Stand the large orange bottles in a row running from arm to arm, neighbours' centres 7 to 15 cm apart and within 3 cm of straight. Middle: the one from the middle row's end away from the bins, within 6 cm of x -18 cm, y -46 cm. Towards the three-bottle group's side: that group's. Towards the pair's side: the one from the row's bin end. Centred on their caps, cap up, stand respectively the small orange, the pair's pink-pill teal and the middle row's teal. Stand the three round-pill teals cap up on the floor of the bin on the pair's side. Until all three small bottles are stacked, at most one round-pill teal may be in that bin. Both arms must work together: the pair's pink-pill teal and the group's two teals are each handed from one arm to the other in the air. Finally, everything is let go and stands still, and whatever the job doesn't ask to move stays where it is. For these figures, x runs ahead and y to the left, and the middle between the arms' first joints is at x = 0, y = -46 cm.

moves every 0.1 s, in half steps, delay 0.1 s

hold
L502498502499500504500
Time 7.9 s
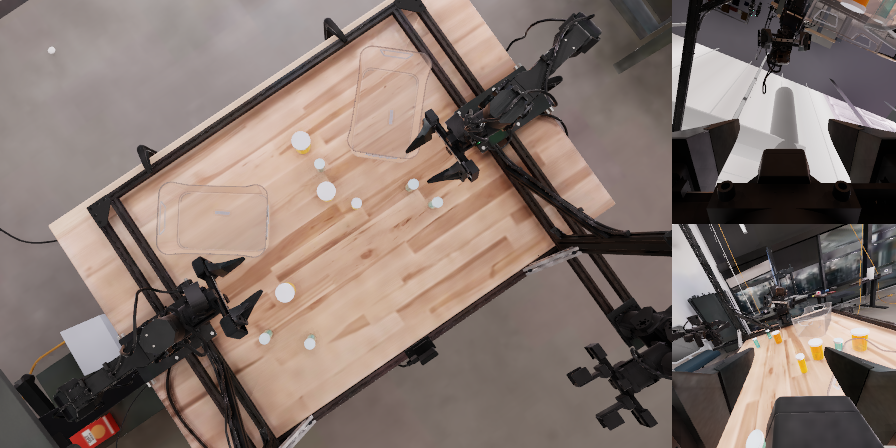C588 R539740290416507446450530582080 L454733234582496557449538577080

L503494505501500506500
L505490507500500510500
L507488507500500514500
L510486510501500516500
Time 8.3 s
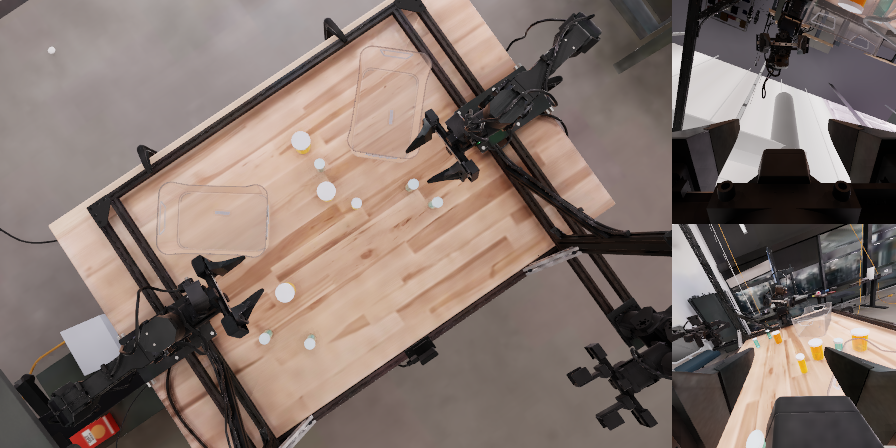C588 R539740290416507446450530581080 L455731235582502557446535577080

L514488515501500518500
L519488521501500520500
L524488524498500522500
L529490531500502524500
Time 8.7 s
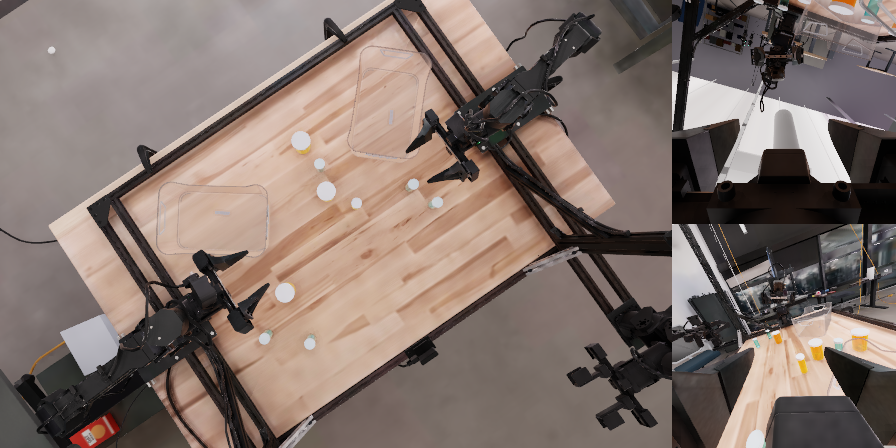C588 R539740290416507446450530581080 L459729239581514557442527577080

L534492536500502524500
L539498543498504524500
L545504546498504526500
L546514552498504526500
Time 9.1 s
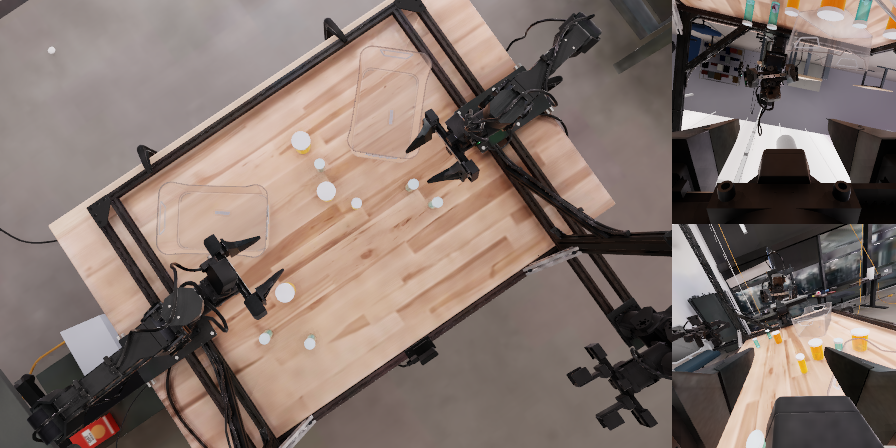C588 R539740290416507446450530581080 L465729246579528555440519578080

L549518555498506526500
L548528563496504526500
L550536561496506524500
L548546563494506523500
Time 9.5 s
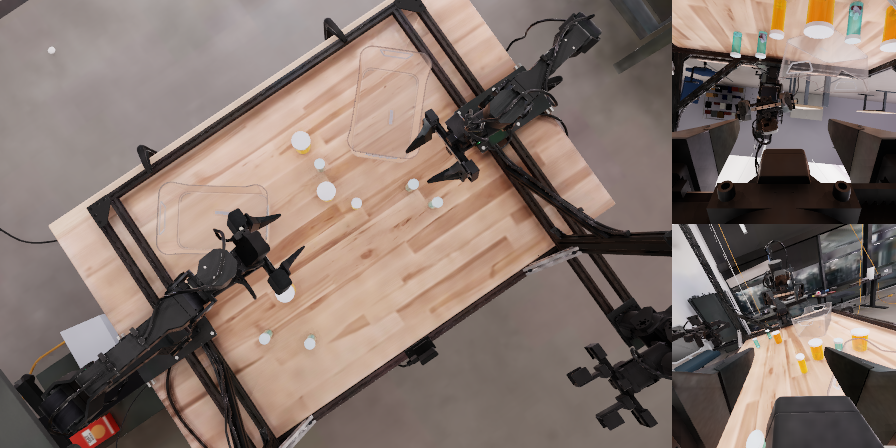C588 R539740290416507446450530581080 L476736259574546550440509580080

L546554563494506521500
L541556560495506519500
L537562555495508519500
L532562550495508517500
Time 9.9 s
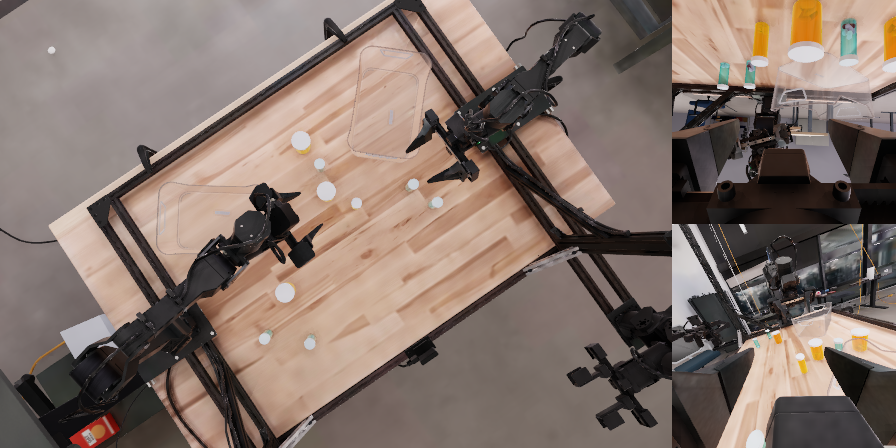C588 R539740290416507446450530581080 L484746270569556545443505582080

L527562545495506515500
L522560540494504513500
L519550534496504510500
L514544527497504508500
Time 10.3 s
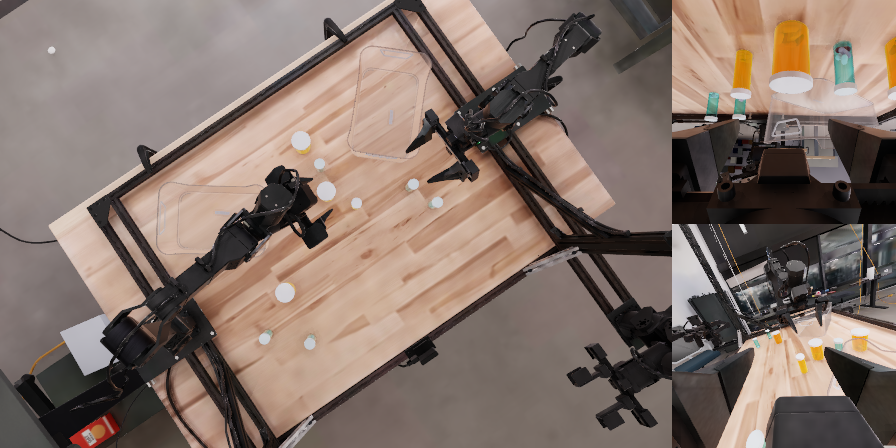C588 R539740290416507446450530581080 L489760279564566540446502584080

L509534518497502506500
L504518511
L501510504
hold
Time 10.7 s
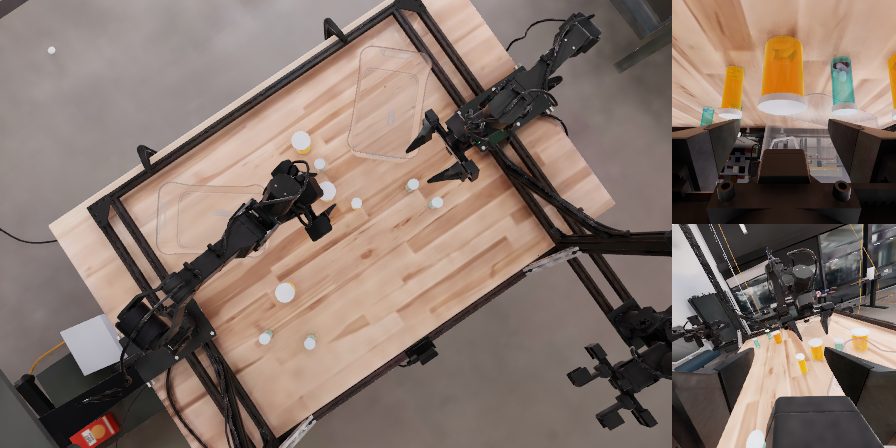C588 R539740290416507446450530581080 L490764281563567538447502585080

hold
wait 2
R500502498502498498500
R503506494511496496500
R506514489520492491500
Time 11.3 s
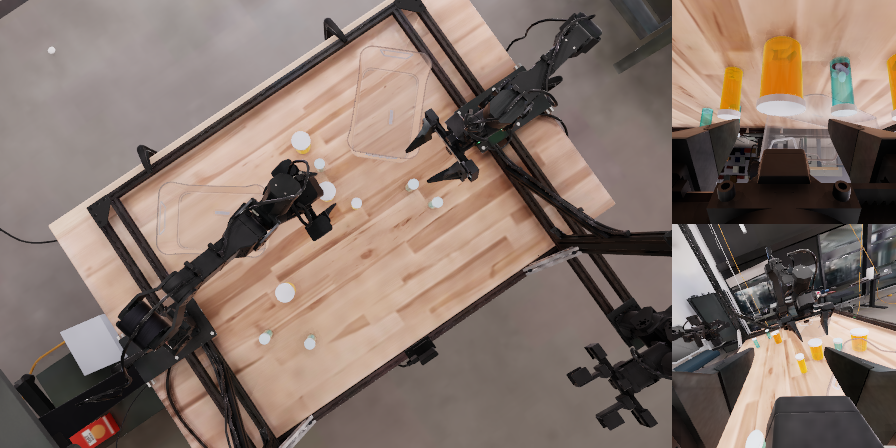C588 R539740290417509446450529582080 L490765282563568538447502585080

R511520482531486487500
R512524478539482484500
R517530470546478481500
R521536471548474478500
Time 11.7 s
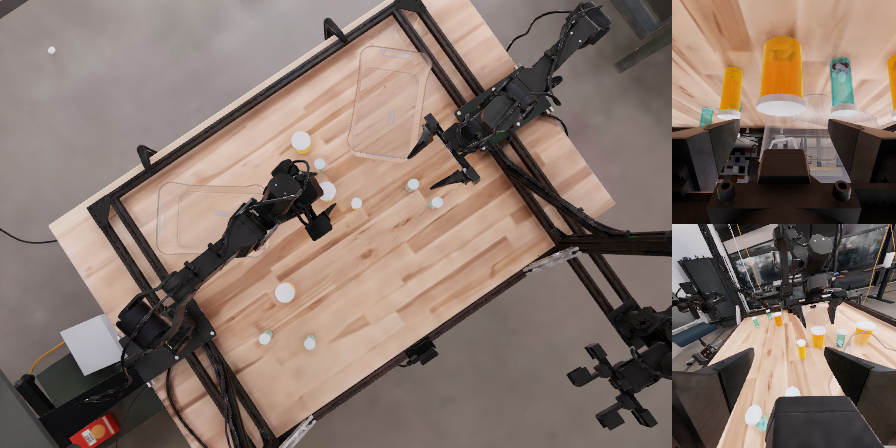C588 R542744287424528442444516581080 L490765282563568538447502585080

R523538469551470474500
R525540470553466473500
R529540470553464473500
R531540475549462472500
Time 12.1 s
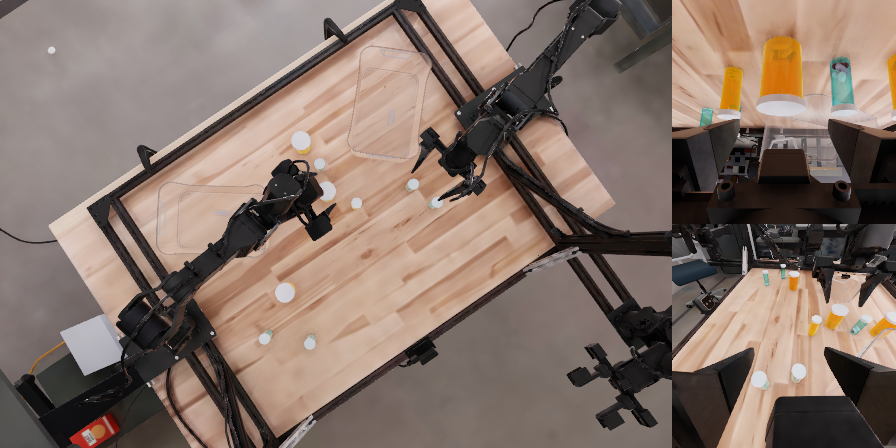C588 R547752281447565445427497568080 L490765282563568538447502585080

R530538477545462473500
R530536477541464472500
R530532481537468474500
R525528484532472477500
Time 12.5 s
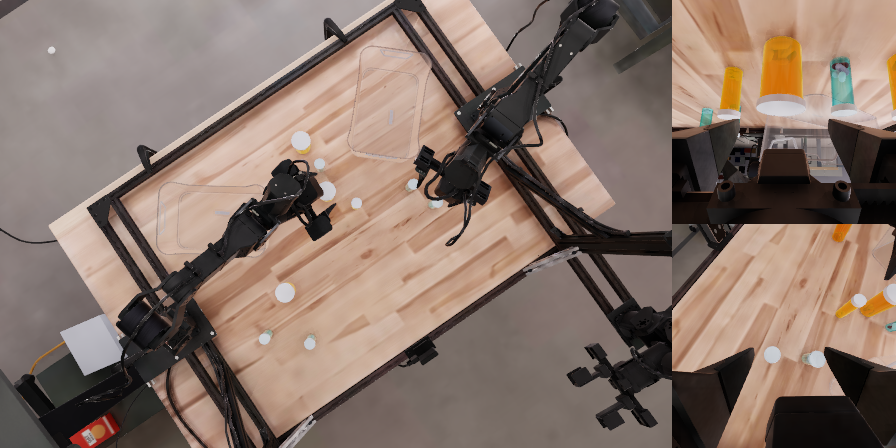C588 R553760277471586457413495549080 L490765282563568538447502585080

R522524488526476480500
R515518492519482485500
R509510495510490490500
R505504497505496497500
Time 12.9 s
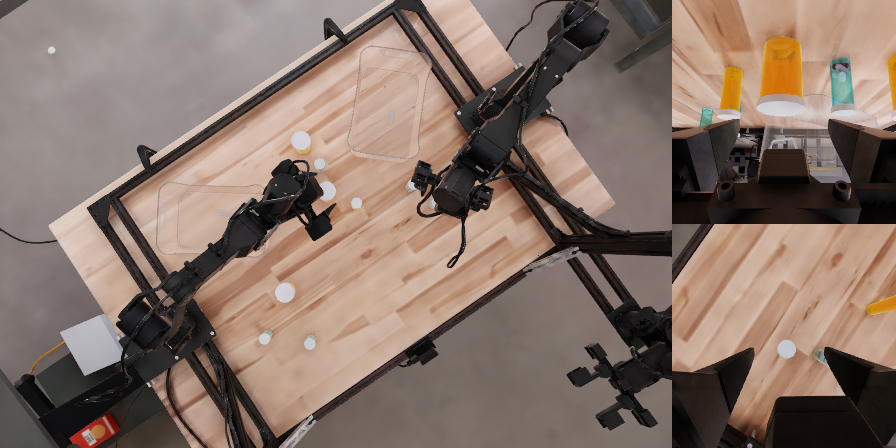C588 R557764275488595469406500535080 L490765282563568538447502585080

hold
hold
hold
hold
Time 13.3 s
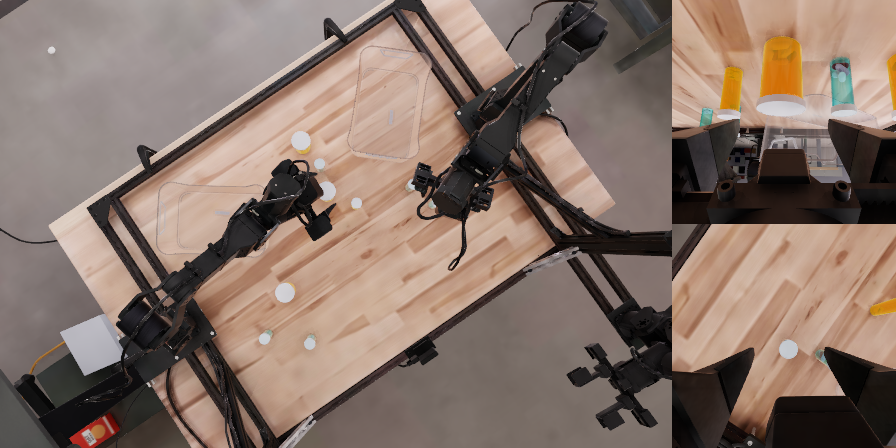C588 R557764275489595470406499534080 L490765282563568538447502585080

hold
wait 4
R500510500500500500470 L502508500500502500492
R500520500500500500470 L506516499500502500492
R500522500498500500482 L506520499502500500495
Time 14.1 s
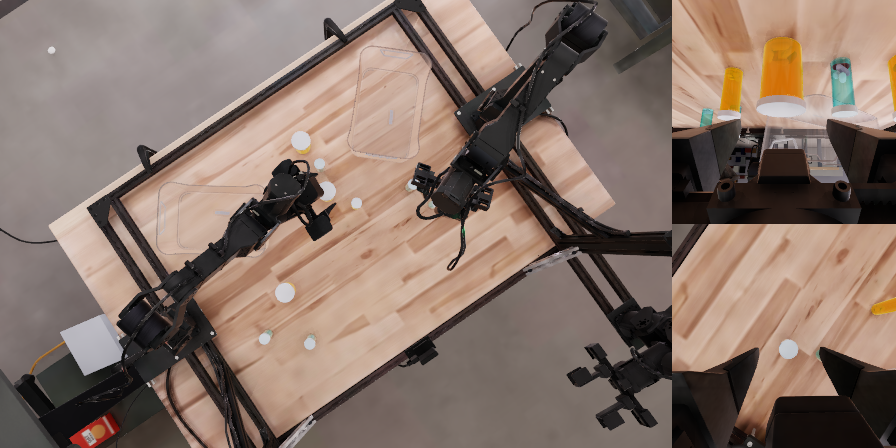C588 R557766275489595470406500534053 L491766282564567538447502585073

R498518498 L504520499
R500516498 L504516501
R500512500 L504514501
R500510500 L504512501
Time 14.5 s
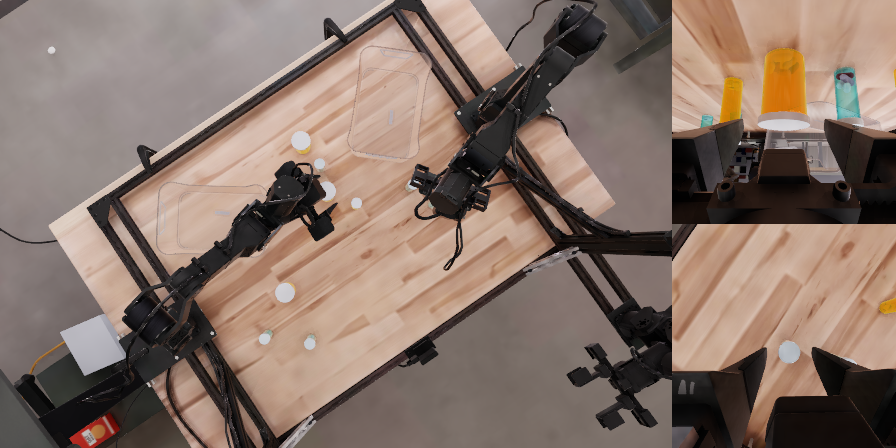C588 R557769274489595470406500534051 L492769282563567538447501585073

R500508500 L502512500
R500508500 L502510502
R500508500 L502512500
R500508500 L502510500
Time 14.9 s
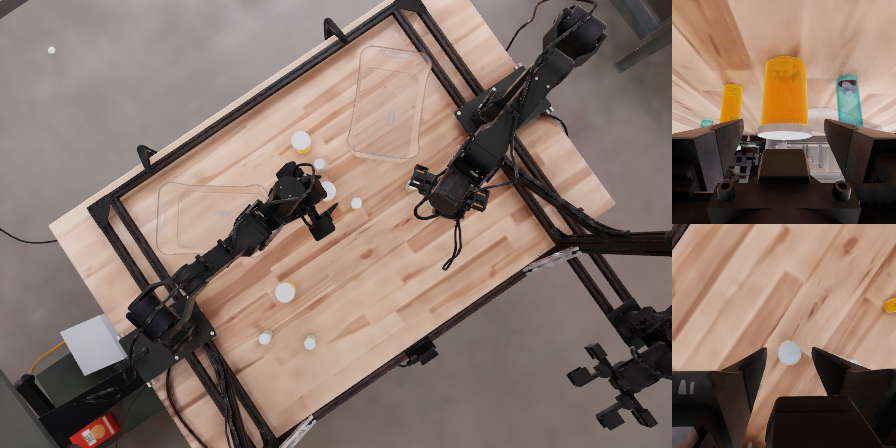C588 R557770274489595470406500534051 L492772282563567538447501585073

R502508500 L502510502
R500506500 L502510502
R500506500 L502510500
R500506498 L502510500
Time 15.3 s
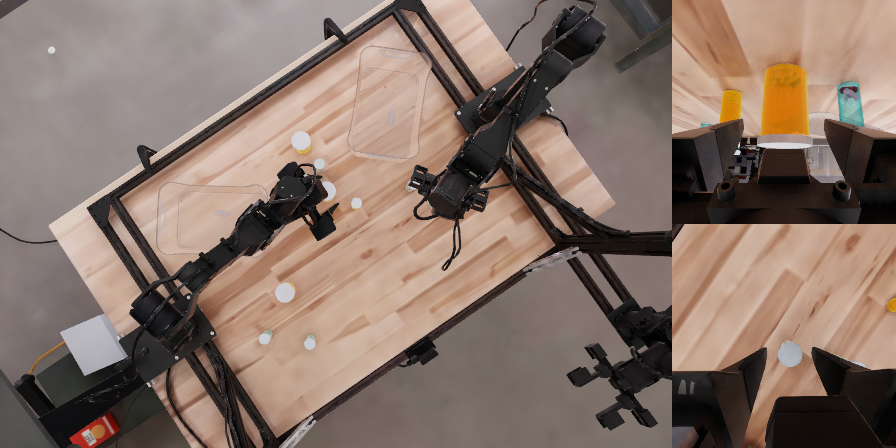C588 R557772274489595469406500534051 L493773282563567538448501585073

R500508498 L502510502
R500508500 L500510502
R500508500 L500510502
R500504500 L502508500
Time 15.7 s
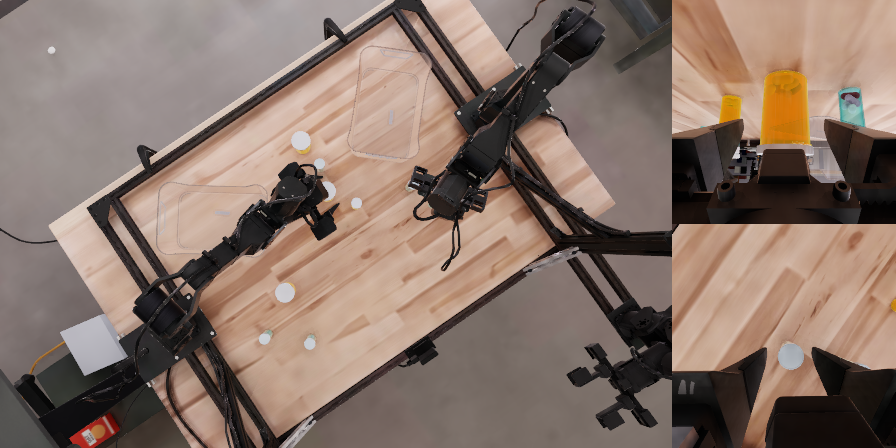C588 R557773274489595469406500534051 L493775282564567538448501585073

hold
hold
hold
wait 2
R500500500500500500460 L500500502500500500460
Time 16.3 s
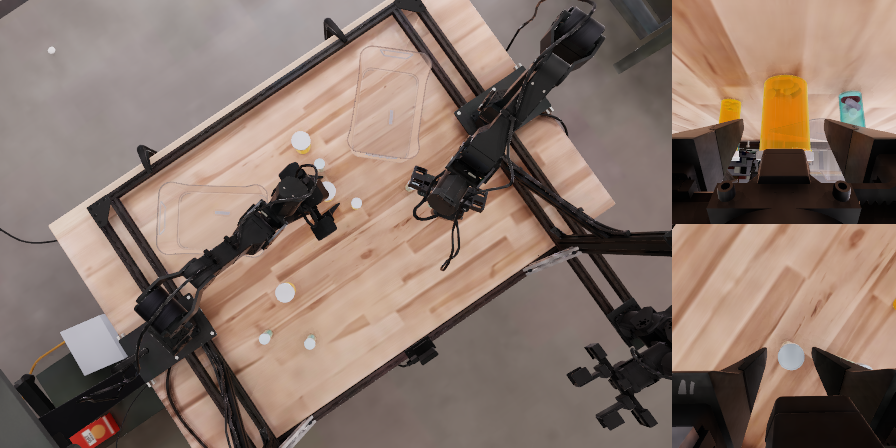C588 R557773274489595470406500534051 L493776282563567538447501585073

R500500500500500500460 L500500500500500500460
R498500500500500500471 L500500500500500500466
R498500500500500500485 L500500500500500500485
R500500500500500500485 L500500500500500500486
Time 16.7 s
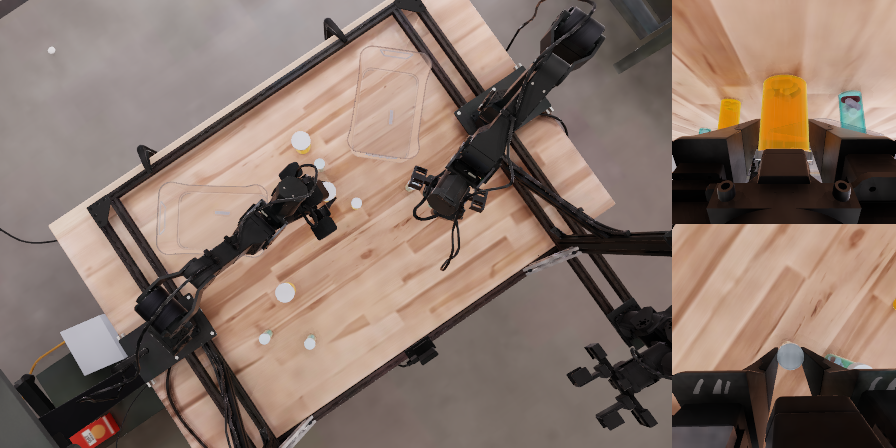C588 R557773274489595470406500534025 L493776282563567538447501585041

R500500500500500500485 L500498500500500500486
R500468500 L500472498
R502440500 L500444498
R502410500 L517426472500516500490
R500396500 L531426446500532500490
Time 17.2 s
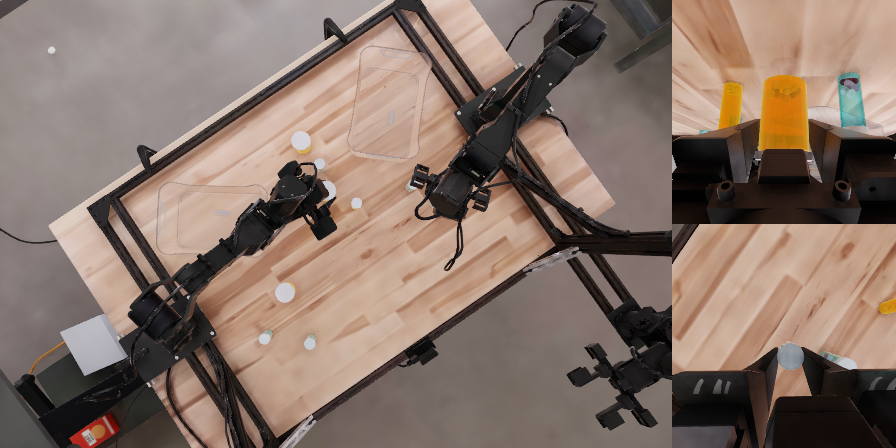C588 R557763274489595470406500534025 L494767281564567537449501586041

R485402526500516500490 L547428425500542500490
R473420554500532500490 L552428420502540500490
R460430578500542500490 L555430416500540500490
R457430586500542500490 L555428416500540500490
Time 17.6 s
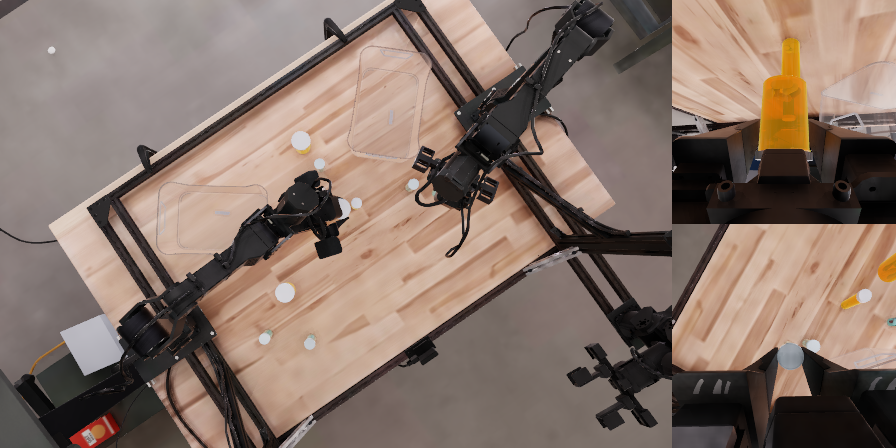C588 R552746283484595472414500551025 L505753265572567517476501597041

R457430588500540500490 L553428418500540500490
R457430586500538500490 L553428414502540500490
R473458552500522500490 L531456448500524498490
R491488517500508500490 L509486483500508500490
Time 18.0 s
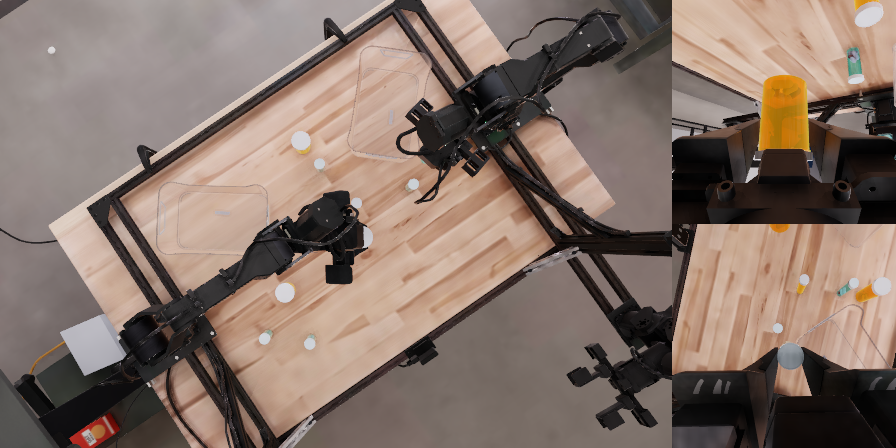C588 R544733298477594477428500570025 L514740250574567499501501600041

L497502504
hold
hold
hold
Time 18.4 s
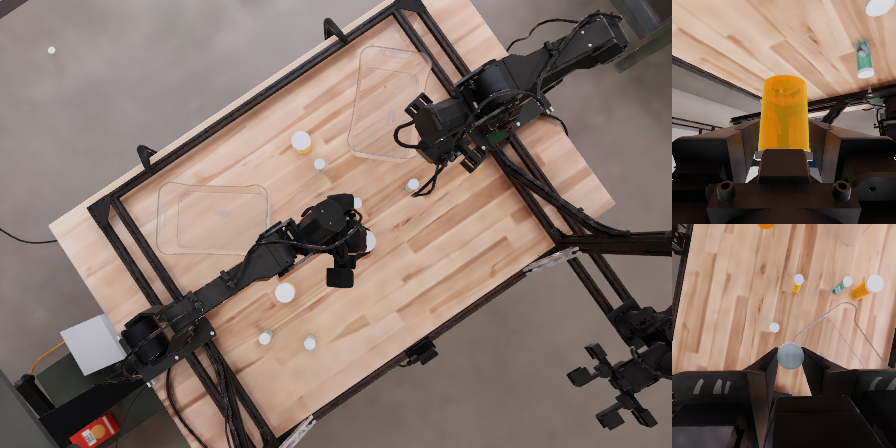C588 R544733298477595477428500569025 L514740250574567499500501600041

R491506507500508498490
R466524523500530498490
R437550550501560496490
R418572579500584498490
R415586605500600498490
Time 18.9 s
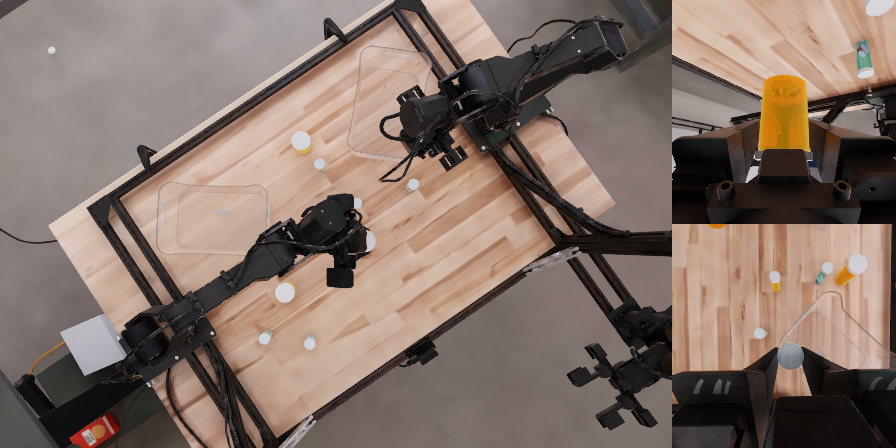C588 R534742307472595486457501590025 L514740250574567499500501600041

R430594624500606498490
R451592632500606500490
R475584626500594502490
R493566602499574504490
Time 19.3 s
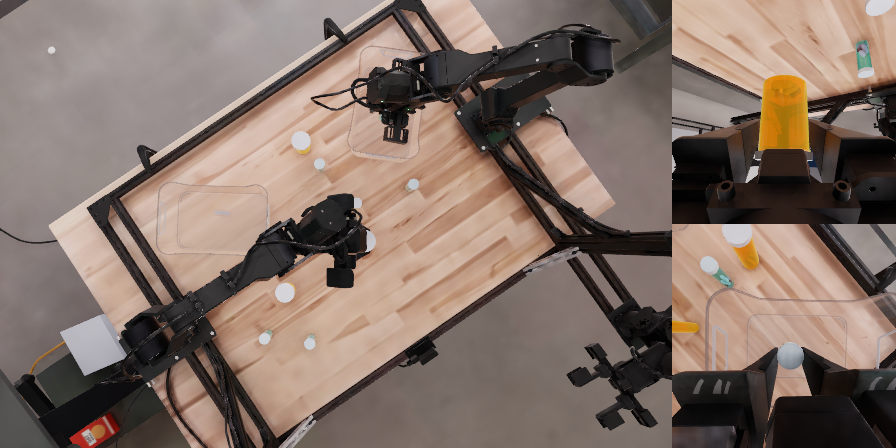C588 R524758329470595506520500598025 L514740250574567499500501600041

R501540563500546502490
R502516525500520502490
R499504504
hold
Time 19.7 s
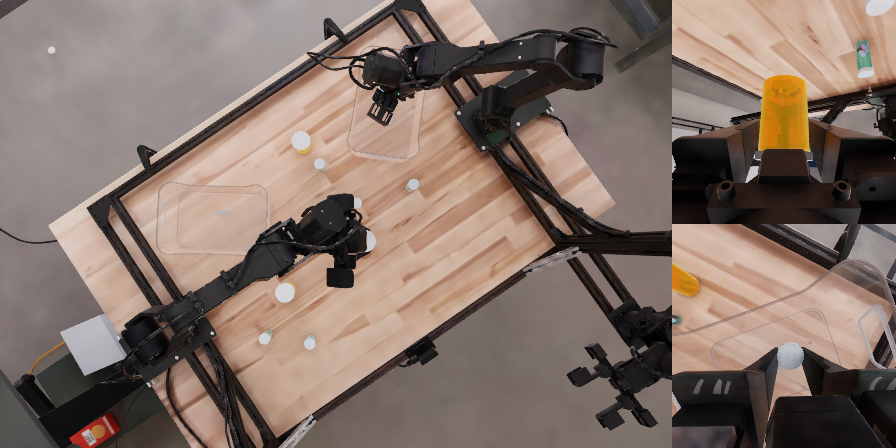C588 R523765339471594515547501588025 L514740250574567499500501600041

hold
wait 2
L512518492500506500490
L539564464500520500490
L562616431500538500490
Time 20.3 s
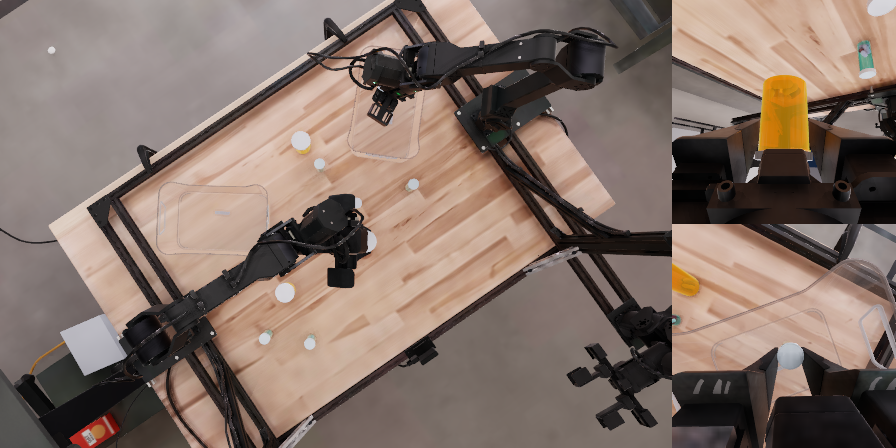C588 R523765339471594515547501588025 L517745248574567495505501600041

L566646408500546500490
L550638407500544500490
L528596432500530500490
L511540471500512500490
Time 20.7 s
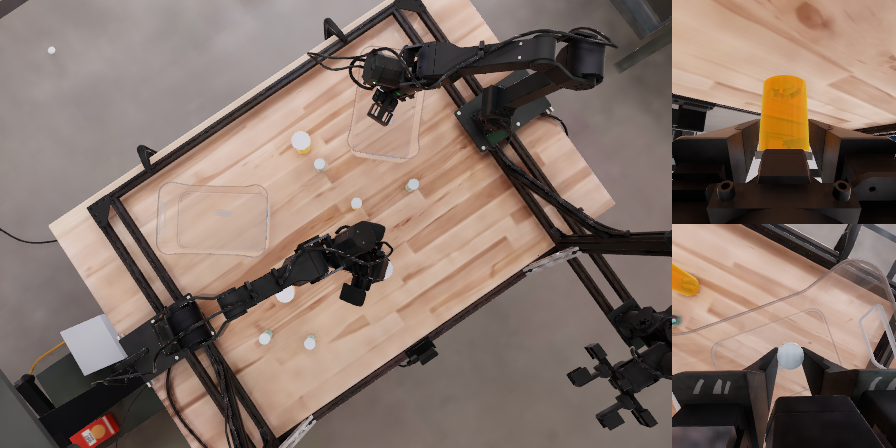C588 R523765339471594515547501588025 L527771231569567474533502594041

L503506496
hold
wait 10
R502506500 L498504500
R500510500 L500508500
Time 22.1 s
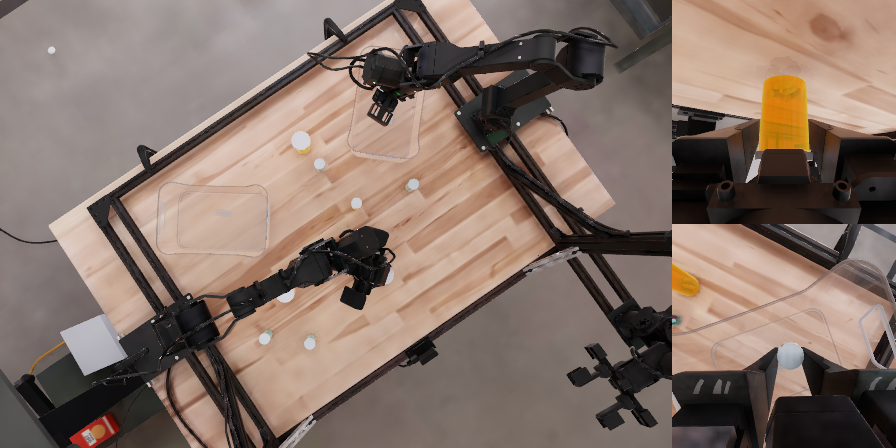C588 R523765339471594515547501588025 L527772230569567474534501594041

R500514500 L500506498
R498512500 L500506500
R500512500 L500506500
R500510500 L500506500
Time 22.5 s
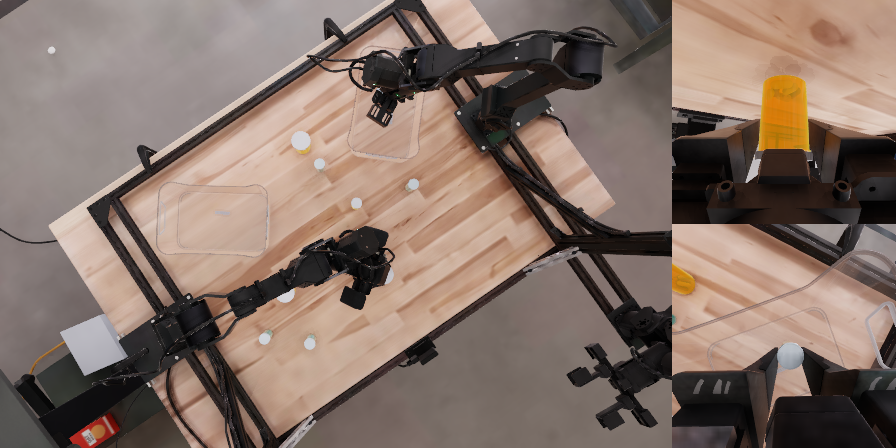C588 R523768339471594515547501588025 L527773230569567474534501594041

R500510500 L500506500
R502512500 L500506500
R500512500 L500506500
R500510500 L500506500
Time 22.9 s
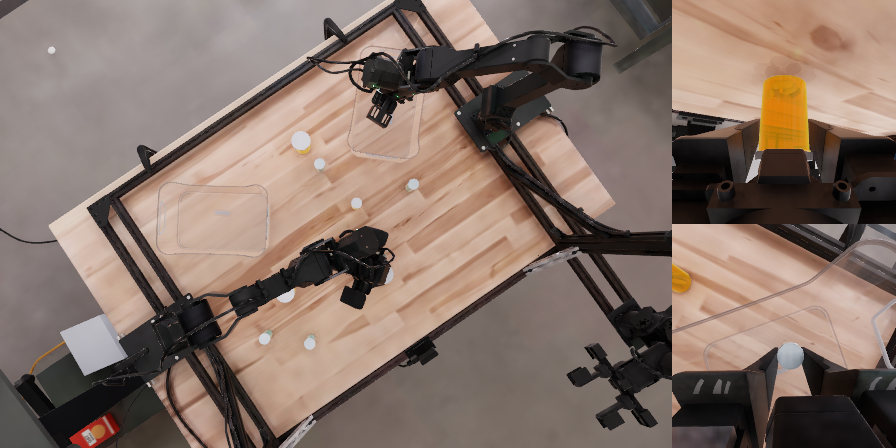C588 R523770339471594515547501588025 L527774230569567474534501594041

R500510500 L500506500
R500510500 L500506500
R500510500 L500506500
R498510500 L500506500
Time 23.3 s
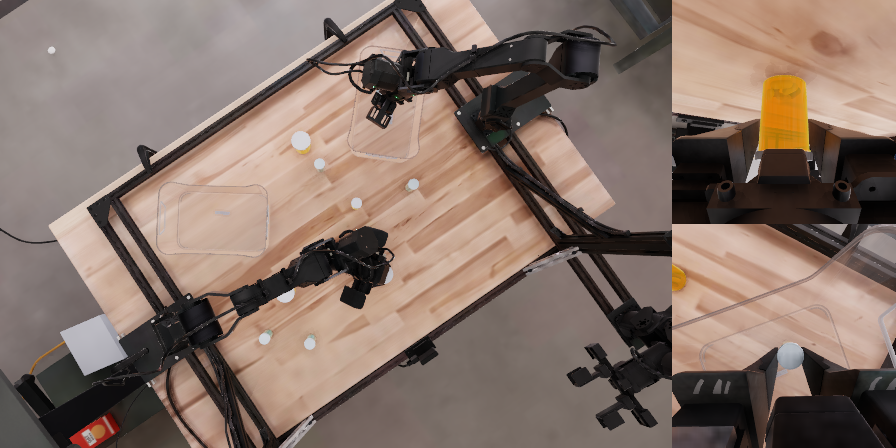C588 R523771340471594515547501588025 L527775230569567474534501594041

R500508500 L500504500
hold
hold
hold
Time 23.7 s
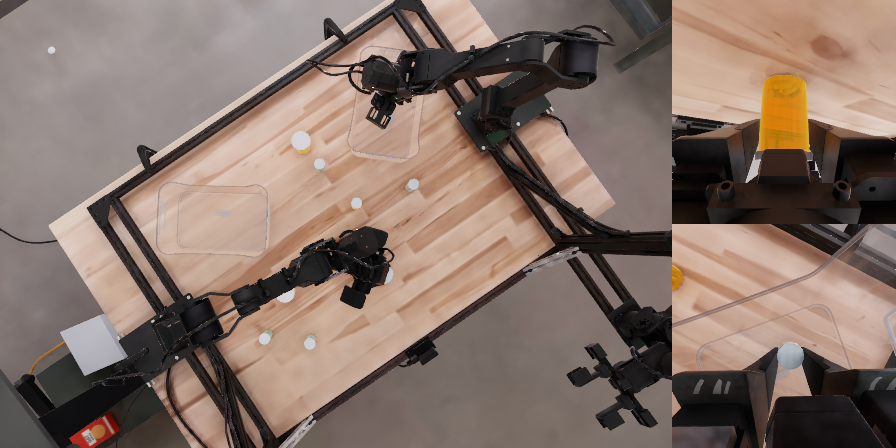C588 R523772340471594515547501588025 L527776230569567474534501594041

R500500498500500500526 L500500500500500498532
R500500498500500498526 L500498500500500498532
R500470502500500500520 L487474506500500500524
R500442502 L472450509500500502506
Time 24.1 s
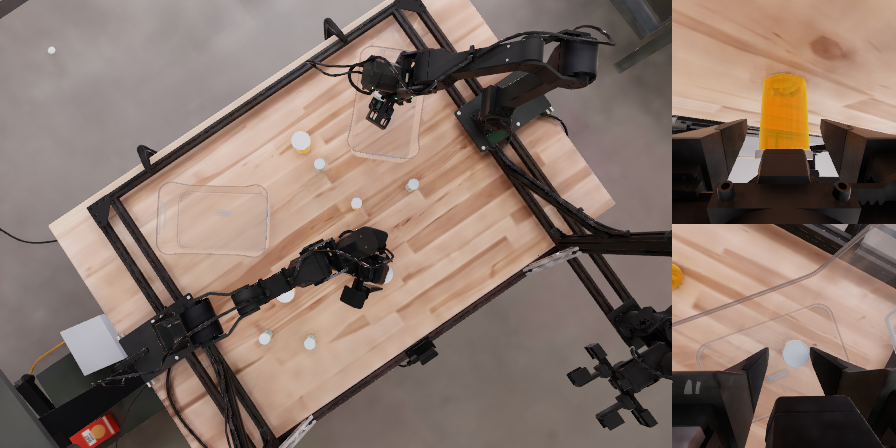C588 R523772340471595515547500589048 L527775230570567474534501594068

R472426487508500515500 L459424515
R446424469515500529500 L453414516
R426424457514502527500 L451408516
R421426454508502515500 L451410516
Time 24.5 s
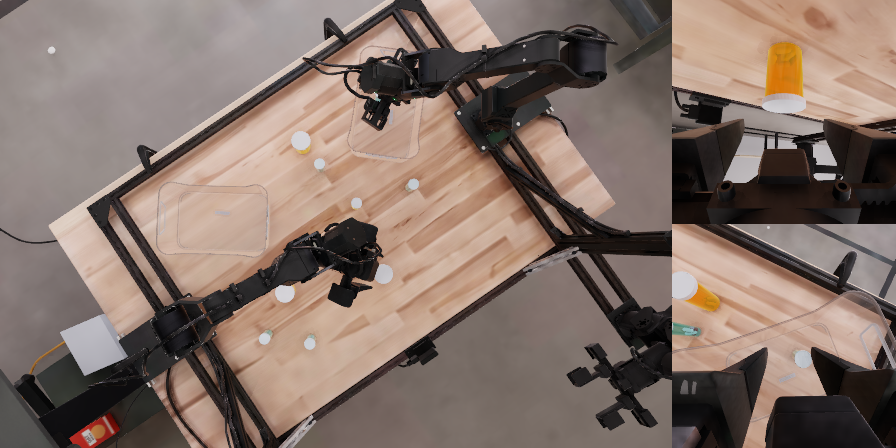C588 R516758336460589520546500589049 L519760233569567474534502594072

R452456472503502507500 L472446511
R486486489 L491482505
hold
hold
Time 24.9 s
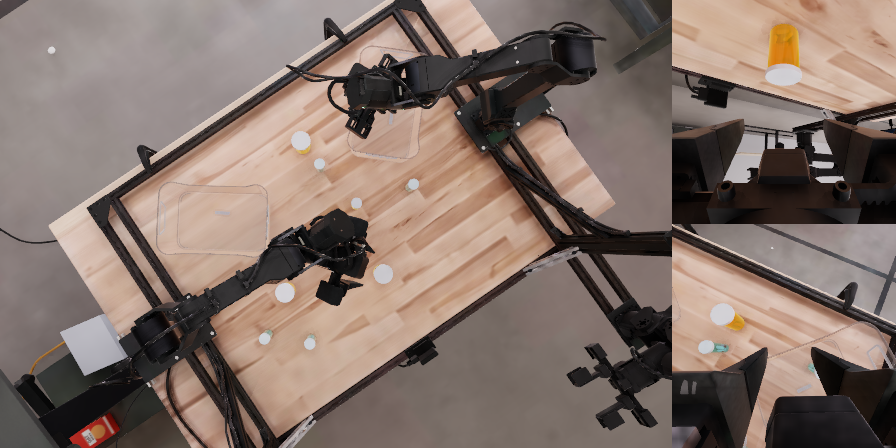C588 R508751331456587523547501588049 L514751235569567474534501594072

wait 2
R490502496
R464506486
R430510470503500505500
R404520453503500507500
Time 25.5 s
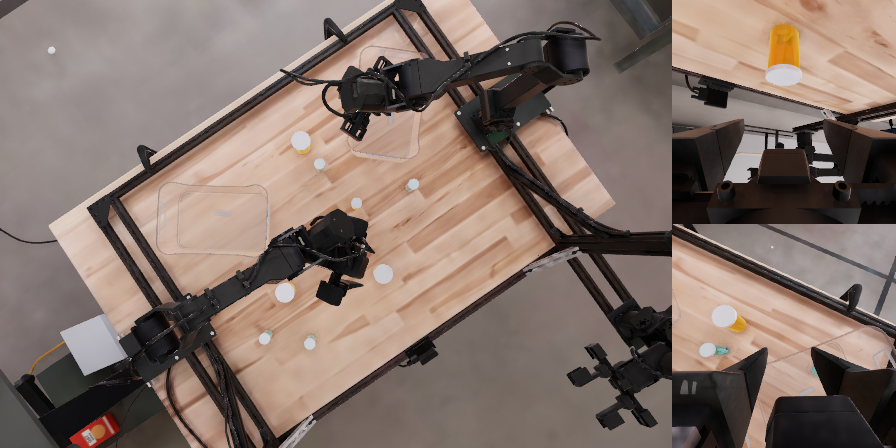C588 R501752328456587524547500588049 L514751235569567474534501594072

R392532441503500507500
R394544431503500507500
R406548433503500507500
R428544443501500506500
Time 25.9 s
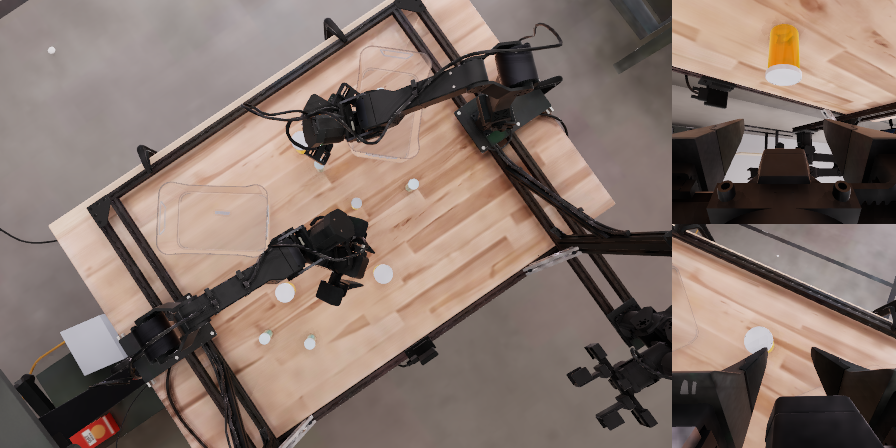C588 R481761315452584526546499589049 L514751235569567474534501594072

R455530464
R483512483
R495500495
hold
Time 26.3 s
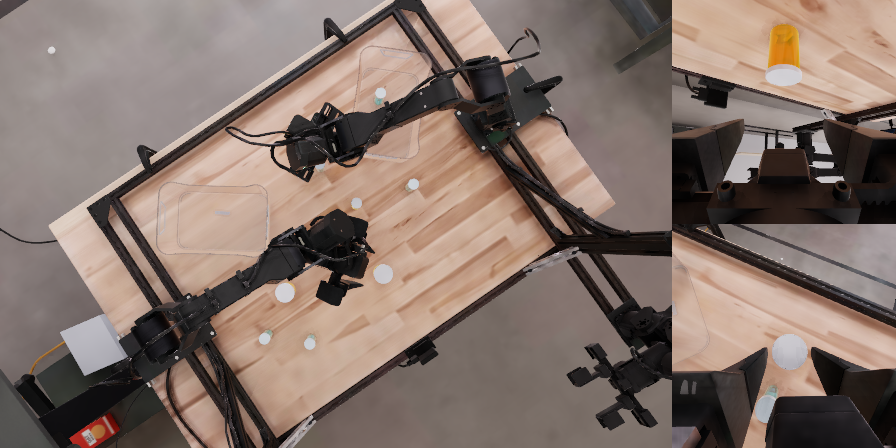C588 R475765311451583526546500589049 L514751235569567474534501594072

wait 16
L481506491501498506500
L433522474506494523500
L372542454511490542500
L323558442515490555500
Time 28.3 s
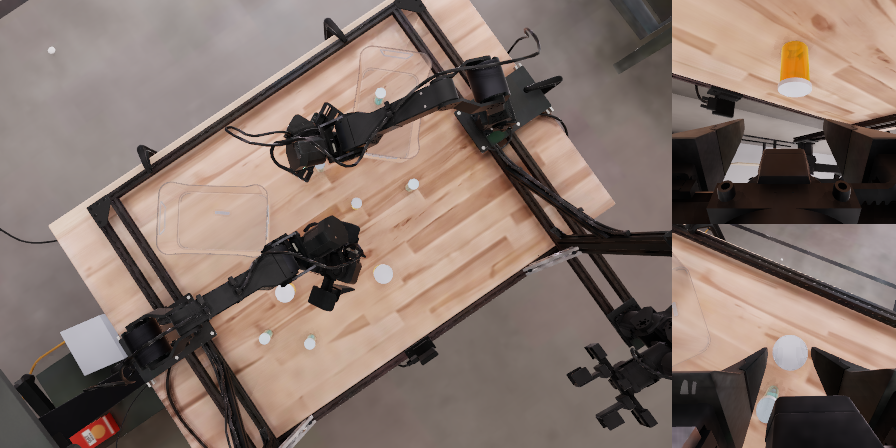C588 R475765311451583526546500589049 L502754230560577479530502595072

L305564441519494558500
L320558451518496552500
L379538469513498533500
L447516489506500513500
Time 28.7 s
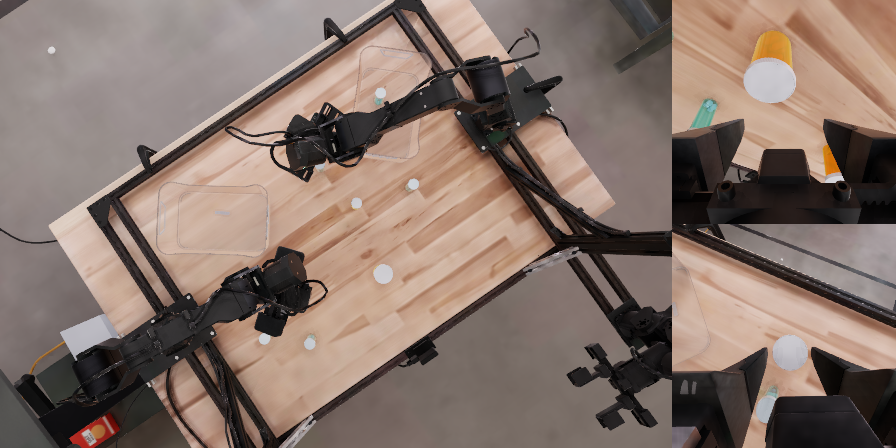C588 R475765311451583526546500589049 L468764220531595490527501596072

L490502498
hold
hold
hold
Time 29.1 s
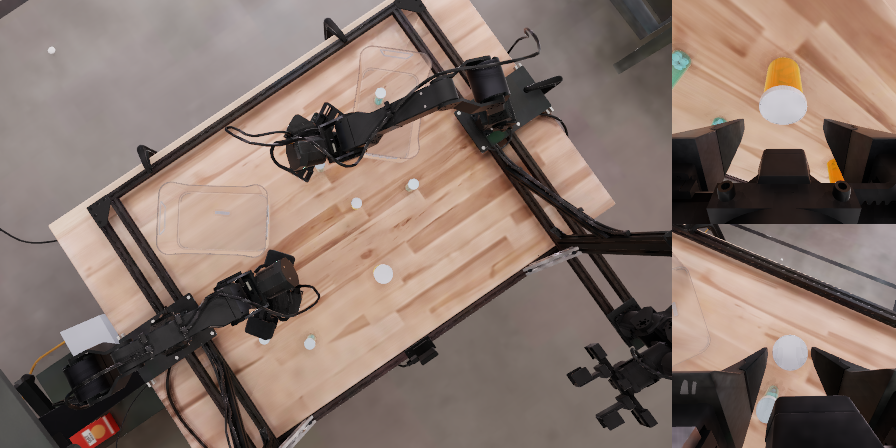C588 R475765311451583526546500589049 L467764220530595491528500596072

hold
R500508500500500500523 L498506500
R500520502500500500523 L500512498
R497522504500500500513 L502514498
R496518501 L502514500
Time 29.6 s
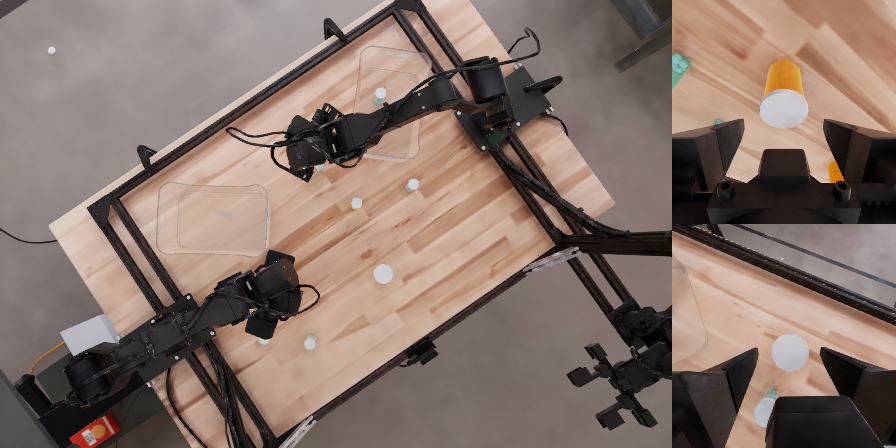C588 R475767311451583526547500589071 L467766220530595491528501596072

R498518502 L500512500
R500516502 L500510500
R498512502 L500508500
R498510502 L500506502
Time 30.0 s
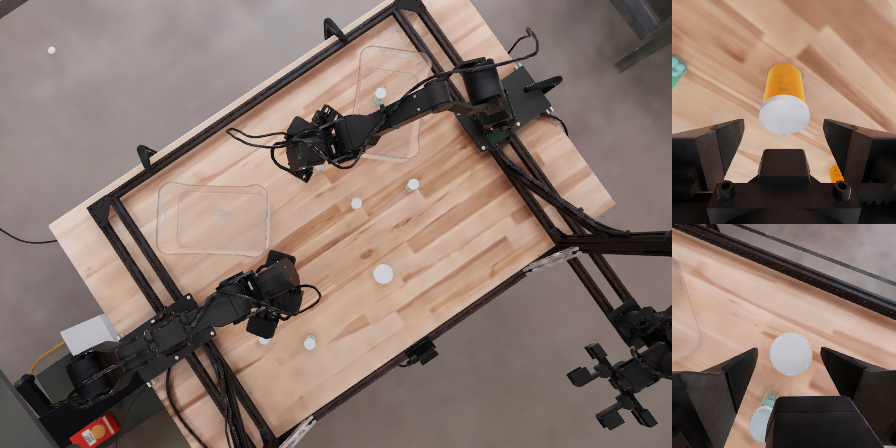C588 R475770311451583526547500588071 L467768220530595491528500596072

R500510502 L500508500
R500510500 L500508500
R498510502 L500508500
R498512502 L500508500
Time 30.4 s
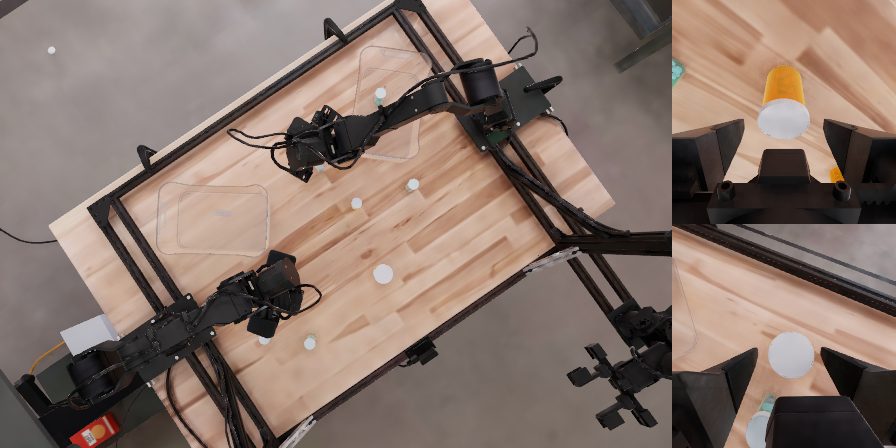C588 R474772312451583526547500588071 L467769220530595491528500596072

R500512500 L500508500
R500510500 L500506500
R500510502 L500506500
R498510502 L500508500
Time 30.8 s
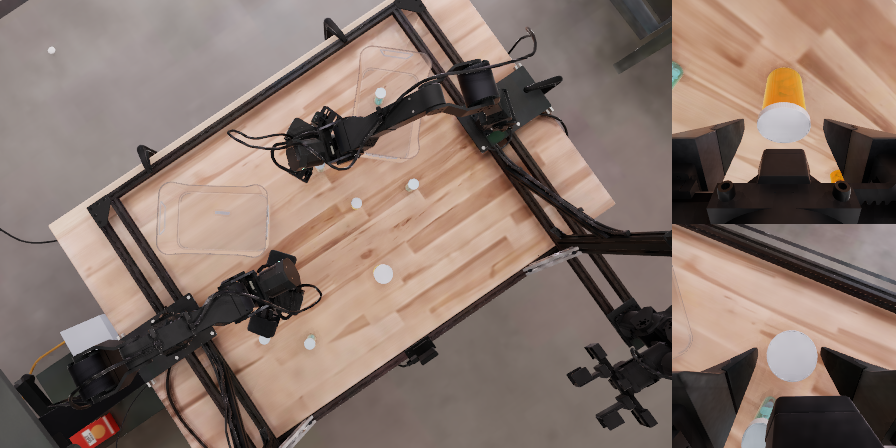C588 R474774312451583526547500588071 L467771220530595491528500596072

R500512502 L500508500
R498510502 L500506500
R500508502 L500506500
R500504502 L500504500
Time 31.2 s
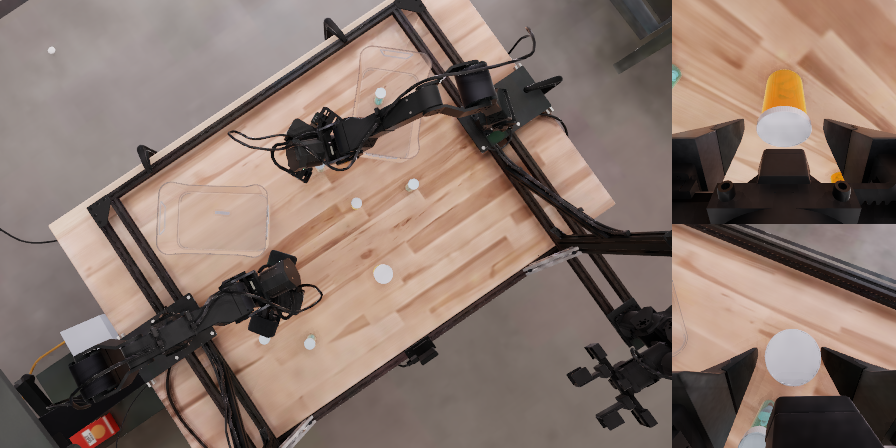C588 R474776312451583526547500588071 L467772220530595491528500596072

hold
hold
hold
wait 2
R500500498502500500460 L500500500500498500460
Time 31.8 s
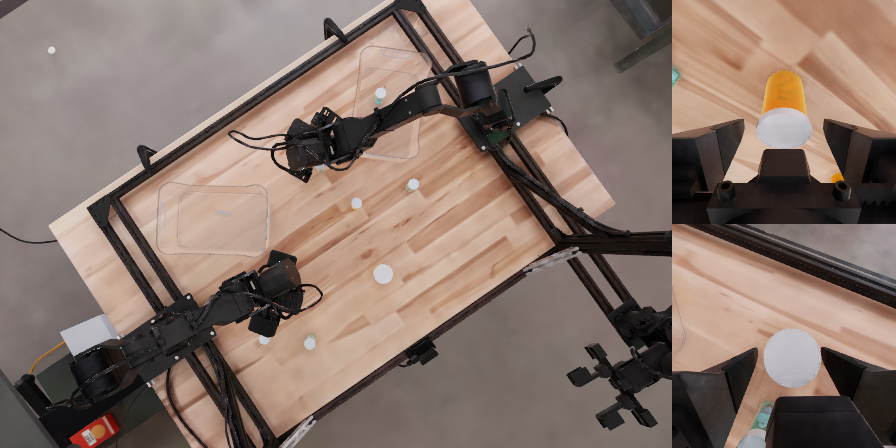C588 R474776312451583526547500588071 L467772220530595491528500596072

R500500498502500500460 L500500500500498500460
R500500500500500500467 L500502500500500502467
R500500502500500500486 L500500500500502500481
R500500500500500500486 L500500500500500500482
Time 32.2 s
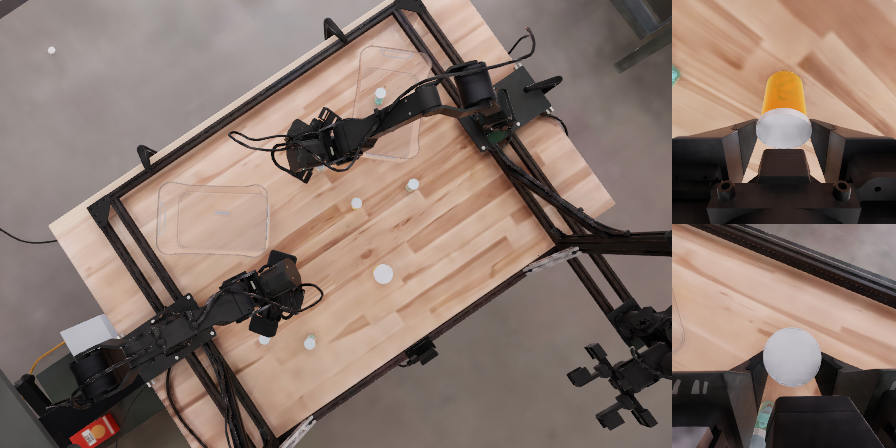C588 R474776312451583526547500588041 L467772220530595491527501596045

R498498500500500500486 L500500500500500500482
R500472500 L500472500
R500444502 L498444498
R500456502 L500456500
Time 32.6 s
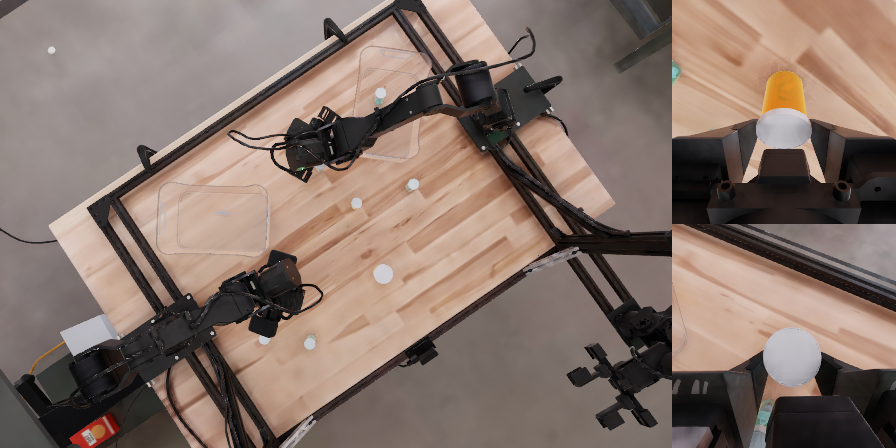C588 R474771312451583526547500588041 L467767220530595491527501596045

R500484500 L500486500
hold
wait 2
R522470477500484500490
R542442454500468500490
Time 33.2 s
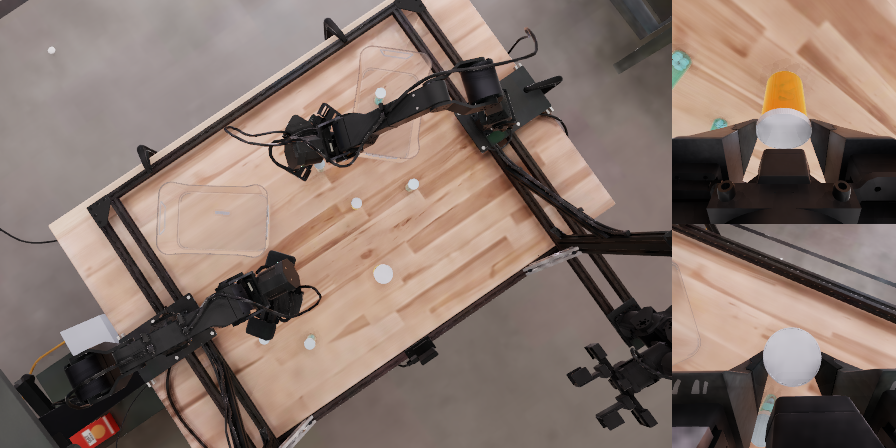C588 R475768311450583525545500589041 L467765220530595491527501596045

R559428437500460500490
R566430432500460500490
R571430429500460500490
R569430429500460500490
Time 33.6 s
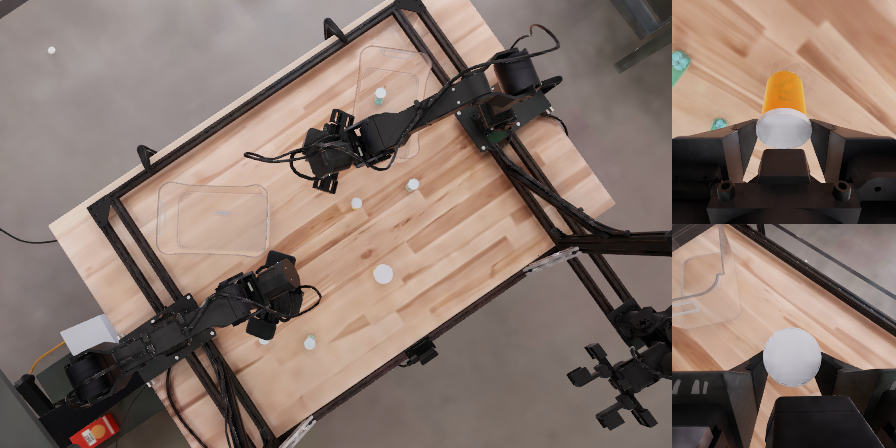C588 R487753298445583509518501598041 L467765220530595491527501596045

R571434431500468500490
R571432431500476500490
R542456458500488500490
R513484486
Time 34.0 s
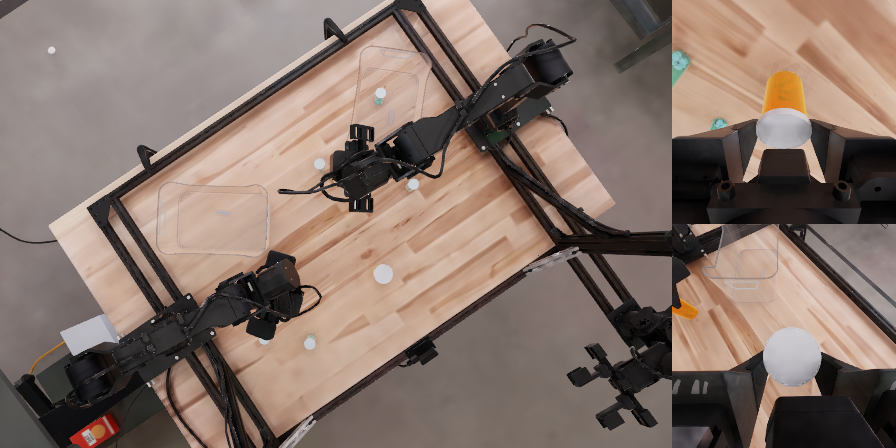C588 R499742286445583500500500600041 L467765220530595491527501596045

hold
hold
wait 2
L510498502
L537494506
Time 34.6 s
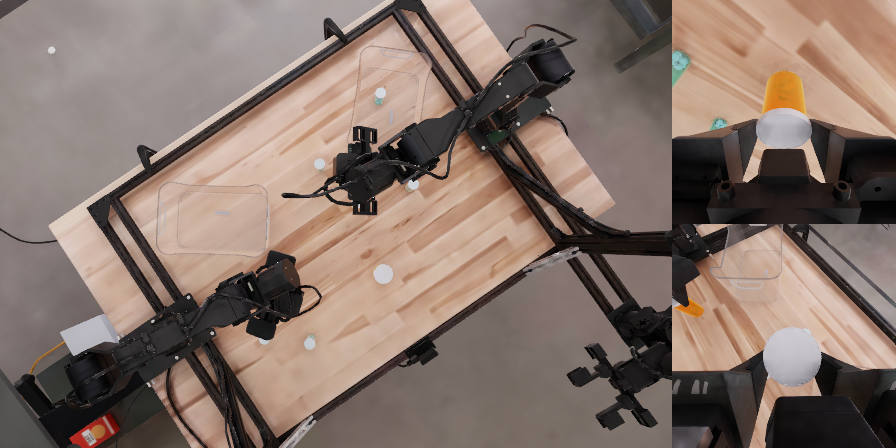C588 R499741286445583500500500600041 L468765220530595491528501596045

L578488509500496500490
L610490509500494498490
L628498501500492498490
L631506494500492498490
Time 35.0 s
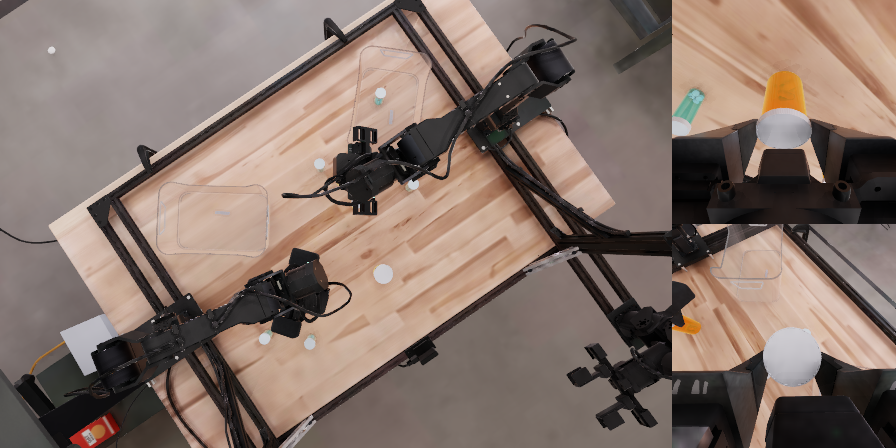C588 R499741286445583500500500600041 L487764221530595492525500597045

L624514487500494498490
L600518483500494500490
L563514488
L525506496
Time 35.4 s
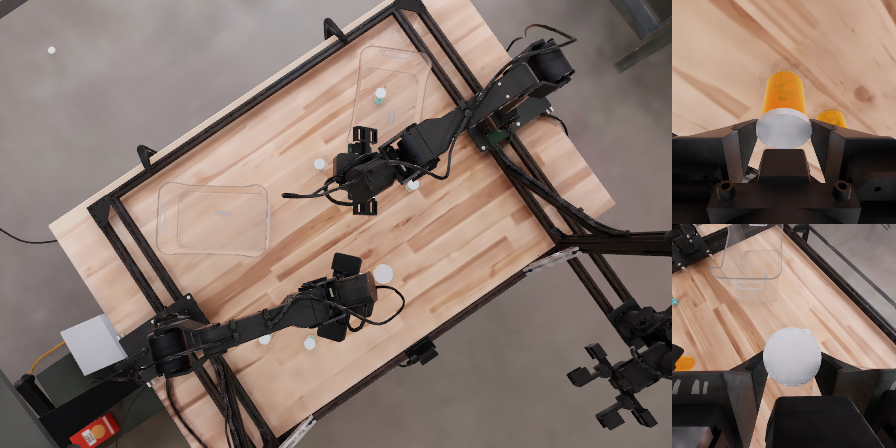C588 R499741286445583500500500600041 L507768218530595493520500598045

L506500499
hold
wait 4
R503506492
R514520468500498500490
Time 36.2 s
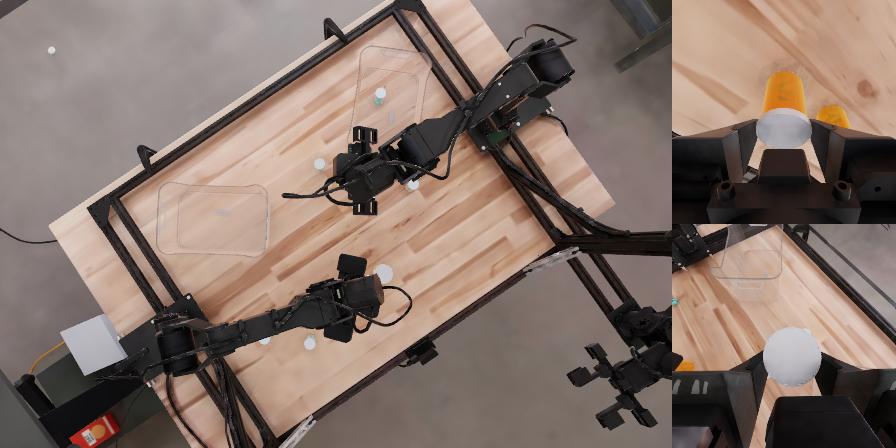C588 R500741285445583500500500600041 L508768218530595493520500598045

R532540432498492498490
R551558405498490498490
R569570392498488498490
R588576387500488498490
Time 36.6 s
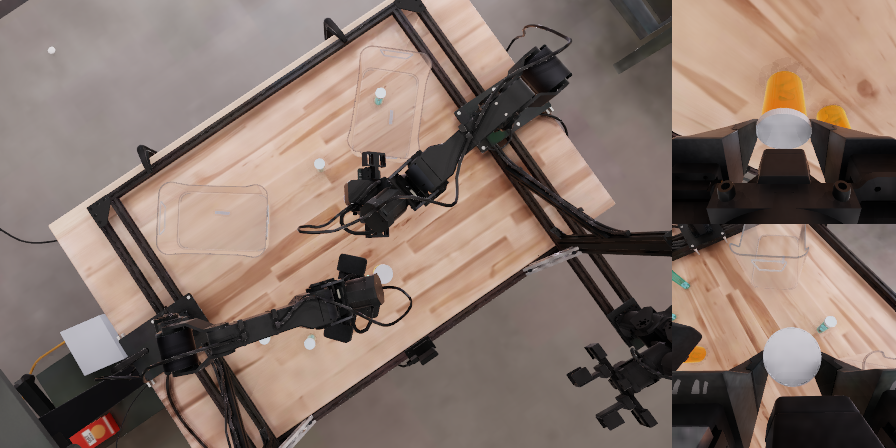C588 R507750271446584496494501600041 L508768218530595493520500598045

R604578392500486498490
R612576403500486500490
R611570421500486502490
R599558440499488504490
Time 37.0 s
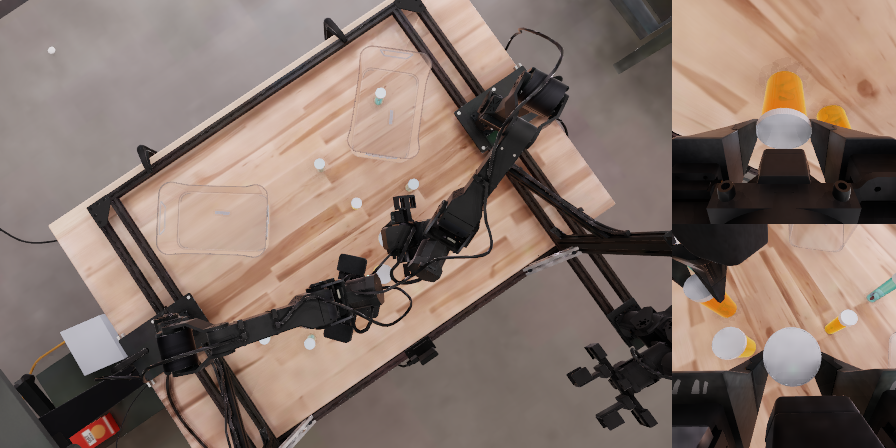C588 R528765251446584491484500599041 L508768218530595493520500598045

R578544460498492502490
R548528480498496502490
R519512493
R502502498
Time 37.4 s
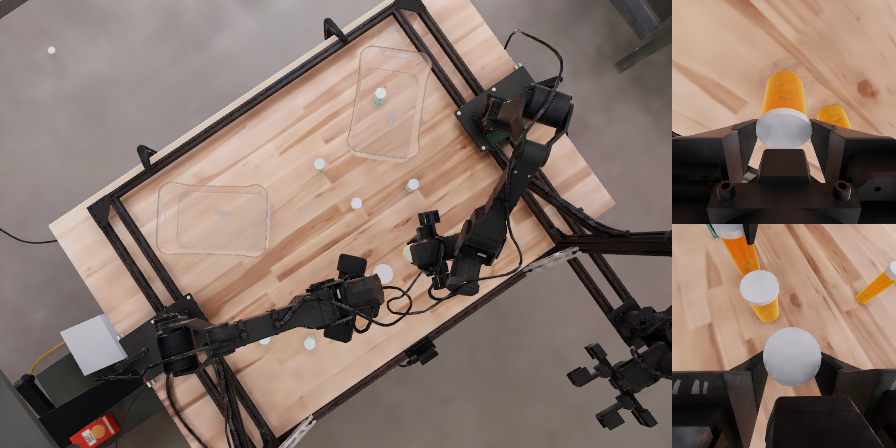C588 R541773244445583488479501598041 L508768218530595493520500598045

hold
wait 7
R500504498 L500504500
R500508498 L498508502
R502510500 L498510500
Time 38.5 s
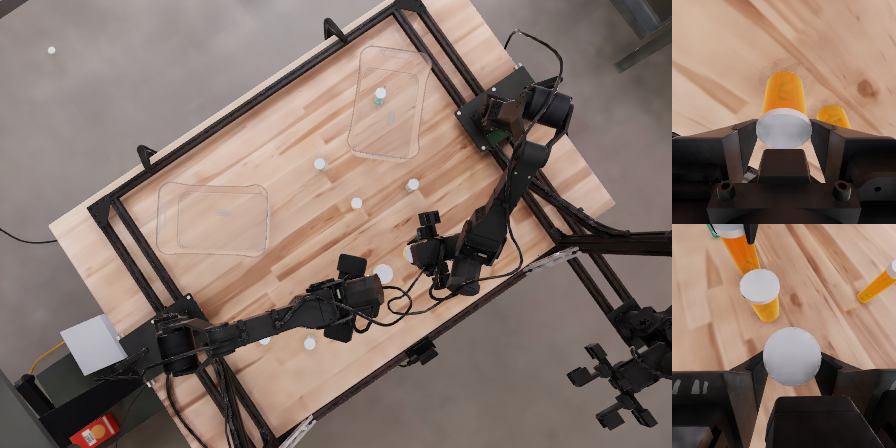C588 R541773244445583488479501598041 L508769218530595493520500598045

R500510502 L500510500
R500510500 L502510500
R500512500 L502512500
R500510500 L500512500
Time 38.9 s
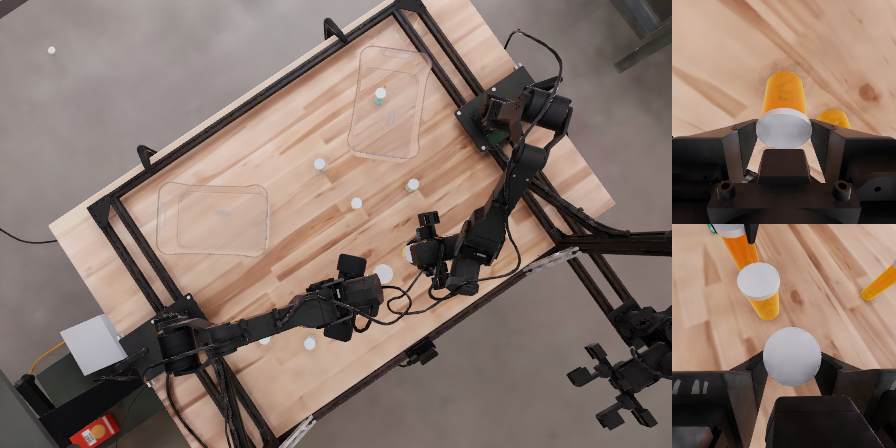C588 R541775244445583488479501598041 L508771218530595493520500598045

R500510502 L500510500
R500506502 L500506500
hold
hold
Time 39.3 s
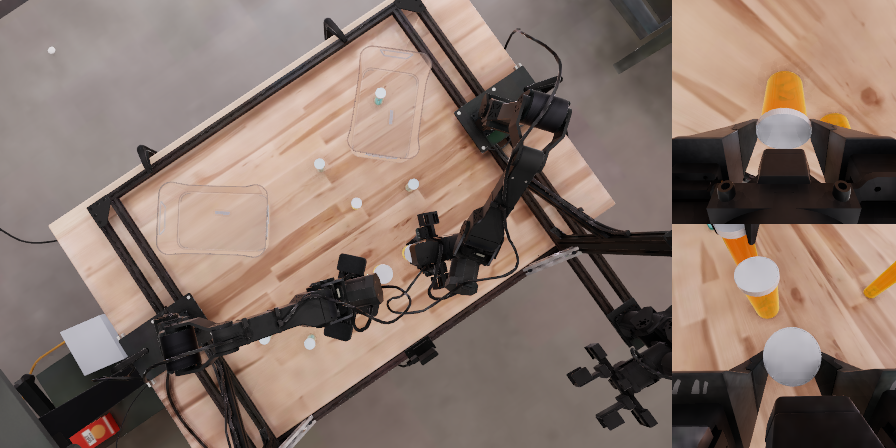C588 R541776244445583488479501598041 L508772218530595493520500598045

hold
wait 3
R500500500502500500532 L500500500500500500528
R500500498502500500532 L500500500500500500528
R500478500500500500524 L500470500500500500522
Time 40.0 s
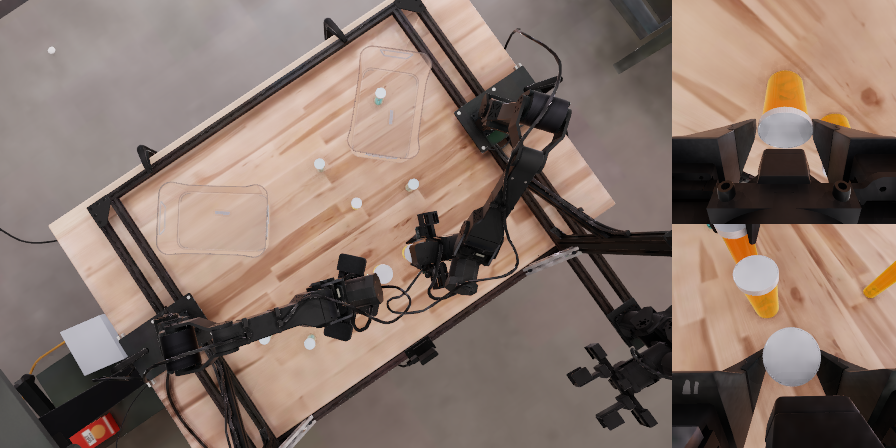C588 R541776244445583488479500598067 L507772218530595493520500598068

R500456500498500500505 L498444500
R500438502 L501424529497500483500
R500434500 L504424558493500468500
R500430500 L504426584493500460500
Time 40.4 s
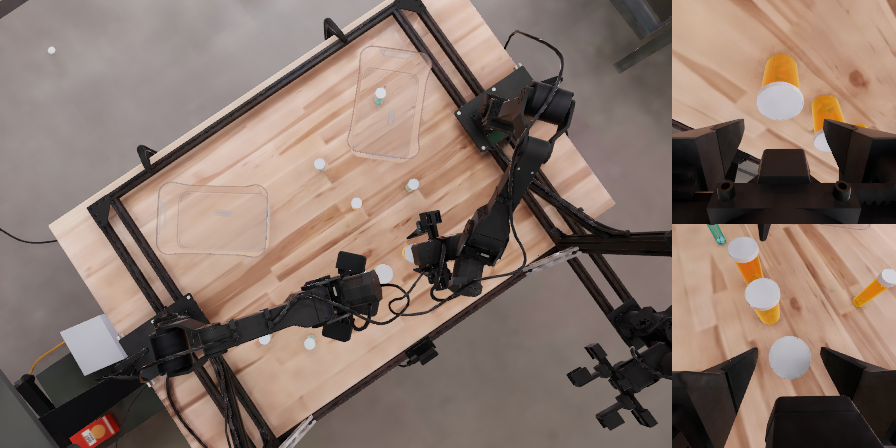C588 R541766244445583488479501598071 L508759224540591491520501598072

R500426502 L501428589493502460500
R500452502 L501456555496502477500
R500484502 L501482518497500491500
L503498494
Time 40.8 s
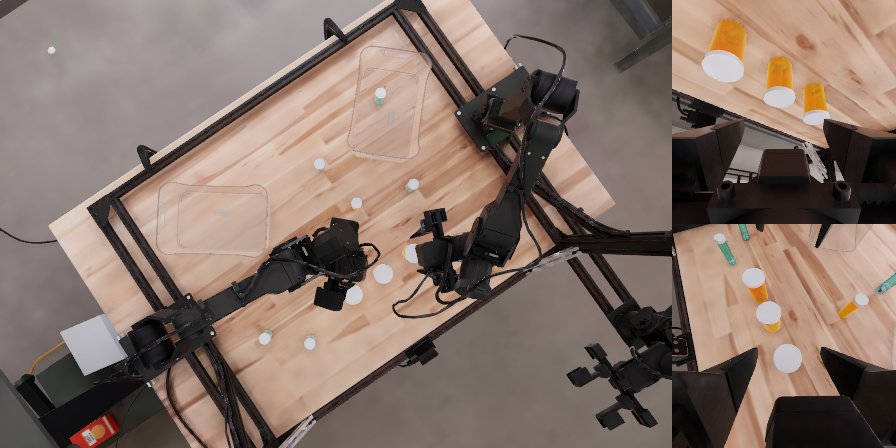C588 R541757244445583487479501598071 L508750236555583488521500598072

hold
hold
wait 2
L507508521498500498500
L520526574494502487500
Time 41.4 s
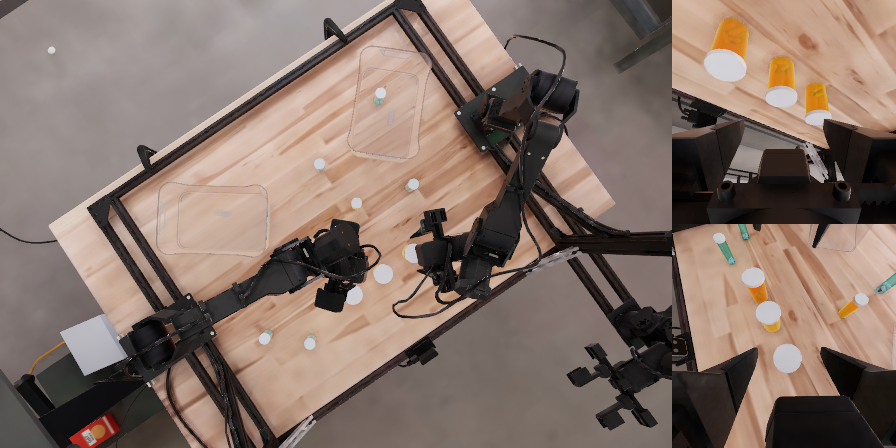C588 R541757244445583487479501598071 L509750236555582488520501598072

L523552640492502474500
L513566677492502464500
L491564671496500465500
L482544617498500473500
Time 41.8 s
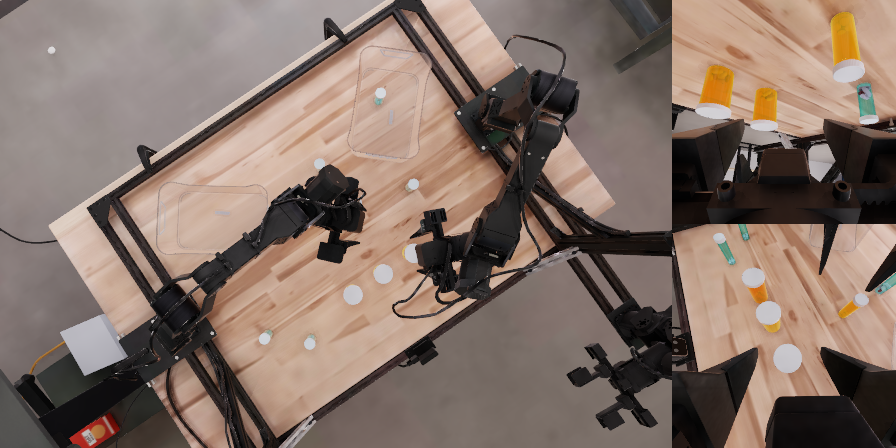C588 R541757244445583487479501598071 L511761263569571484520502598072

L490518549502502488500
L499504508
hold
hold
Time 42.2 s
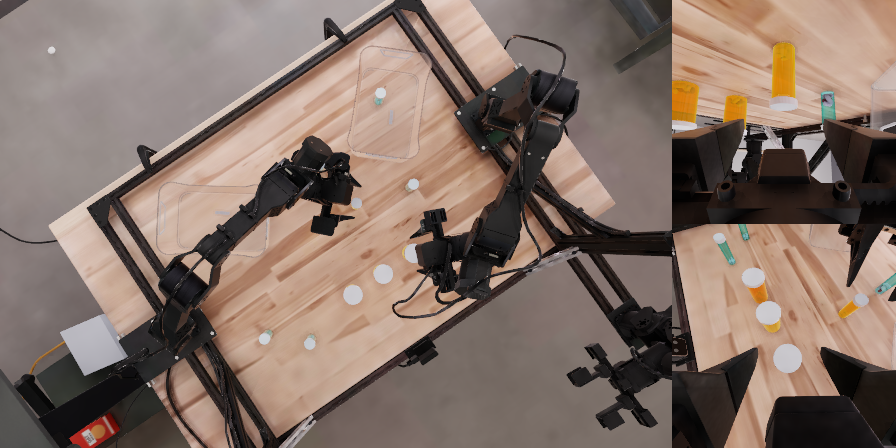C588 R541757244445583487479501598071 L509765274575564483521501598072

hold
hold
L504520499500500500478
L508534499500500500478
L508540499498500500487
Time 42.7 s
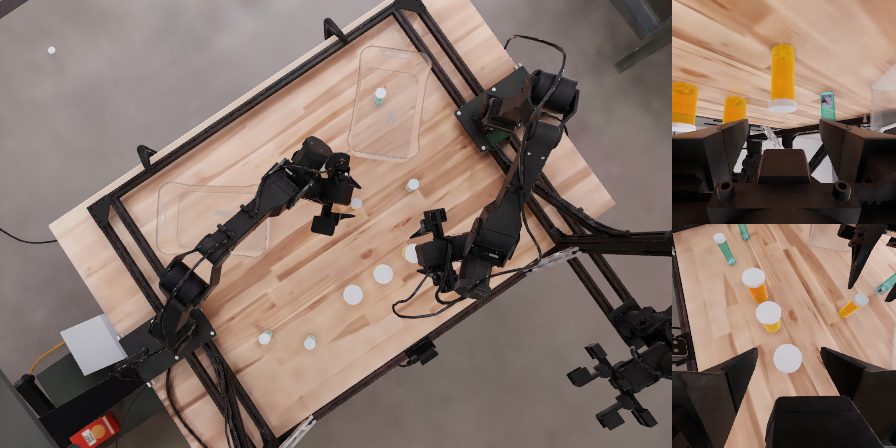C588 R541757244445583487479501598071 L509767274575564484521500598058

L504522499
L504516499
L504518499
L504520499
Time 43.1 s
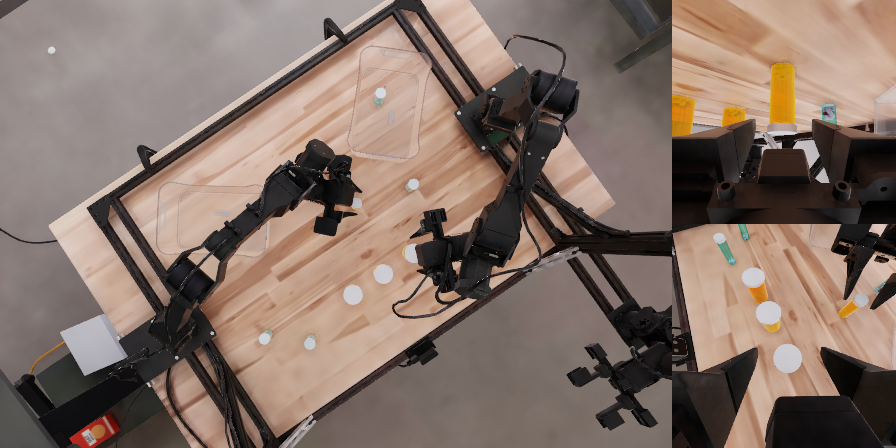C588 R541757244445583487479501598071 L510772274575564483521501598051

L505516497
L502512498
L502512498
L502510500
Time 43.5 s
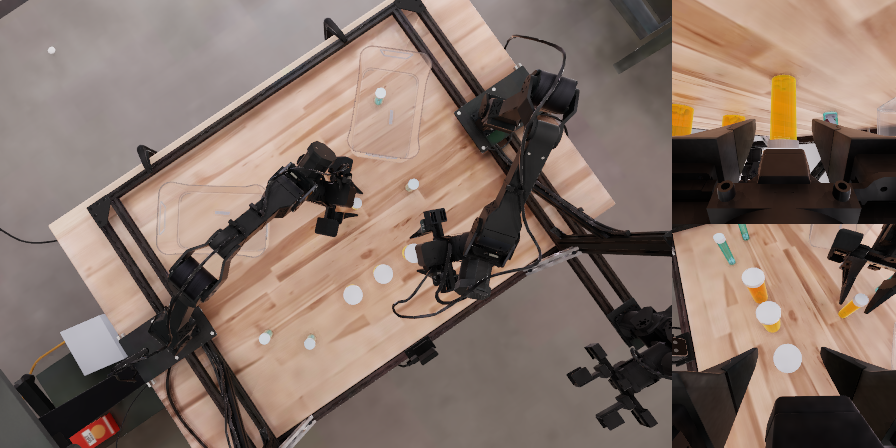C588 R541757244445583487479501598071 L511775273575564483521501598051

L504510499
L502512498
L502508498
hold
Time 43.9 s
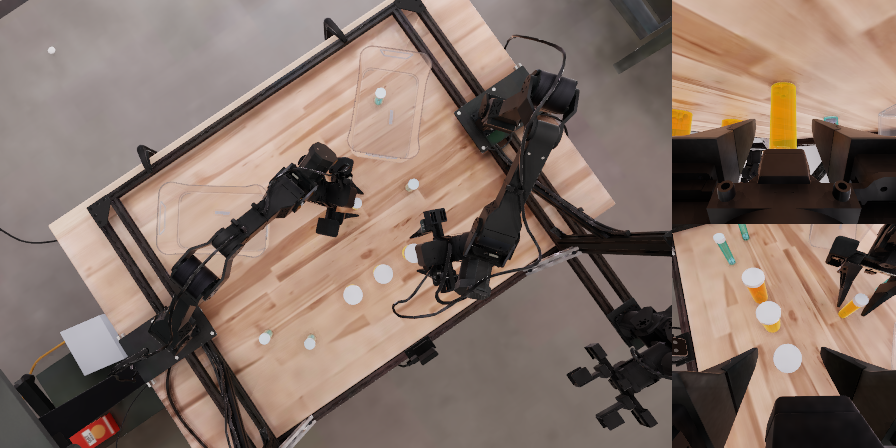C588 R541757244445583487479501598071 L511777273575564483521501598051

hold
hold
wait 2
L500500500500500500460
L498500500500500500460
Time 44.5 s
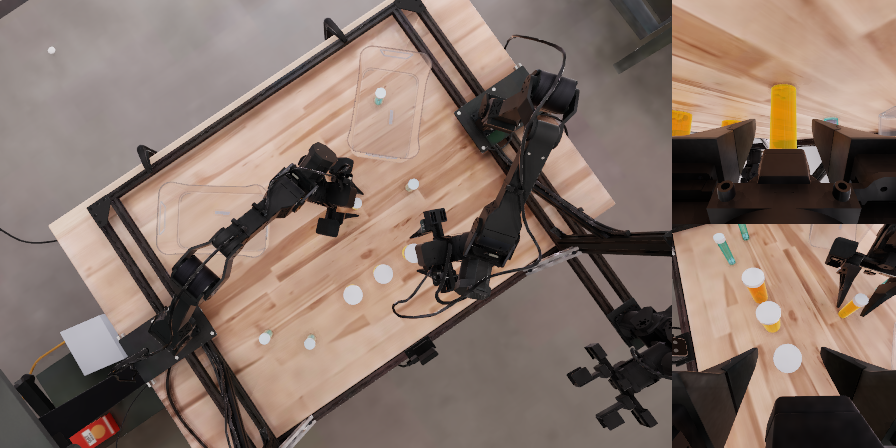C588 R541757244445583487479501598071 L511777273575564483521501598039

L500500500500500500471
L500500500500500500487
L500498502500500500488
L500498502500500500488
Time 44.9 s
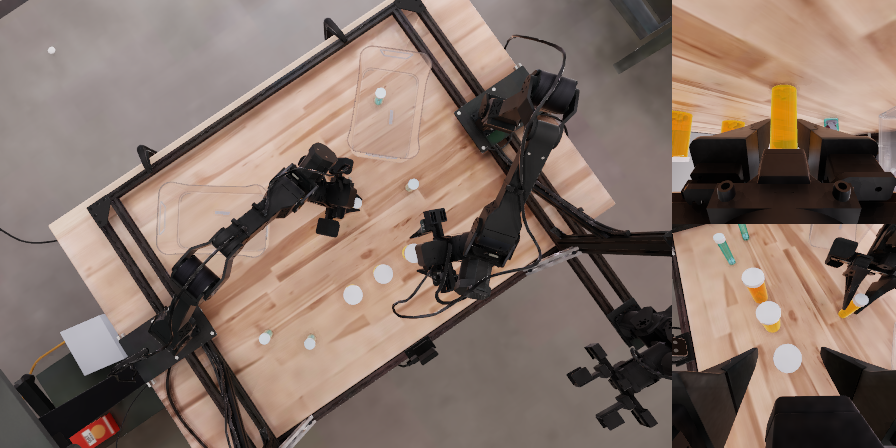C588 R541757244445583487479501598071 L511777273575564483521501598022

L500472498
L498444498
L511428469500484498490
L522426443500468498490
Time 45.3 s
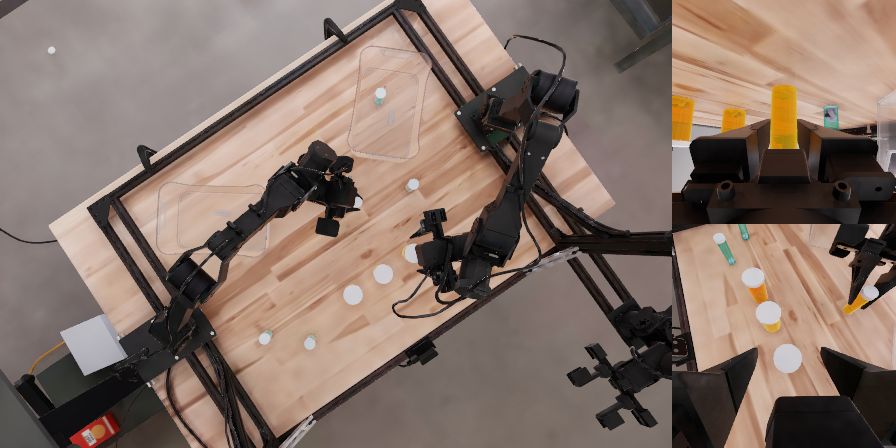C588 R541757244445583487479501598071 L512768272576564485518501598022

L530430420498470500490
L529428416498478500490
L517458446500490500490
L507488483
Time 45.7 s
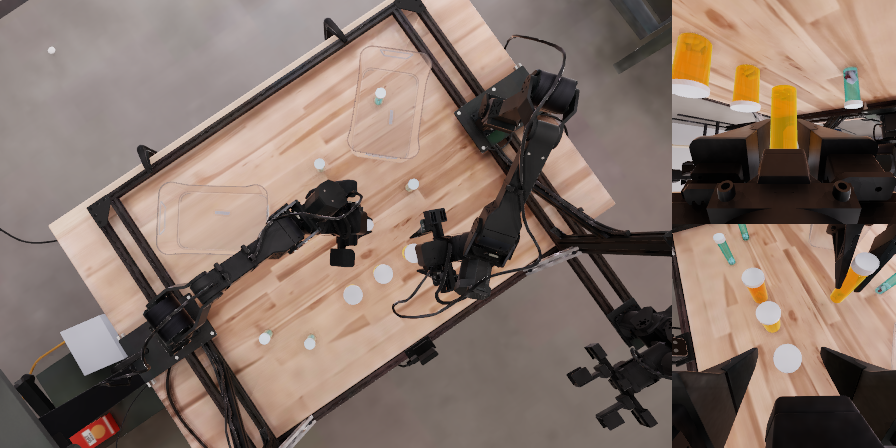C588 R541757244445583487479501598071 L517756258577564497503501600022

L497502504
hold
hold
hold
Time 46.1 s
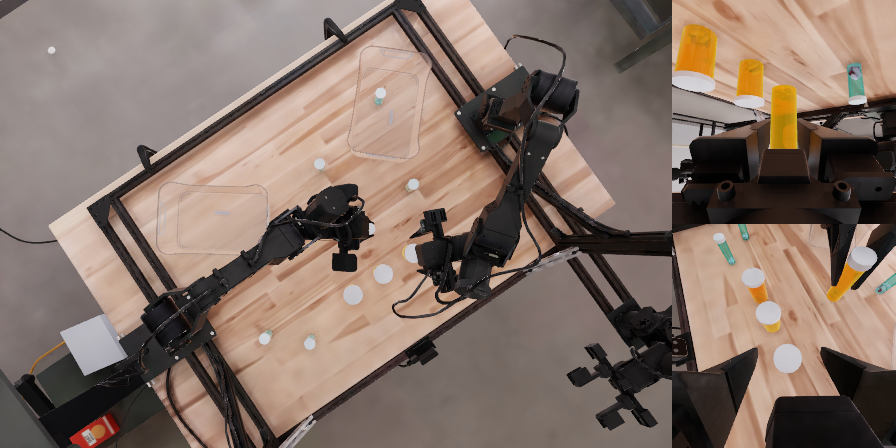C588 R541757244445583487479501598071 L517756257577564498501501600022

hold
L509500483
L525498449500494502490
L540494405500490502490
L544490382498488500490
L535488388499488496490
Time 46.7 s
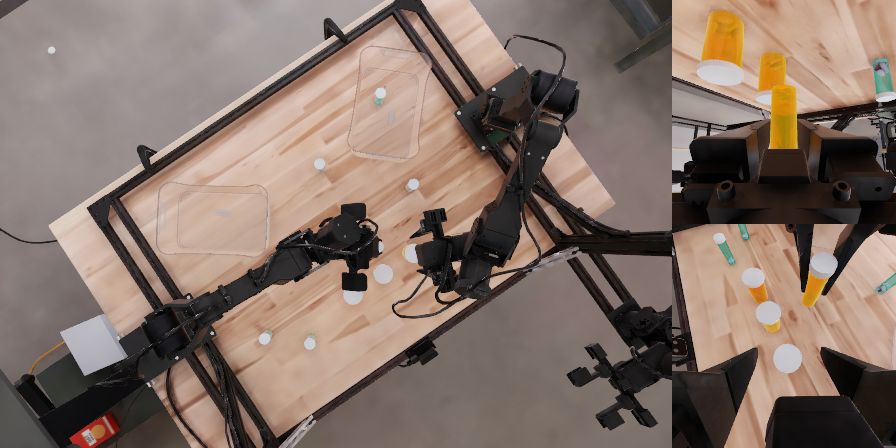C588 R541757244445583487479501598071 L524755241576565502497501600022

L521492422499492496490
L507496471
L501498496
hold
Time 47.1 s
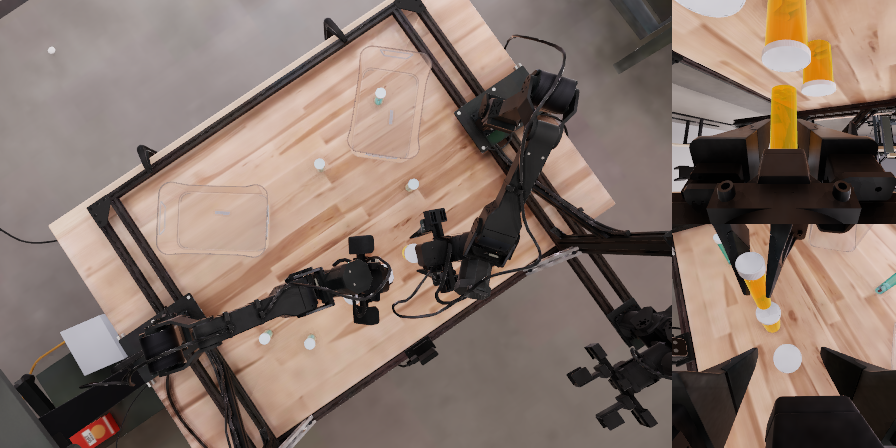C588 R541757244445583487479501598071 L527754231577564505493501600022

hold
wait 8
R497502518500504498500
R489508567501514496500
R487520626502526490500
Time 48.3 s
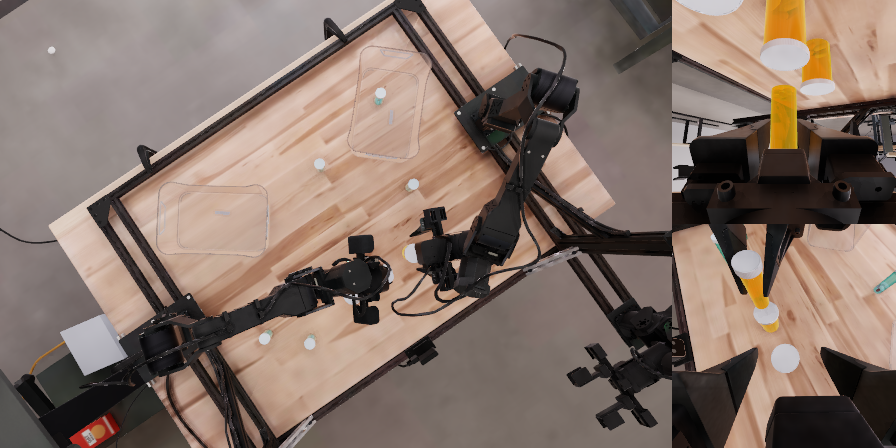C588 R540757249446583490483501598071 L527753231577564505493501600022

R494534665502536486500
R508540668502538486500
R518542643500532488500
R517530592499520492500
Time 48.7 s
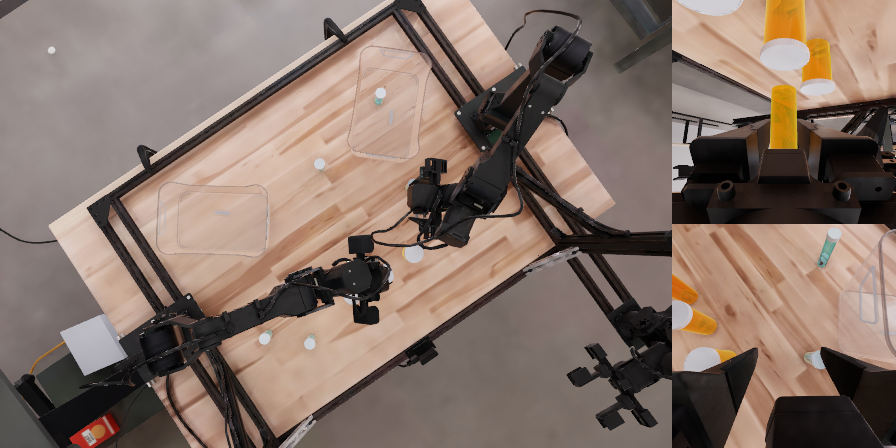C588 R540763277451587502505500600071 L527753231577564505493501600022

R508514538501510496500
R501500506
hold
hold
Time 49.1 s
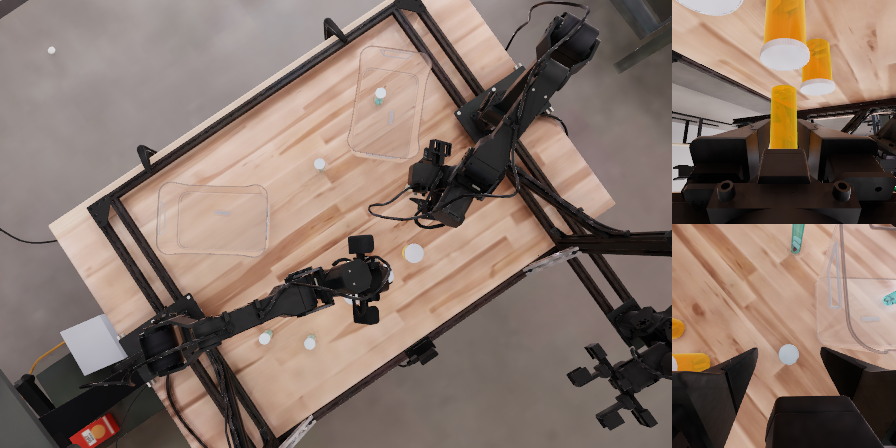C588 R542766285454589505511500599071 L527753231577564505493501600022

hold
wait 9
R502508500500500500479 L500506500
R500512500500500500479 L500512500
R500514500500500500487 L498514500
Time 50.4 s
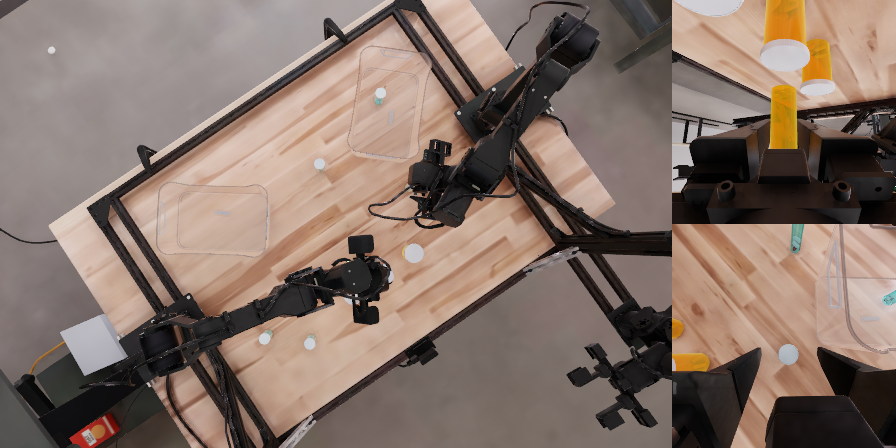C588 R542766286454589505511500599058 L527754231577564505493501600022

R500512500 L500512500
R500512500 L500510500
R500512500 L500512500
R498510500 L500510502
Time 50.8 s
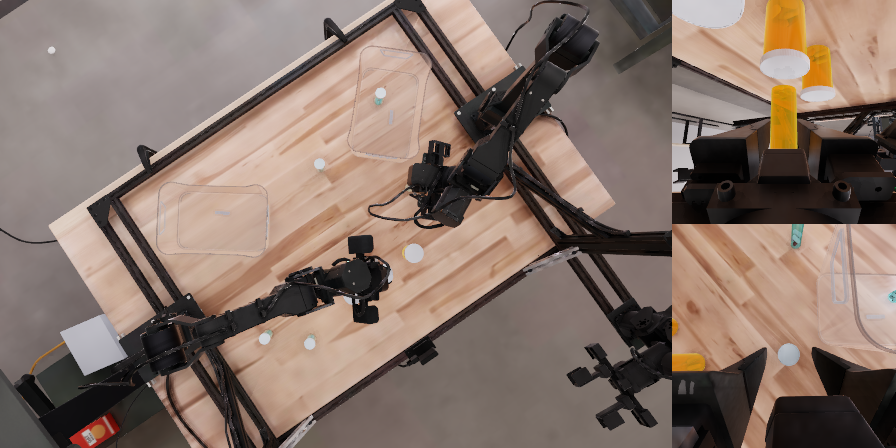C588 R542769286454588505511500599051 L527756231577564505493501600022

R500510500 L500512500
R500510500 L500510500
R500510498 L500510500
R500510498 L500510498
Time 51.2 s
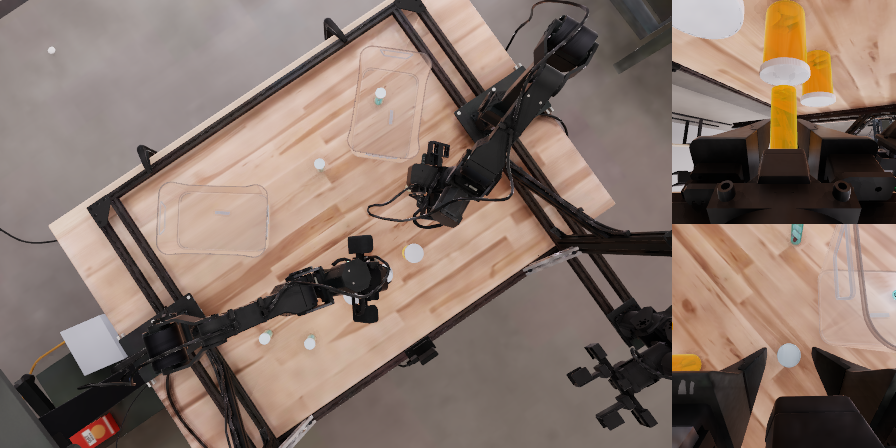C588 R542770286454588505512500599051 L527758231577564505493501600022

R500512500 L500510500
R500512500 L500512500
R500510500 L500512500
R500506500 L500506500
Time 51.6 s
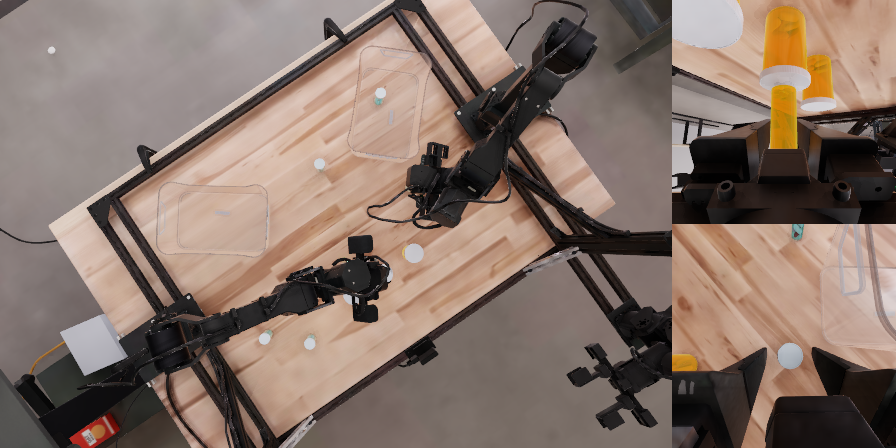C588 R542773285454588505512500599051 L527760231577564505493501600022

hold
hold
hold
hold
R500498500500500500460 L498502500500500500529
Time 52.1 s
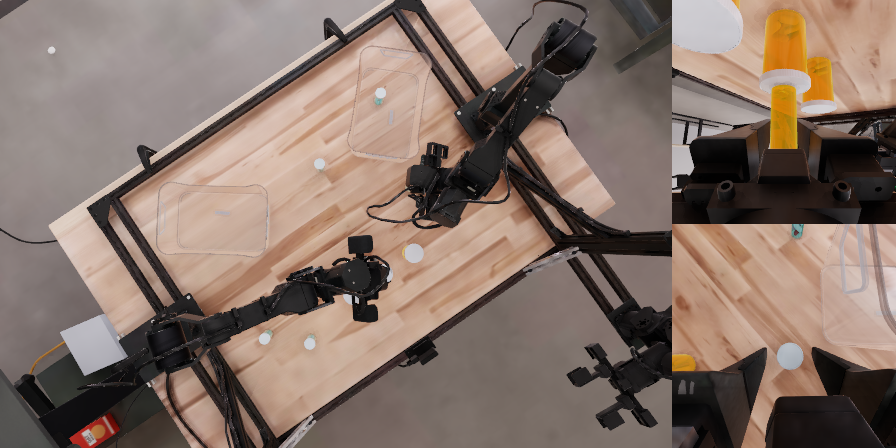C588 R542773286454589505512500599051 L527760231577564505493501600022

R500500500500500500460 L500500500500500500529
R500500500500500500471 L500500500500500500522
R500500500500500500485
R500500500500500500485
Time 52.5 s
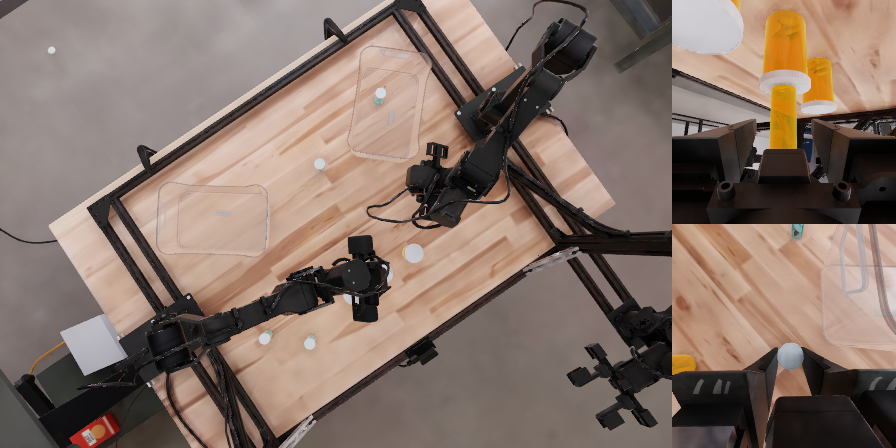C588 R542773286454588505512500599025 L527760231577564505493501600050

R500500500500500500485
hold
R500472500 L498470500
R500444500 L500438500
R476426484500484500490 L496410511502488488500
R451426467500468500490 L490402523504476478500
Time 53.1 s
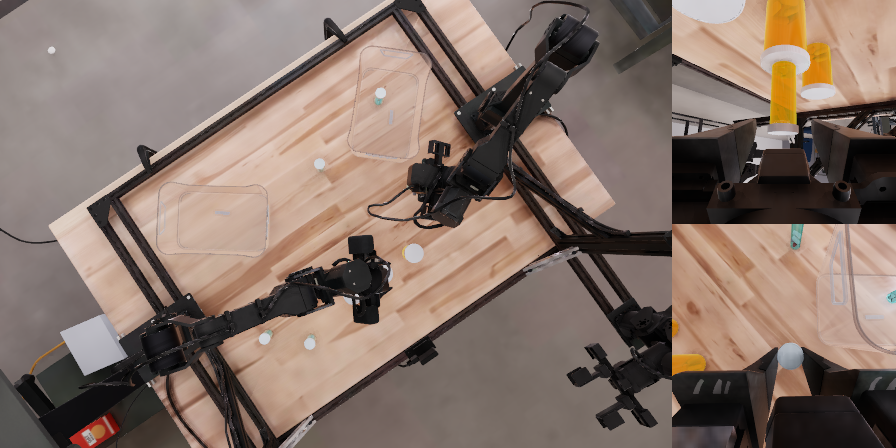C588 R541764285454589504509500600025 L527750232578562506492501600050

R431424450500460502490 L477412551507470473500
R424426445500460502490 L469420574507472473500
R453458466500476500490 L477458553505484485500
R485486491500492500490 L491486515501494494500
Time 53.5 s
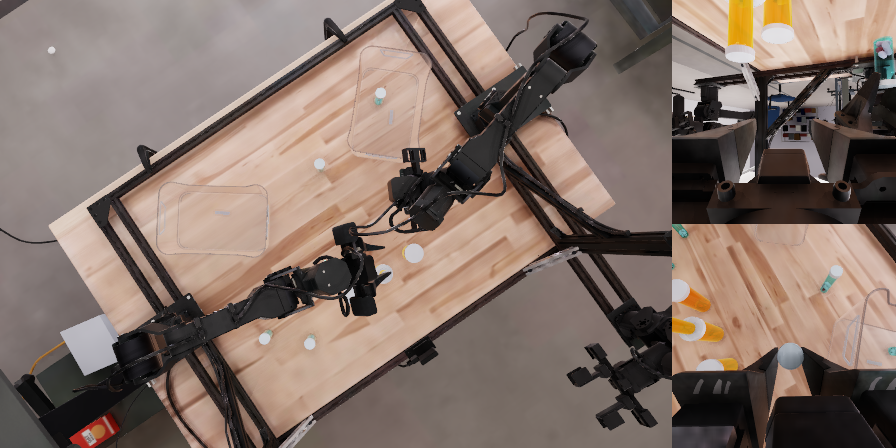C588 R527751275454588492483500598025 L522735244584548524473500596050

R502502502 L501502496
hold
hold
hold
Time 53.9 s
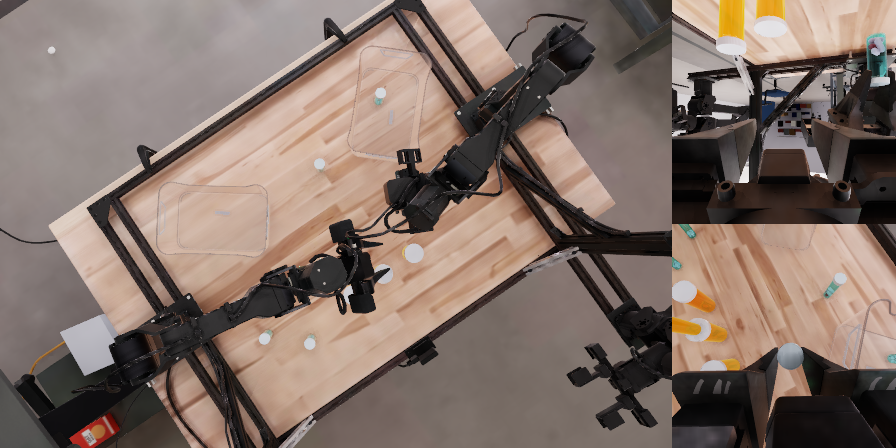C588 R528752275454589492484500599025 L522735243585548524473500596050

hold
L502504502
L504518515500498498500
L503536531501496496500
L499556542501492494500
L494566550501492492500
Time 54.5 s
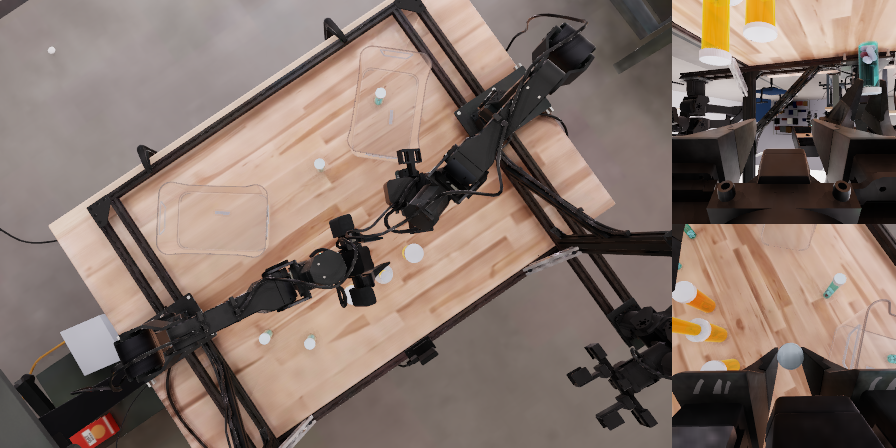C588 R528752275454589492484500599025 L523742248585545527470500595050

L489572555501490492500
L481574554502490490500
L474572548504492490500
L469564541503492492500
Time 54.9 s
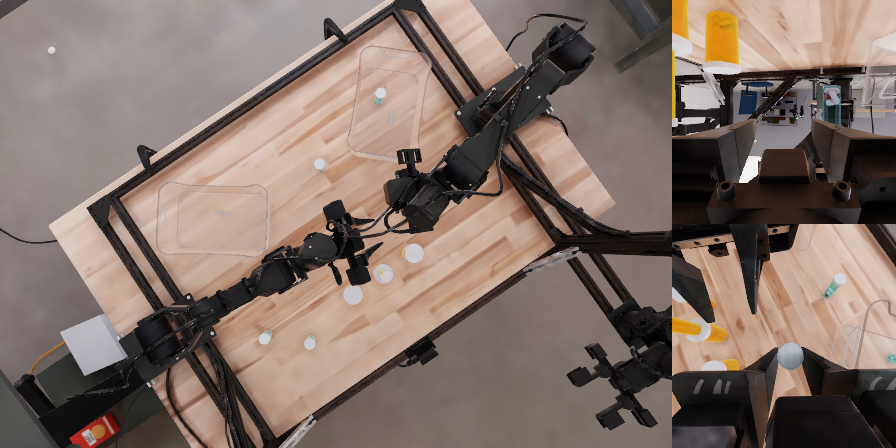C588 R528752275454589492484500599025 L520754257586540532464501593050

L470552533501492494500
L476538524501494494500
L483522515
L493510505
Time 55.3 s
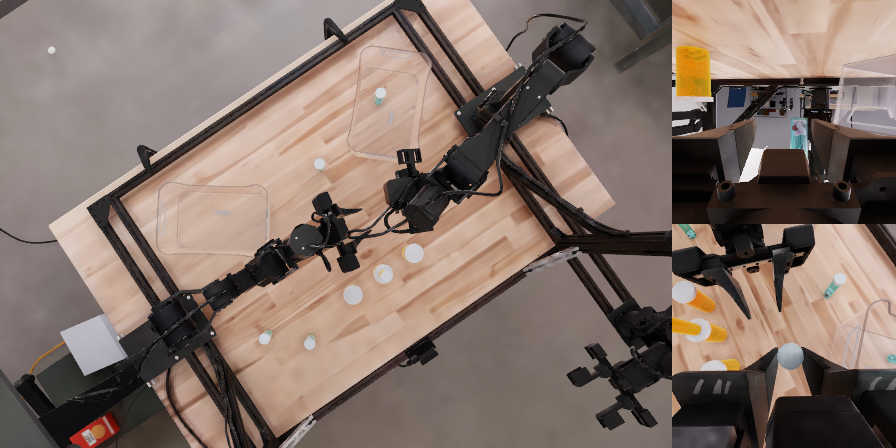C588 R528752275454589492484500599025 L514764264586536537460501592050

hold
hold
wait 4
R491498490500496500490
R467490470500486498490
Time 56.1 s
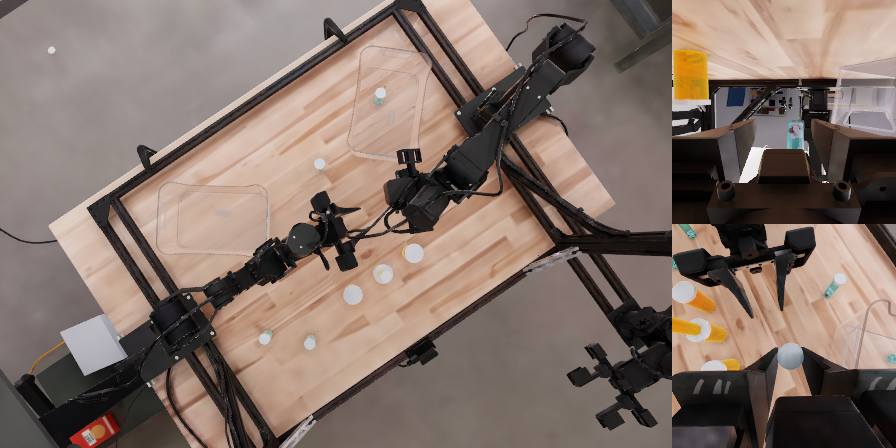C588 R528752275454589492484500599025 L513764264586536537460501592050

R436482449500474500490
R417478441500466502490
R420484446500466502490
R443490464500476502490
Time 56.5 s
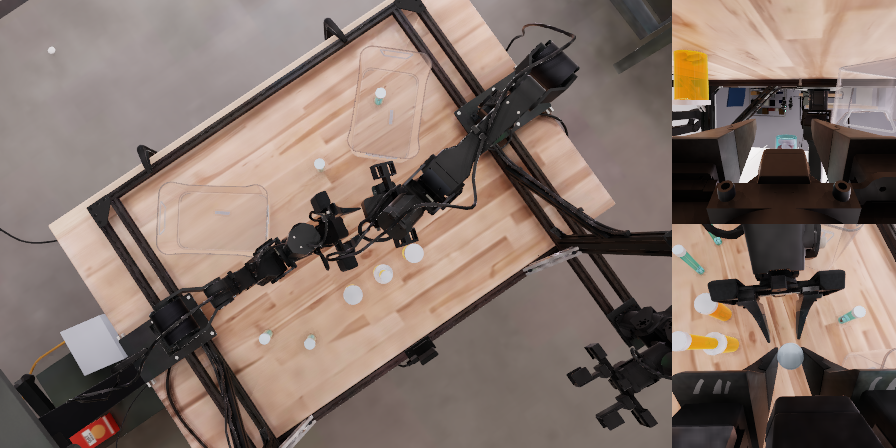C588 R515749266457589484466500594025 L513765264586536537460501592050

R474496483500490502490
R495498495
hold
hold
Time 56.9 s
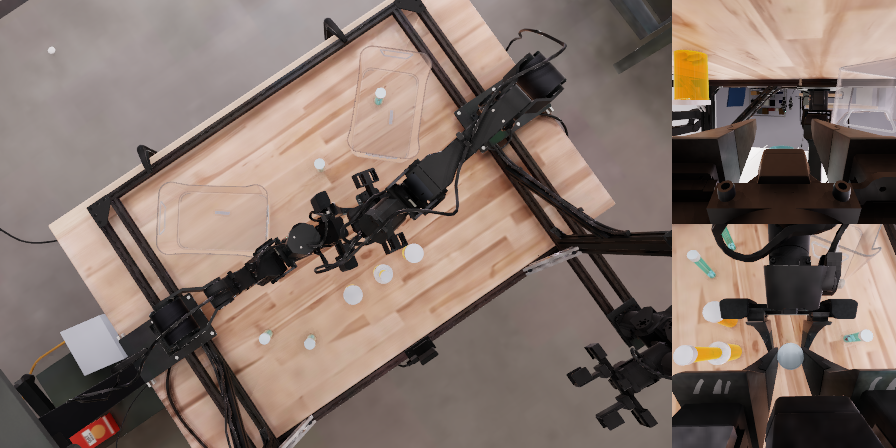C588 R510748263458589481459500591025 L513765264586536537460501592050

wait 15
L500476500
L498456498
L500450500
L498460498
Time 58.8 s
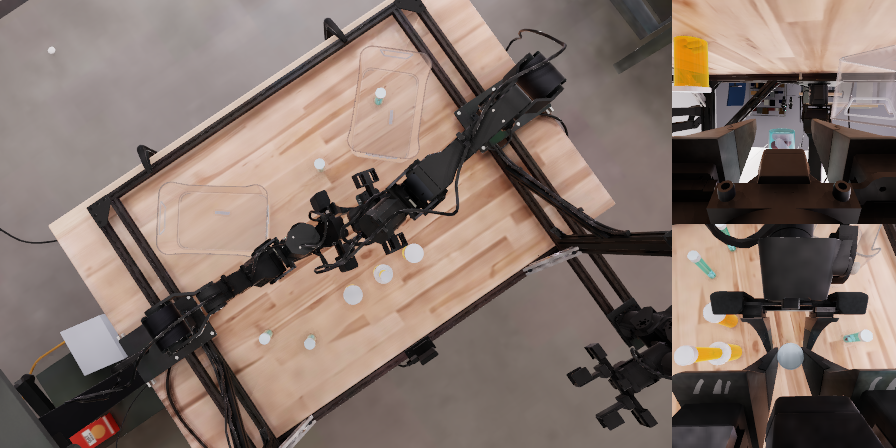C588 R510748263458589481459500591025 L513759264586536537460501592050

L500478500
L500492500
hold
hold
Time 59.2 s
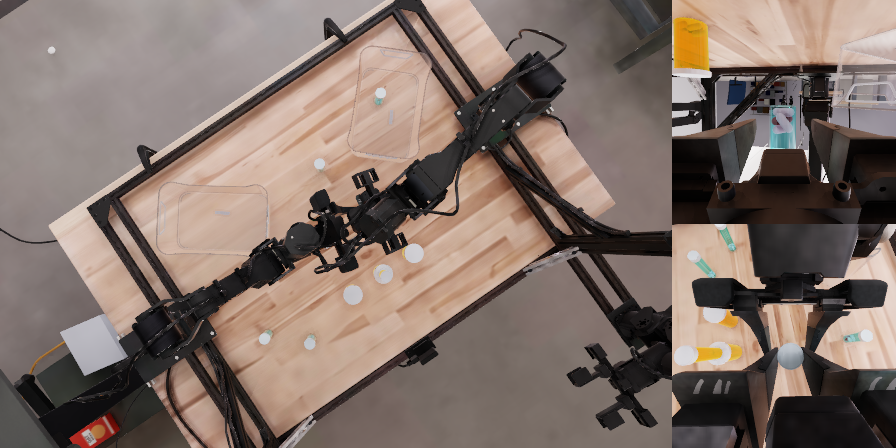C588 R510748263458589481459500591025 L513755264586536537460501592050

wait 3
L500500500500498500460
L500500500500500500460
L500502502500500500471
L500502500500500500487
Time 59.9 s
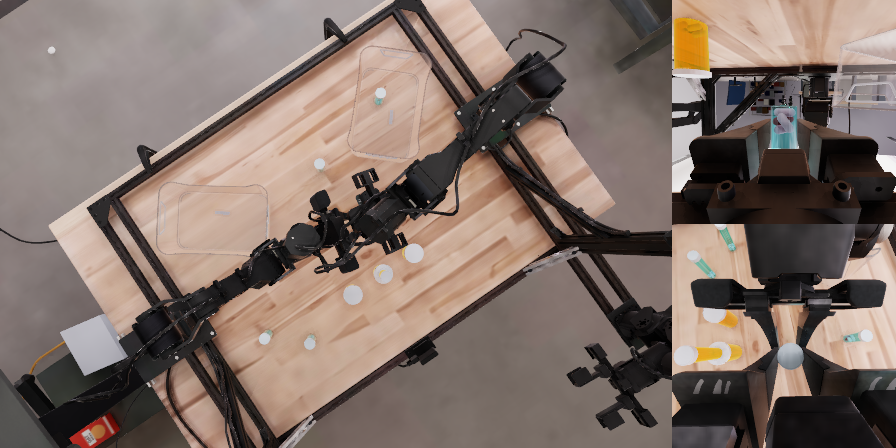C588 R510748263458589481459500591025 L514755264586536537460501592022

L500500502500498500488
L498500500500500500488
hold
hold
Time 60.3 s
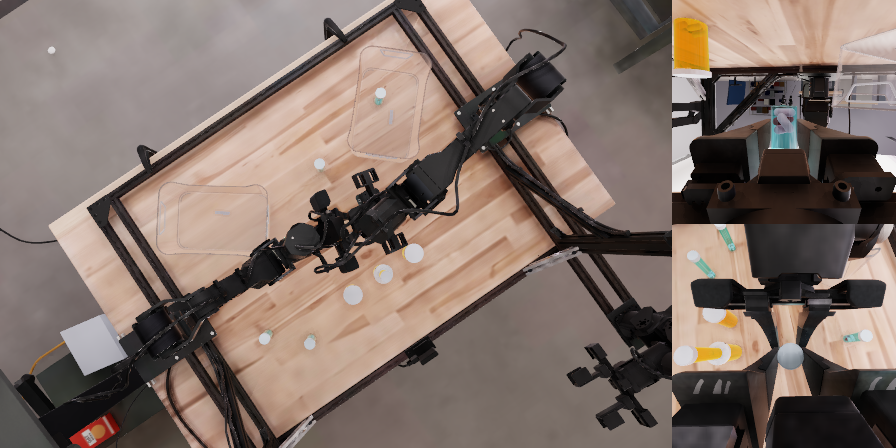C588 R510748263458589481459500591025 L514755264586536537460501592022

hold
hold
R500500500500500500526
R500502500500500500526
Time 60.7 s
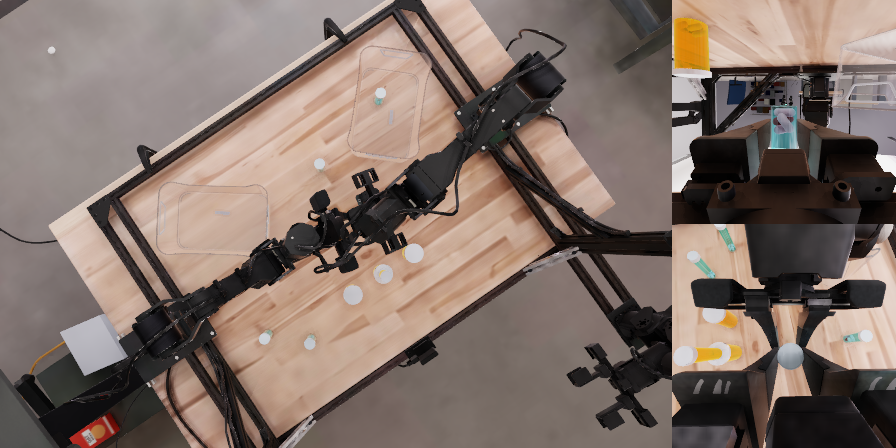C588 R510748263457588481459500591029 L513755264586536537460501592022

R500500500500500500520
hold
hold
hold
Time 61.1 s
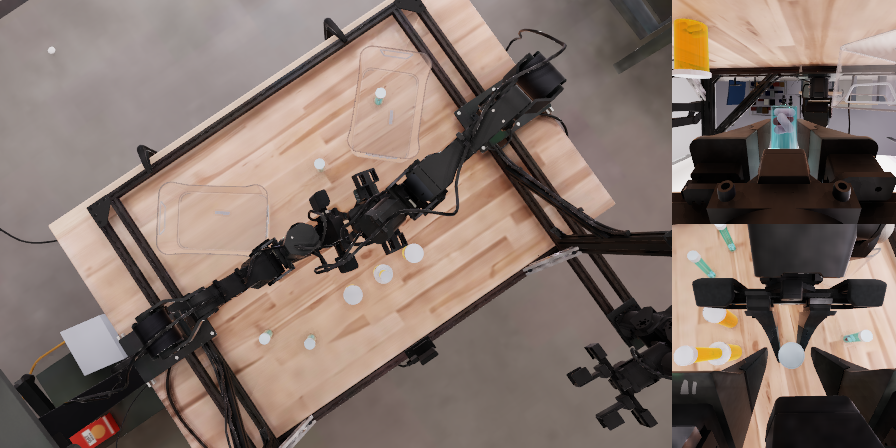C588 R510748262458589481459500591049 L513755264586536537460501592022

hold
R511474506
R519444509
R513458506
R504486501
hold
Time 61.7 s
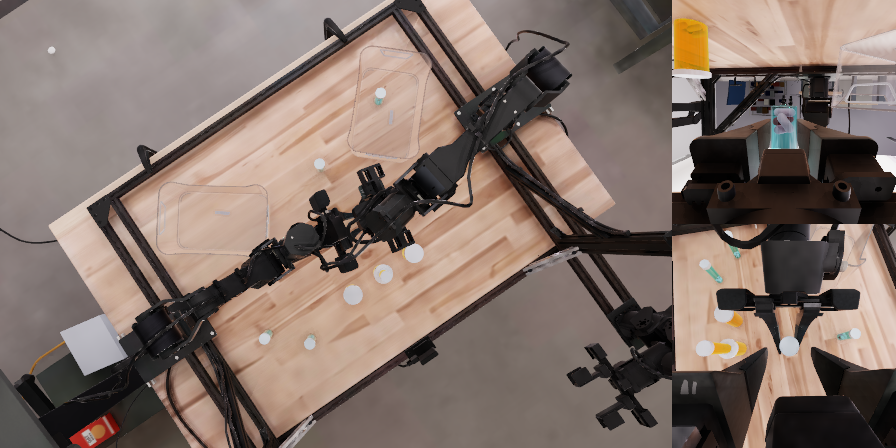C588 R512741264457588481459500591049 L513755264586536537460501592022

hold
hold
L501504482500506500490
L506512428502528502490
L507518365502554502490
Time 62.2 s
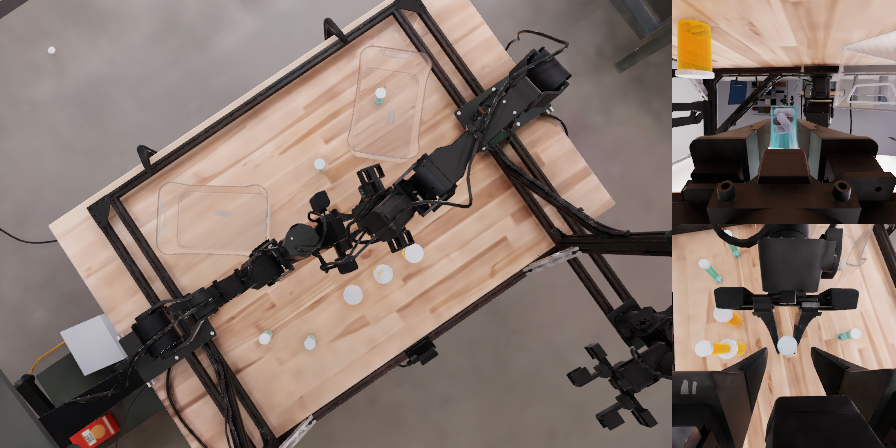C588 R512741264457588481459500591049 L514756261587536534463501593022

L496522323502570502490
L478522316500572502490
L468518340500564500490
L473510394500542498490
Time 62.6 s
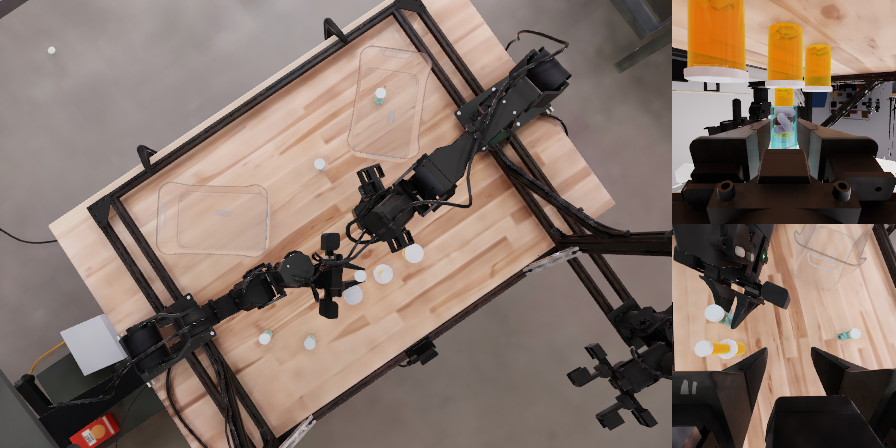C588 R512741264457588481459500591049 L512759228593537492508501600022

L487502455500518498490
L495500491
hold
hold
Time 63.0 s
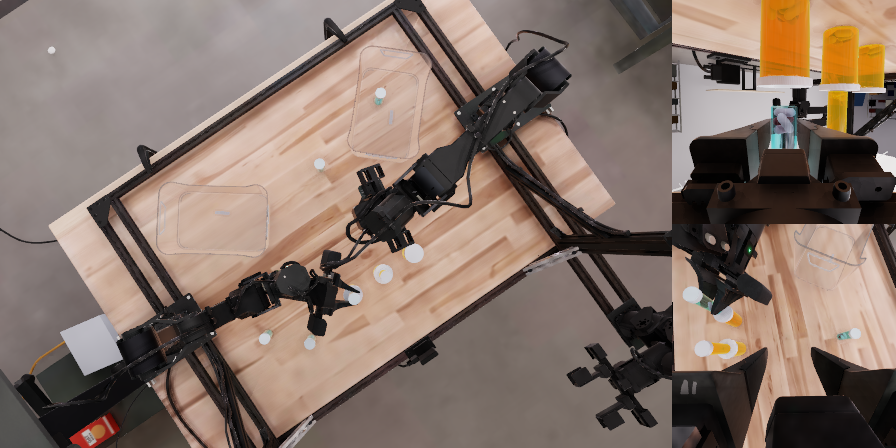C588 R512741264457588481459500591049 L509760218591536480521501598022

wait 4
R486512512500502498500
R446536542503506494500
R407570584506512491500
R386592621506514489500
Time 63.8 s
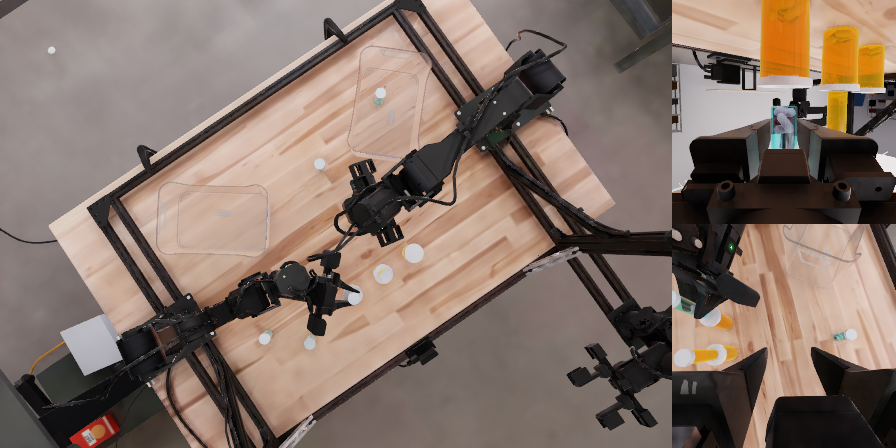C588 R505746269459590484463500593049 L509760218591536480521501598022

R393598642506514491500
R418588634504512490500
R452558591501508494500
R481524537
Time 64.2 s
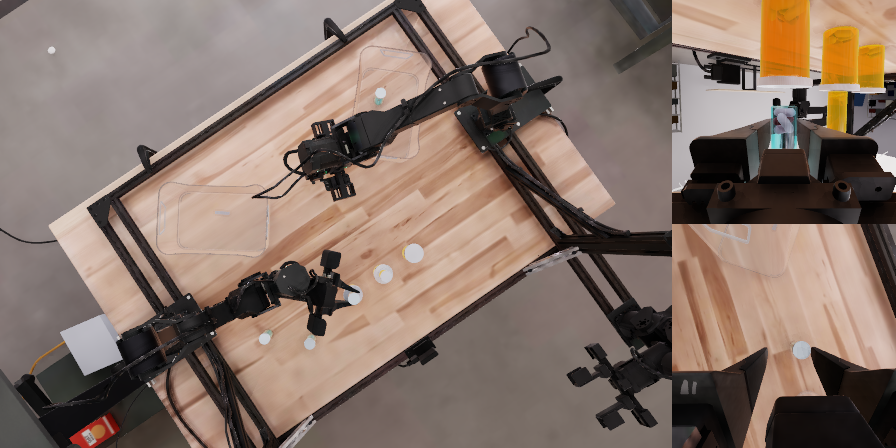C588 R486765297465593491473499596049 L509760218591536480521501598022

R497504506
hold
hold
hold
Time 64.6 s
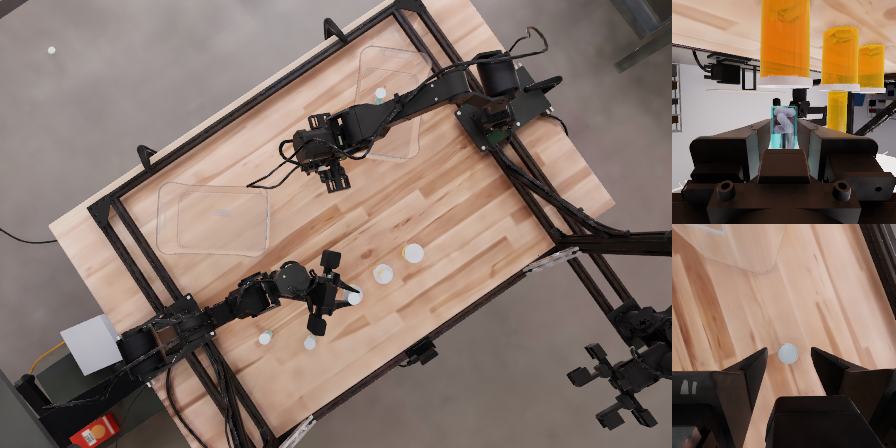C588 R485765298465593490473500596049 L509760218591536480521501598022

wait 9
R500508500 L500504500
R500512500 L502506500
R500516500 L500506500
R500514500 L500506500
R500514500 L500506500
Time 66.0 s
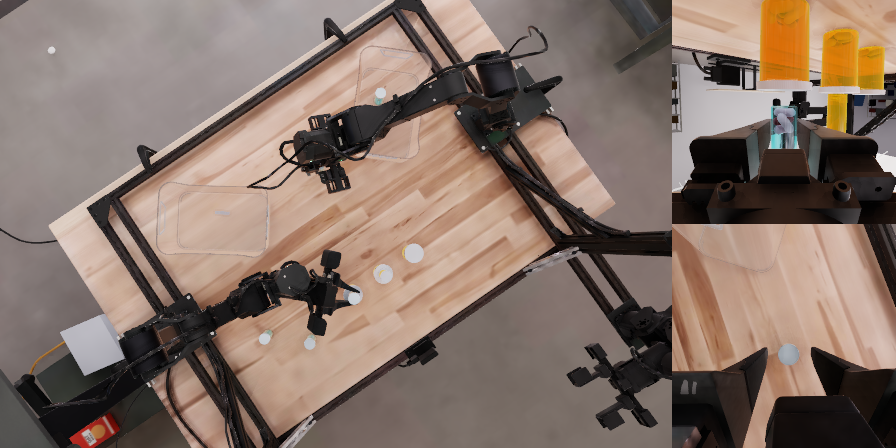C588 R485768298465593490473500596049 L509761218591536480521501598022

R500512500 L500506500
R500510500 L500506500
R500510500 L500506500
R498510500 L500506500
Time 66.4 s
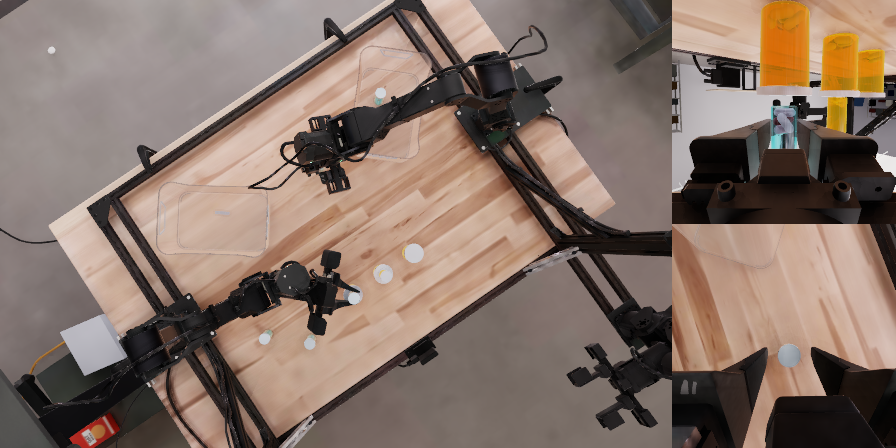C588 R485770298465593490473500596049 L509762218591536480521501598022

R500512502 L500506500
R500510500 L500504500
R500510500 L500506500
R498510500 L500506500
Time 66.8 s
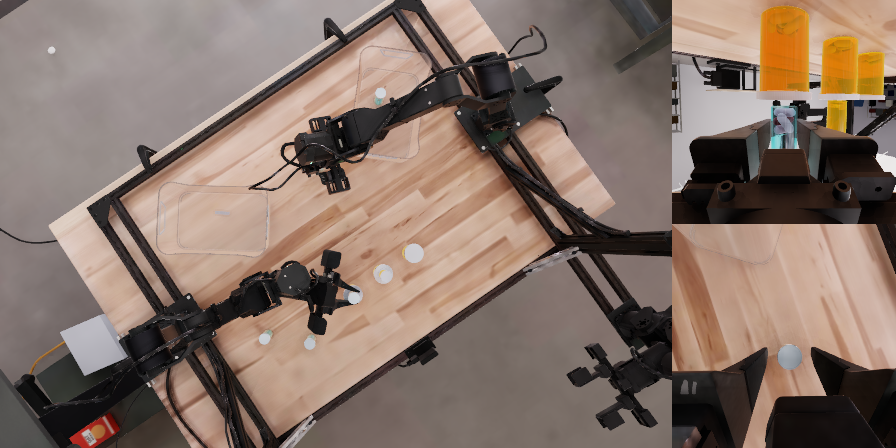C588 R485772298465593490473500596049 L509763218591536480521501598022

R500510500 L500506500
R500510500 L498506500
R500506500
hold
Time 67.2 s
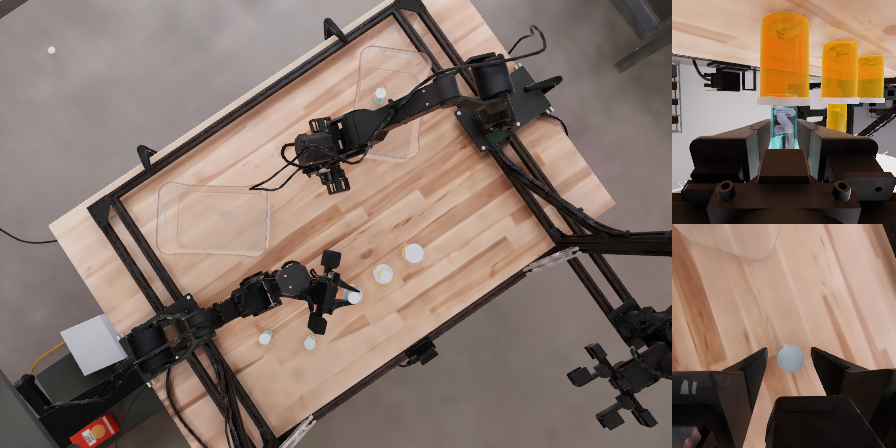C588 R485774298465593490473500596049 L509764218591536480521501598022

hold
hold
R500500500500500500460 L500500500500500500529
R500500500500500500460 L500500498500500500529
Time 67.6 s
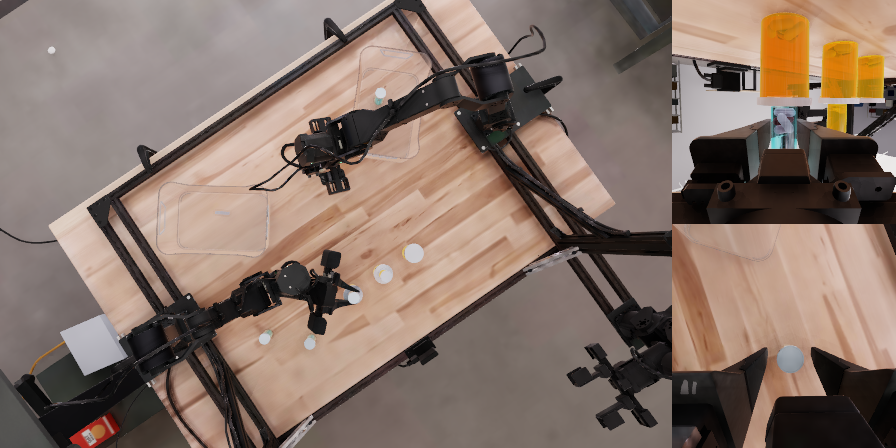C588 R485774298465593490473500596037 L509764218591536480521501598028

R500500500500500500472 L500500500500500500522
R500500500500500500485
R500500500500500500485
R500500500500500500485
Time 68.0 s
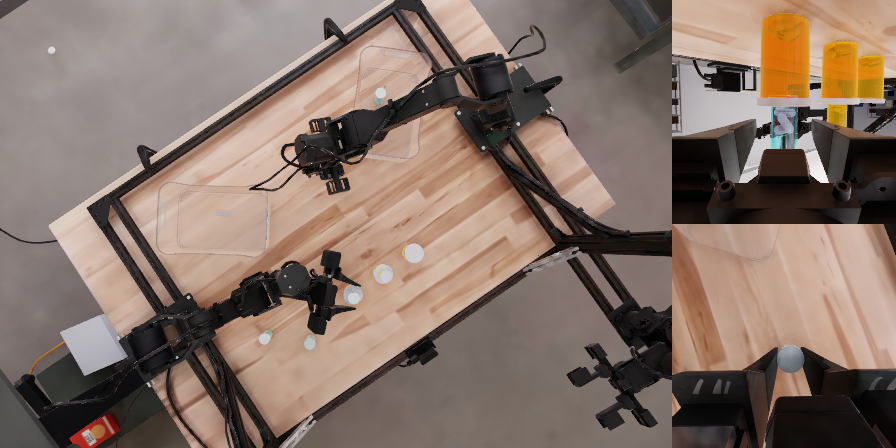C588 R485774298465593490473500596025 L509764218591536480521501598050

hold
R500472502 L488480502
R500442502 L473462506
R522426479500484502490 L460448507
R544426457500468500490 L456444509
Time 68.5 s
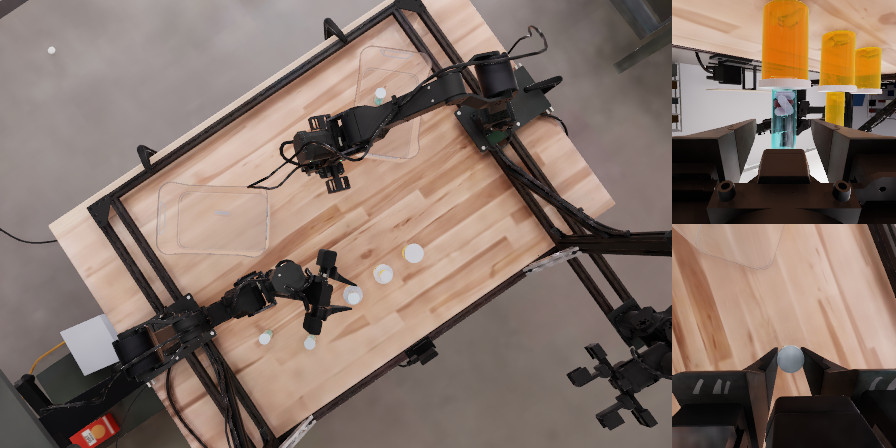C588 R486767297465593490472500596025 L506759219591536480521501598050

R563430438500460498490 L454438510
R570430433500460500490 L454434510
R573430431500460502490 L452432508
R573432431502460500490 L452432510
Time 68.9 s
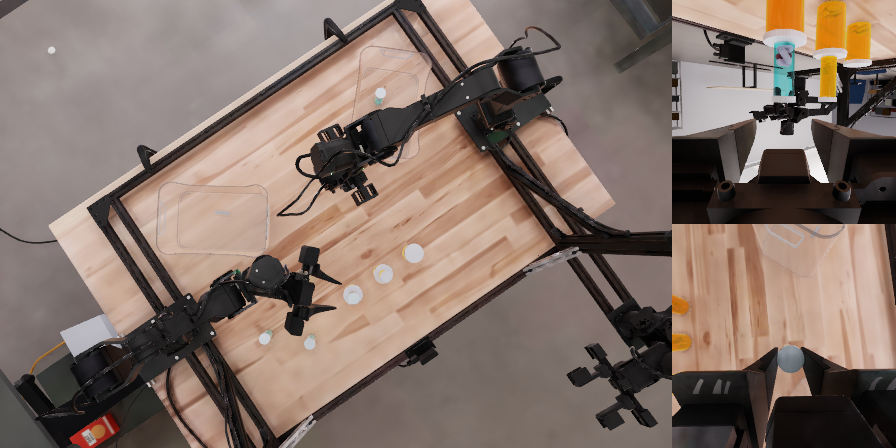C588 R499751284469593479445500583025 L496744221591535480521501598050

R543458461502476500490 L471458505
R515486486500492500490 L490486500
L500500498
hold
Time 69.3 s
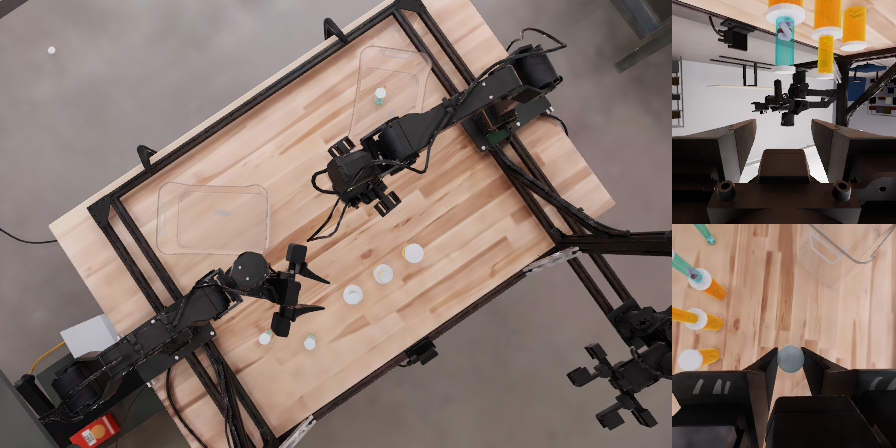C588 R505745279472593477436500577025 L492739222591535480521501598050

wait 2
L493506495502502502500
L471524477505508509500
L441548453508518515500
L416568431511526518500
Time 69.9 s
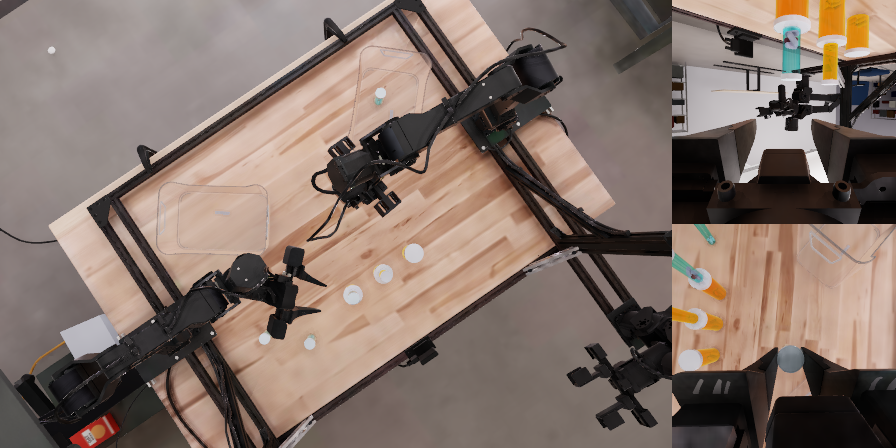C588 R505745279472593477436500577025 L488742219589539477524500597050

L402578419509530518500
L395582411509532518500
L395576413505532517500
L406566423502530512500
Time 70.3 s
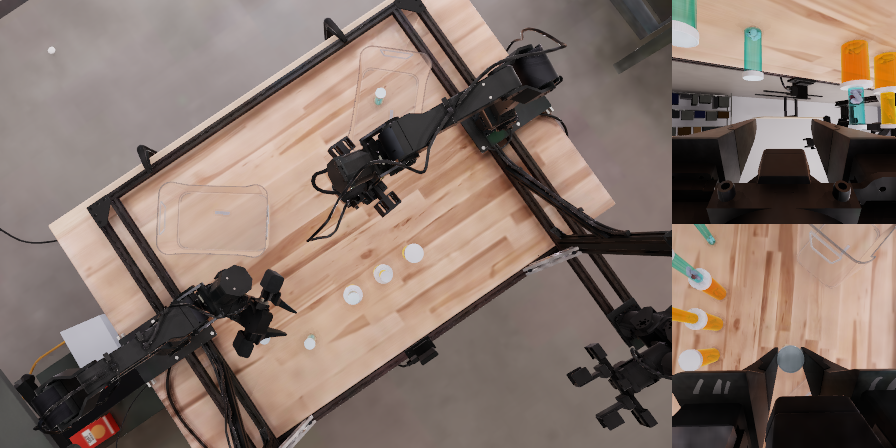C588 R505745279472593477436500577025 L466758200576553461546499589050

L427550439501524506500
L456530462500516502500
L482512485500506500500
L496502497
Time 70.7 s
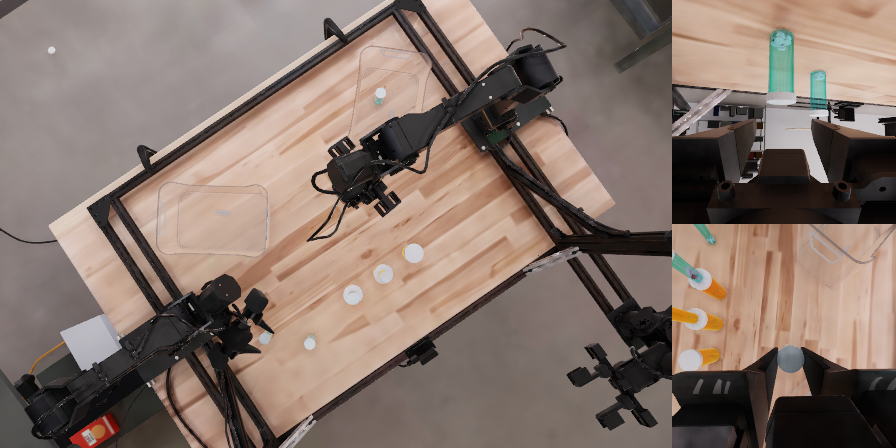C588 R505745279472593477436500577025 L456765192569555452556501583050

hold
hold
hold
R508502487500496500490
R528508456500490500490
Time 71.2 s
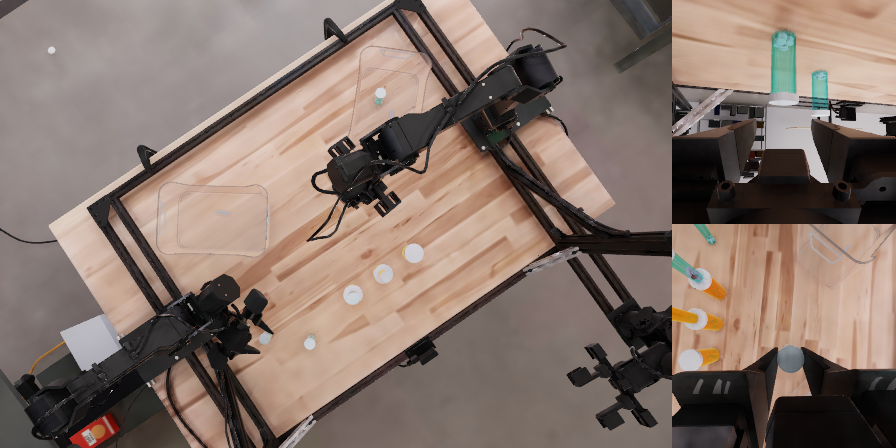C588 R505745278472593476436500577025 L456765192569554452557500582050

R559516415500480500490
R588520387500472500490
R609524381500468500490
R623526387500468500490
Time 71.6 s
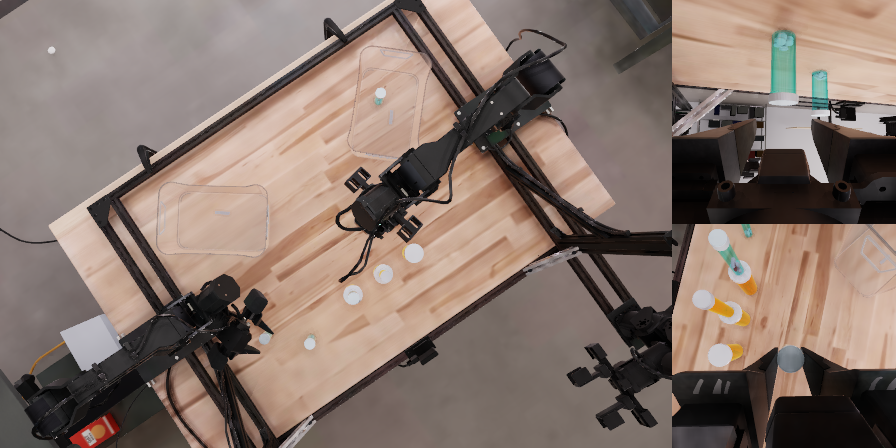C588 R518748261476593472425500566025 L456765192569554452557500582050

R622524403500470500490
R603520430500476498490
R566512460500486500490
R527506486
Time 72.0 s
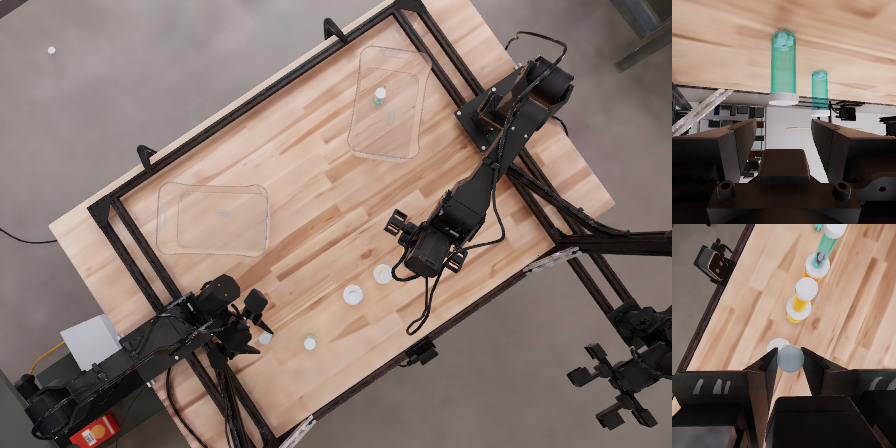C588 R540753244482593468414500551025 L456765192569554452557500582050

R506502499
hold
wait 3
R500504500 L500512500
R500506500 L500524500
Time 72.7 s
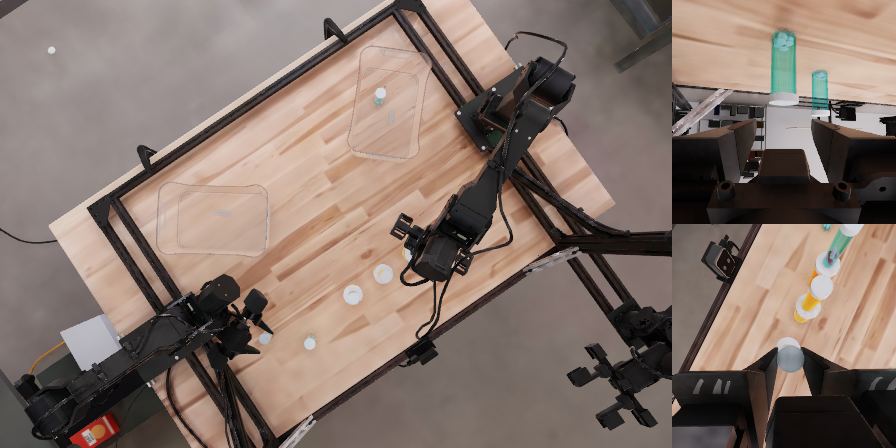C588 R542753243482593468413500550025 L456765192569554452557500582050

R500506500 L500528500
R500506500 L500526500
R500506500 L502522500
R500506500 L502522502
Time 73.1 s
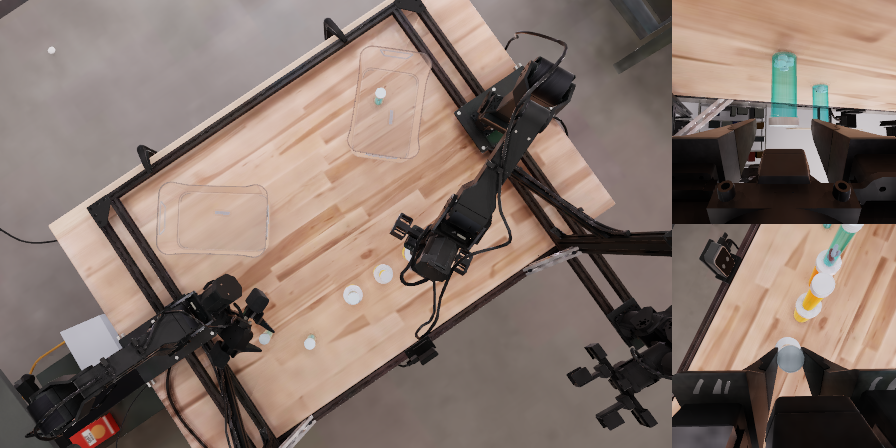C588 R542754243482593468413500550025 L456771191569554452557500582050

R500504500 L502518502
R500506500 L500516500
L500514500
R500504498 L500514500
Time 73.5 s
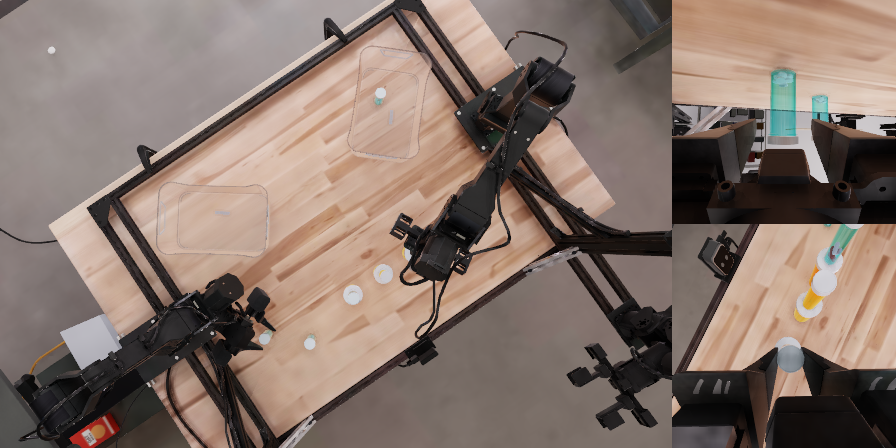C588 R542755243482593468413500550025 L456774192569554452557500582050

R500504500 L500512500
R498504500 L500512500
L500510500
R500504500 L500510500
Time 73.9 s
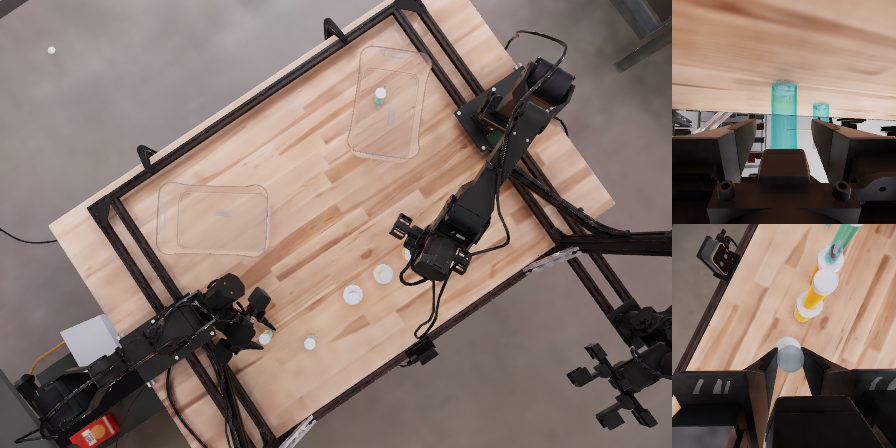C588 R542756243482593468413500550025 L456777192569554452557500582050

L500510502
L500510500
R500502500 L500510500
L502510500
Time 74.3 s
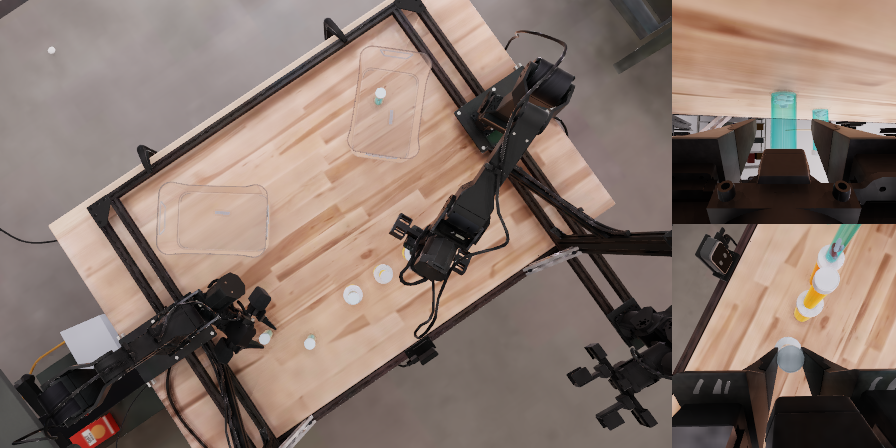C588 R542756243482593468413500550025 L456779191569554452557500582050

R500504500 L502510500
L500510500
L500510500
R500504500 L500508502
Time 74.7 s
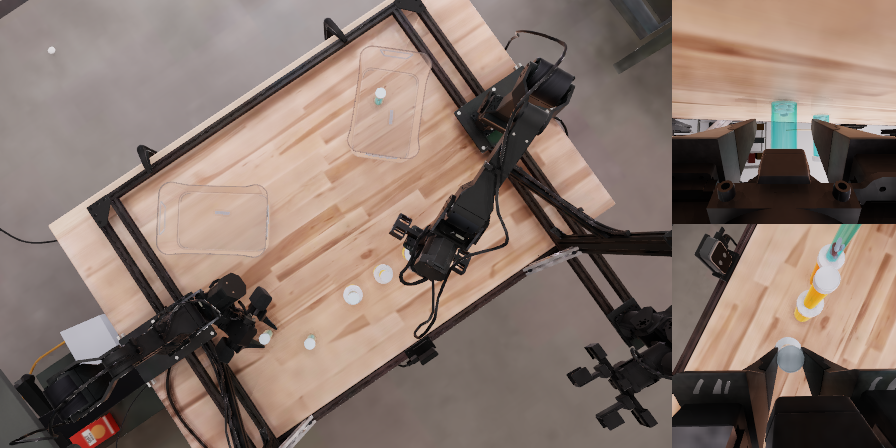C588 R542757243482593468413500550025 L456781191569554452557501582050

R500504500 L500504500
hold
hold
hold
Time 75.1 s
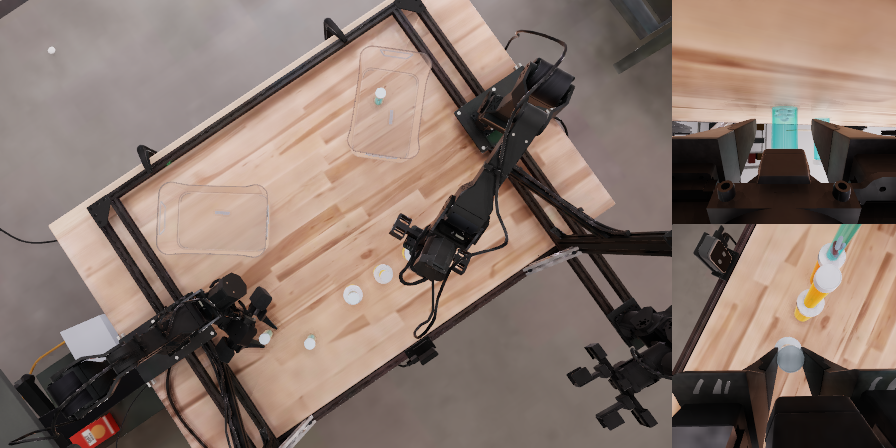C588 R542757243482593468413500550025 L456781191569554452557500582050

hold
R500500500500500500526 L502500502500500500460
R502500500500500500526 L502500502500500500460
R500500500500500500520 L502500502502500500472
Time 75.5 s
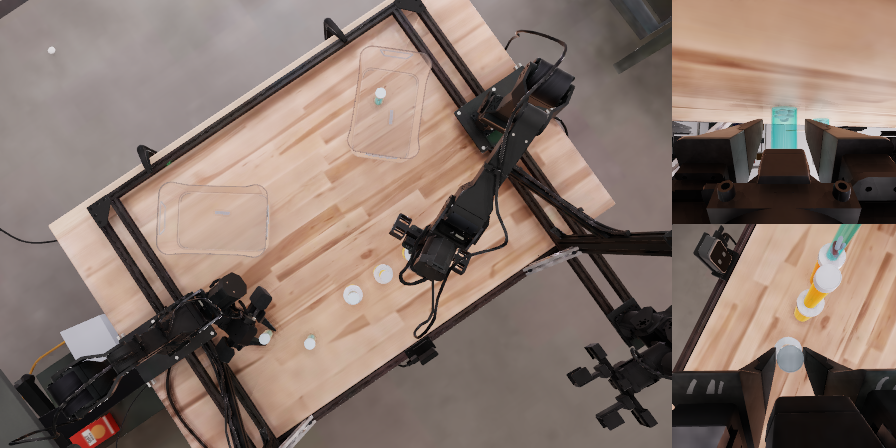C588 R542757243482593468413500550047 L456782192569554452556501583022

L500500500500500500488
L500500500500500500488
L500500500500500500488
hold
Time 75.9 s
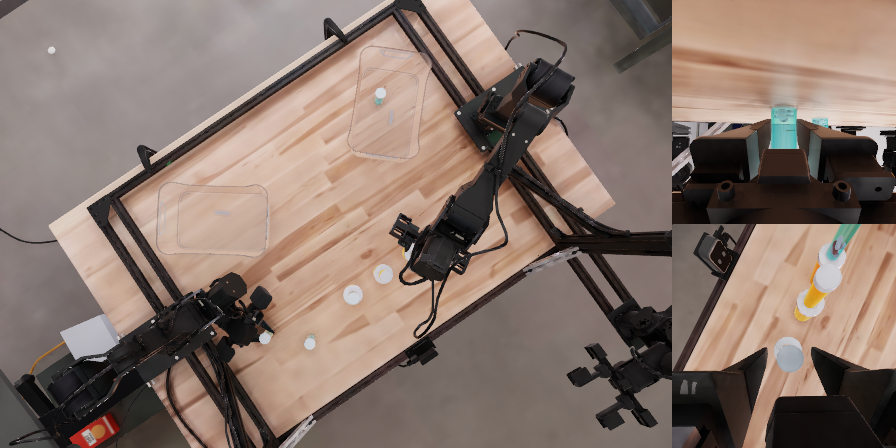C588 R542757243482593468413500550049 L456782192569555452557500583022

R500480502 L498478498
R500458500 L498454498
R500446502 L496434497
R502448500 L498422500
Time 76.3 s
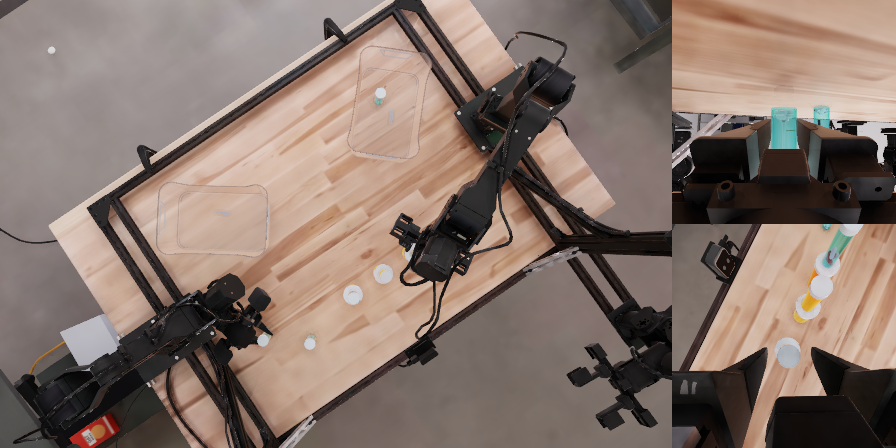C588 R542751243482593468413500550049 L456774191569555452557500582022

R500468502 L500450500
R502490500 L500484500
hold
hold
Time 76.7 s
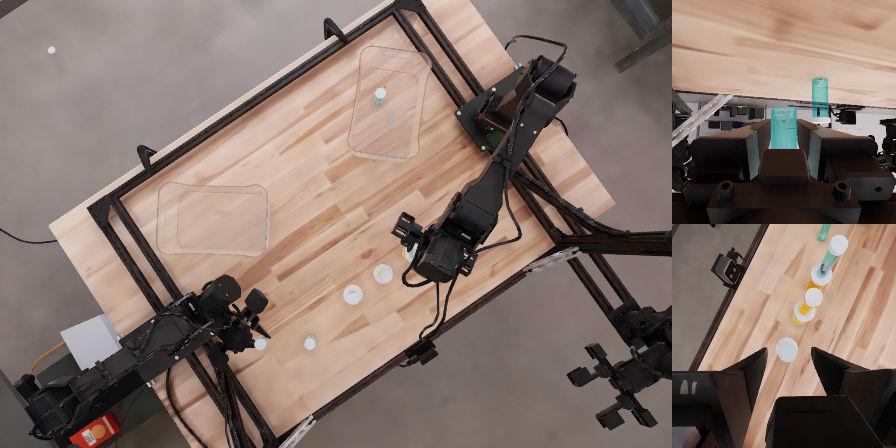C588 R542746243482593468413500550049 L456767192569555453556500583022

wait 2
R478496510500512502500
R420488539495540505500
R358476581490574512500
R325466621487598518500
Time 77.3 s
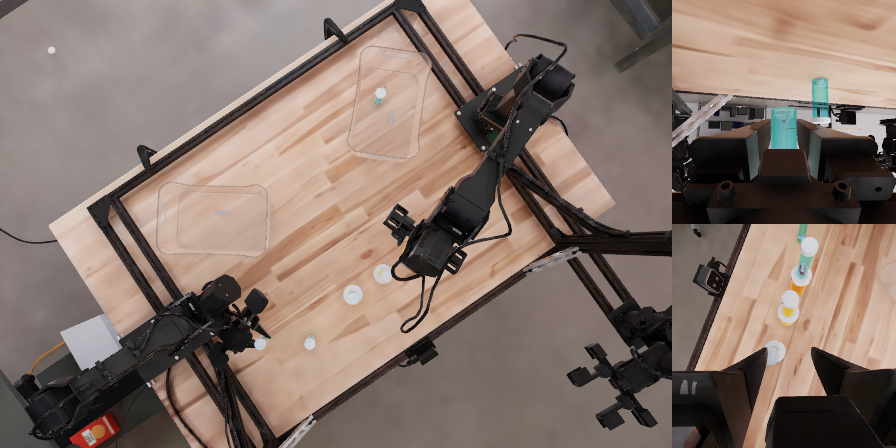C588 R528745251470591472429498570049 L456767192569555453557500583022

R333460646484604520500
R366464642484590520500
R418474600489558514500
R466488543497524508500
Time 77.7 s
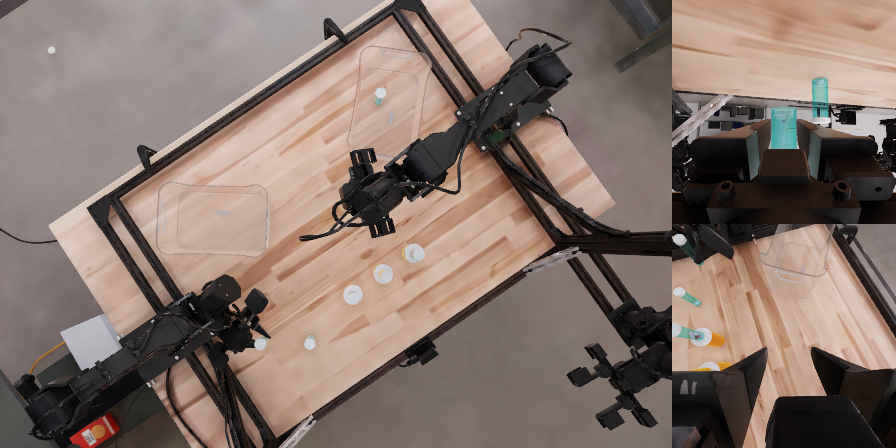C588 R500738277446584491483500599049 L456768192569555453557500582022

R495498507
hold
hold
hold
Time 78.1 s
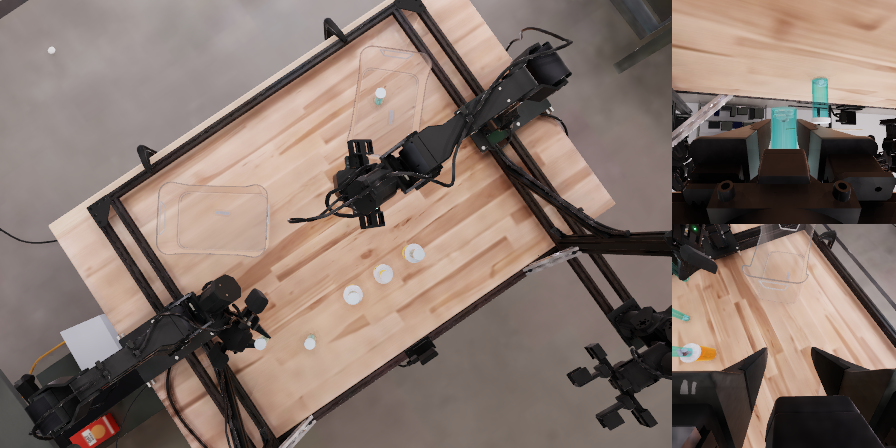C588 R500738277445583491484500599049 L456768192569555453557500582022

hold
L505496505500498500490
L517488521500492500490
L537474545502486500490
L553464568502480502490
L567458593502472502490
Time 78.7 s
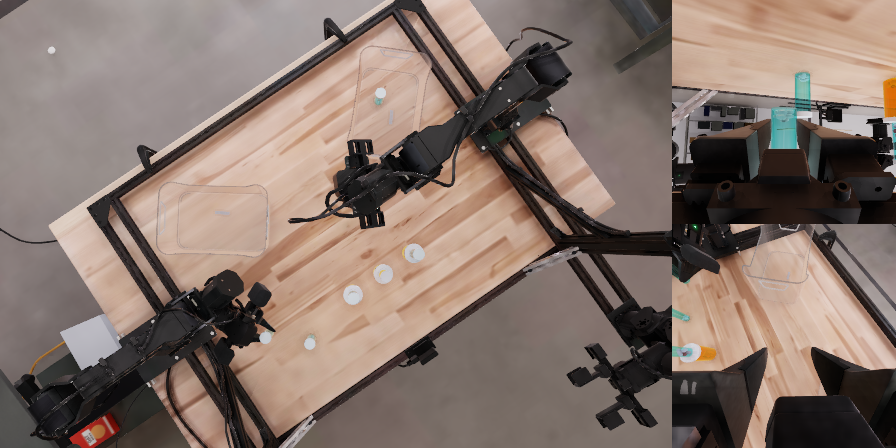C588 R500738277445583491484500599049 L462763199572555459550500587022

L578458615502466502490
L585460632502464500490
L585466646502462500490
L581474658502460500490
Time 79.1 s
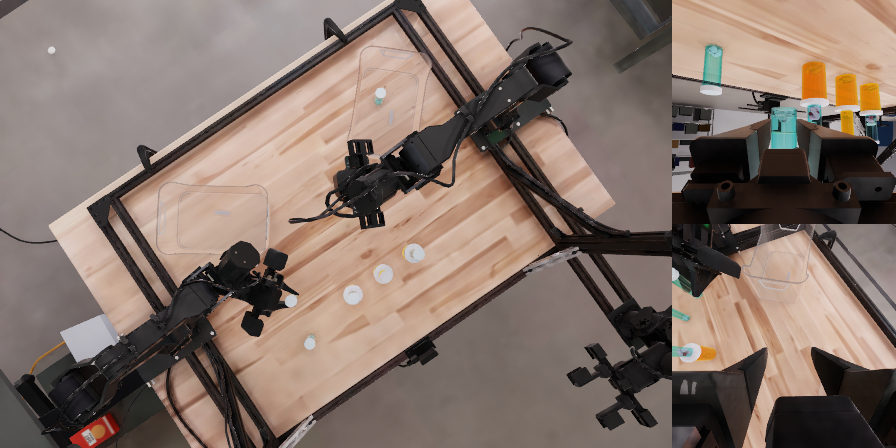C588 R500738277445583491484500599049 L476757221579557475530500595022

L575482665500460498490
L566490663501460496490
L555498653501462496490
L543504639501468496490
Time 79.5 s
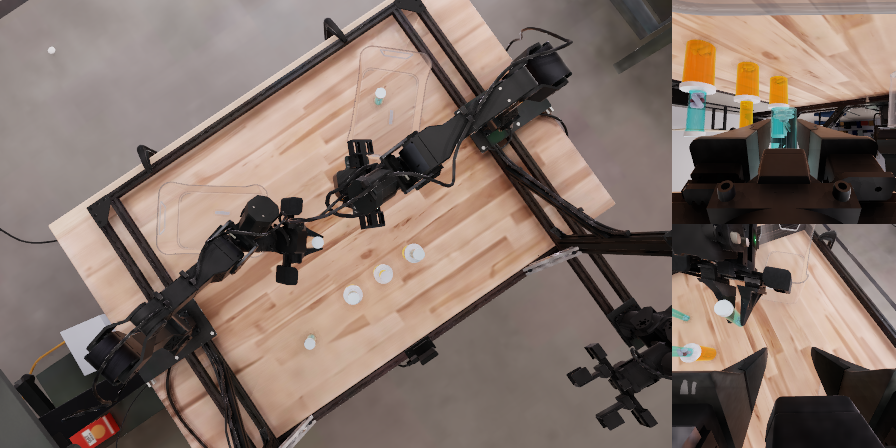C588 R500738277445583491484500599049 L491755257583556501499500600022

L531508617499474496490
L520510587501480496490
L512506551500486498490
L505502521
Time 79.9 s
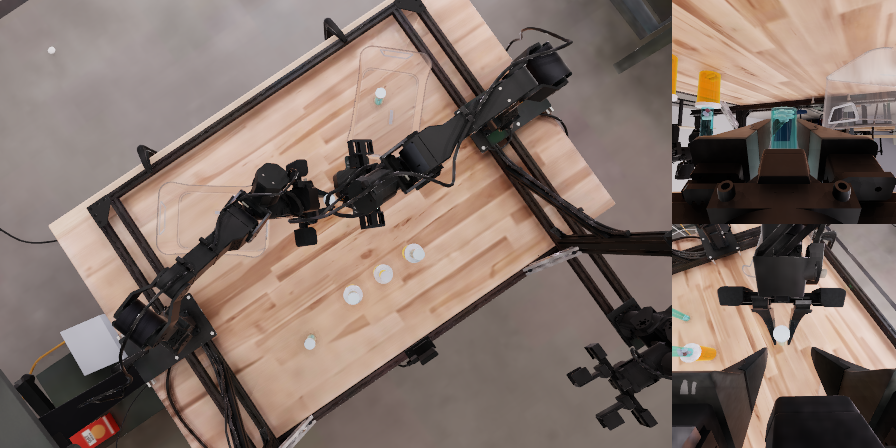C588 R500738277445583491484500599049 L496758276583554513484500599022

L501500504
hold
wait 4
L518472503
L535442506
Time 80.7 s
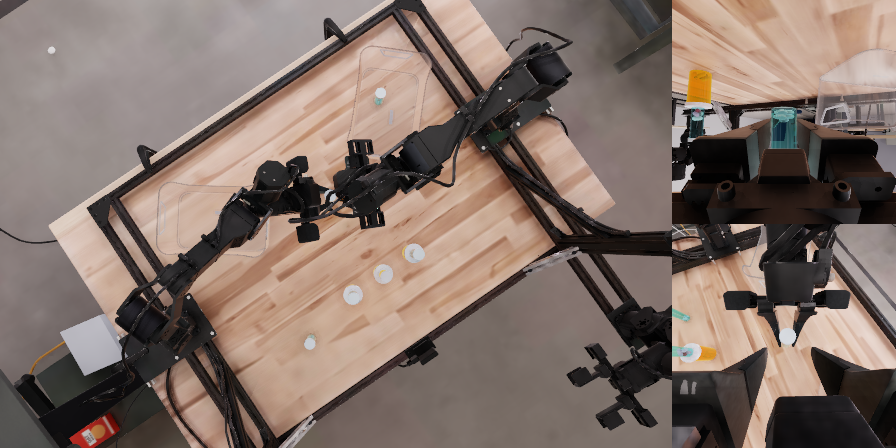C588 R500738277445583491484500599049 L496757276583555513484500599022

L540436505
L534448504
L518474501
L506492501
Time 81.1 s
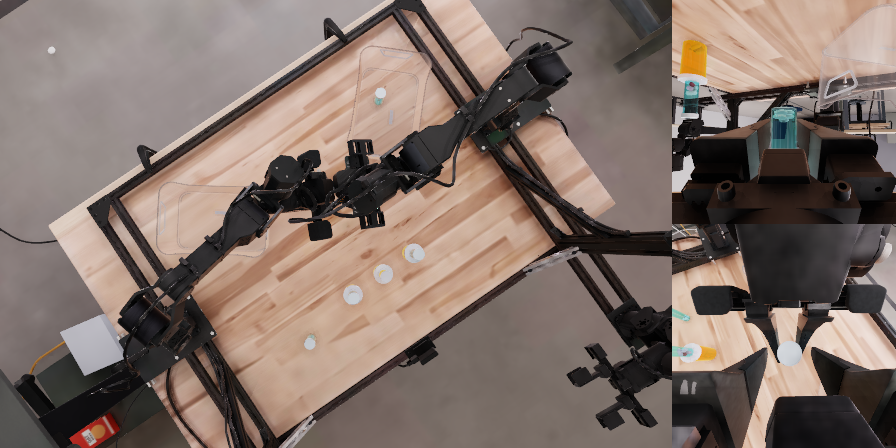C588 R500738277445583491484500599049 L503747277583554513484500599022

hold
hold
hold
hold
R500500500500500500460
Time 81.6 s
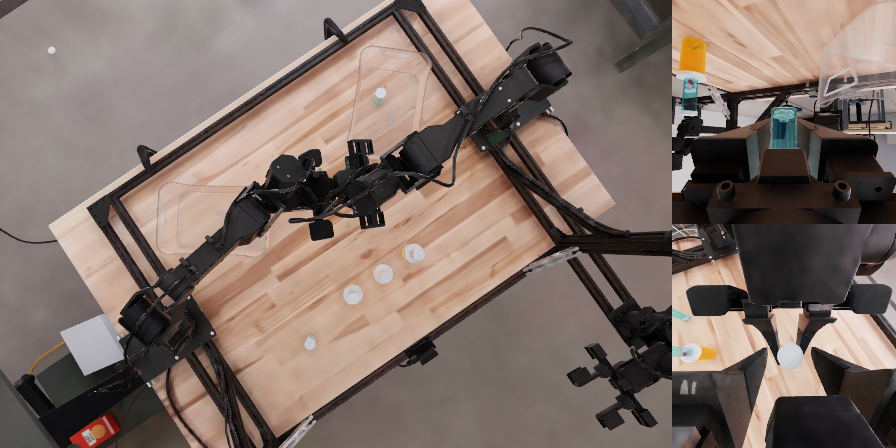C588 R500738277445583491484500599049 L504746277583555513484500599022

R500500500500500498460
R500500500500500500472
R500500500500500500484
R500500500500500500484
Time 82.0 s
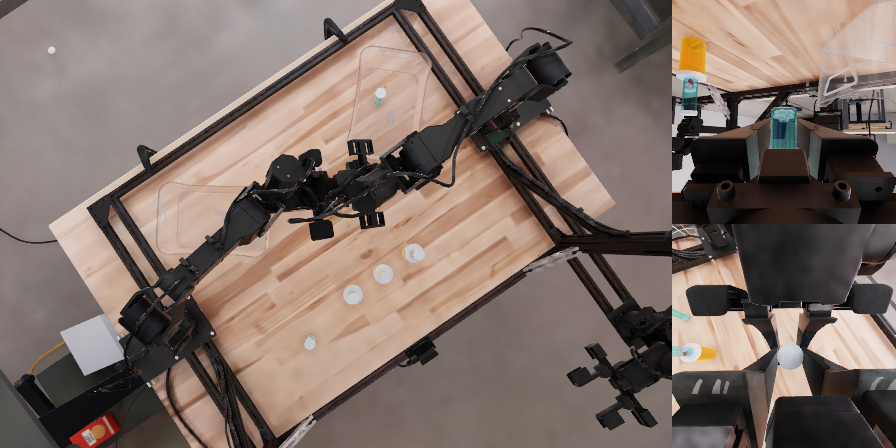C588 R500738277445583491484500599026 L504746277583555513484500599022

R500498500500500500484
hold
hold
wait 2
L500500498500502500529
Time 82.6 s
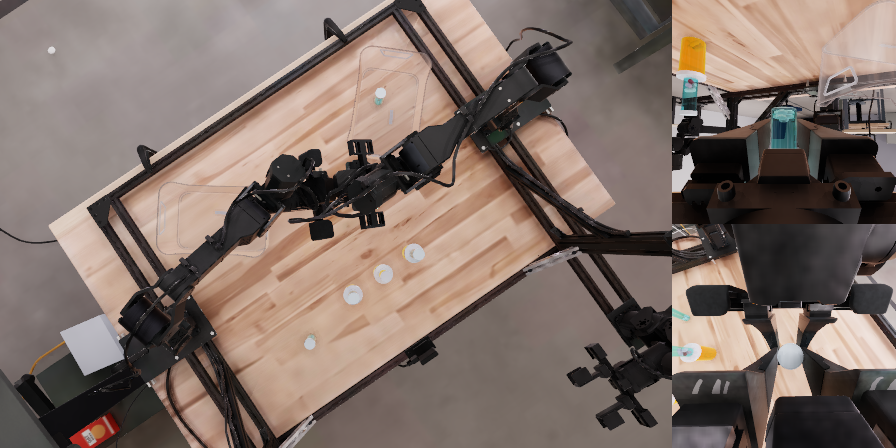C588 R500738277445583491484500599026 L504746277583554513484500599022

L500500500500500500529
L500498500500500498522
hold
hold
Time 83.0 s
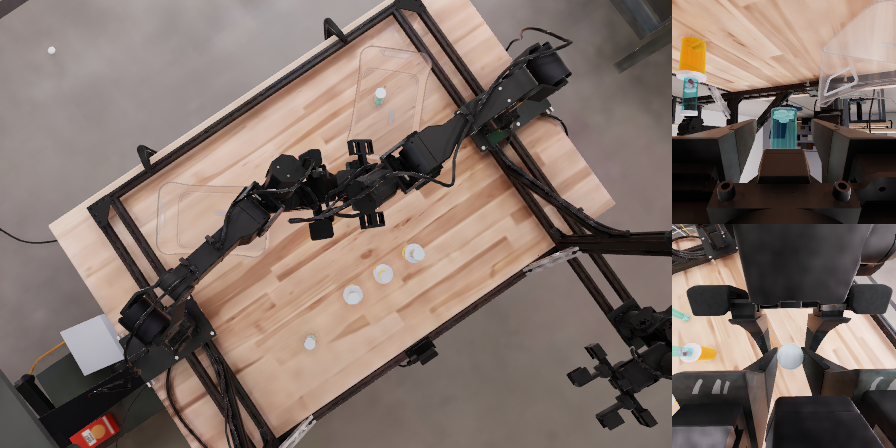C588 R500738277445583491484500599026 L504746277583554513484500599049

hold
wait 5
R500472502
R500444502
R510428526500484500490
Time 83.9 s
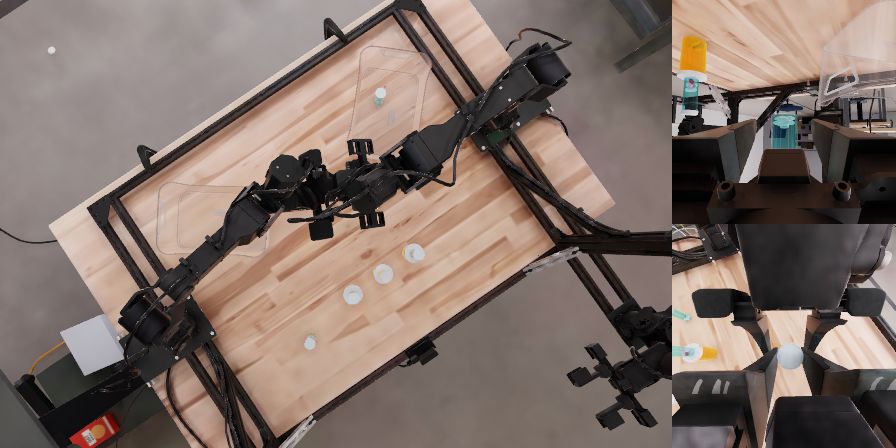C588 R500732277445583491484500599026 L504746277583554513484500599049

R522430552500468500490
R516460539500476500490
R506486511500492502490
hold
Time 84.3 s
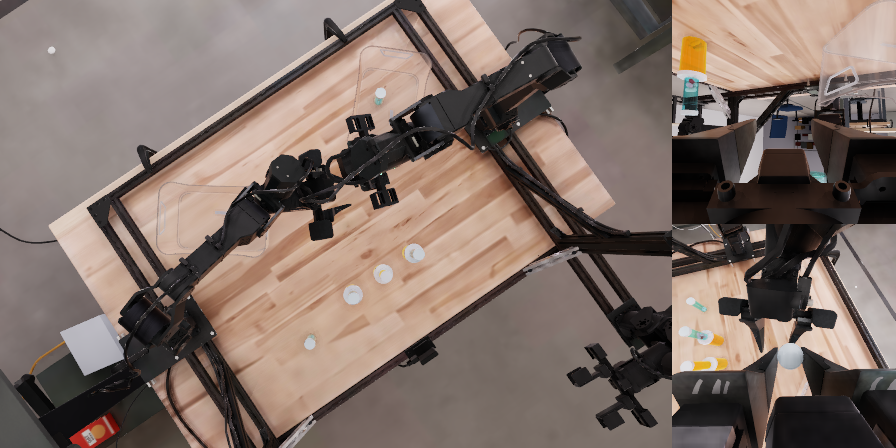C588 R502724284447583483470500595025 L504746277583554513484500599049

hold
hold
hold
R500504512502498498490
R503518543502496498490
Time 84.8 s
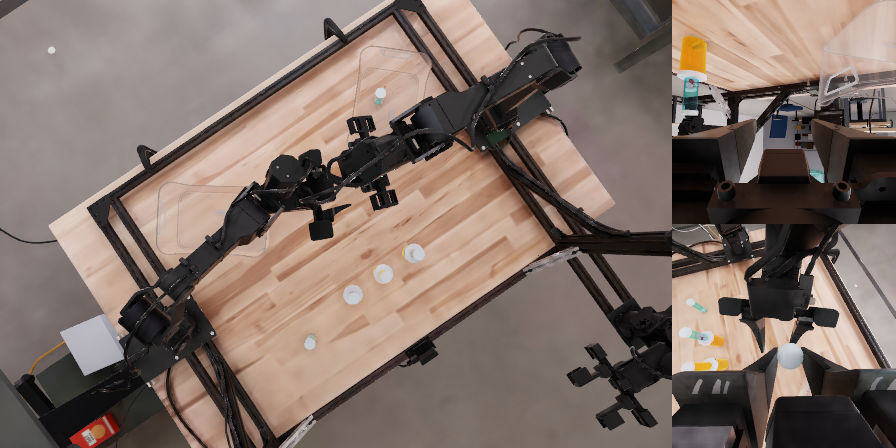C588 R502724284447583484471500596025 L504746277583554513484500599049

R511540581503492496490
R521556605503488496490
R532564613503488496490
R543566607500488500490
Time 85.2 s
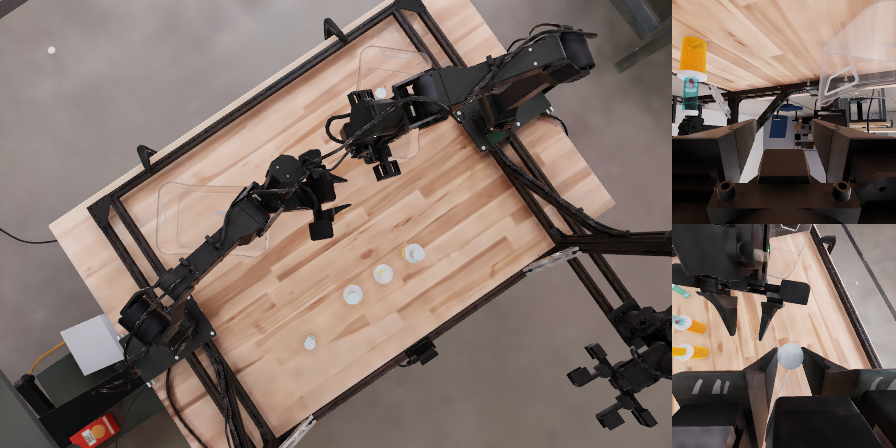C588 R506734304451585482465500594025 L504746277583554513484500599049

R547564593500488502490
R543552568497490504490
R528530539499494504490
R512512514
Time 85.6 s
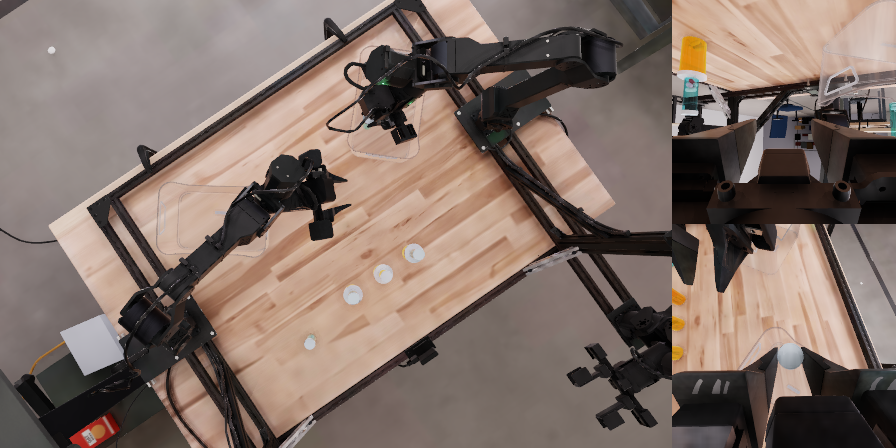C588 R513743317451584478459500591025 L504746277583554513484500599049

R504502501
hold
hold
hold
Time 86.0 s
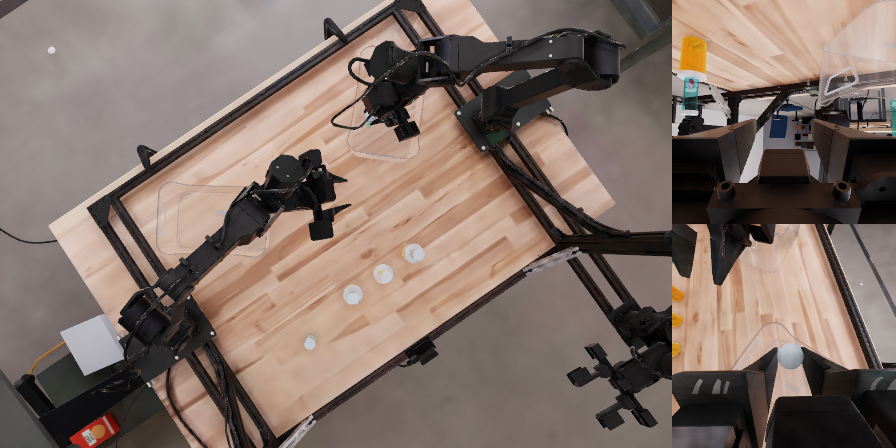C588 R514744318450584477458500591025 L504746277583554513484500599049

hold
L502502488500504500500
L506516452500516500500
L508530406498530500500
L507542361498544498500
L496548331499556496500
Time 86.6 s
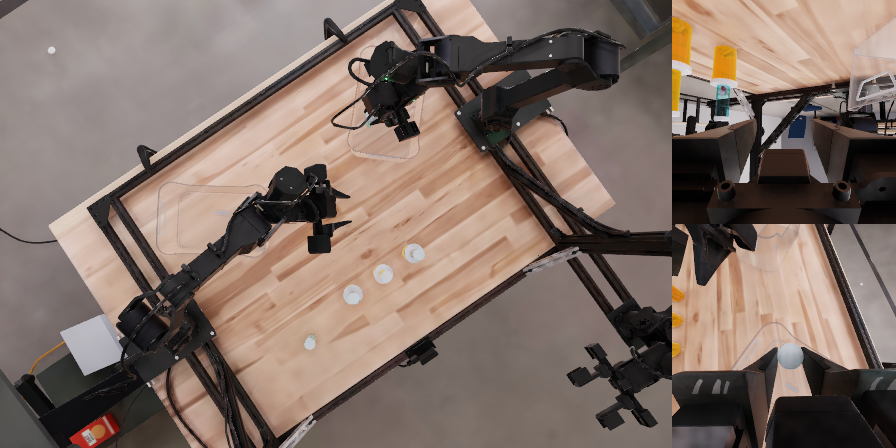C588 R514744318450584477458500591025 L505751261585553497502501600049

L478550308497562493500
L459548298496564489500
L440546301494564487500
L426540315494560487500
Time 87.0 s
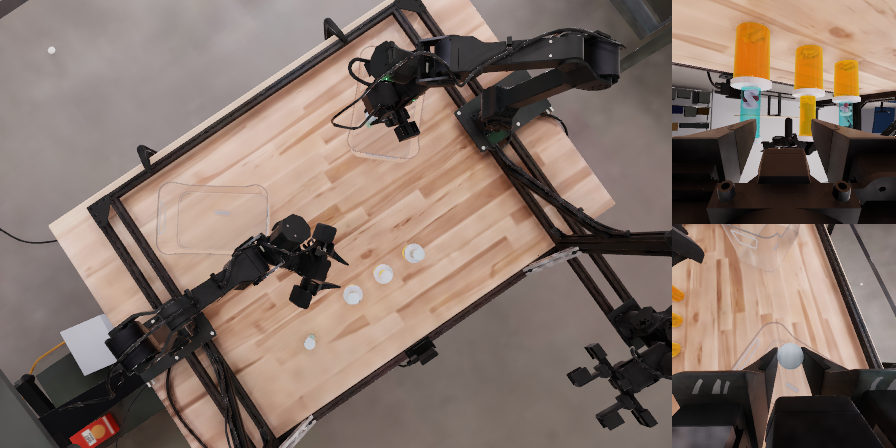C588 R514744318450584477458500591025 L498760221579547459545502589049

L416532338492554486500
L419524369492546486500
L433514403494534489500
L457508444497520493500
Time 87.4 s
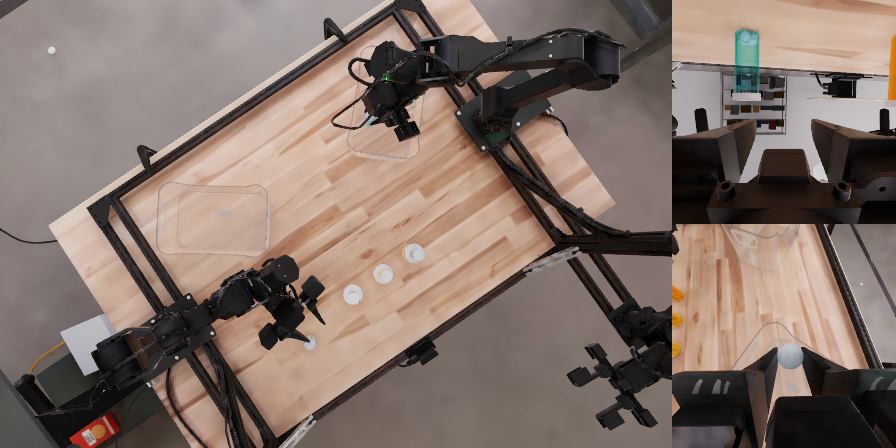C588 R514744318450584477458500591025 L483764193565537434571500570049

L482504477498508498500
L497502495
hold
hold
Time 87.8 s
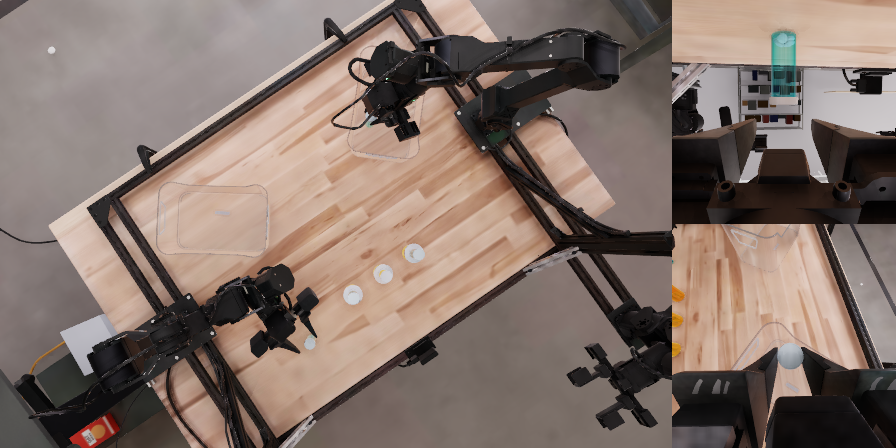C588 R514744318450584477458500591025 L480765190563536431574500568049

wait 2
R498512502 L500506500
R500524500 L502514498
R500530500 L503518496
R500532500 L503518494
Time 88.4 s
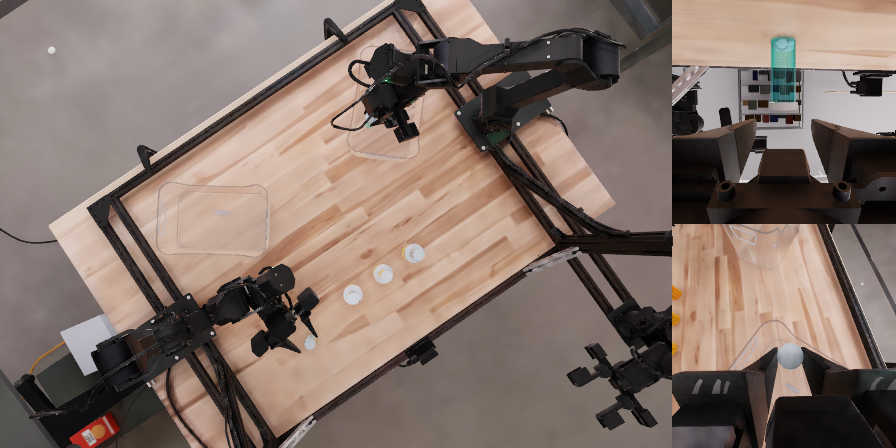C588 R515748318450584477458500591025 L481767190563536431574500568049

R498530500 L503518496
R498530500 L501518496
R498520500 L500512498
R498518500 L500512498
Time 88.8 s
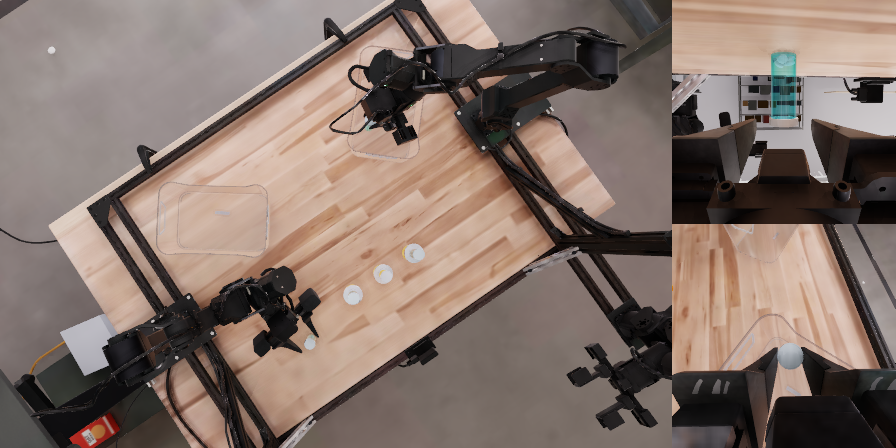C588 R514753318450584477458500591025 L481770190563536431574500568049

R498524500 L502514498
R500530500 L503518496
R500530500 L503518496
R500528500 L502516498
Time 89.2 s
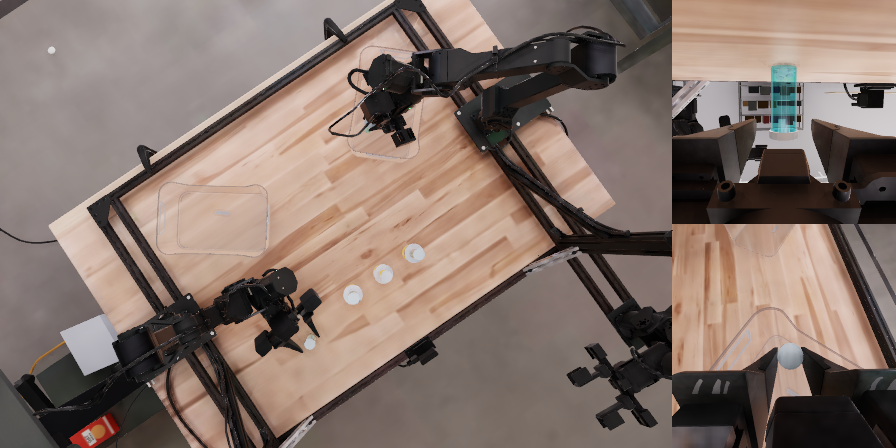C588 R514758318450584477458500591025 L482773189563536431574500568049

R500524500 L502514498
R498522502 L500514498
R498520502 L500514498
R498518500 L500512498
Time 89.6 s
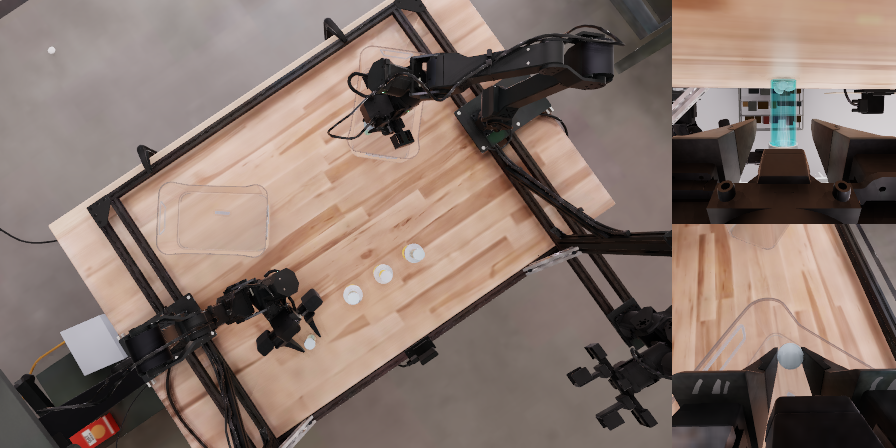C588 R514762318450584477458500591025 L482775189563536431574500568049

R500516500 L502510498
R500514498 L500508498
R498512500 L500508498
R498512500 L500508498
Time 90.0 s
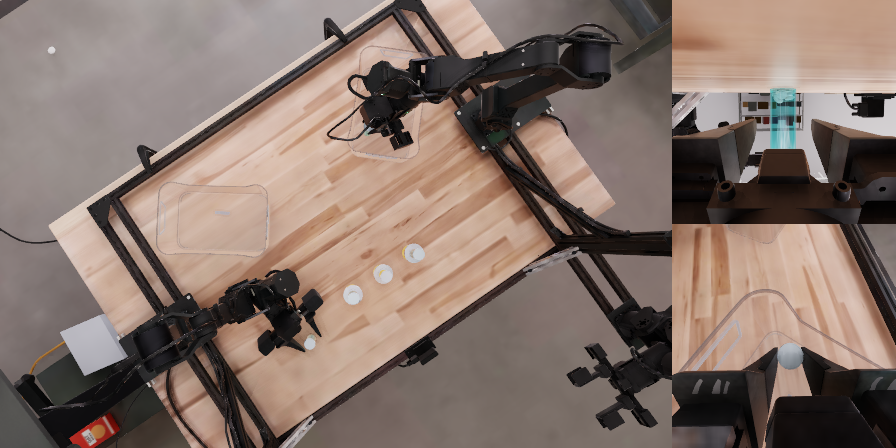C588 R514766318450584477458500591025 L482777188563536431574500568049

R500512500 L500506498
R500510500 L500506500
R498510500 L500506498
R498510500 L500506498
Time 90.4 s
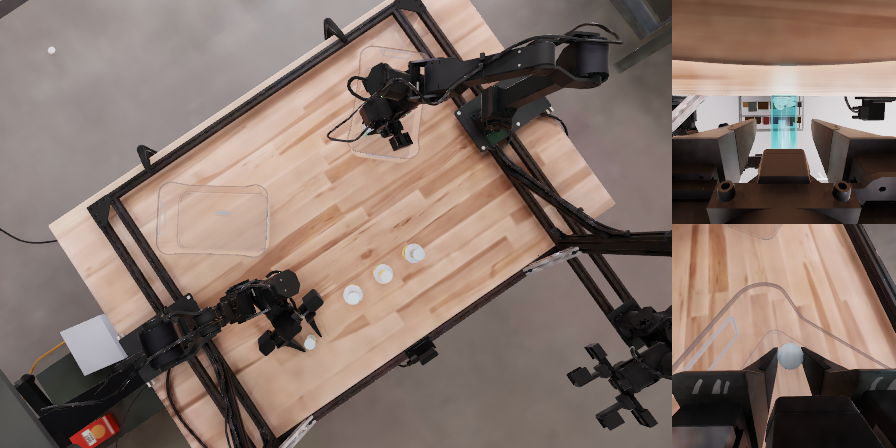C588 R514768318450584477458500591025 L483778188563536431574500568049

R500510500 L500506498
R500510500 L500506498
R500512500 L500506500
R498510500 L500508500
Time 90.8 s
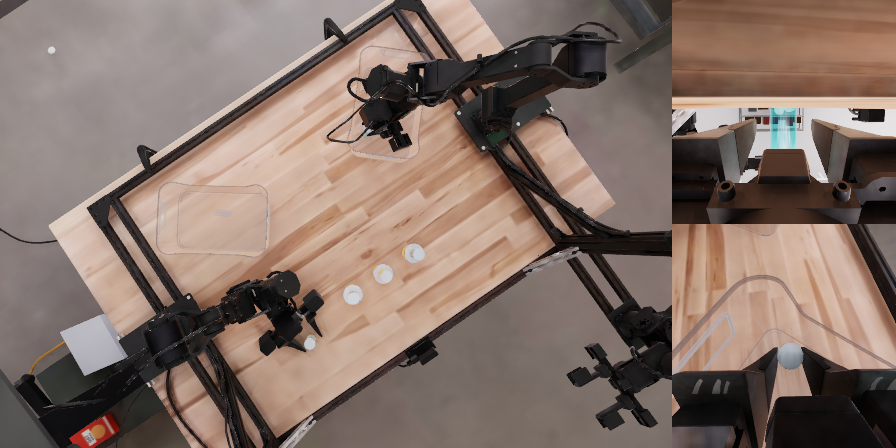C588 R514769318450584477458500591025 L483779188563536431574500568049

R500510500 L500508498
R500510500 L500506498
R500506500
hold
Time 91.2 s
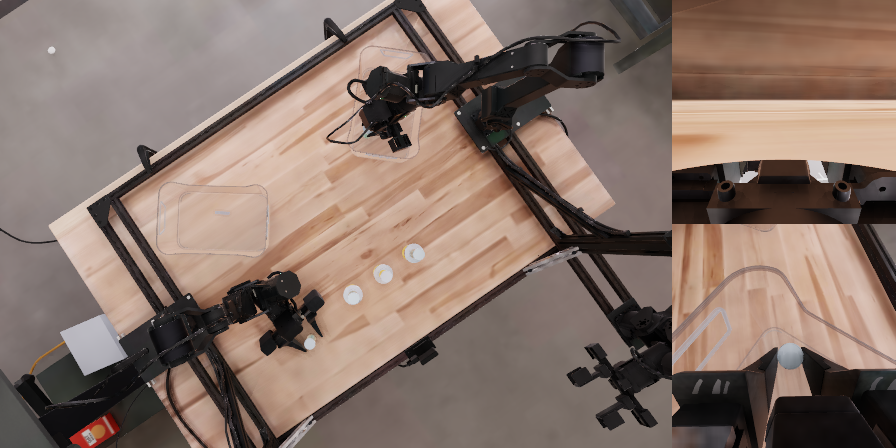C588 R514771318450584477458500591025 L483781188563536431574500568049

hold
hold
hold
R498500500498500500525 L500500500500500500460
R498500500498500500525 L500500500500500500460
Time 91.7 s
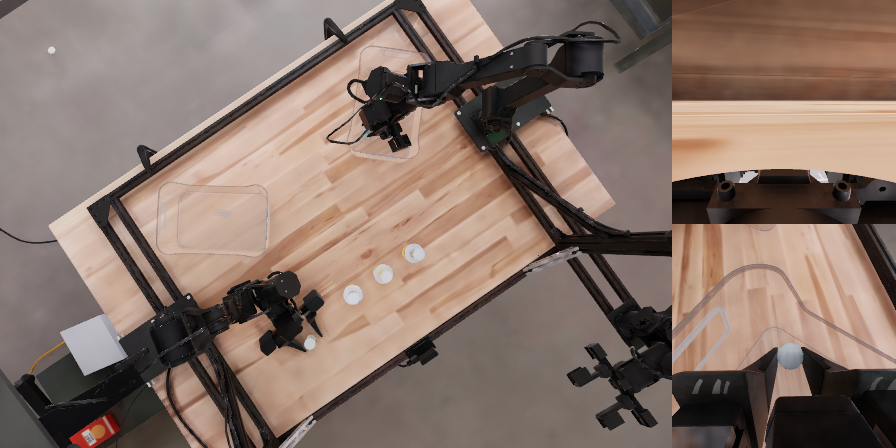C588 R514771318450584477458500591028 L483781188563536431574500568044

R500500500500500500520 L500500500500500500472
L500500500500500498488
L498500500500500500488
L500500500500500500488
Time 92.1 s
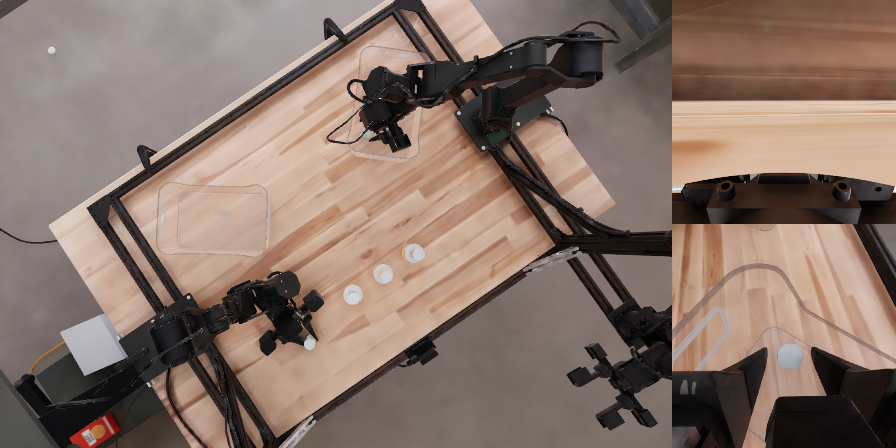C588 R514772318450584477458500591049 L483781188563536431574500568022

hold
R500468500 L500472500
R502438500 L500442498
R496414489505492493500 L505428529500484500490
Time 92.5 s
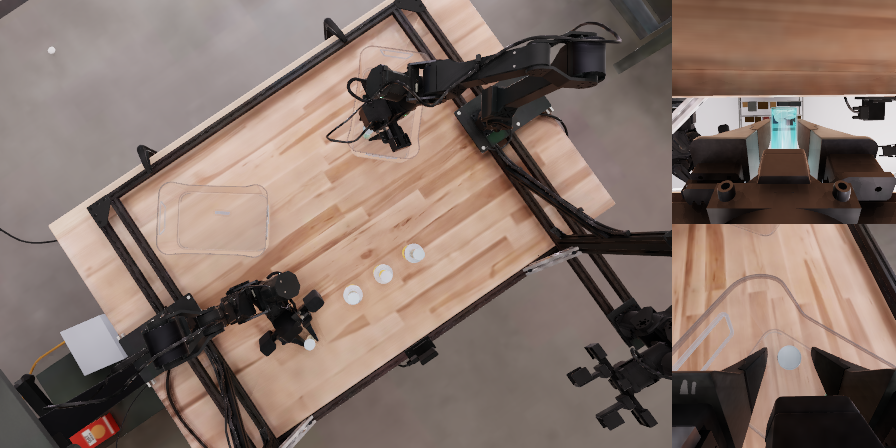C588 R514766318450584477458500591049 L483776188563536431574500568022

R490406478509482485500 L510426561500468500490
R471410455506486491500 L514428586500460500490
R460424436 L515430594500460500490
R471460455 L510458561500476500490
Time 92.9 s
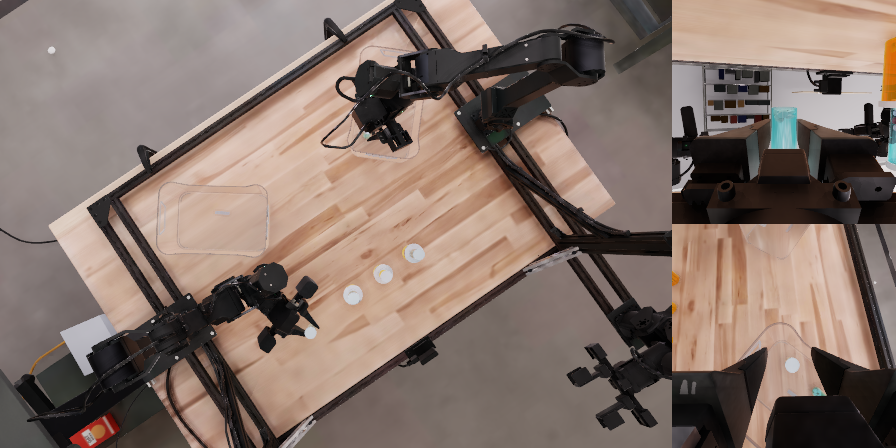C588 R509748310457587476451500587049 L486761203578536449555500583022

R492488486 L503486519500492500490
hold
hold
hold
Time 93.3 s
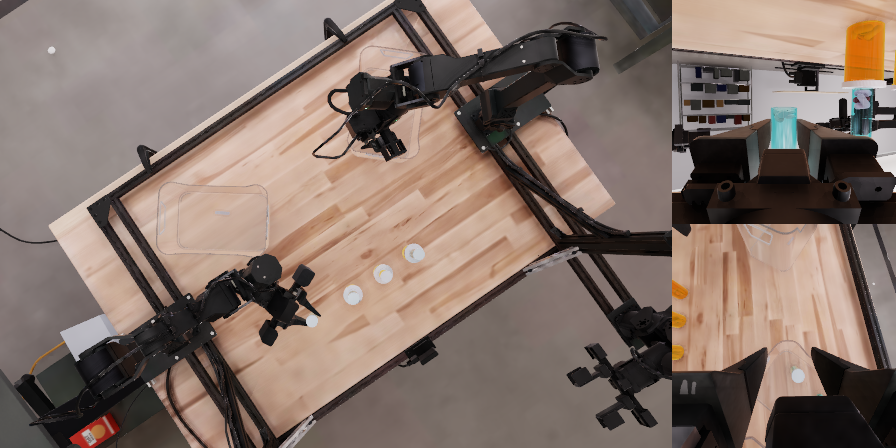C588 R508747308457587477452500588049 L486759205580536451552500585022

hold
L509498518500494500490
L537496567501476504490
L566492637505452507490
L581490702505430507490
L573488750504416503490
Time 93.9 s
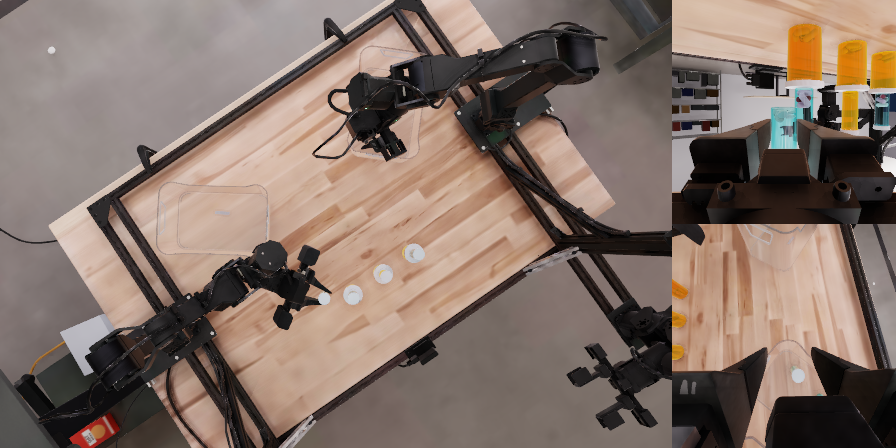C588 R508747308457587477452500588049 L497759229588541477526499597022

L551486774502410498490
L523484774501410494490
L497484745500420490490
L479490693500436490490
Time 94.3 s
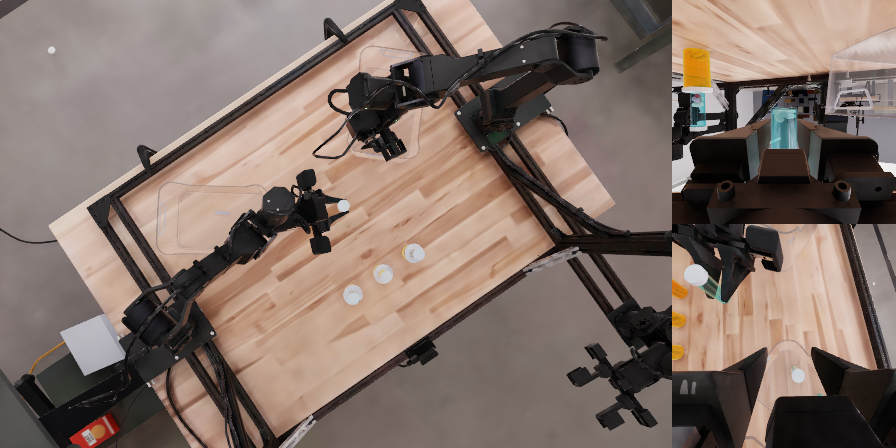C588 R508747308457587477452500588049 L502757283586538533465499594022

L480494620499460492490
L490500547501484496490
L499498508
hold
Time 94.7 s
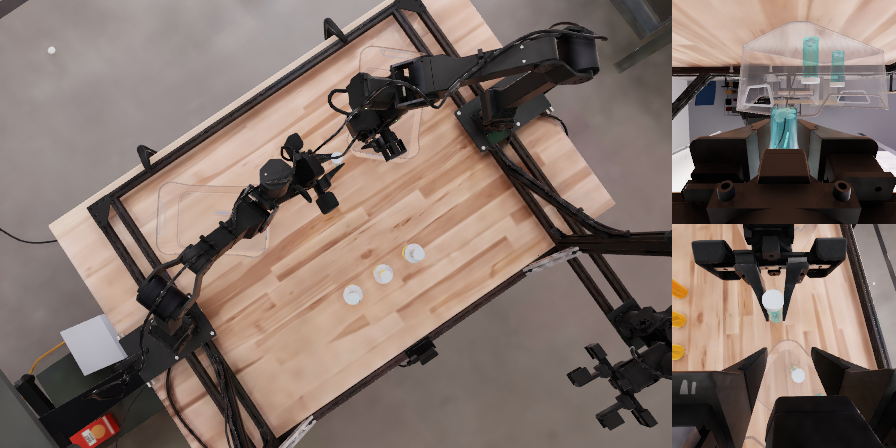C588 R508747308457587477452500588049 L500757298581536547449500586022

hold
hold
R491486490
R475462467501498496500
R466444450501494494500
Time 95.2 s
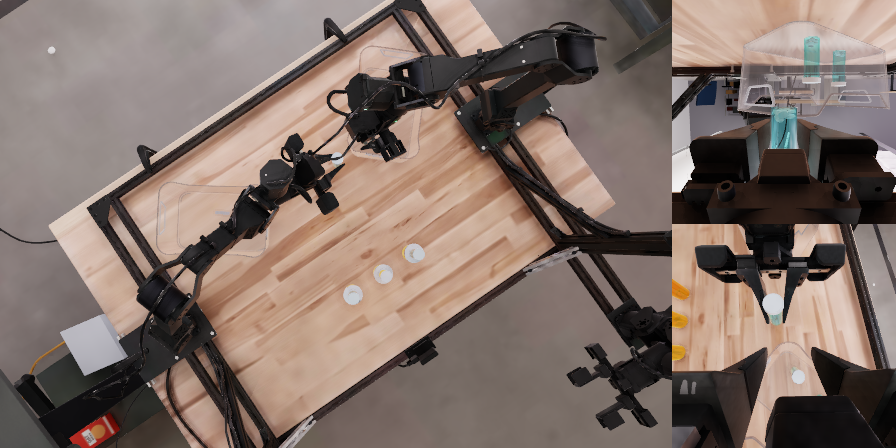C588 R507745307457587477451500587049 L500757298581536547450500586022

R473452455501496496500
R488480478
R497498495
hold
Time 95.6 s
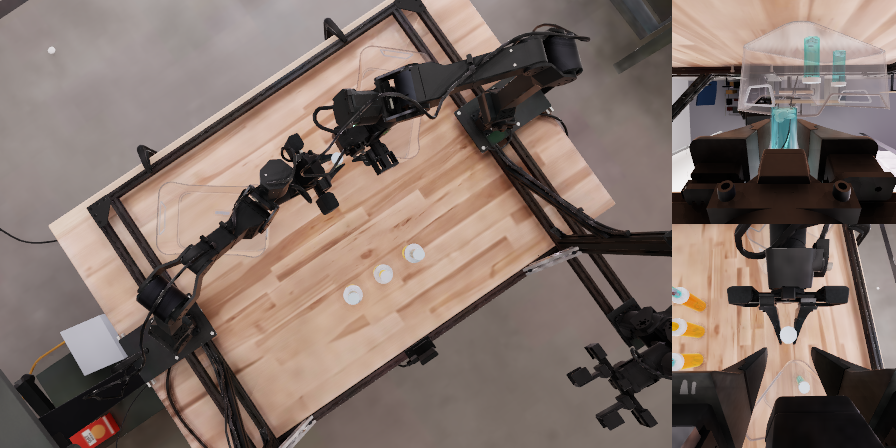C588 R502738300460588476449500586049 L500757298581536547450500586022

hold
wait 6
L515474509
L530446517
L533438520
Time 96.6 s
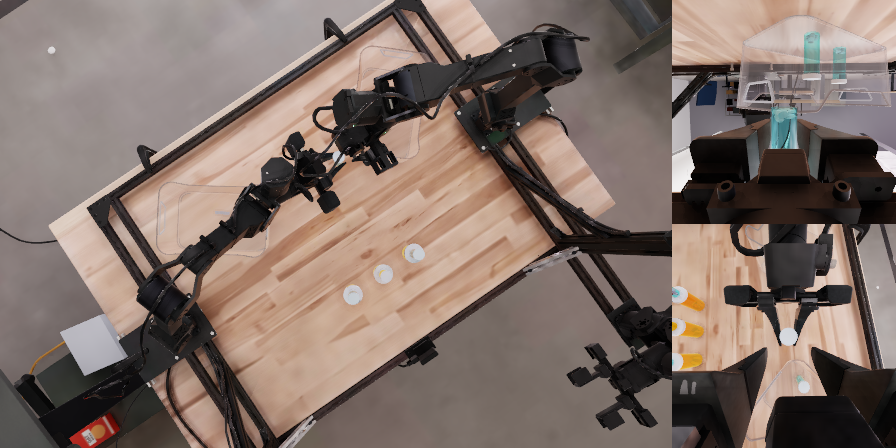C588 R503738300460588476449500586049 L502754299581536547450500587022

L528448515
L515474509
L504492503
hold
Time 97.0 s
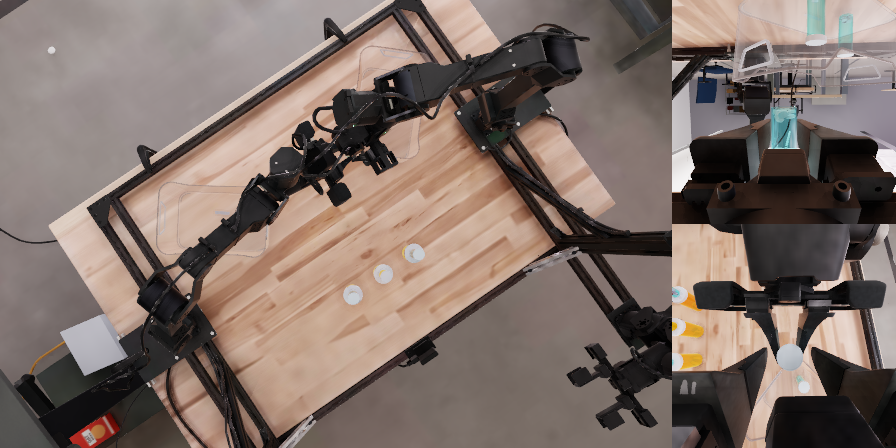C588 R503738300460588476449500586049 L506745301581535547450500587022

hold
hold
hold
R500500500500500500460
R500500502500500500460
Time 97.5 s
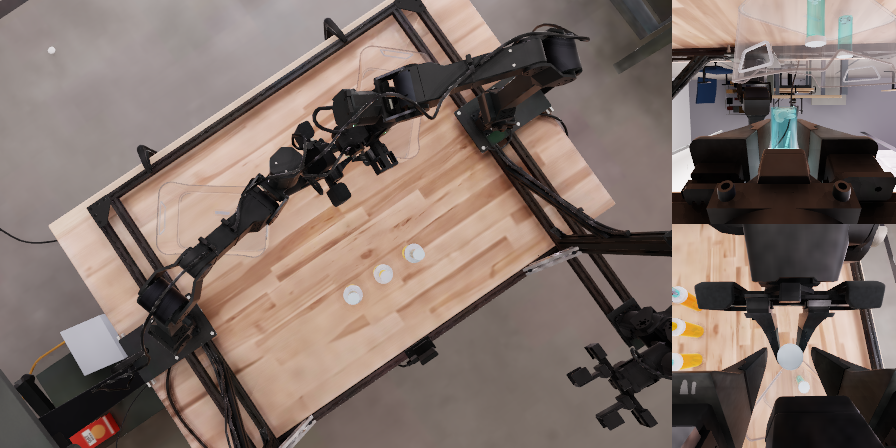C588 R503738300460588476449500586037 L506745301581536547450500587022

R500500500502500500472
R500502500500500500484
R500500500500500500485
R500502500500500498485
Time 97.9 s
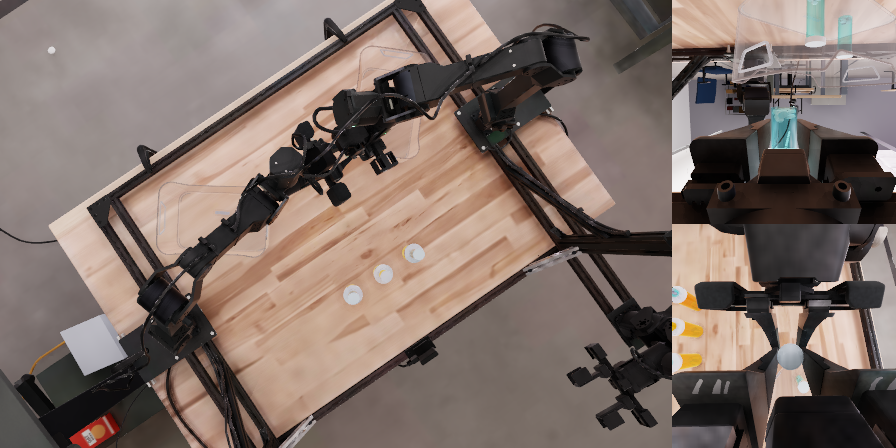C588 R502738300460588476449500586025 L506745301581536547450500586022

hold
hold
hold
hold
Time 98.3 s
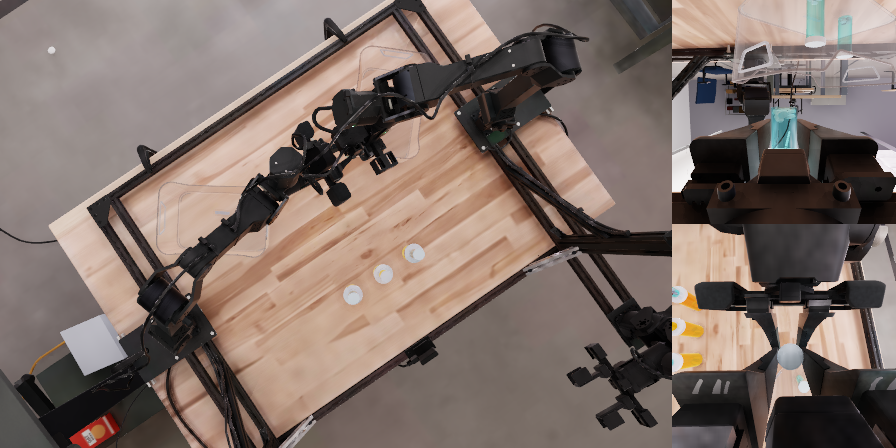C588 R502738300460589476449500586025 L506745301581536547450500586022

hold
L502500500500500500529
L500500500500500500529
L500498500500498500522
hold
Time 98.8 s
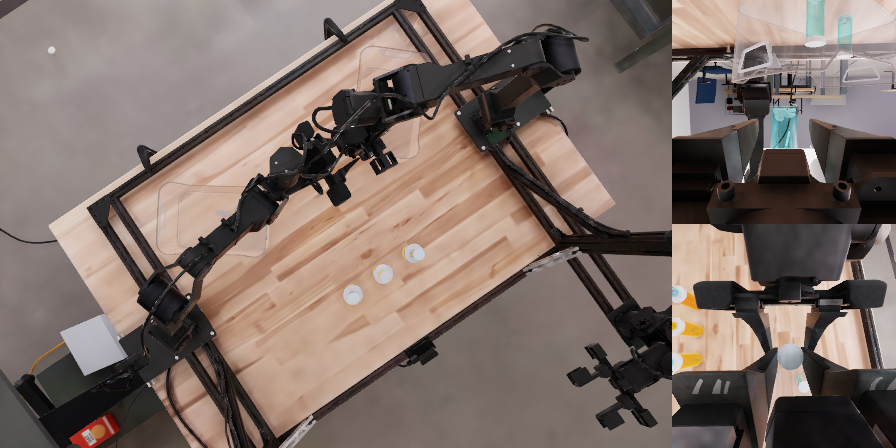C588 R503738300461589476449500586025 L506745301581536547450500586049

hold
hold
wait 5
R502472500
R502444500
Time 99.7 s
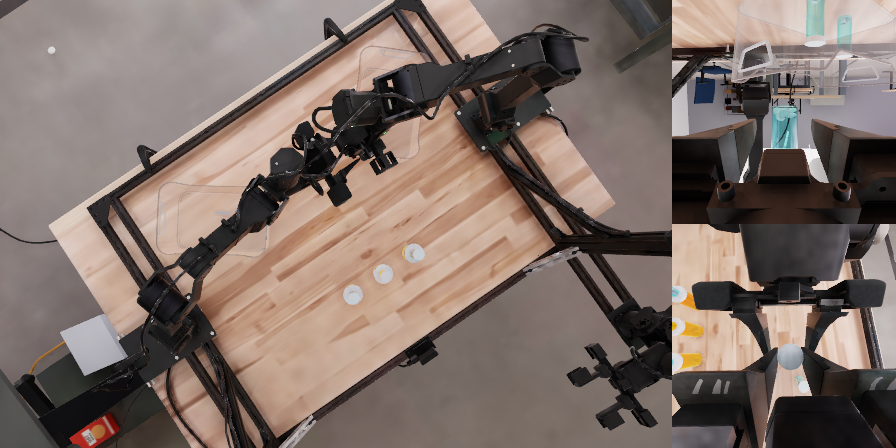C588 R502737300461589476449500586025 L506745301580536548449500586050

R521430520500484500490
R540432539500468502490
R530460529502476502490
R511484508500492500490
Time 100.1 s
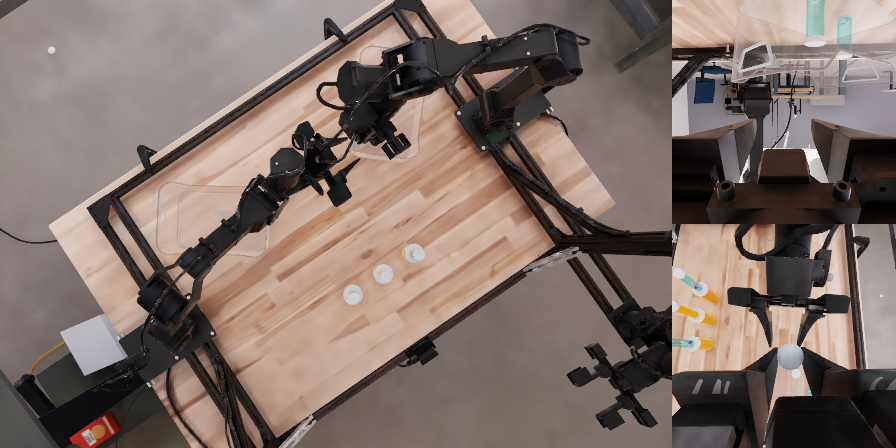C588 R508724305463588470437500578025 L506745301580536548449500586050

hold
hold
hold
hold
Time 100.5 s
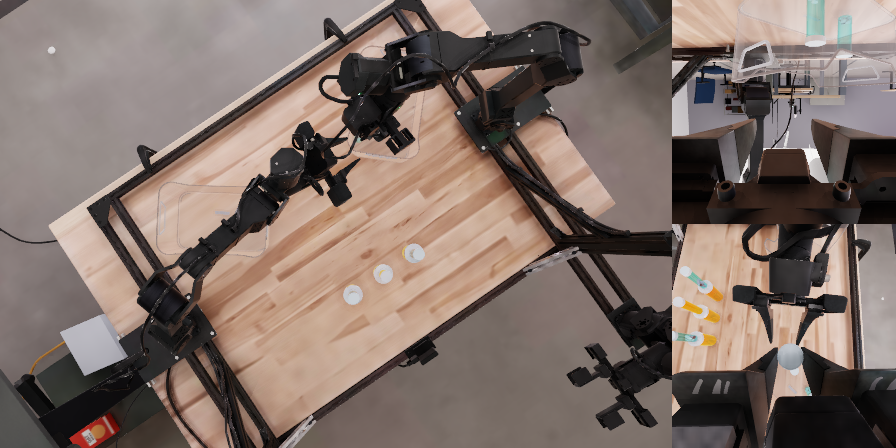C588 R507724305464589471438501579025 L506745301580536548449500586050

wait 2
R501510506500498500490
R507526521502494500490
R518552540504492499490
R529572554502490498490
R541588560502488498490
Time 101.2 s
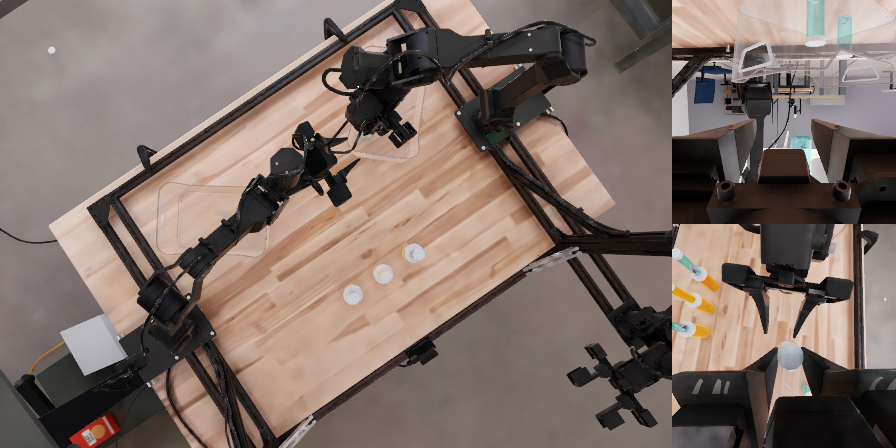C588 R511733312466589470435500576025 L506745301580536548449500586050

R551592559500486500490
R556592550500486500490
R554582540500488502490
R546564526499490504490
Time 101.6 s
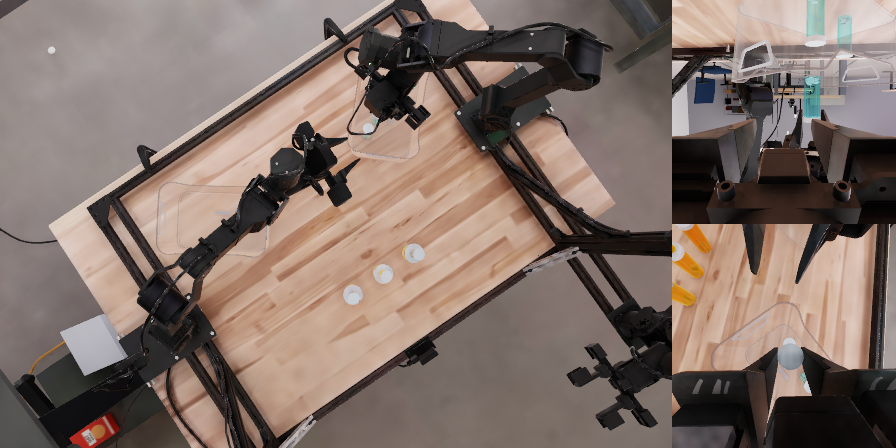C588 R520749321469589467428501570025 L506745301580536548449500586050

R530540515498494502490
R511516506
hold
hold
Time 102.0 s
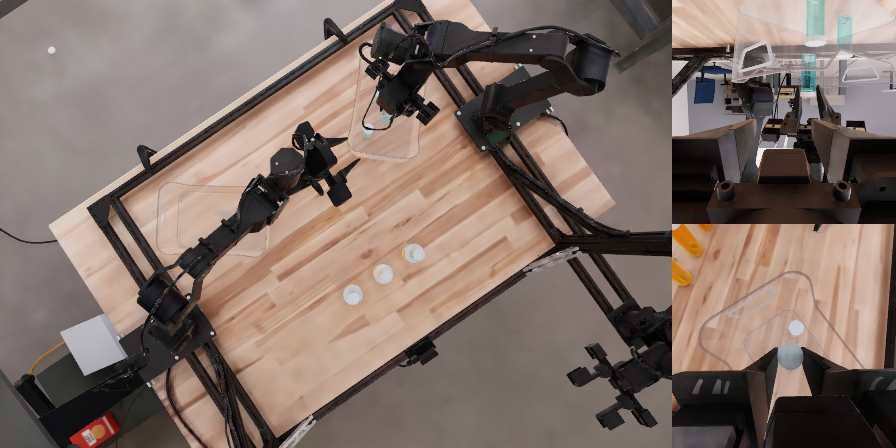C588 R525756324469588465426501567025 L506745301580536548449500586050

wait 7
R500512500
R500522500
R500528500
R500526500
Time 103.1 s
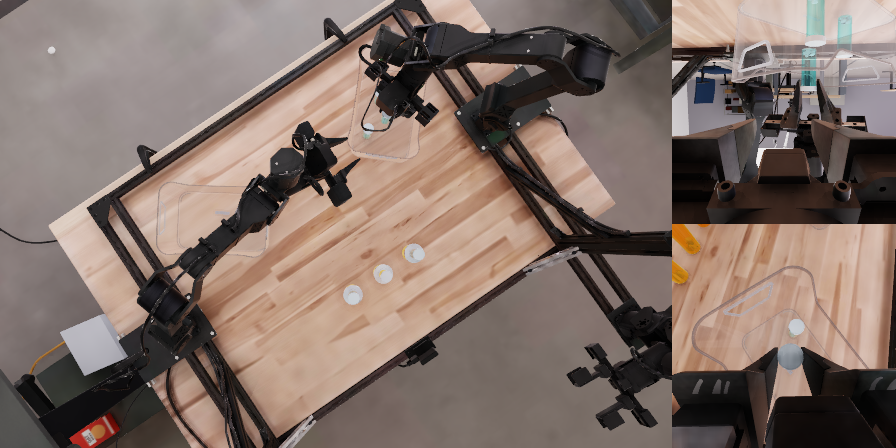C588 R525759324469588465426501567025 L506745301580536548449500586050

R500524500
R500522500
R500518500
R502516500
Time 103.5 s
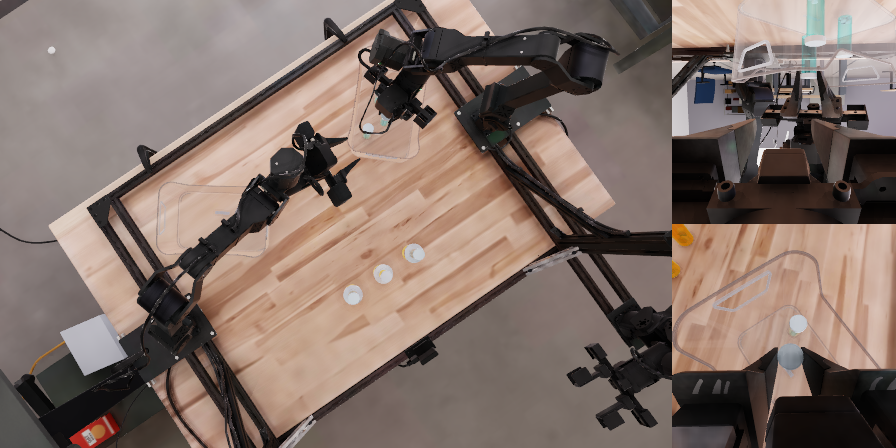C588 R525763324469588465426501567025 L506745301580536548449500586050

R500514500
R500514500
R500514500
R502514500
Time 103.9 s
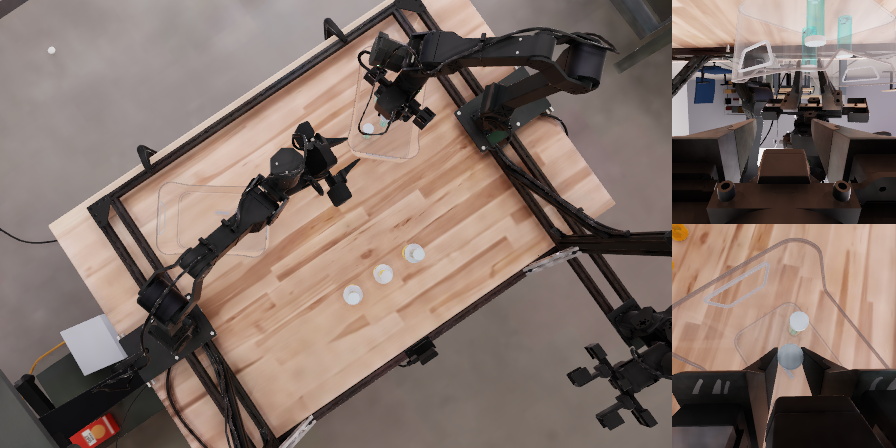C588 R525766324469588465426501567025 L506745301580536548449500586050

R502512500
R500510500
R500510500
R500508500
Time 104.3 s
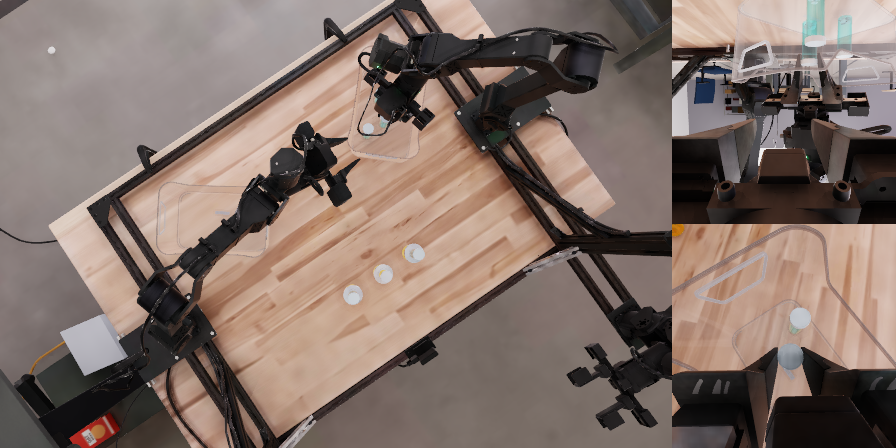C588 R525768324469588465426501568025 L506745301580536548449500586050

R500510500
R500510500
R500510498
R500510498
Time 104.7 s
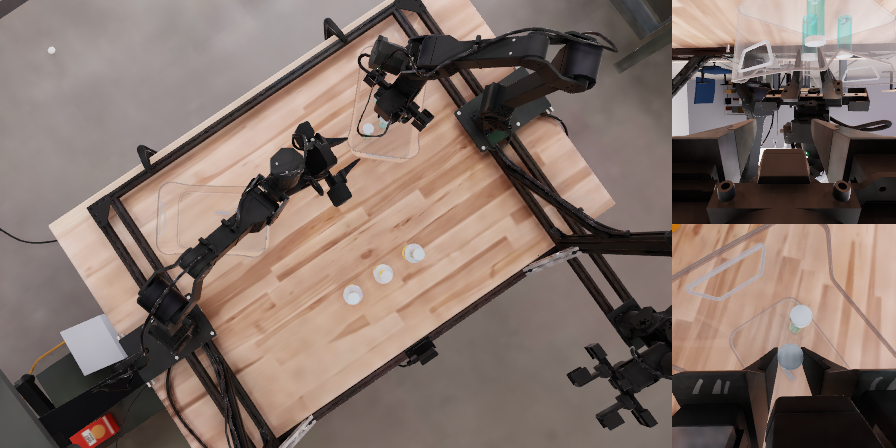C588 R525770324469588465426501568025 L506745301580536548449500586050

R500510500
R502508500
R502504500
hold
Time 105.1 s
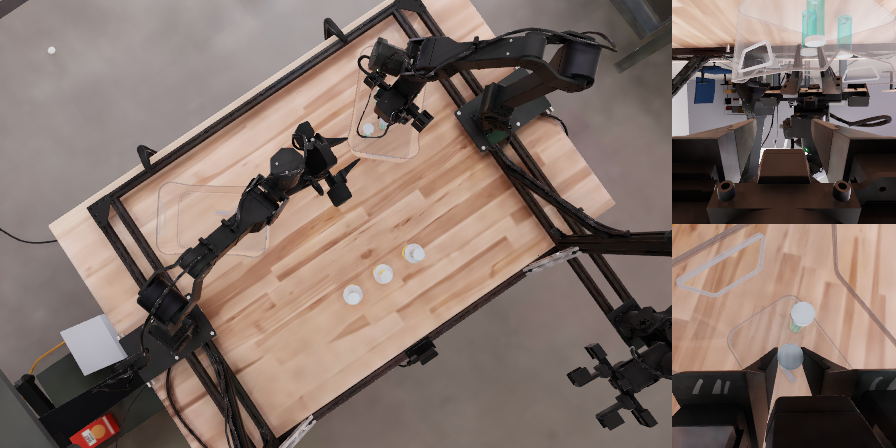C588 R525772324469588465426501568025 L506745301580536548449500586050

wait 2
L498504502
hold
R500500500500500500526
R500500500500500500526 L500500500
R500468500500500500520 L485478491
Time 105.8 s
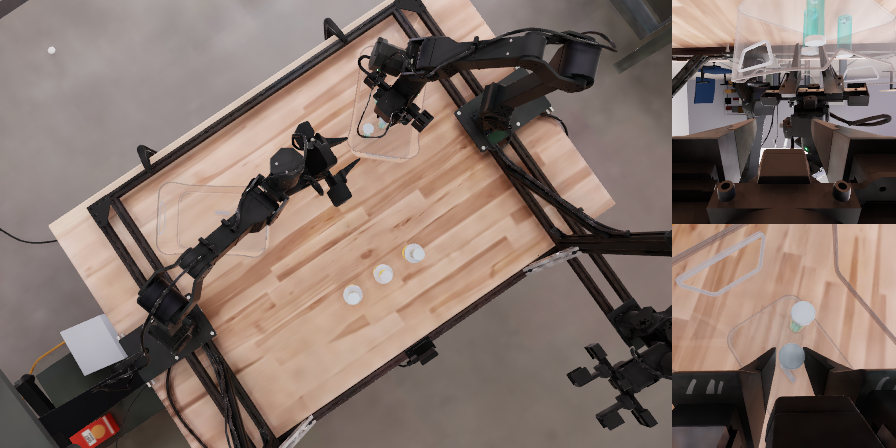C588 R525772324469588465426501567047 L506745301580536548449500586050

R502436500 L473456481
R502404498 L458434475
R504392499 L452426472
R502432498 L468452482
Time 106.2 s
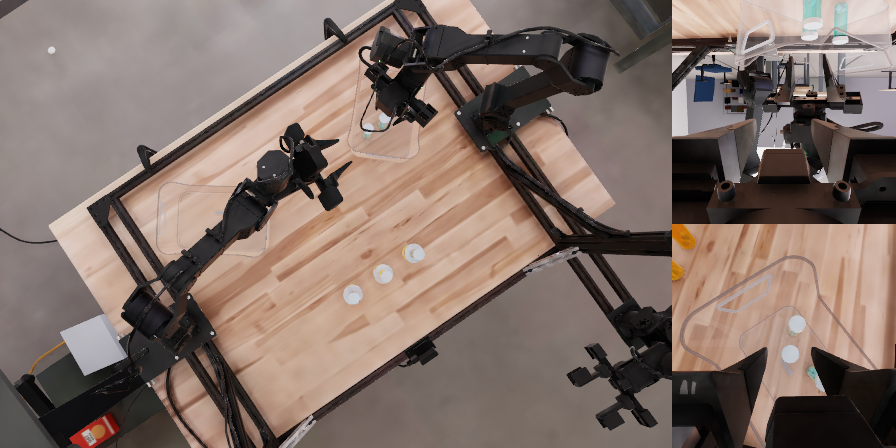C588 R525755324469588465426501567050 L499733297580536548449500586050

R502478500 L489482492
hold
hold
hold
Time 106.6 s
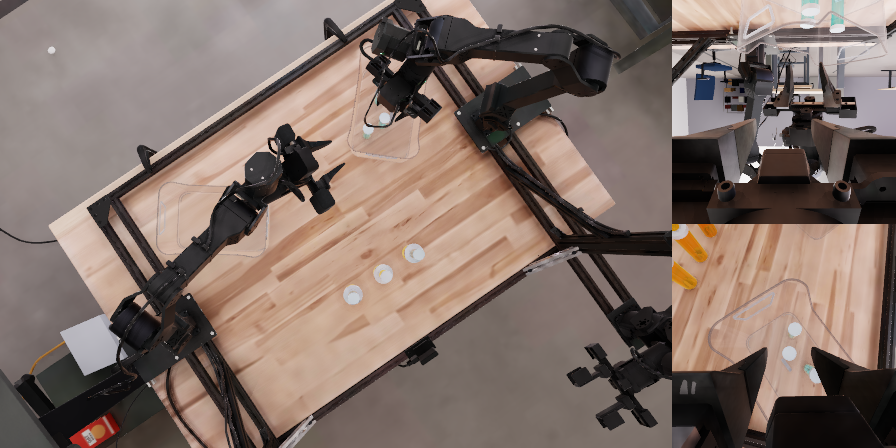C588 R525752324469588465426501567050 L498731296580535548449500586050

hold
hold
hold
hold
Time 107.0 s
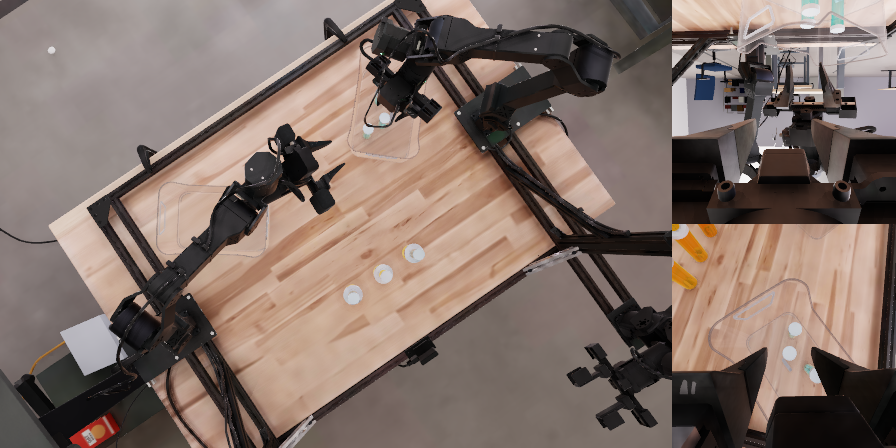C588 R525752324469588465426501567050 L498731296580536548449500586050

hold
hold
hold
hold
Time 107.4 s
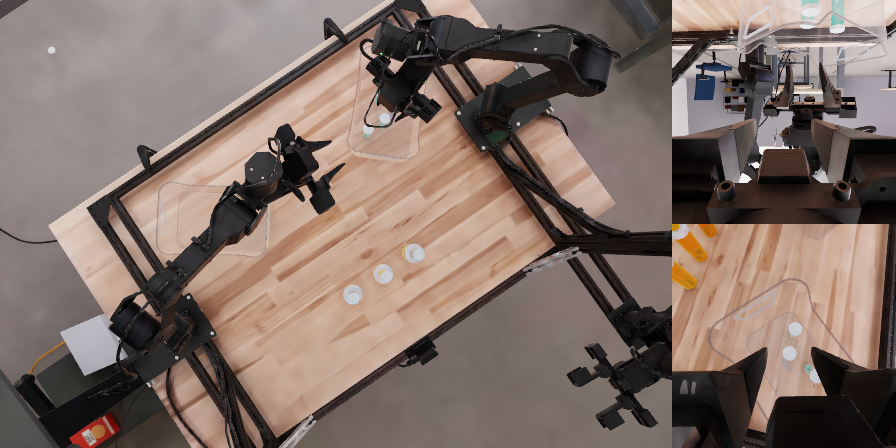C588 R525752324469588465426501567050 L498731296580536548449500586050

hold
hold
hold
hold
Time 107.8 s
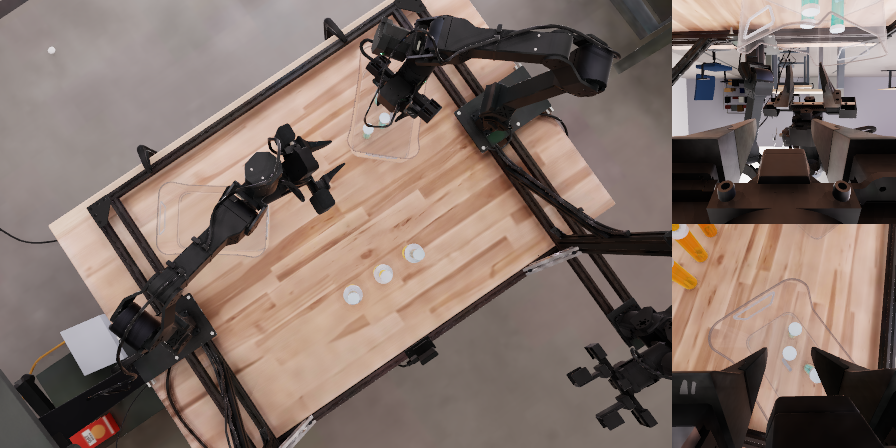C588 R525752324469588465426501567050 L498731296580536548449500586050

done
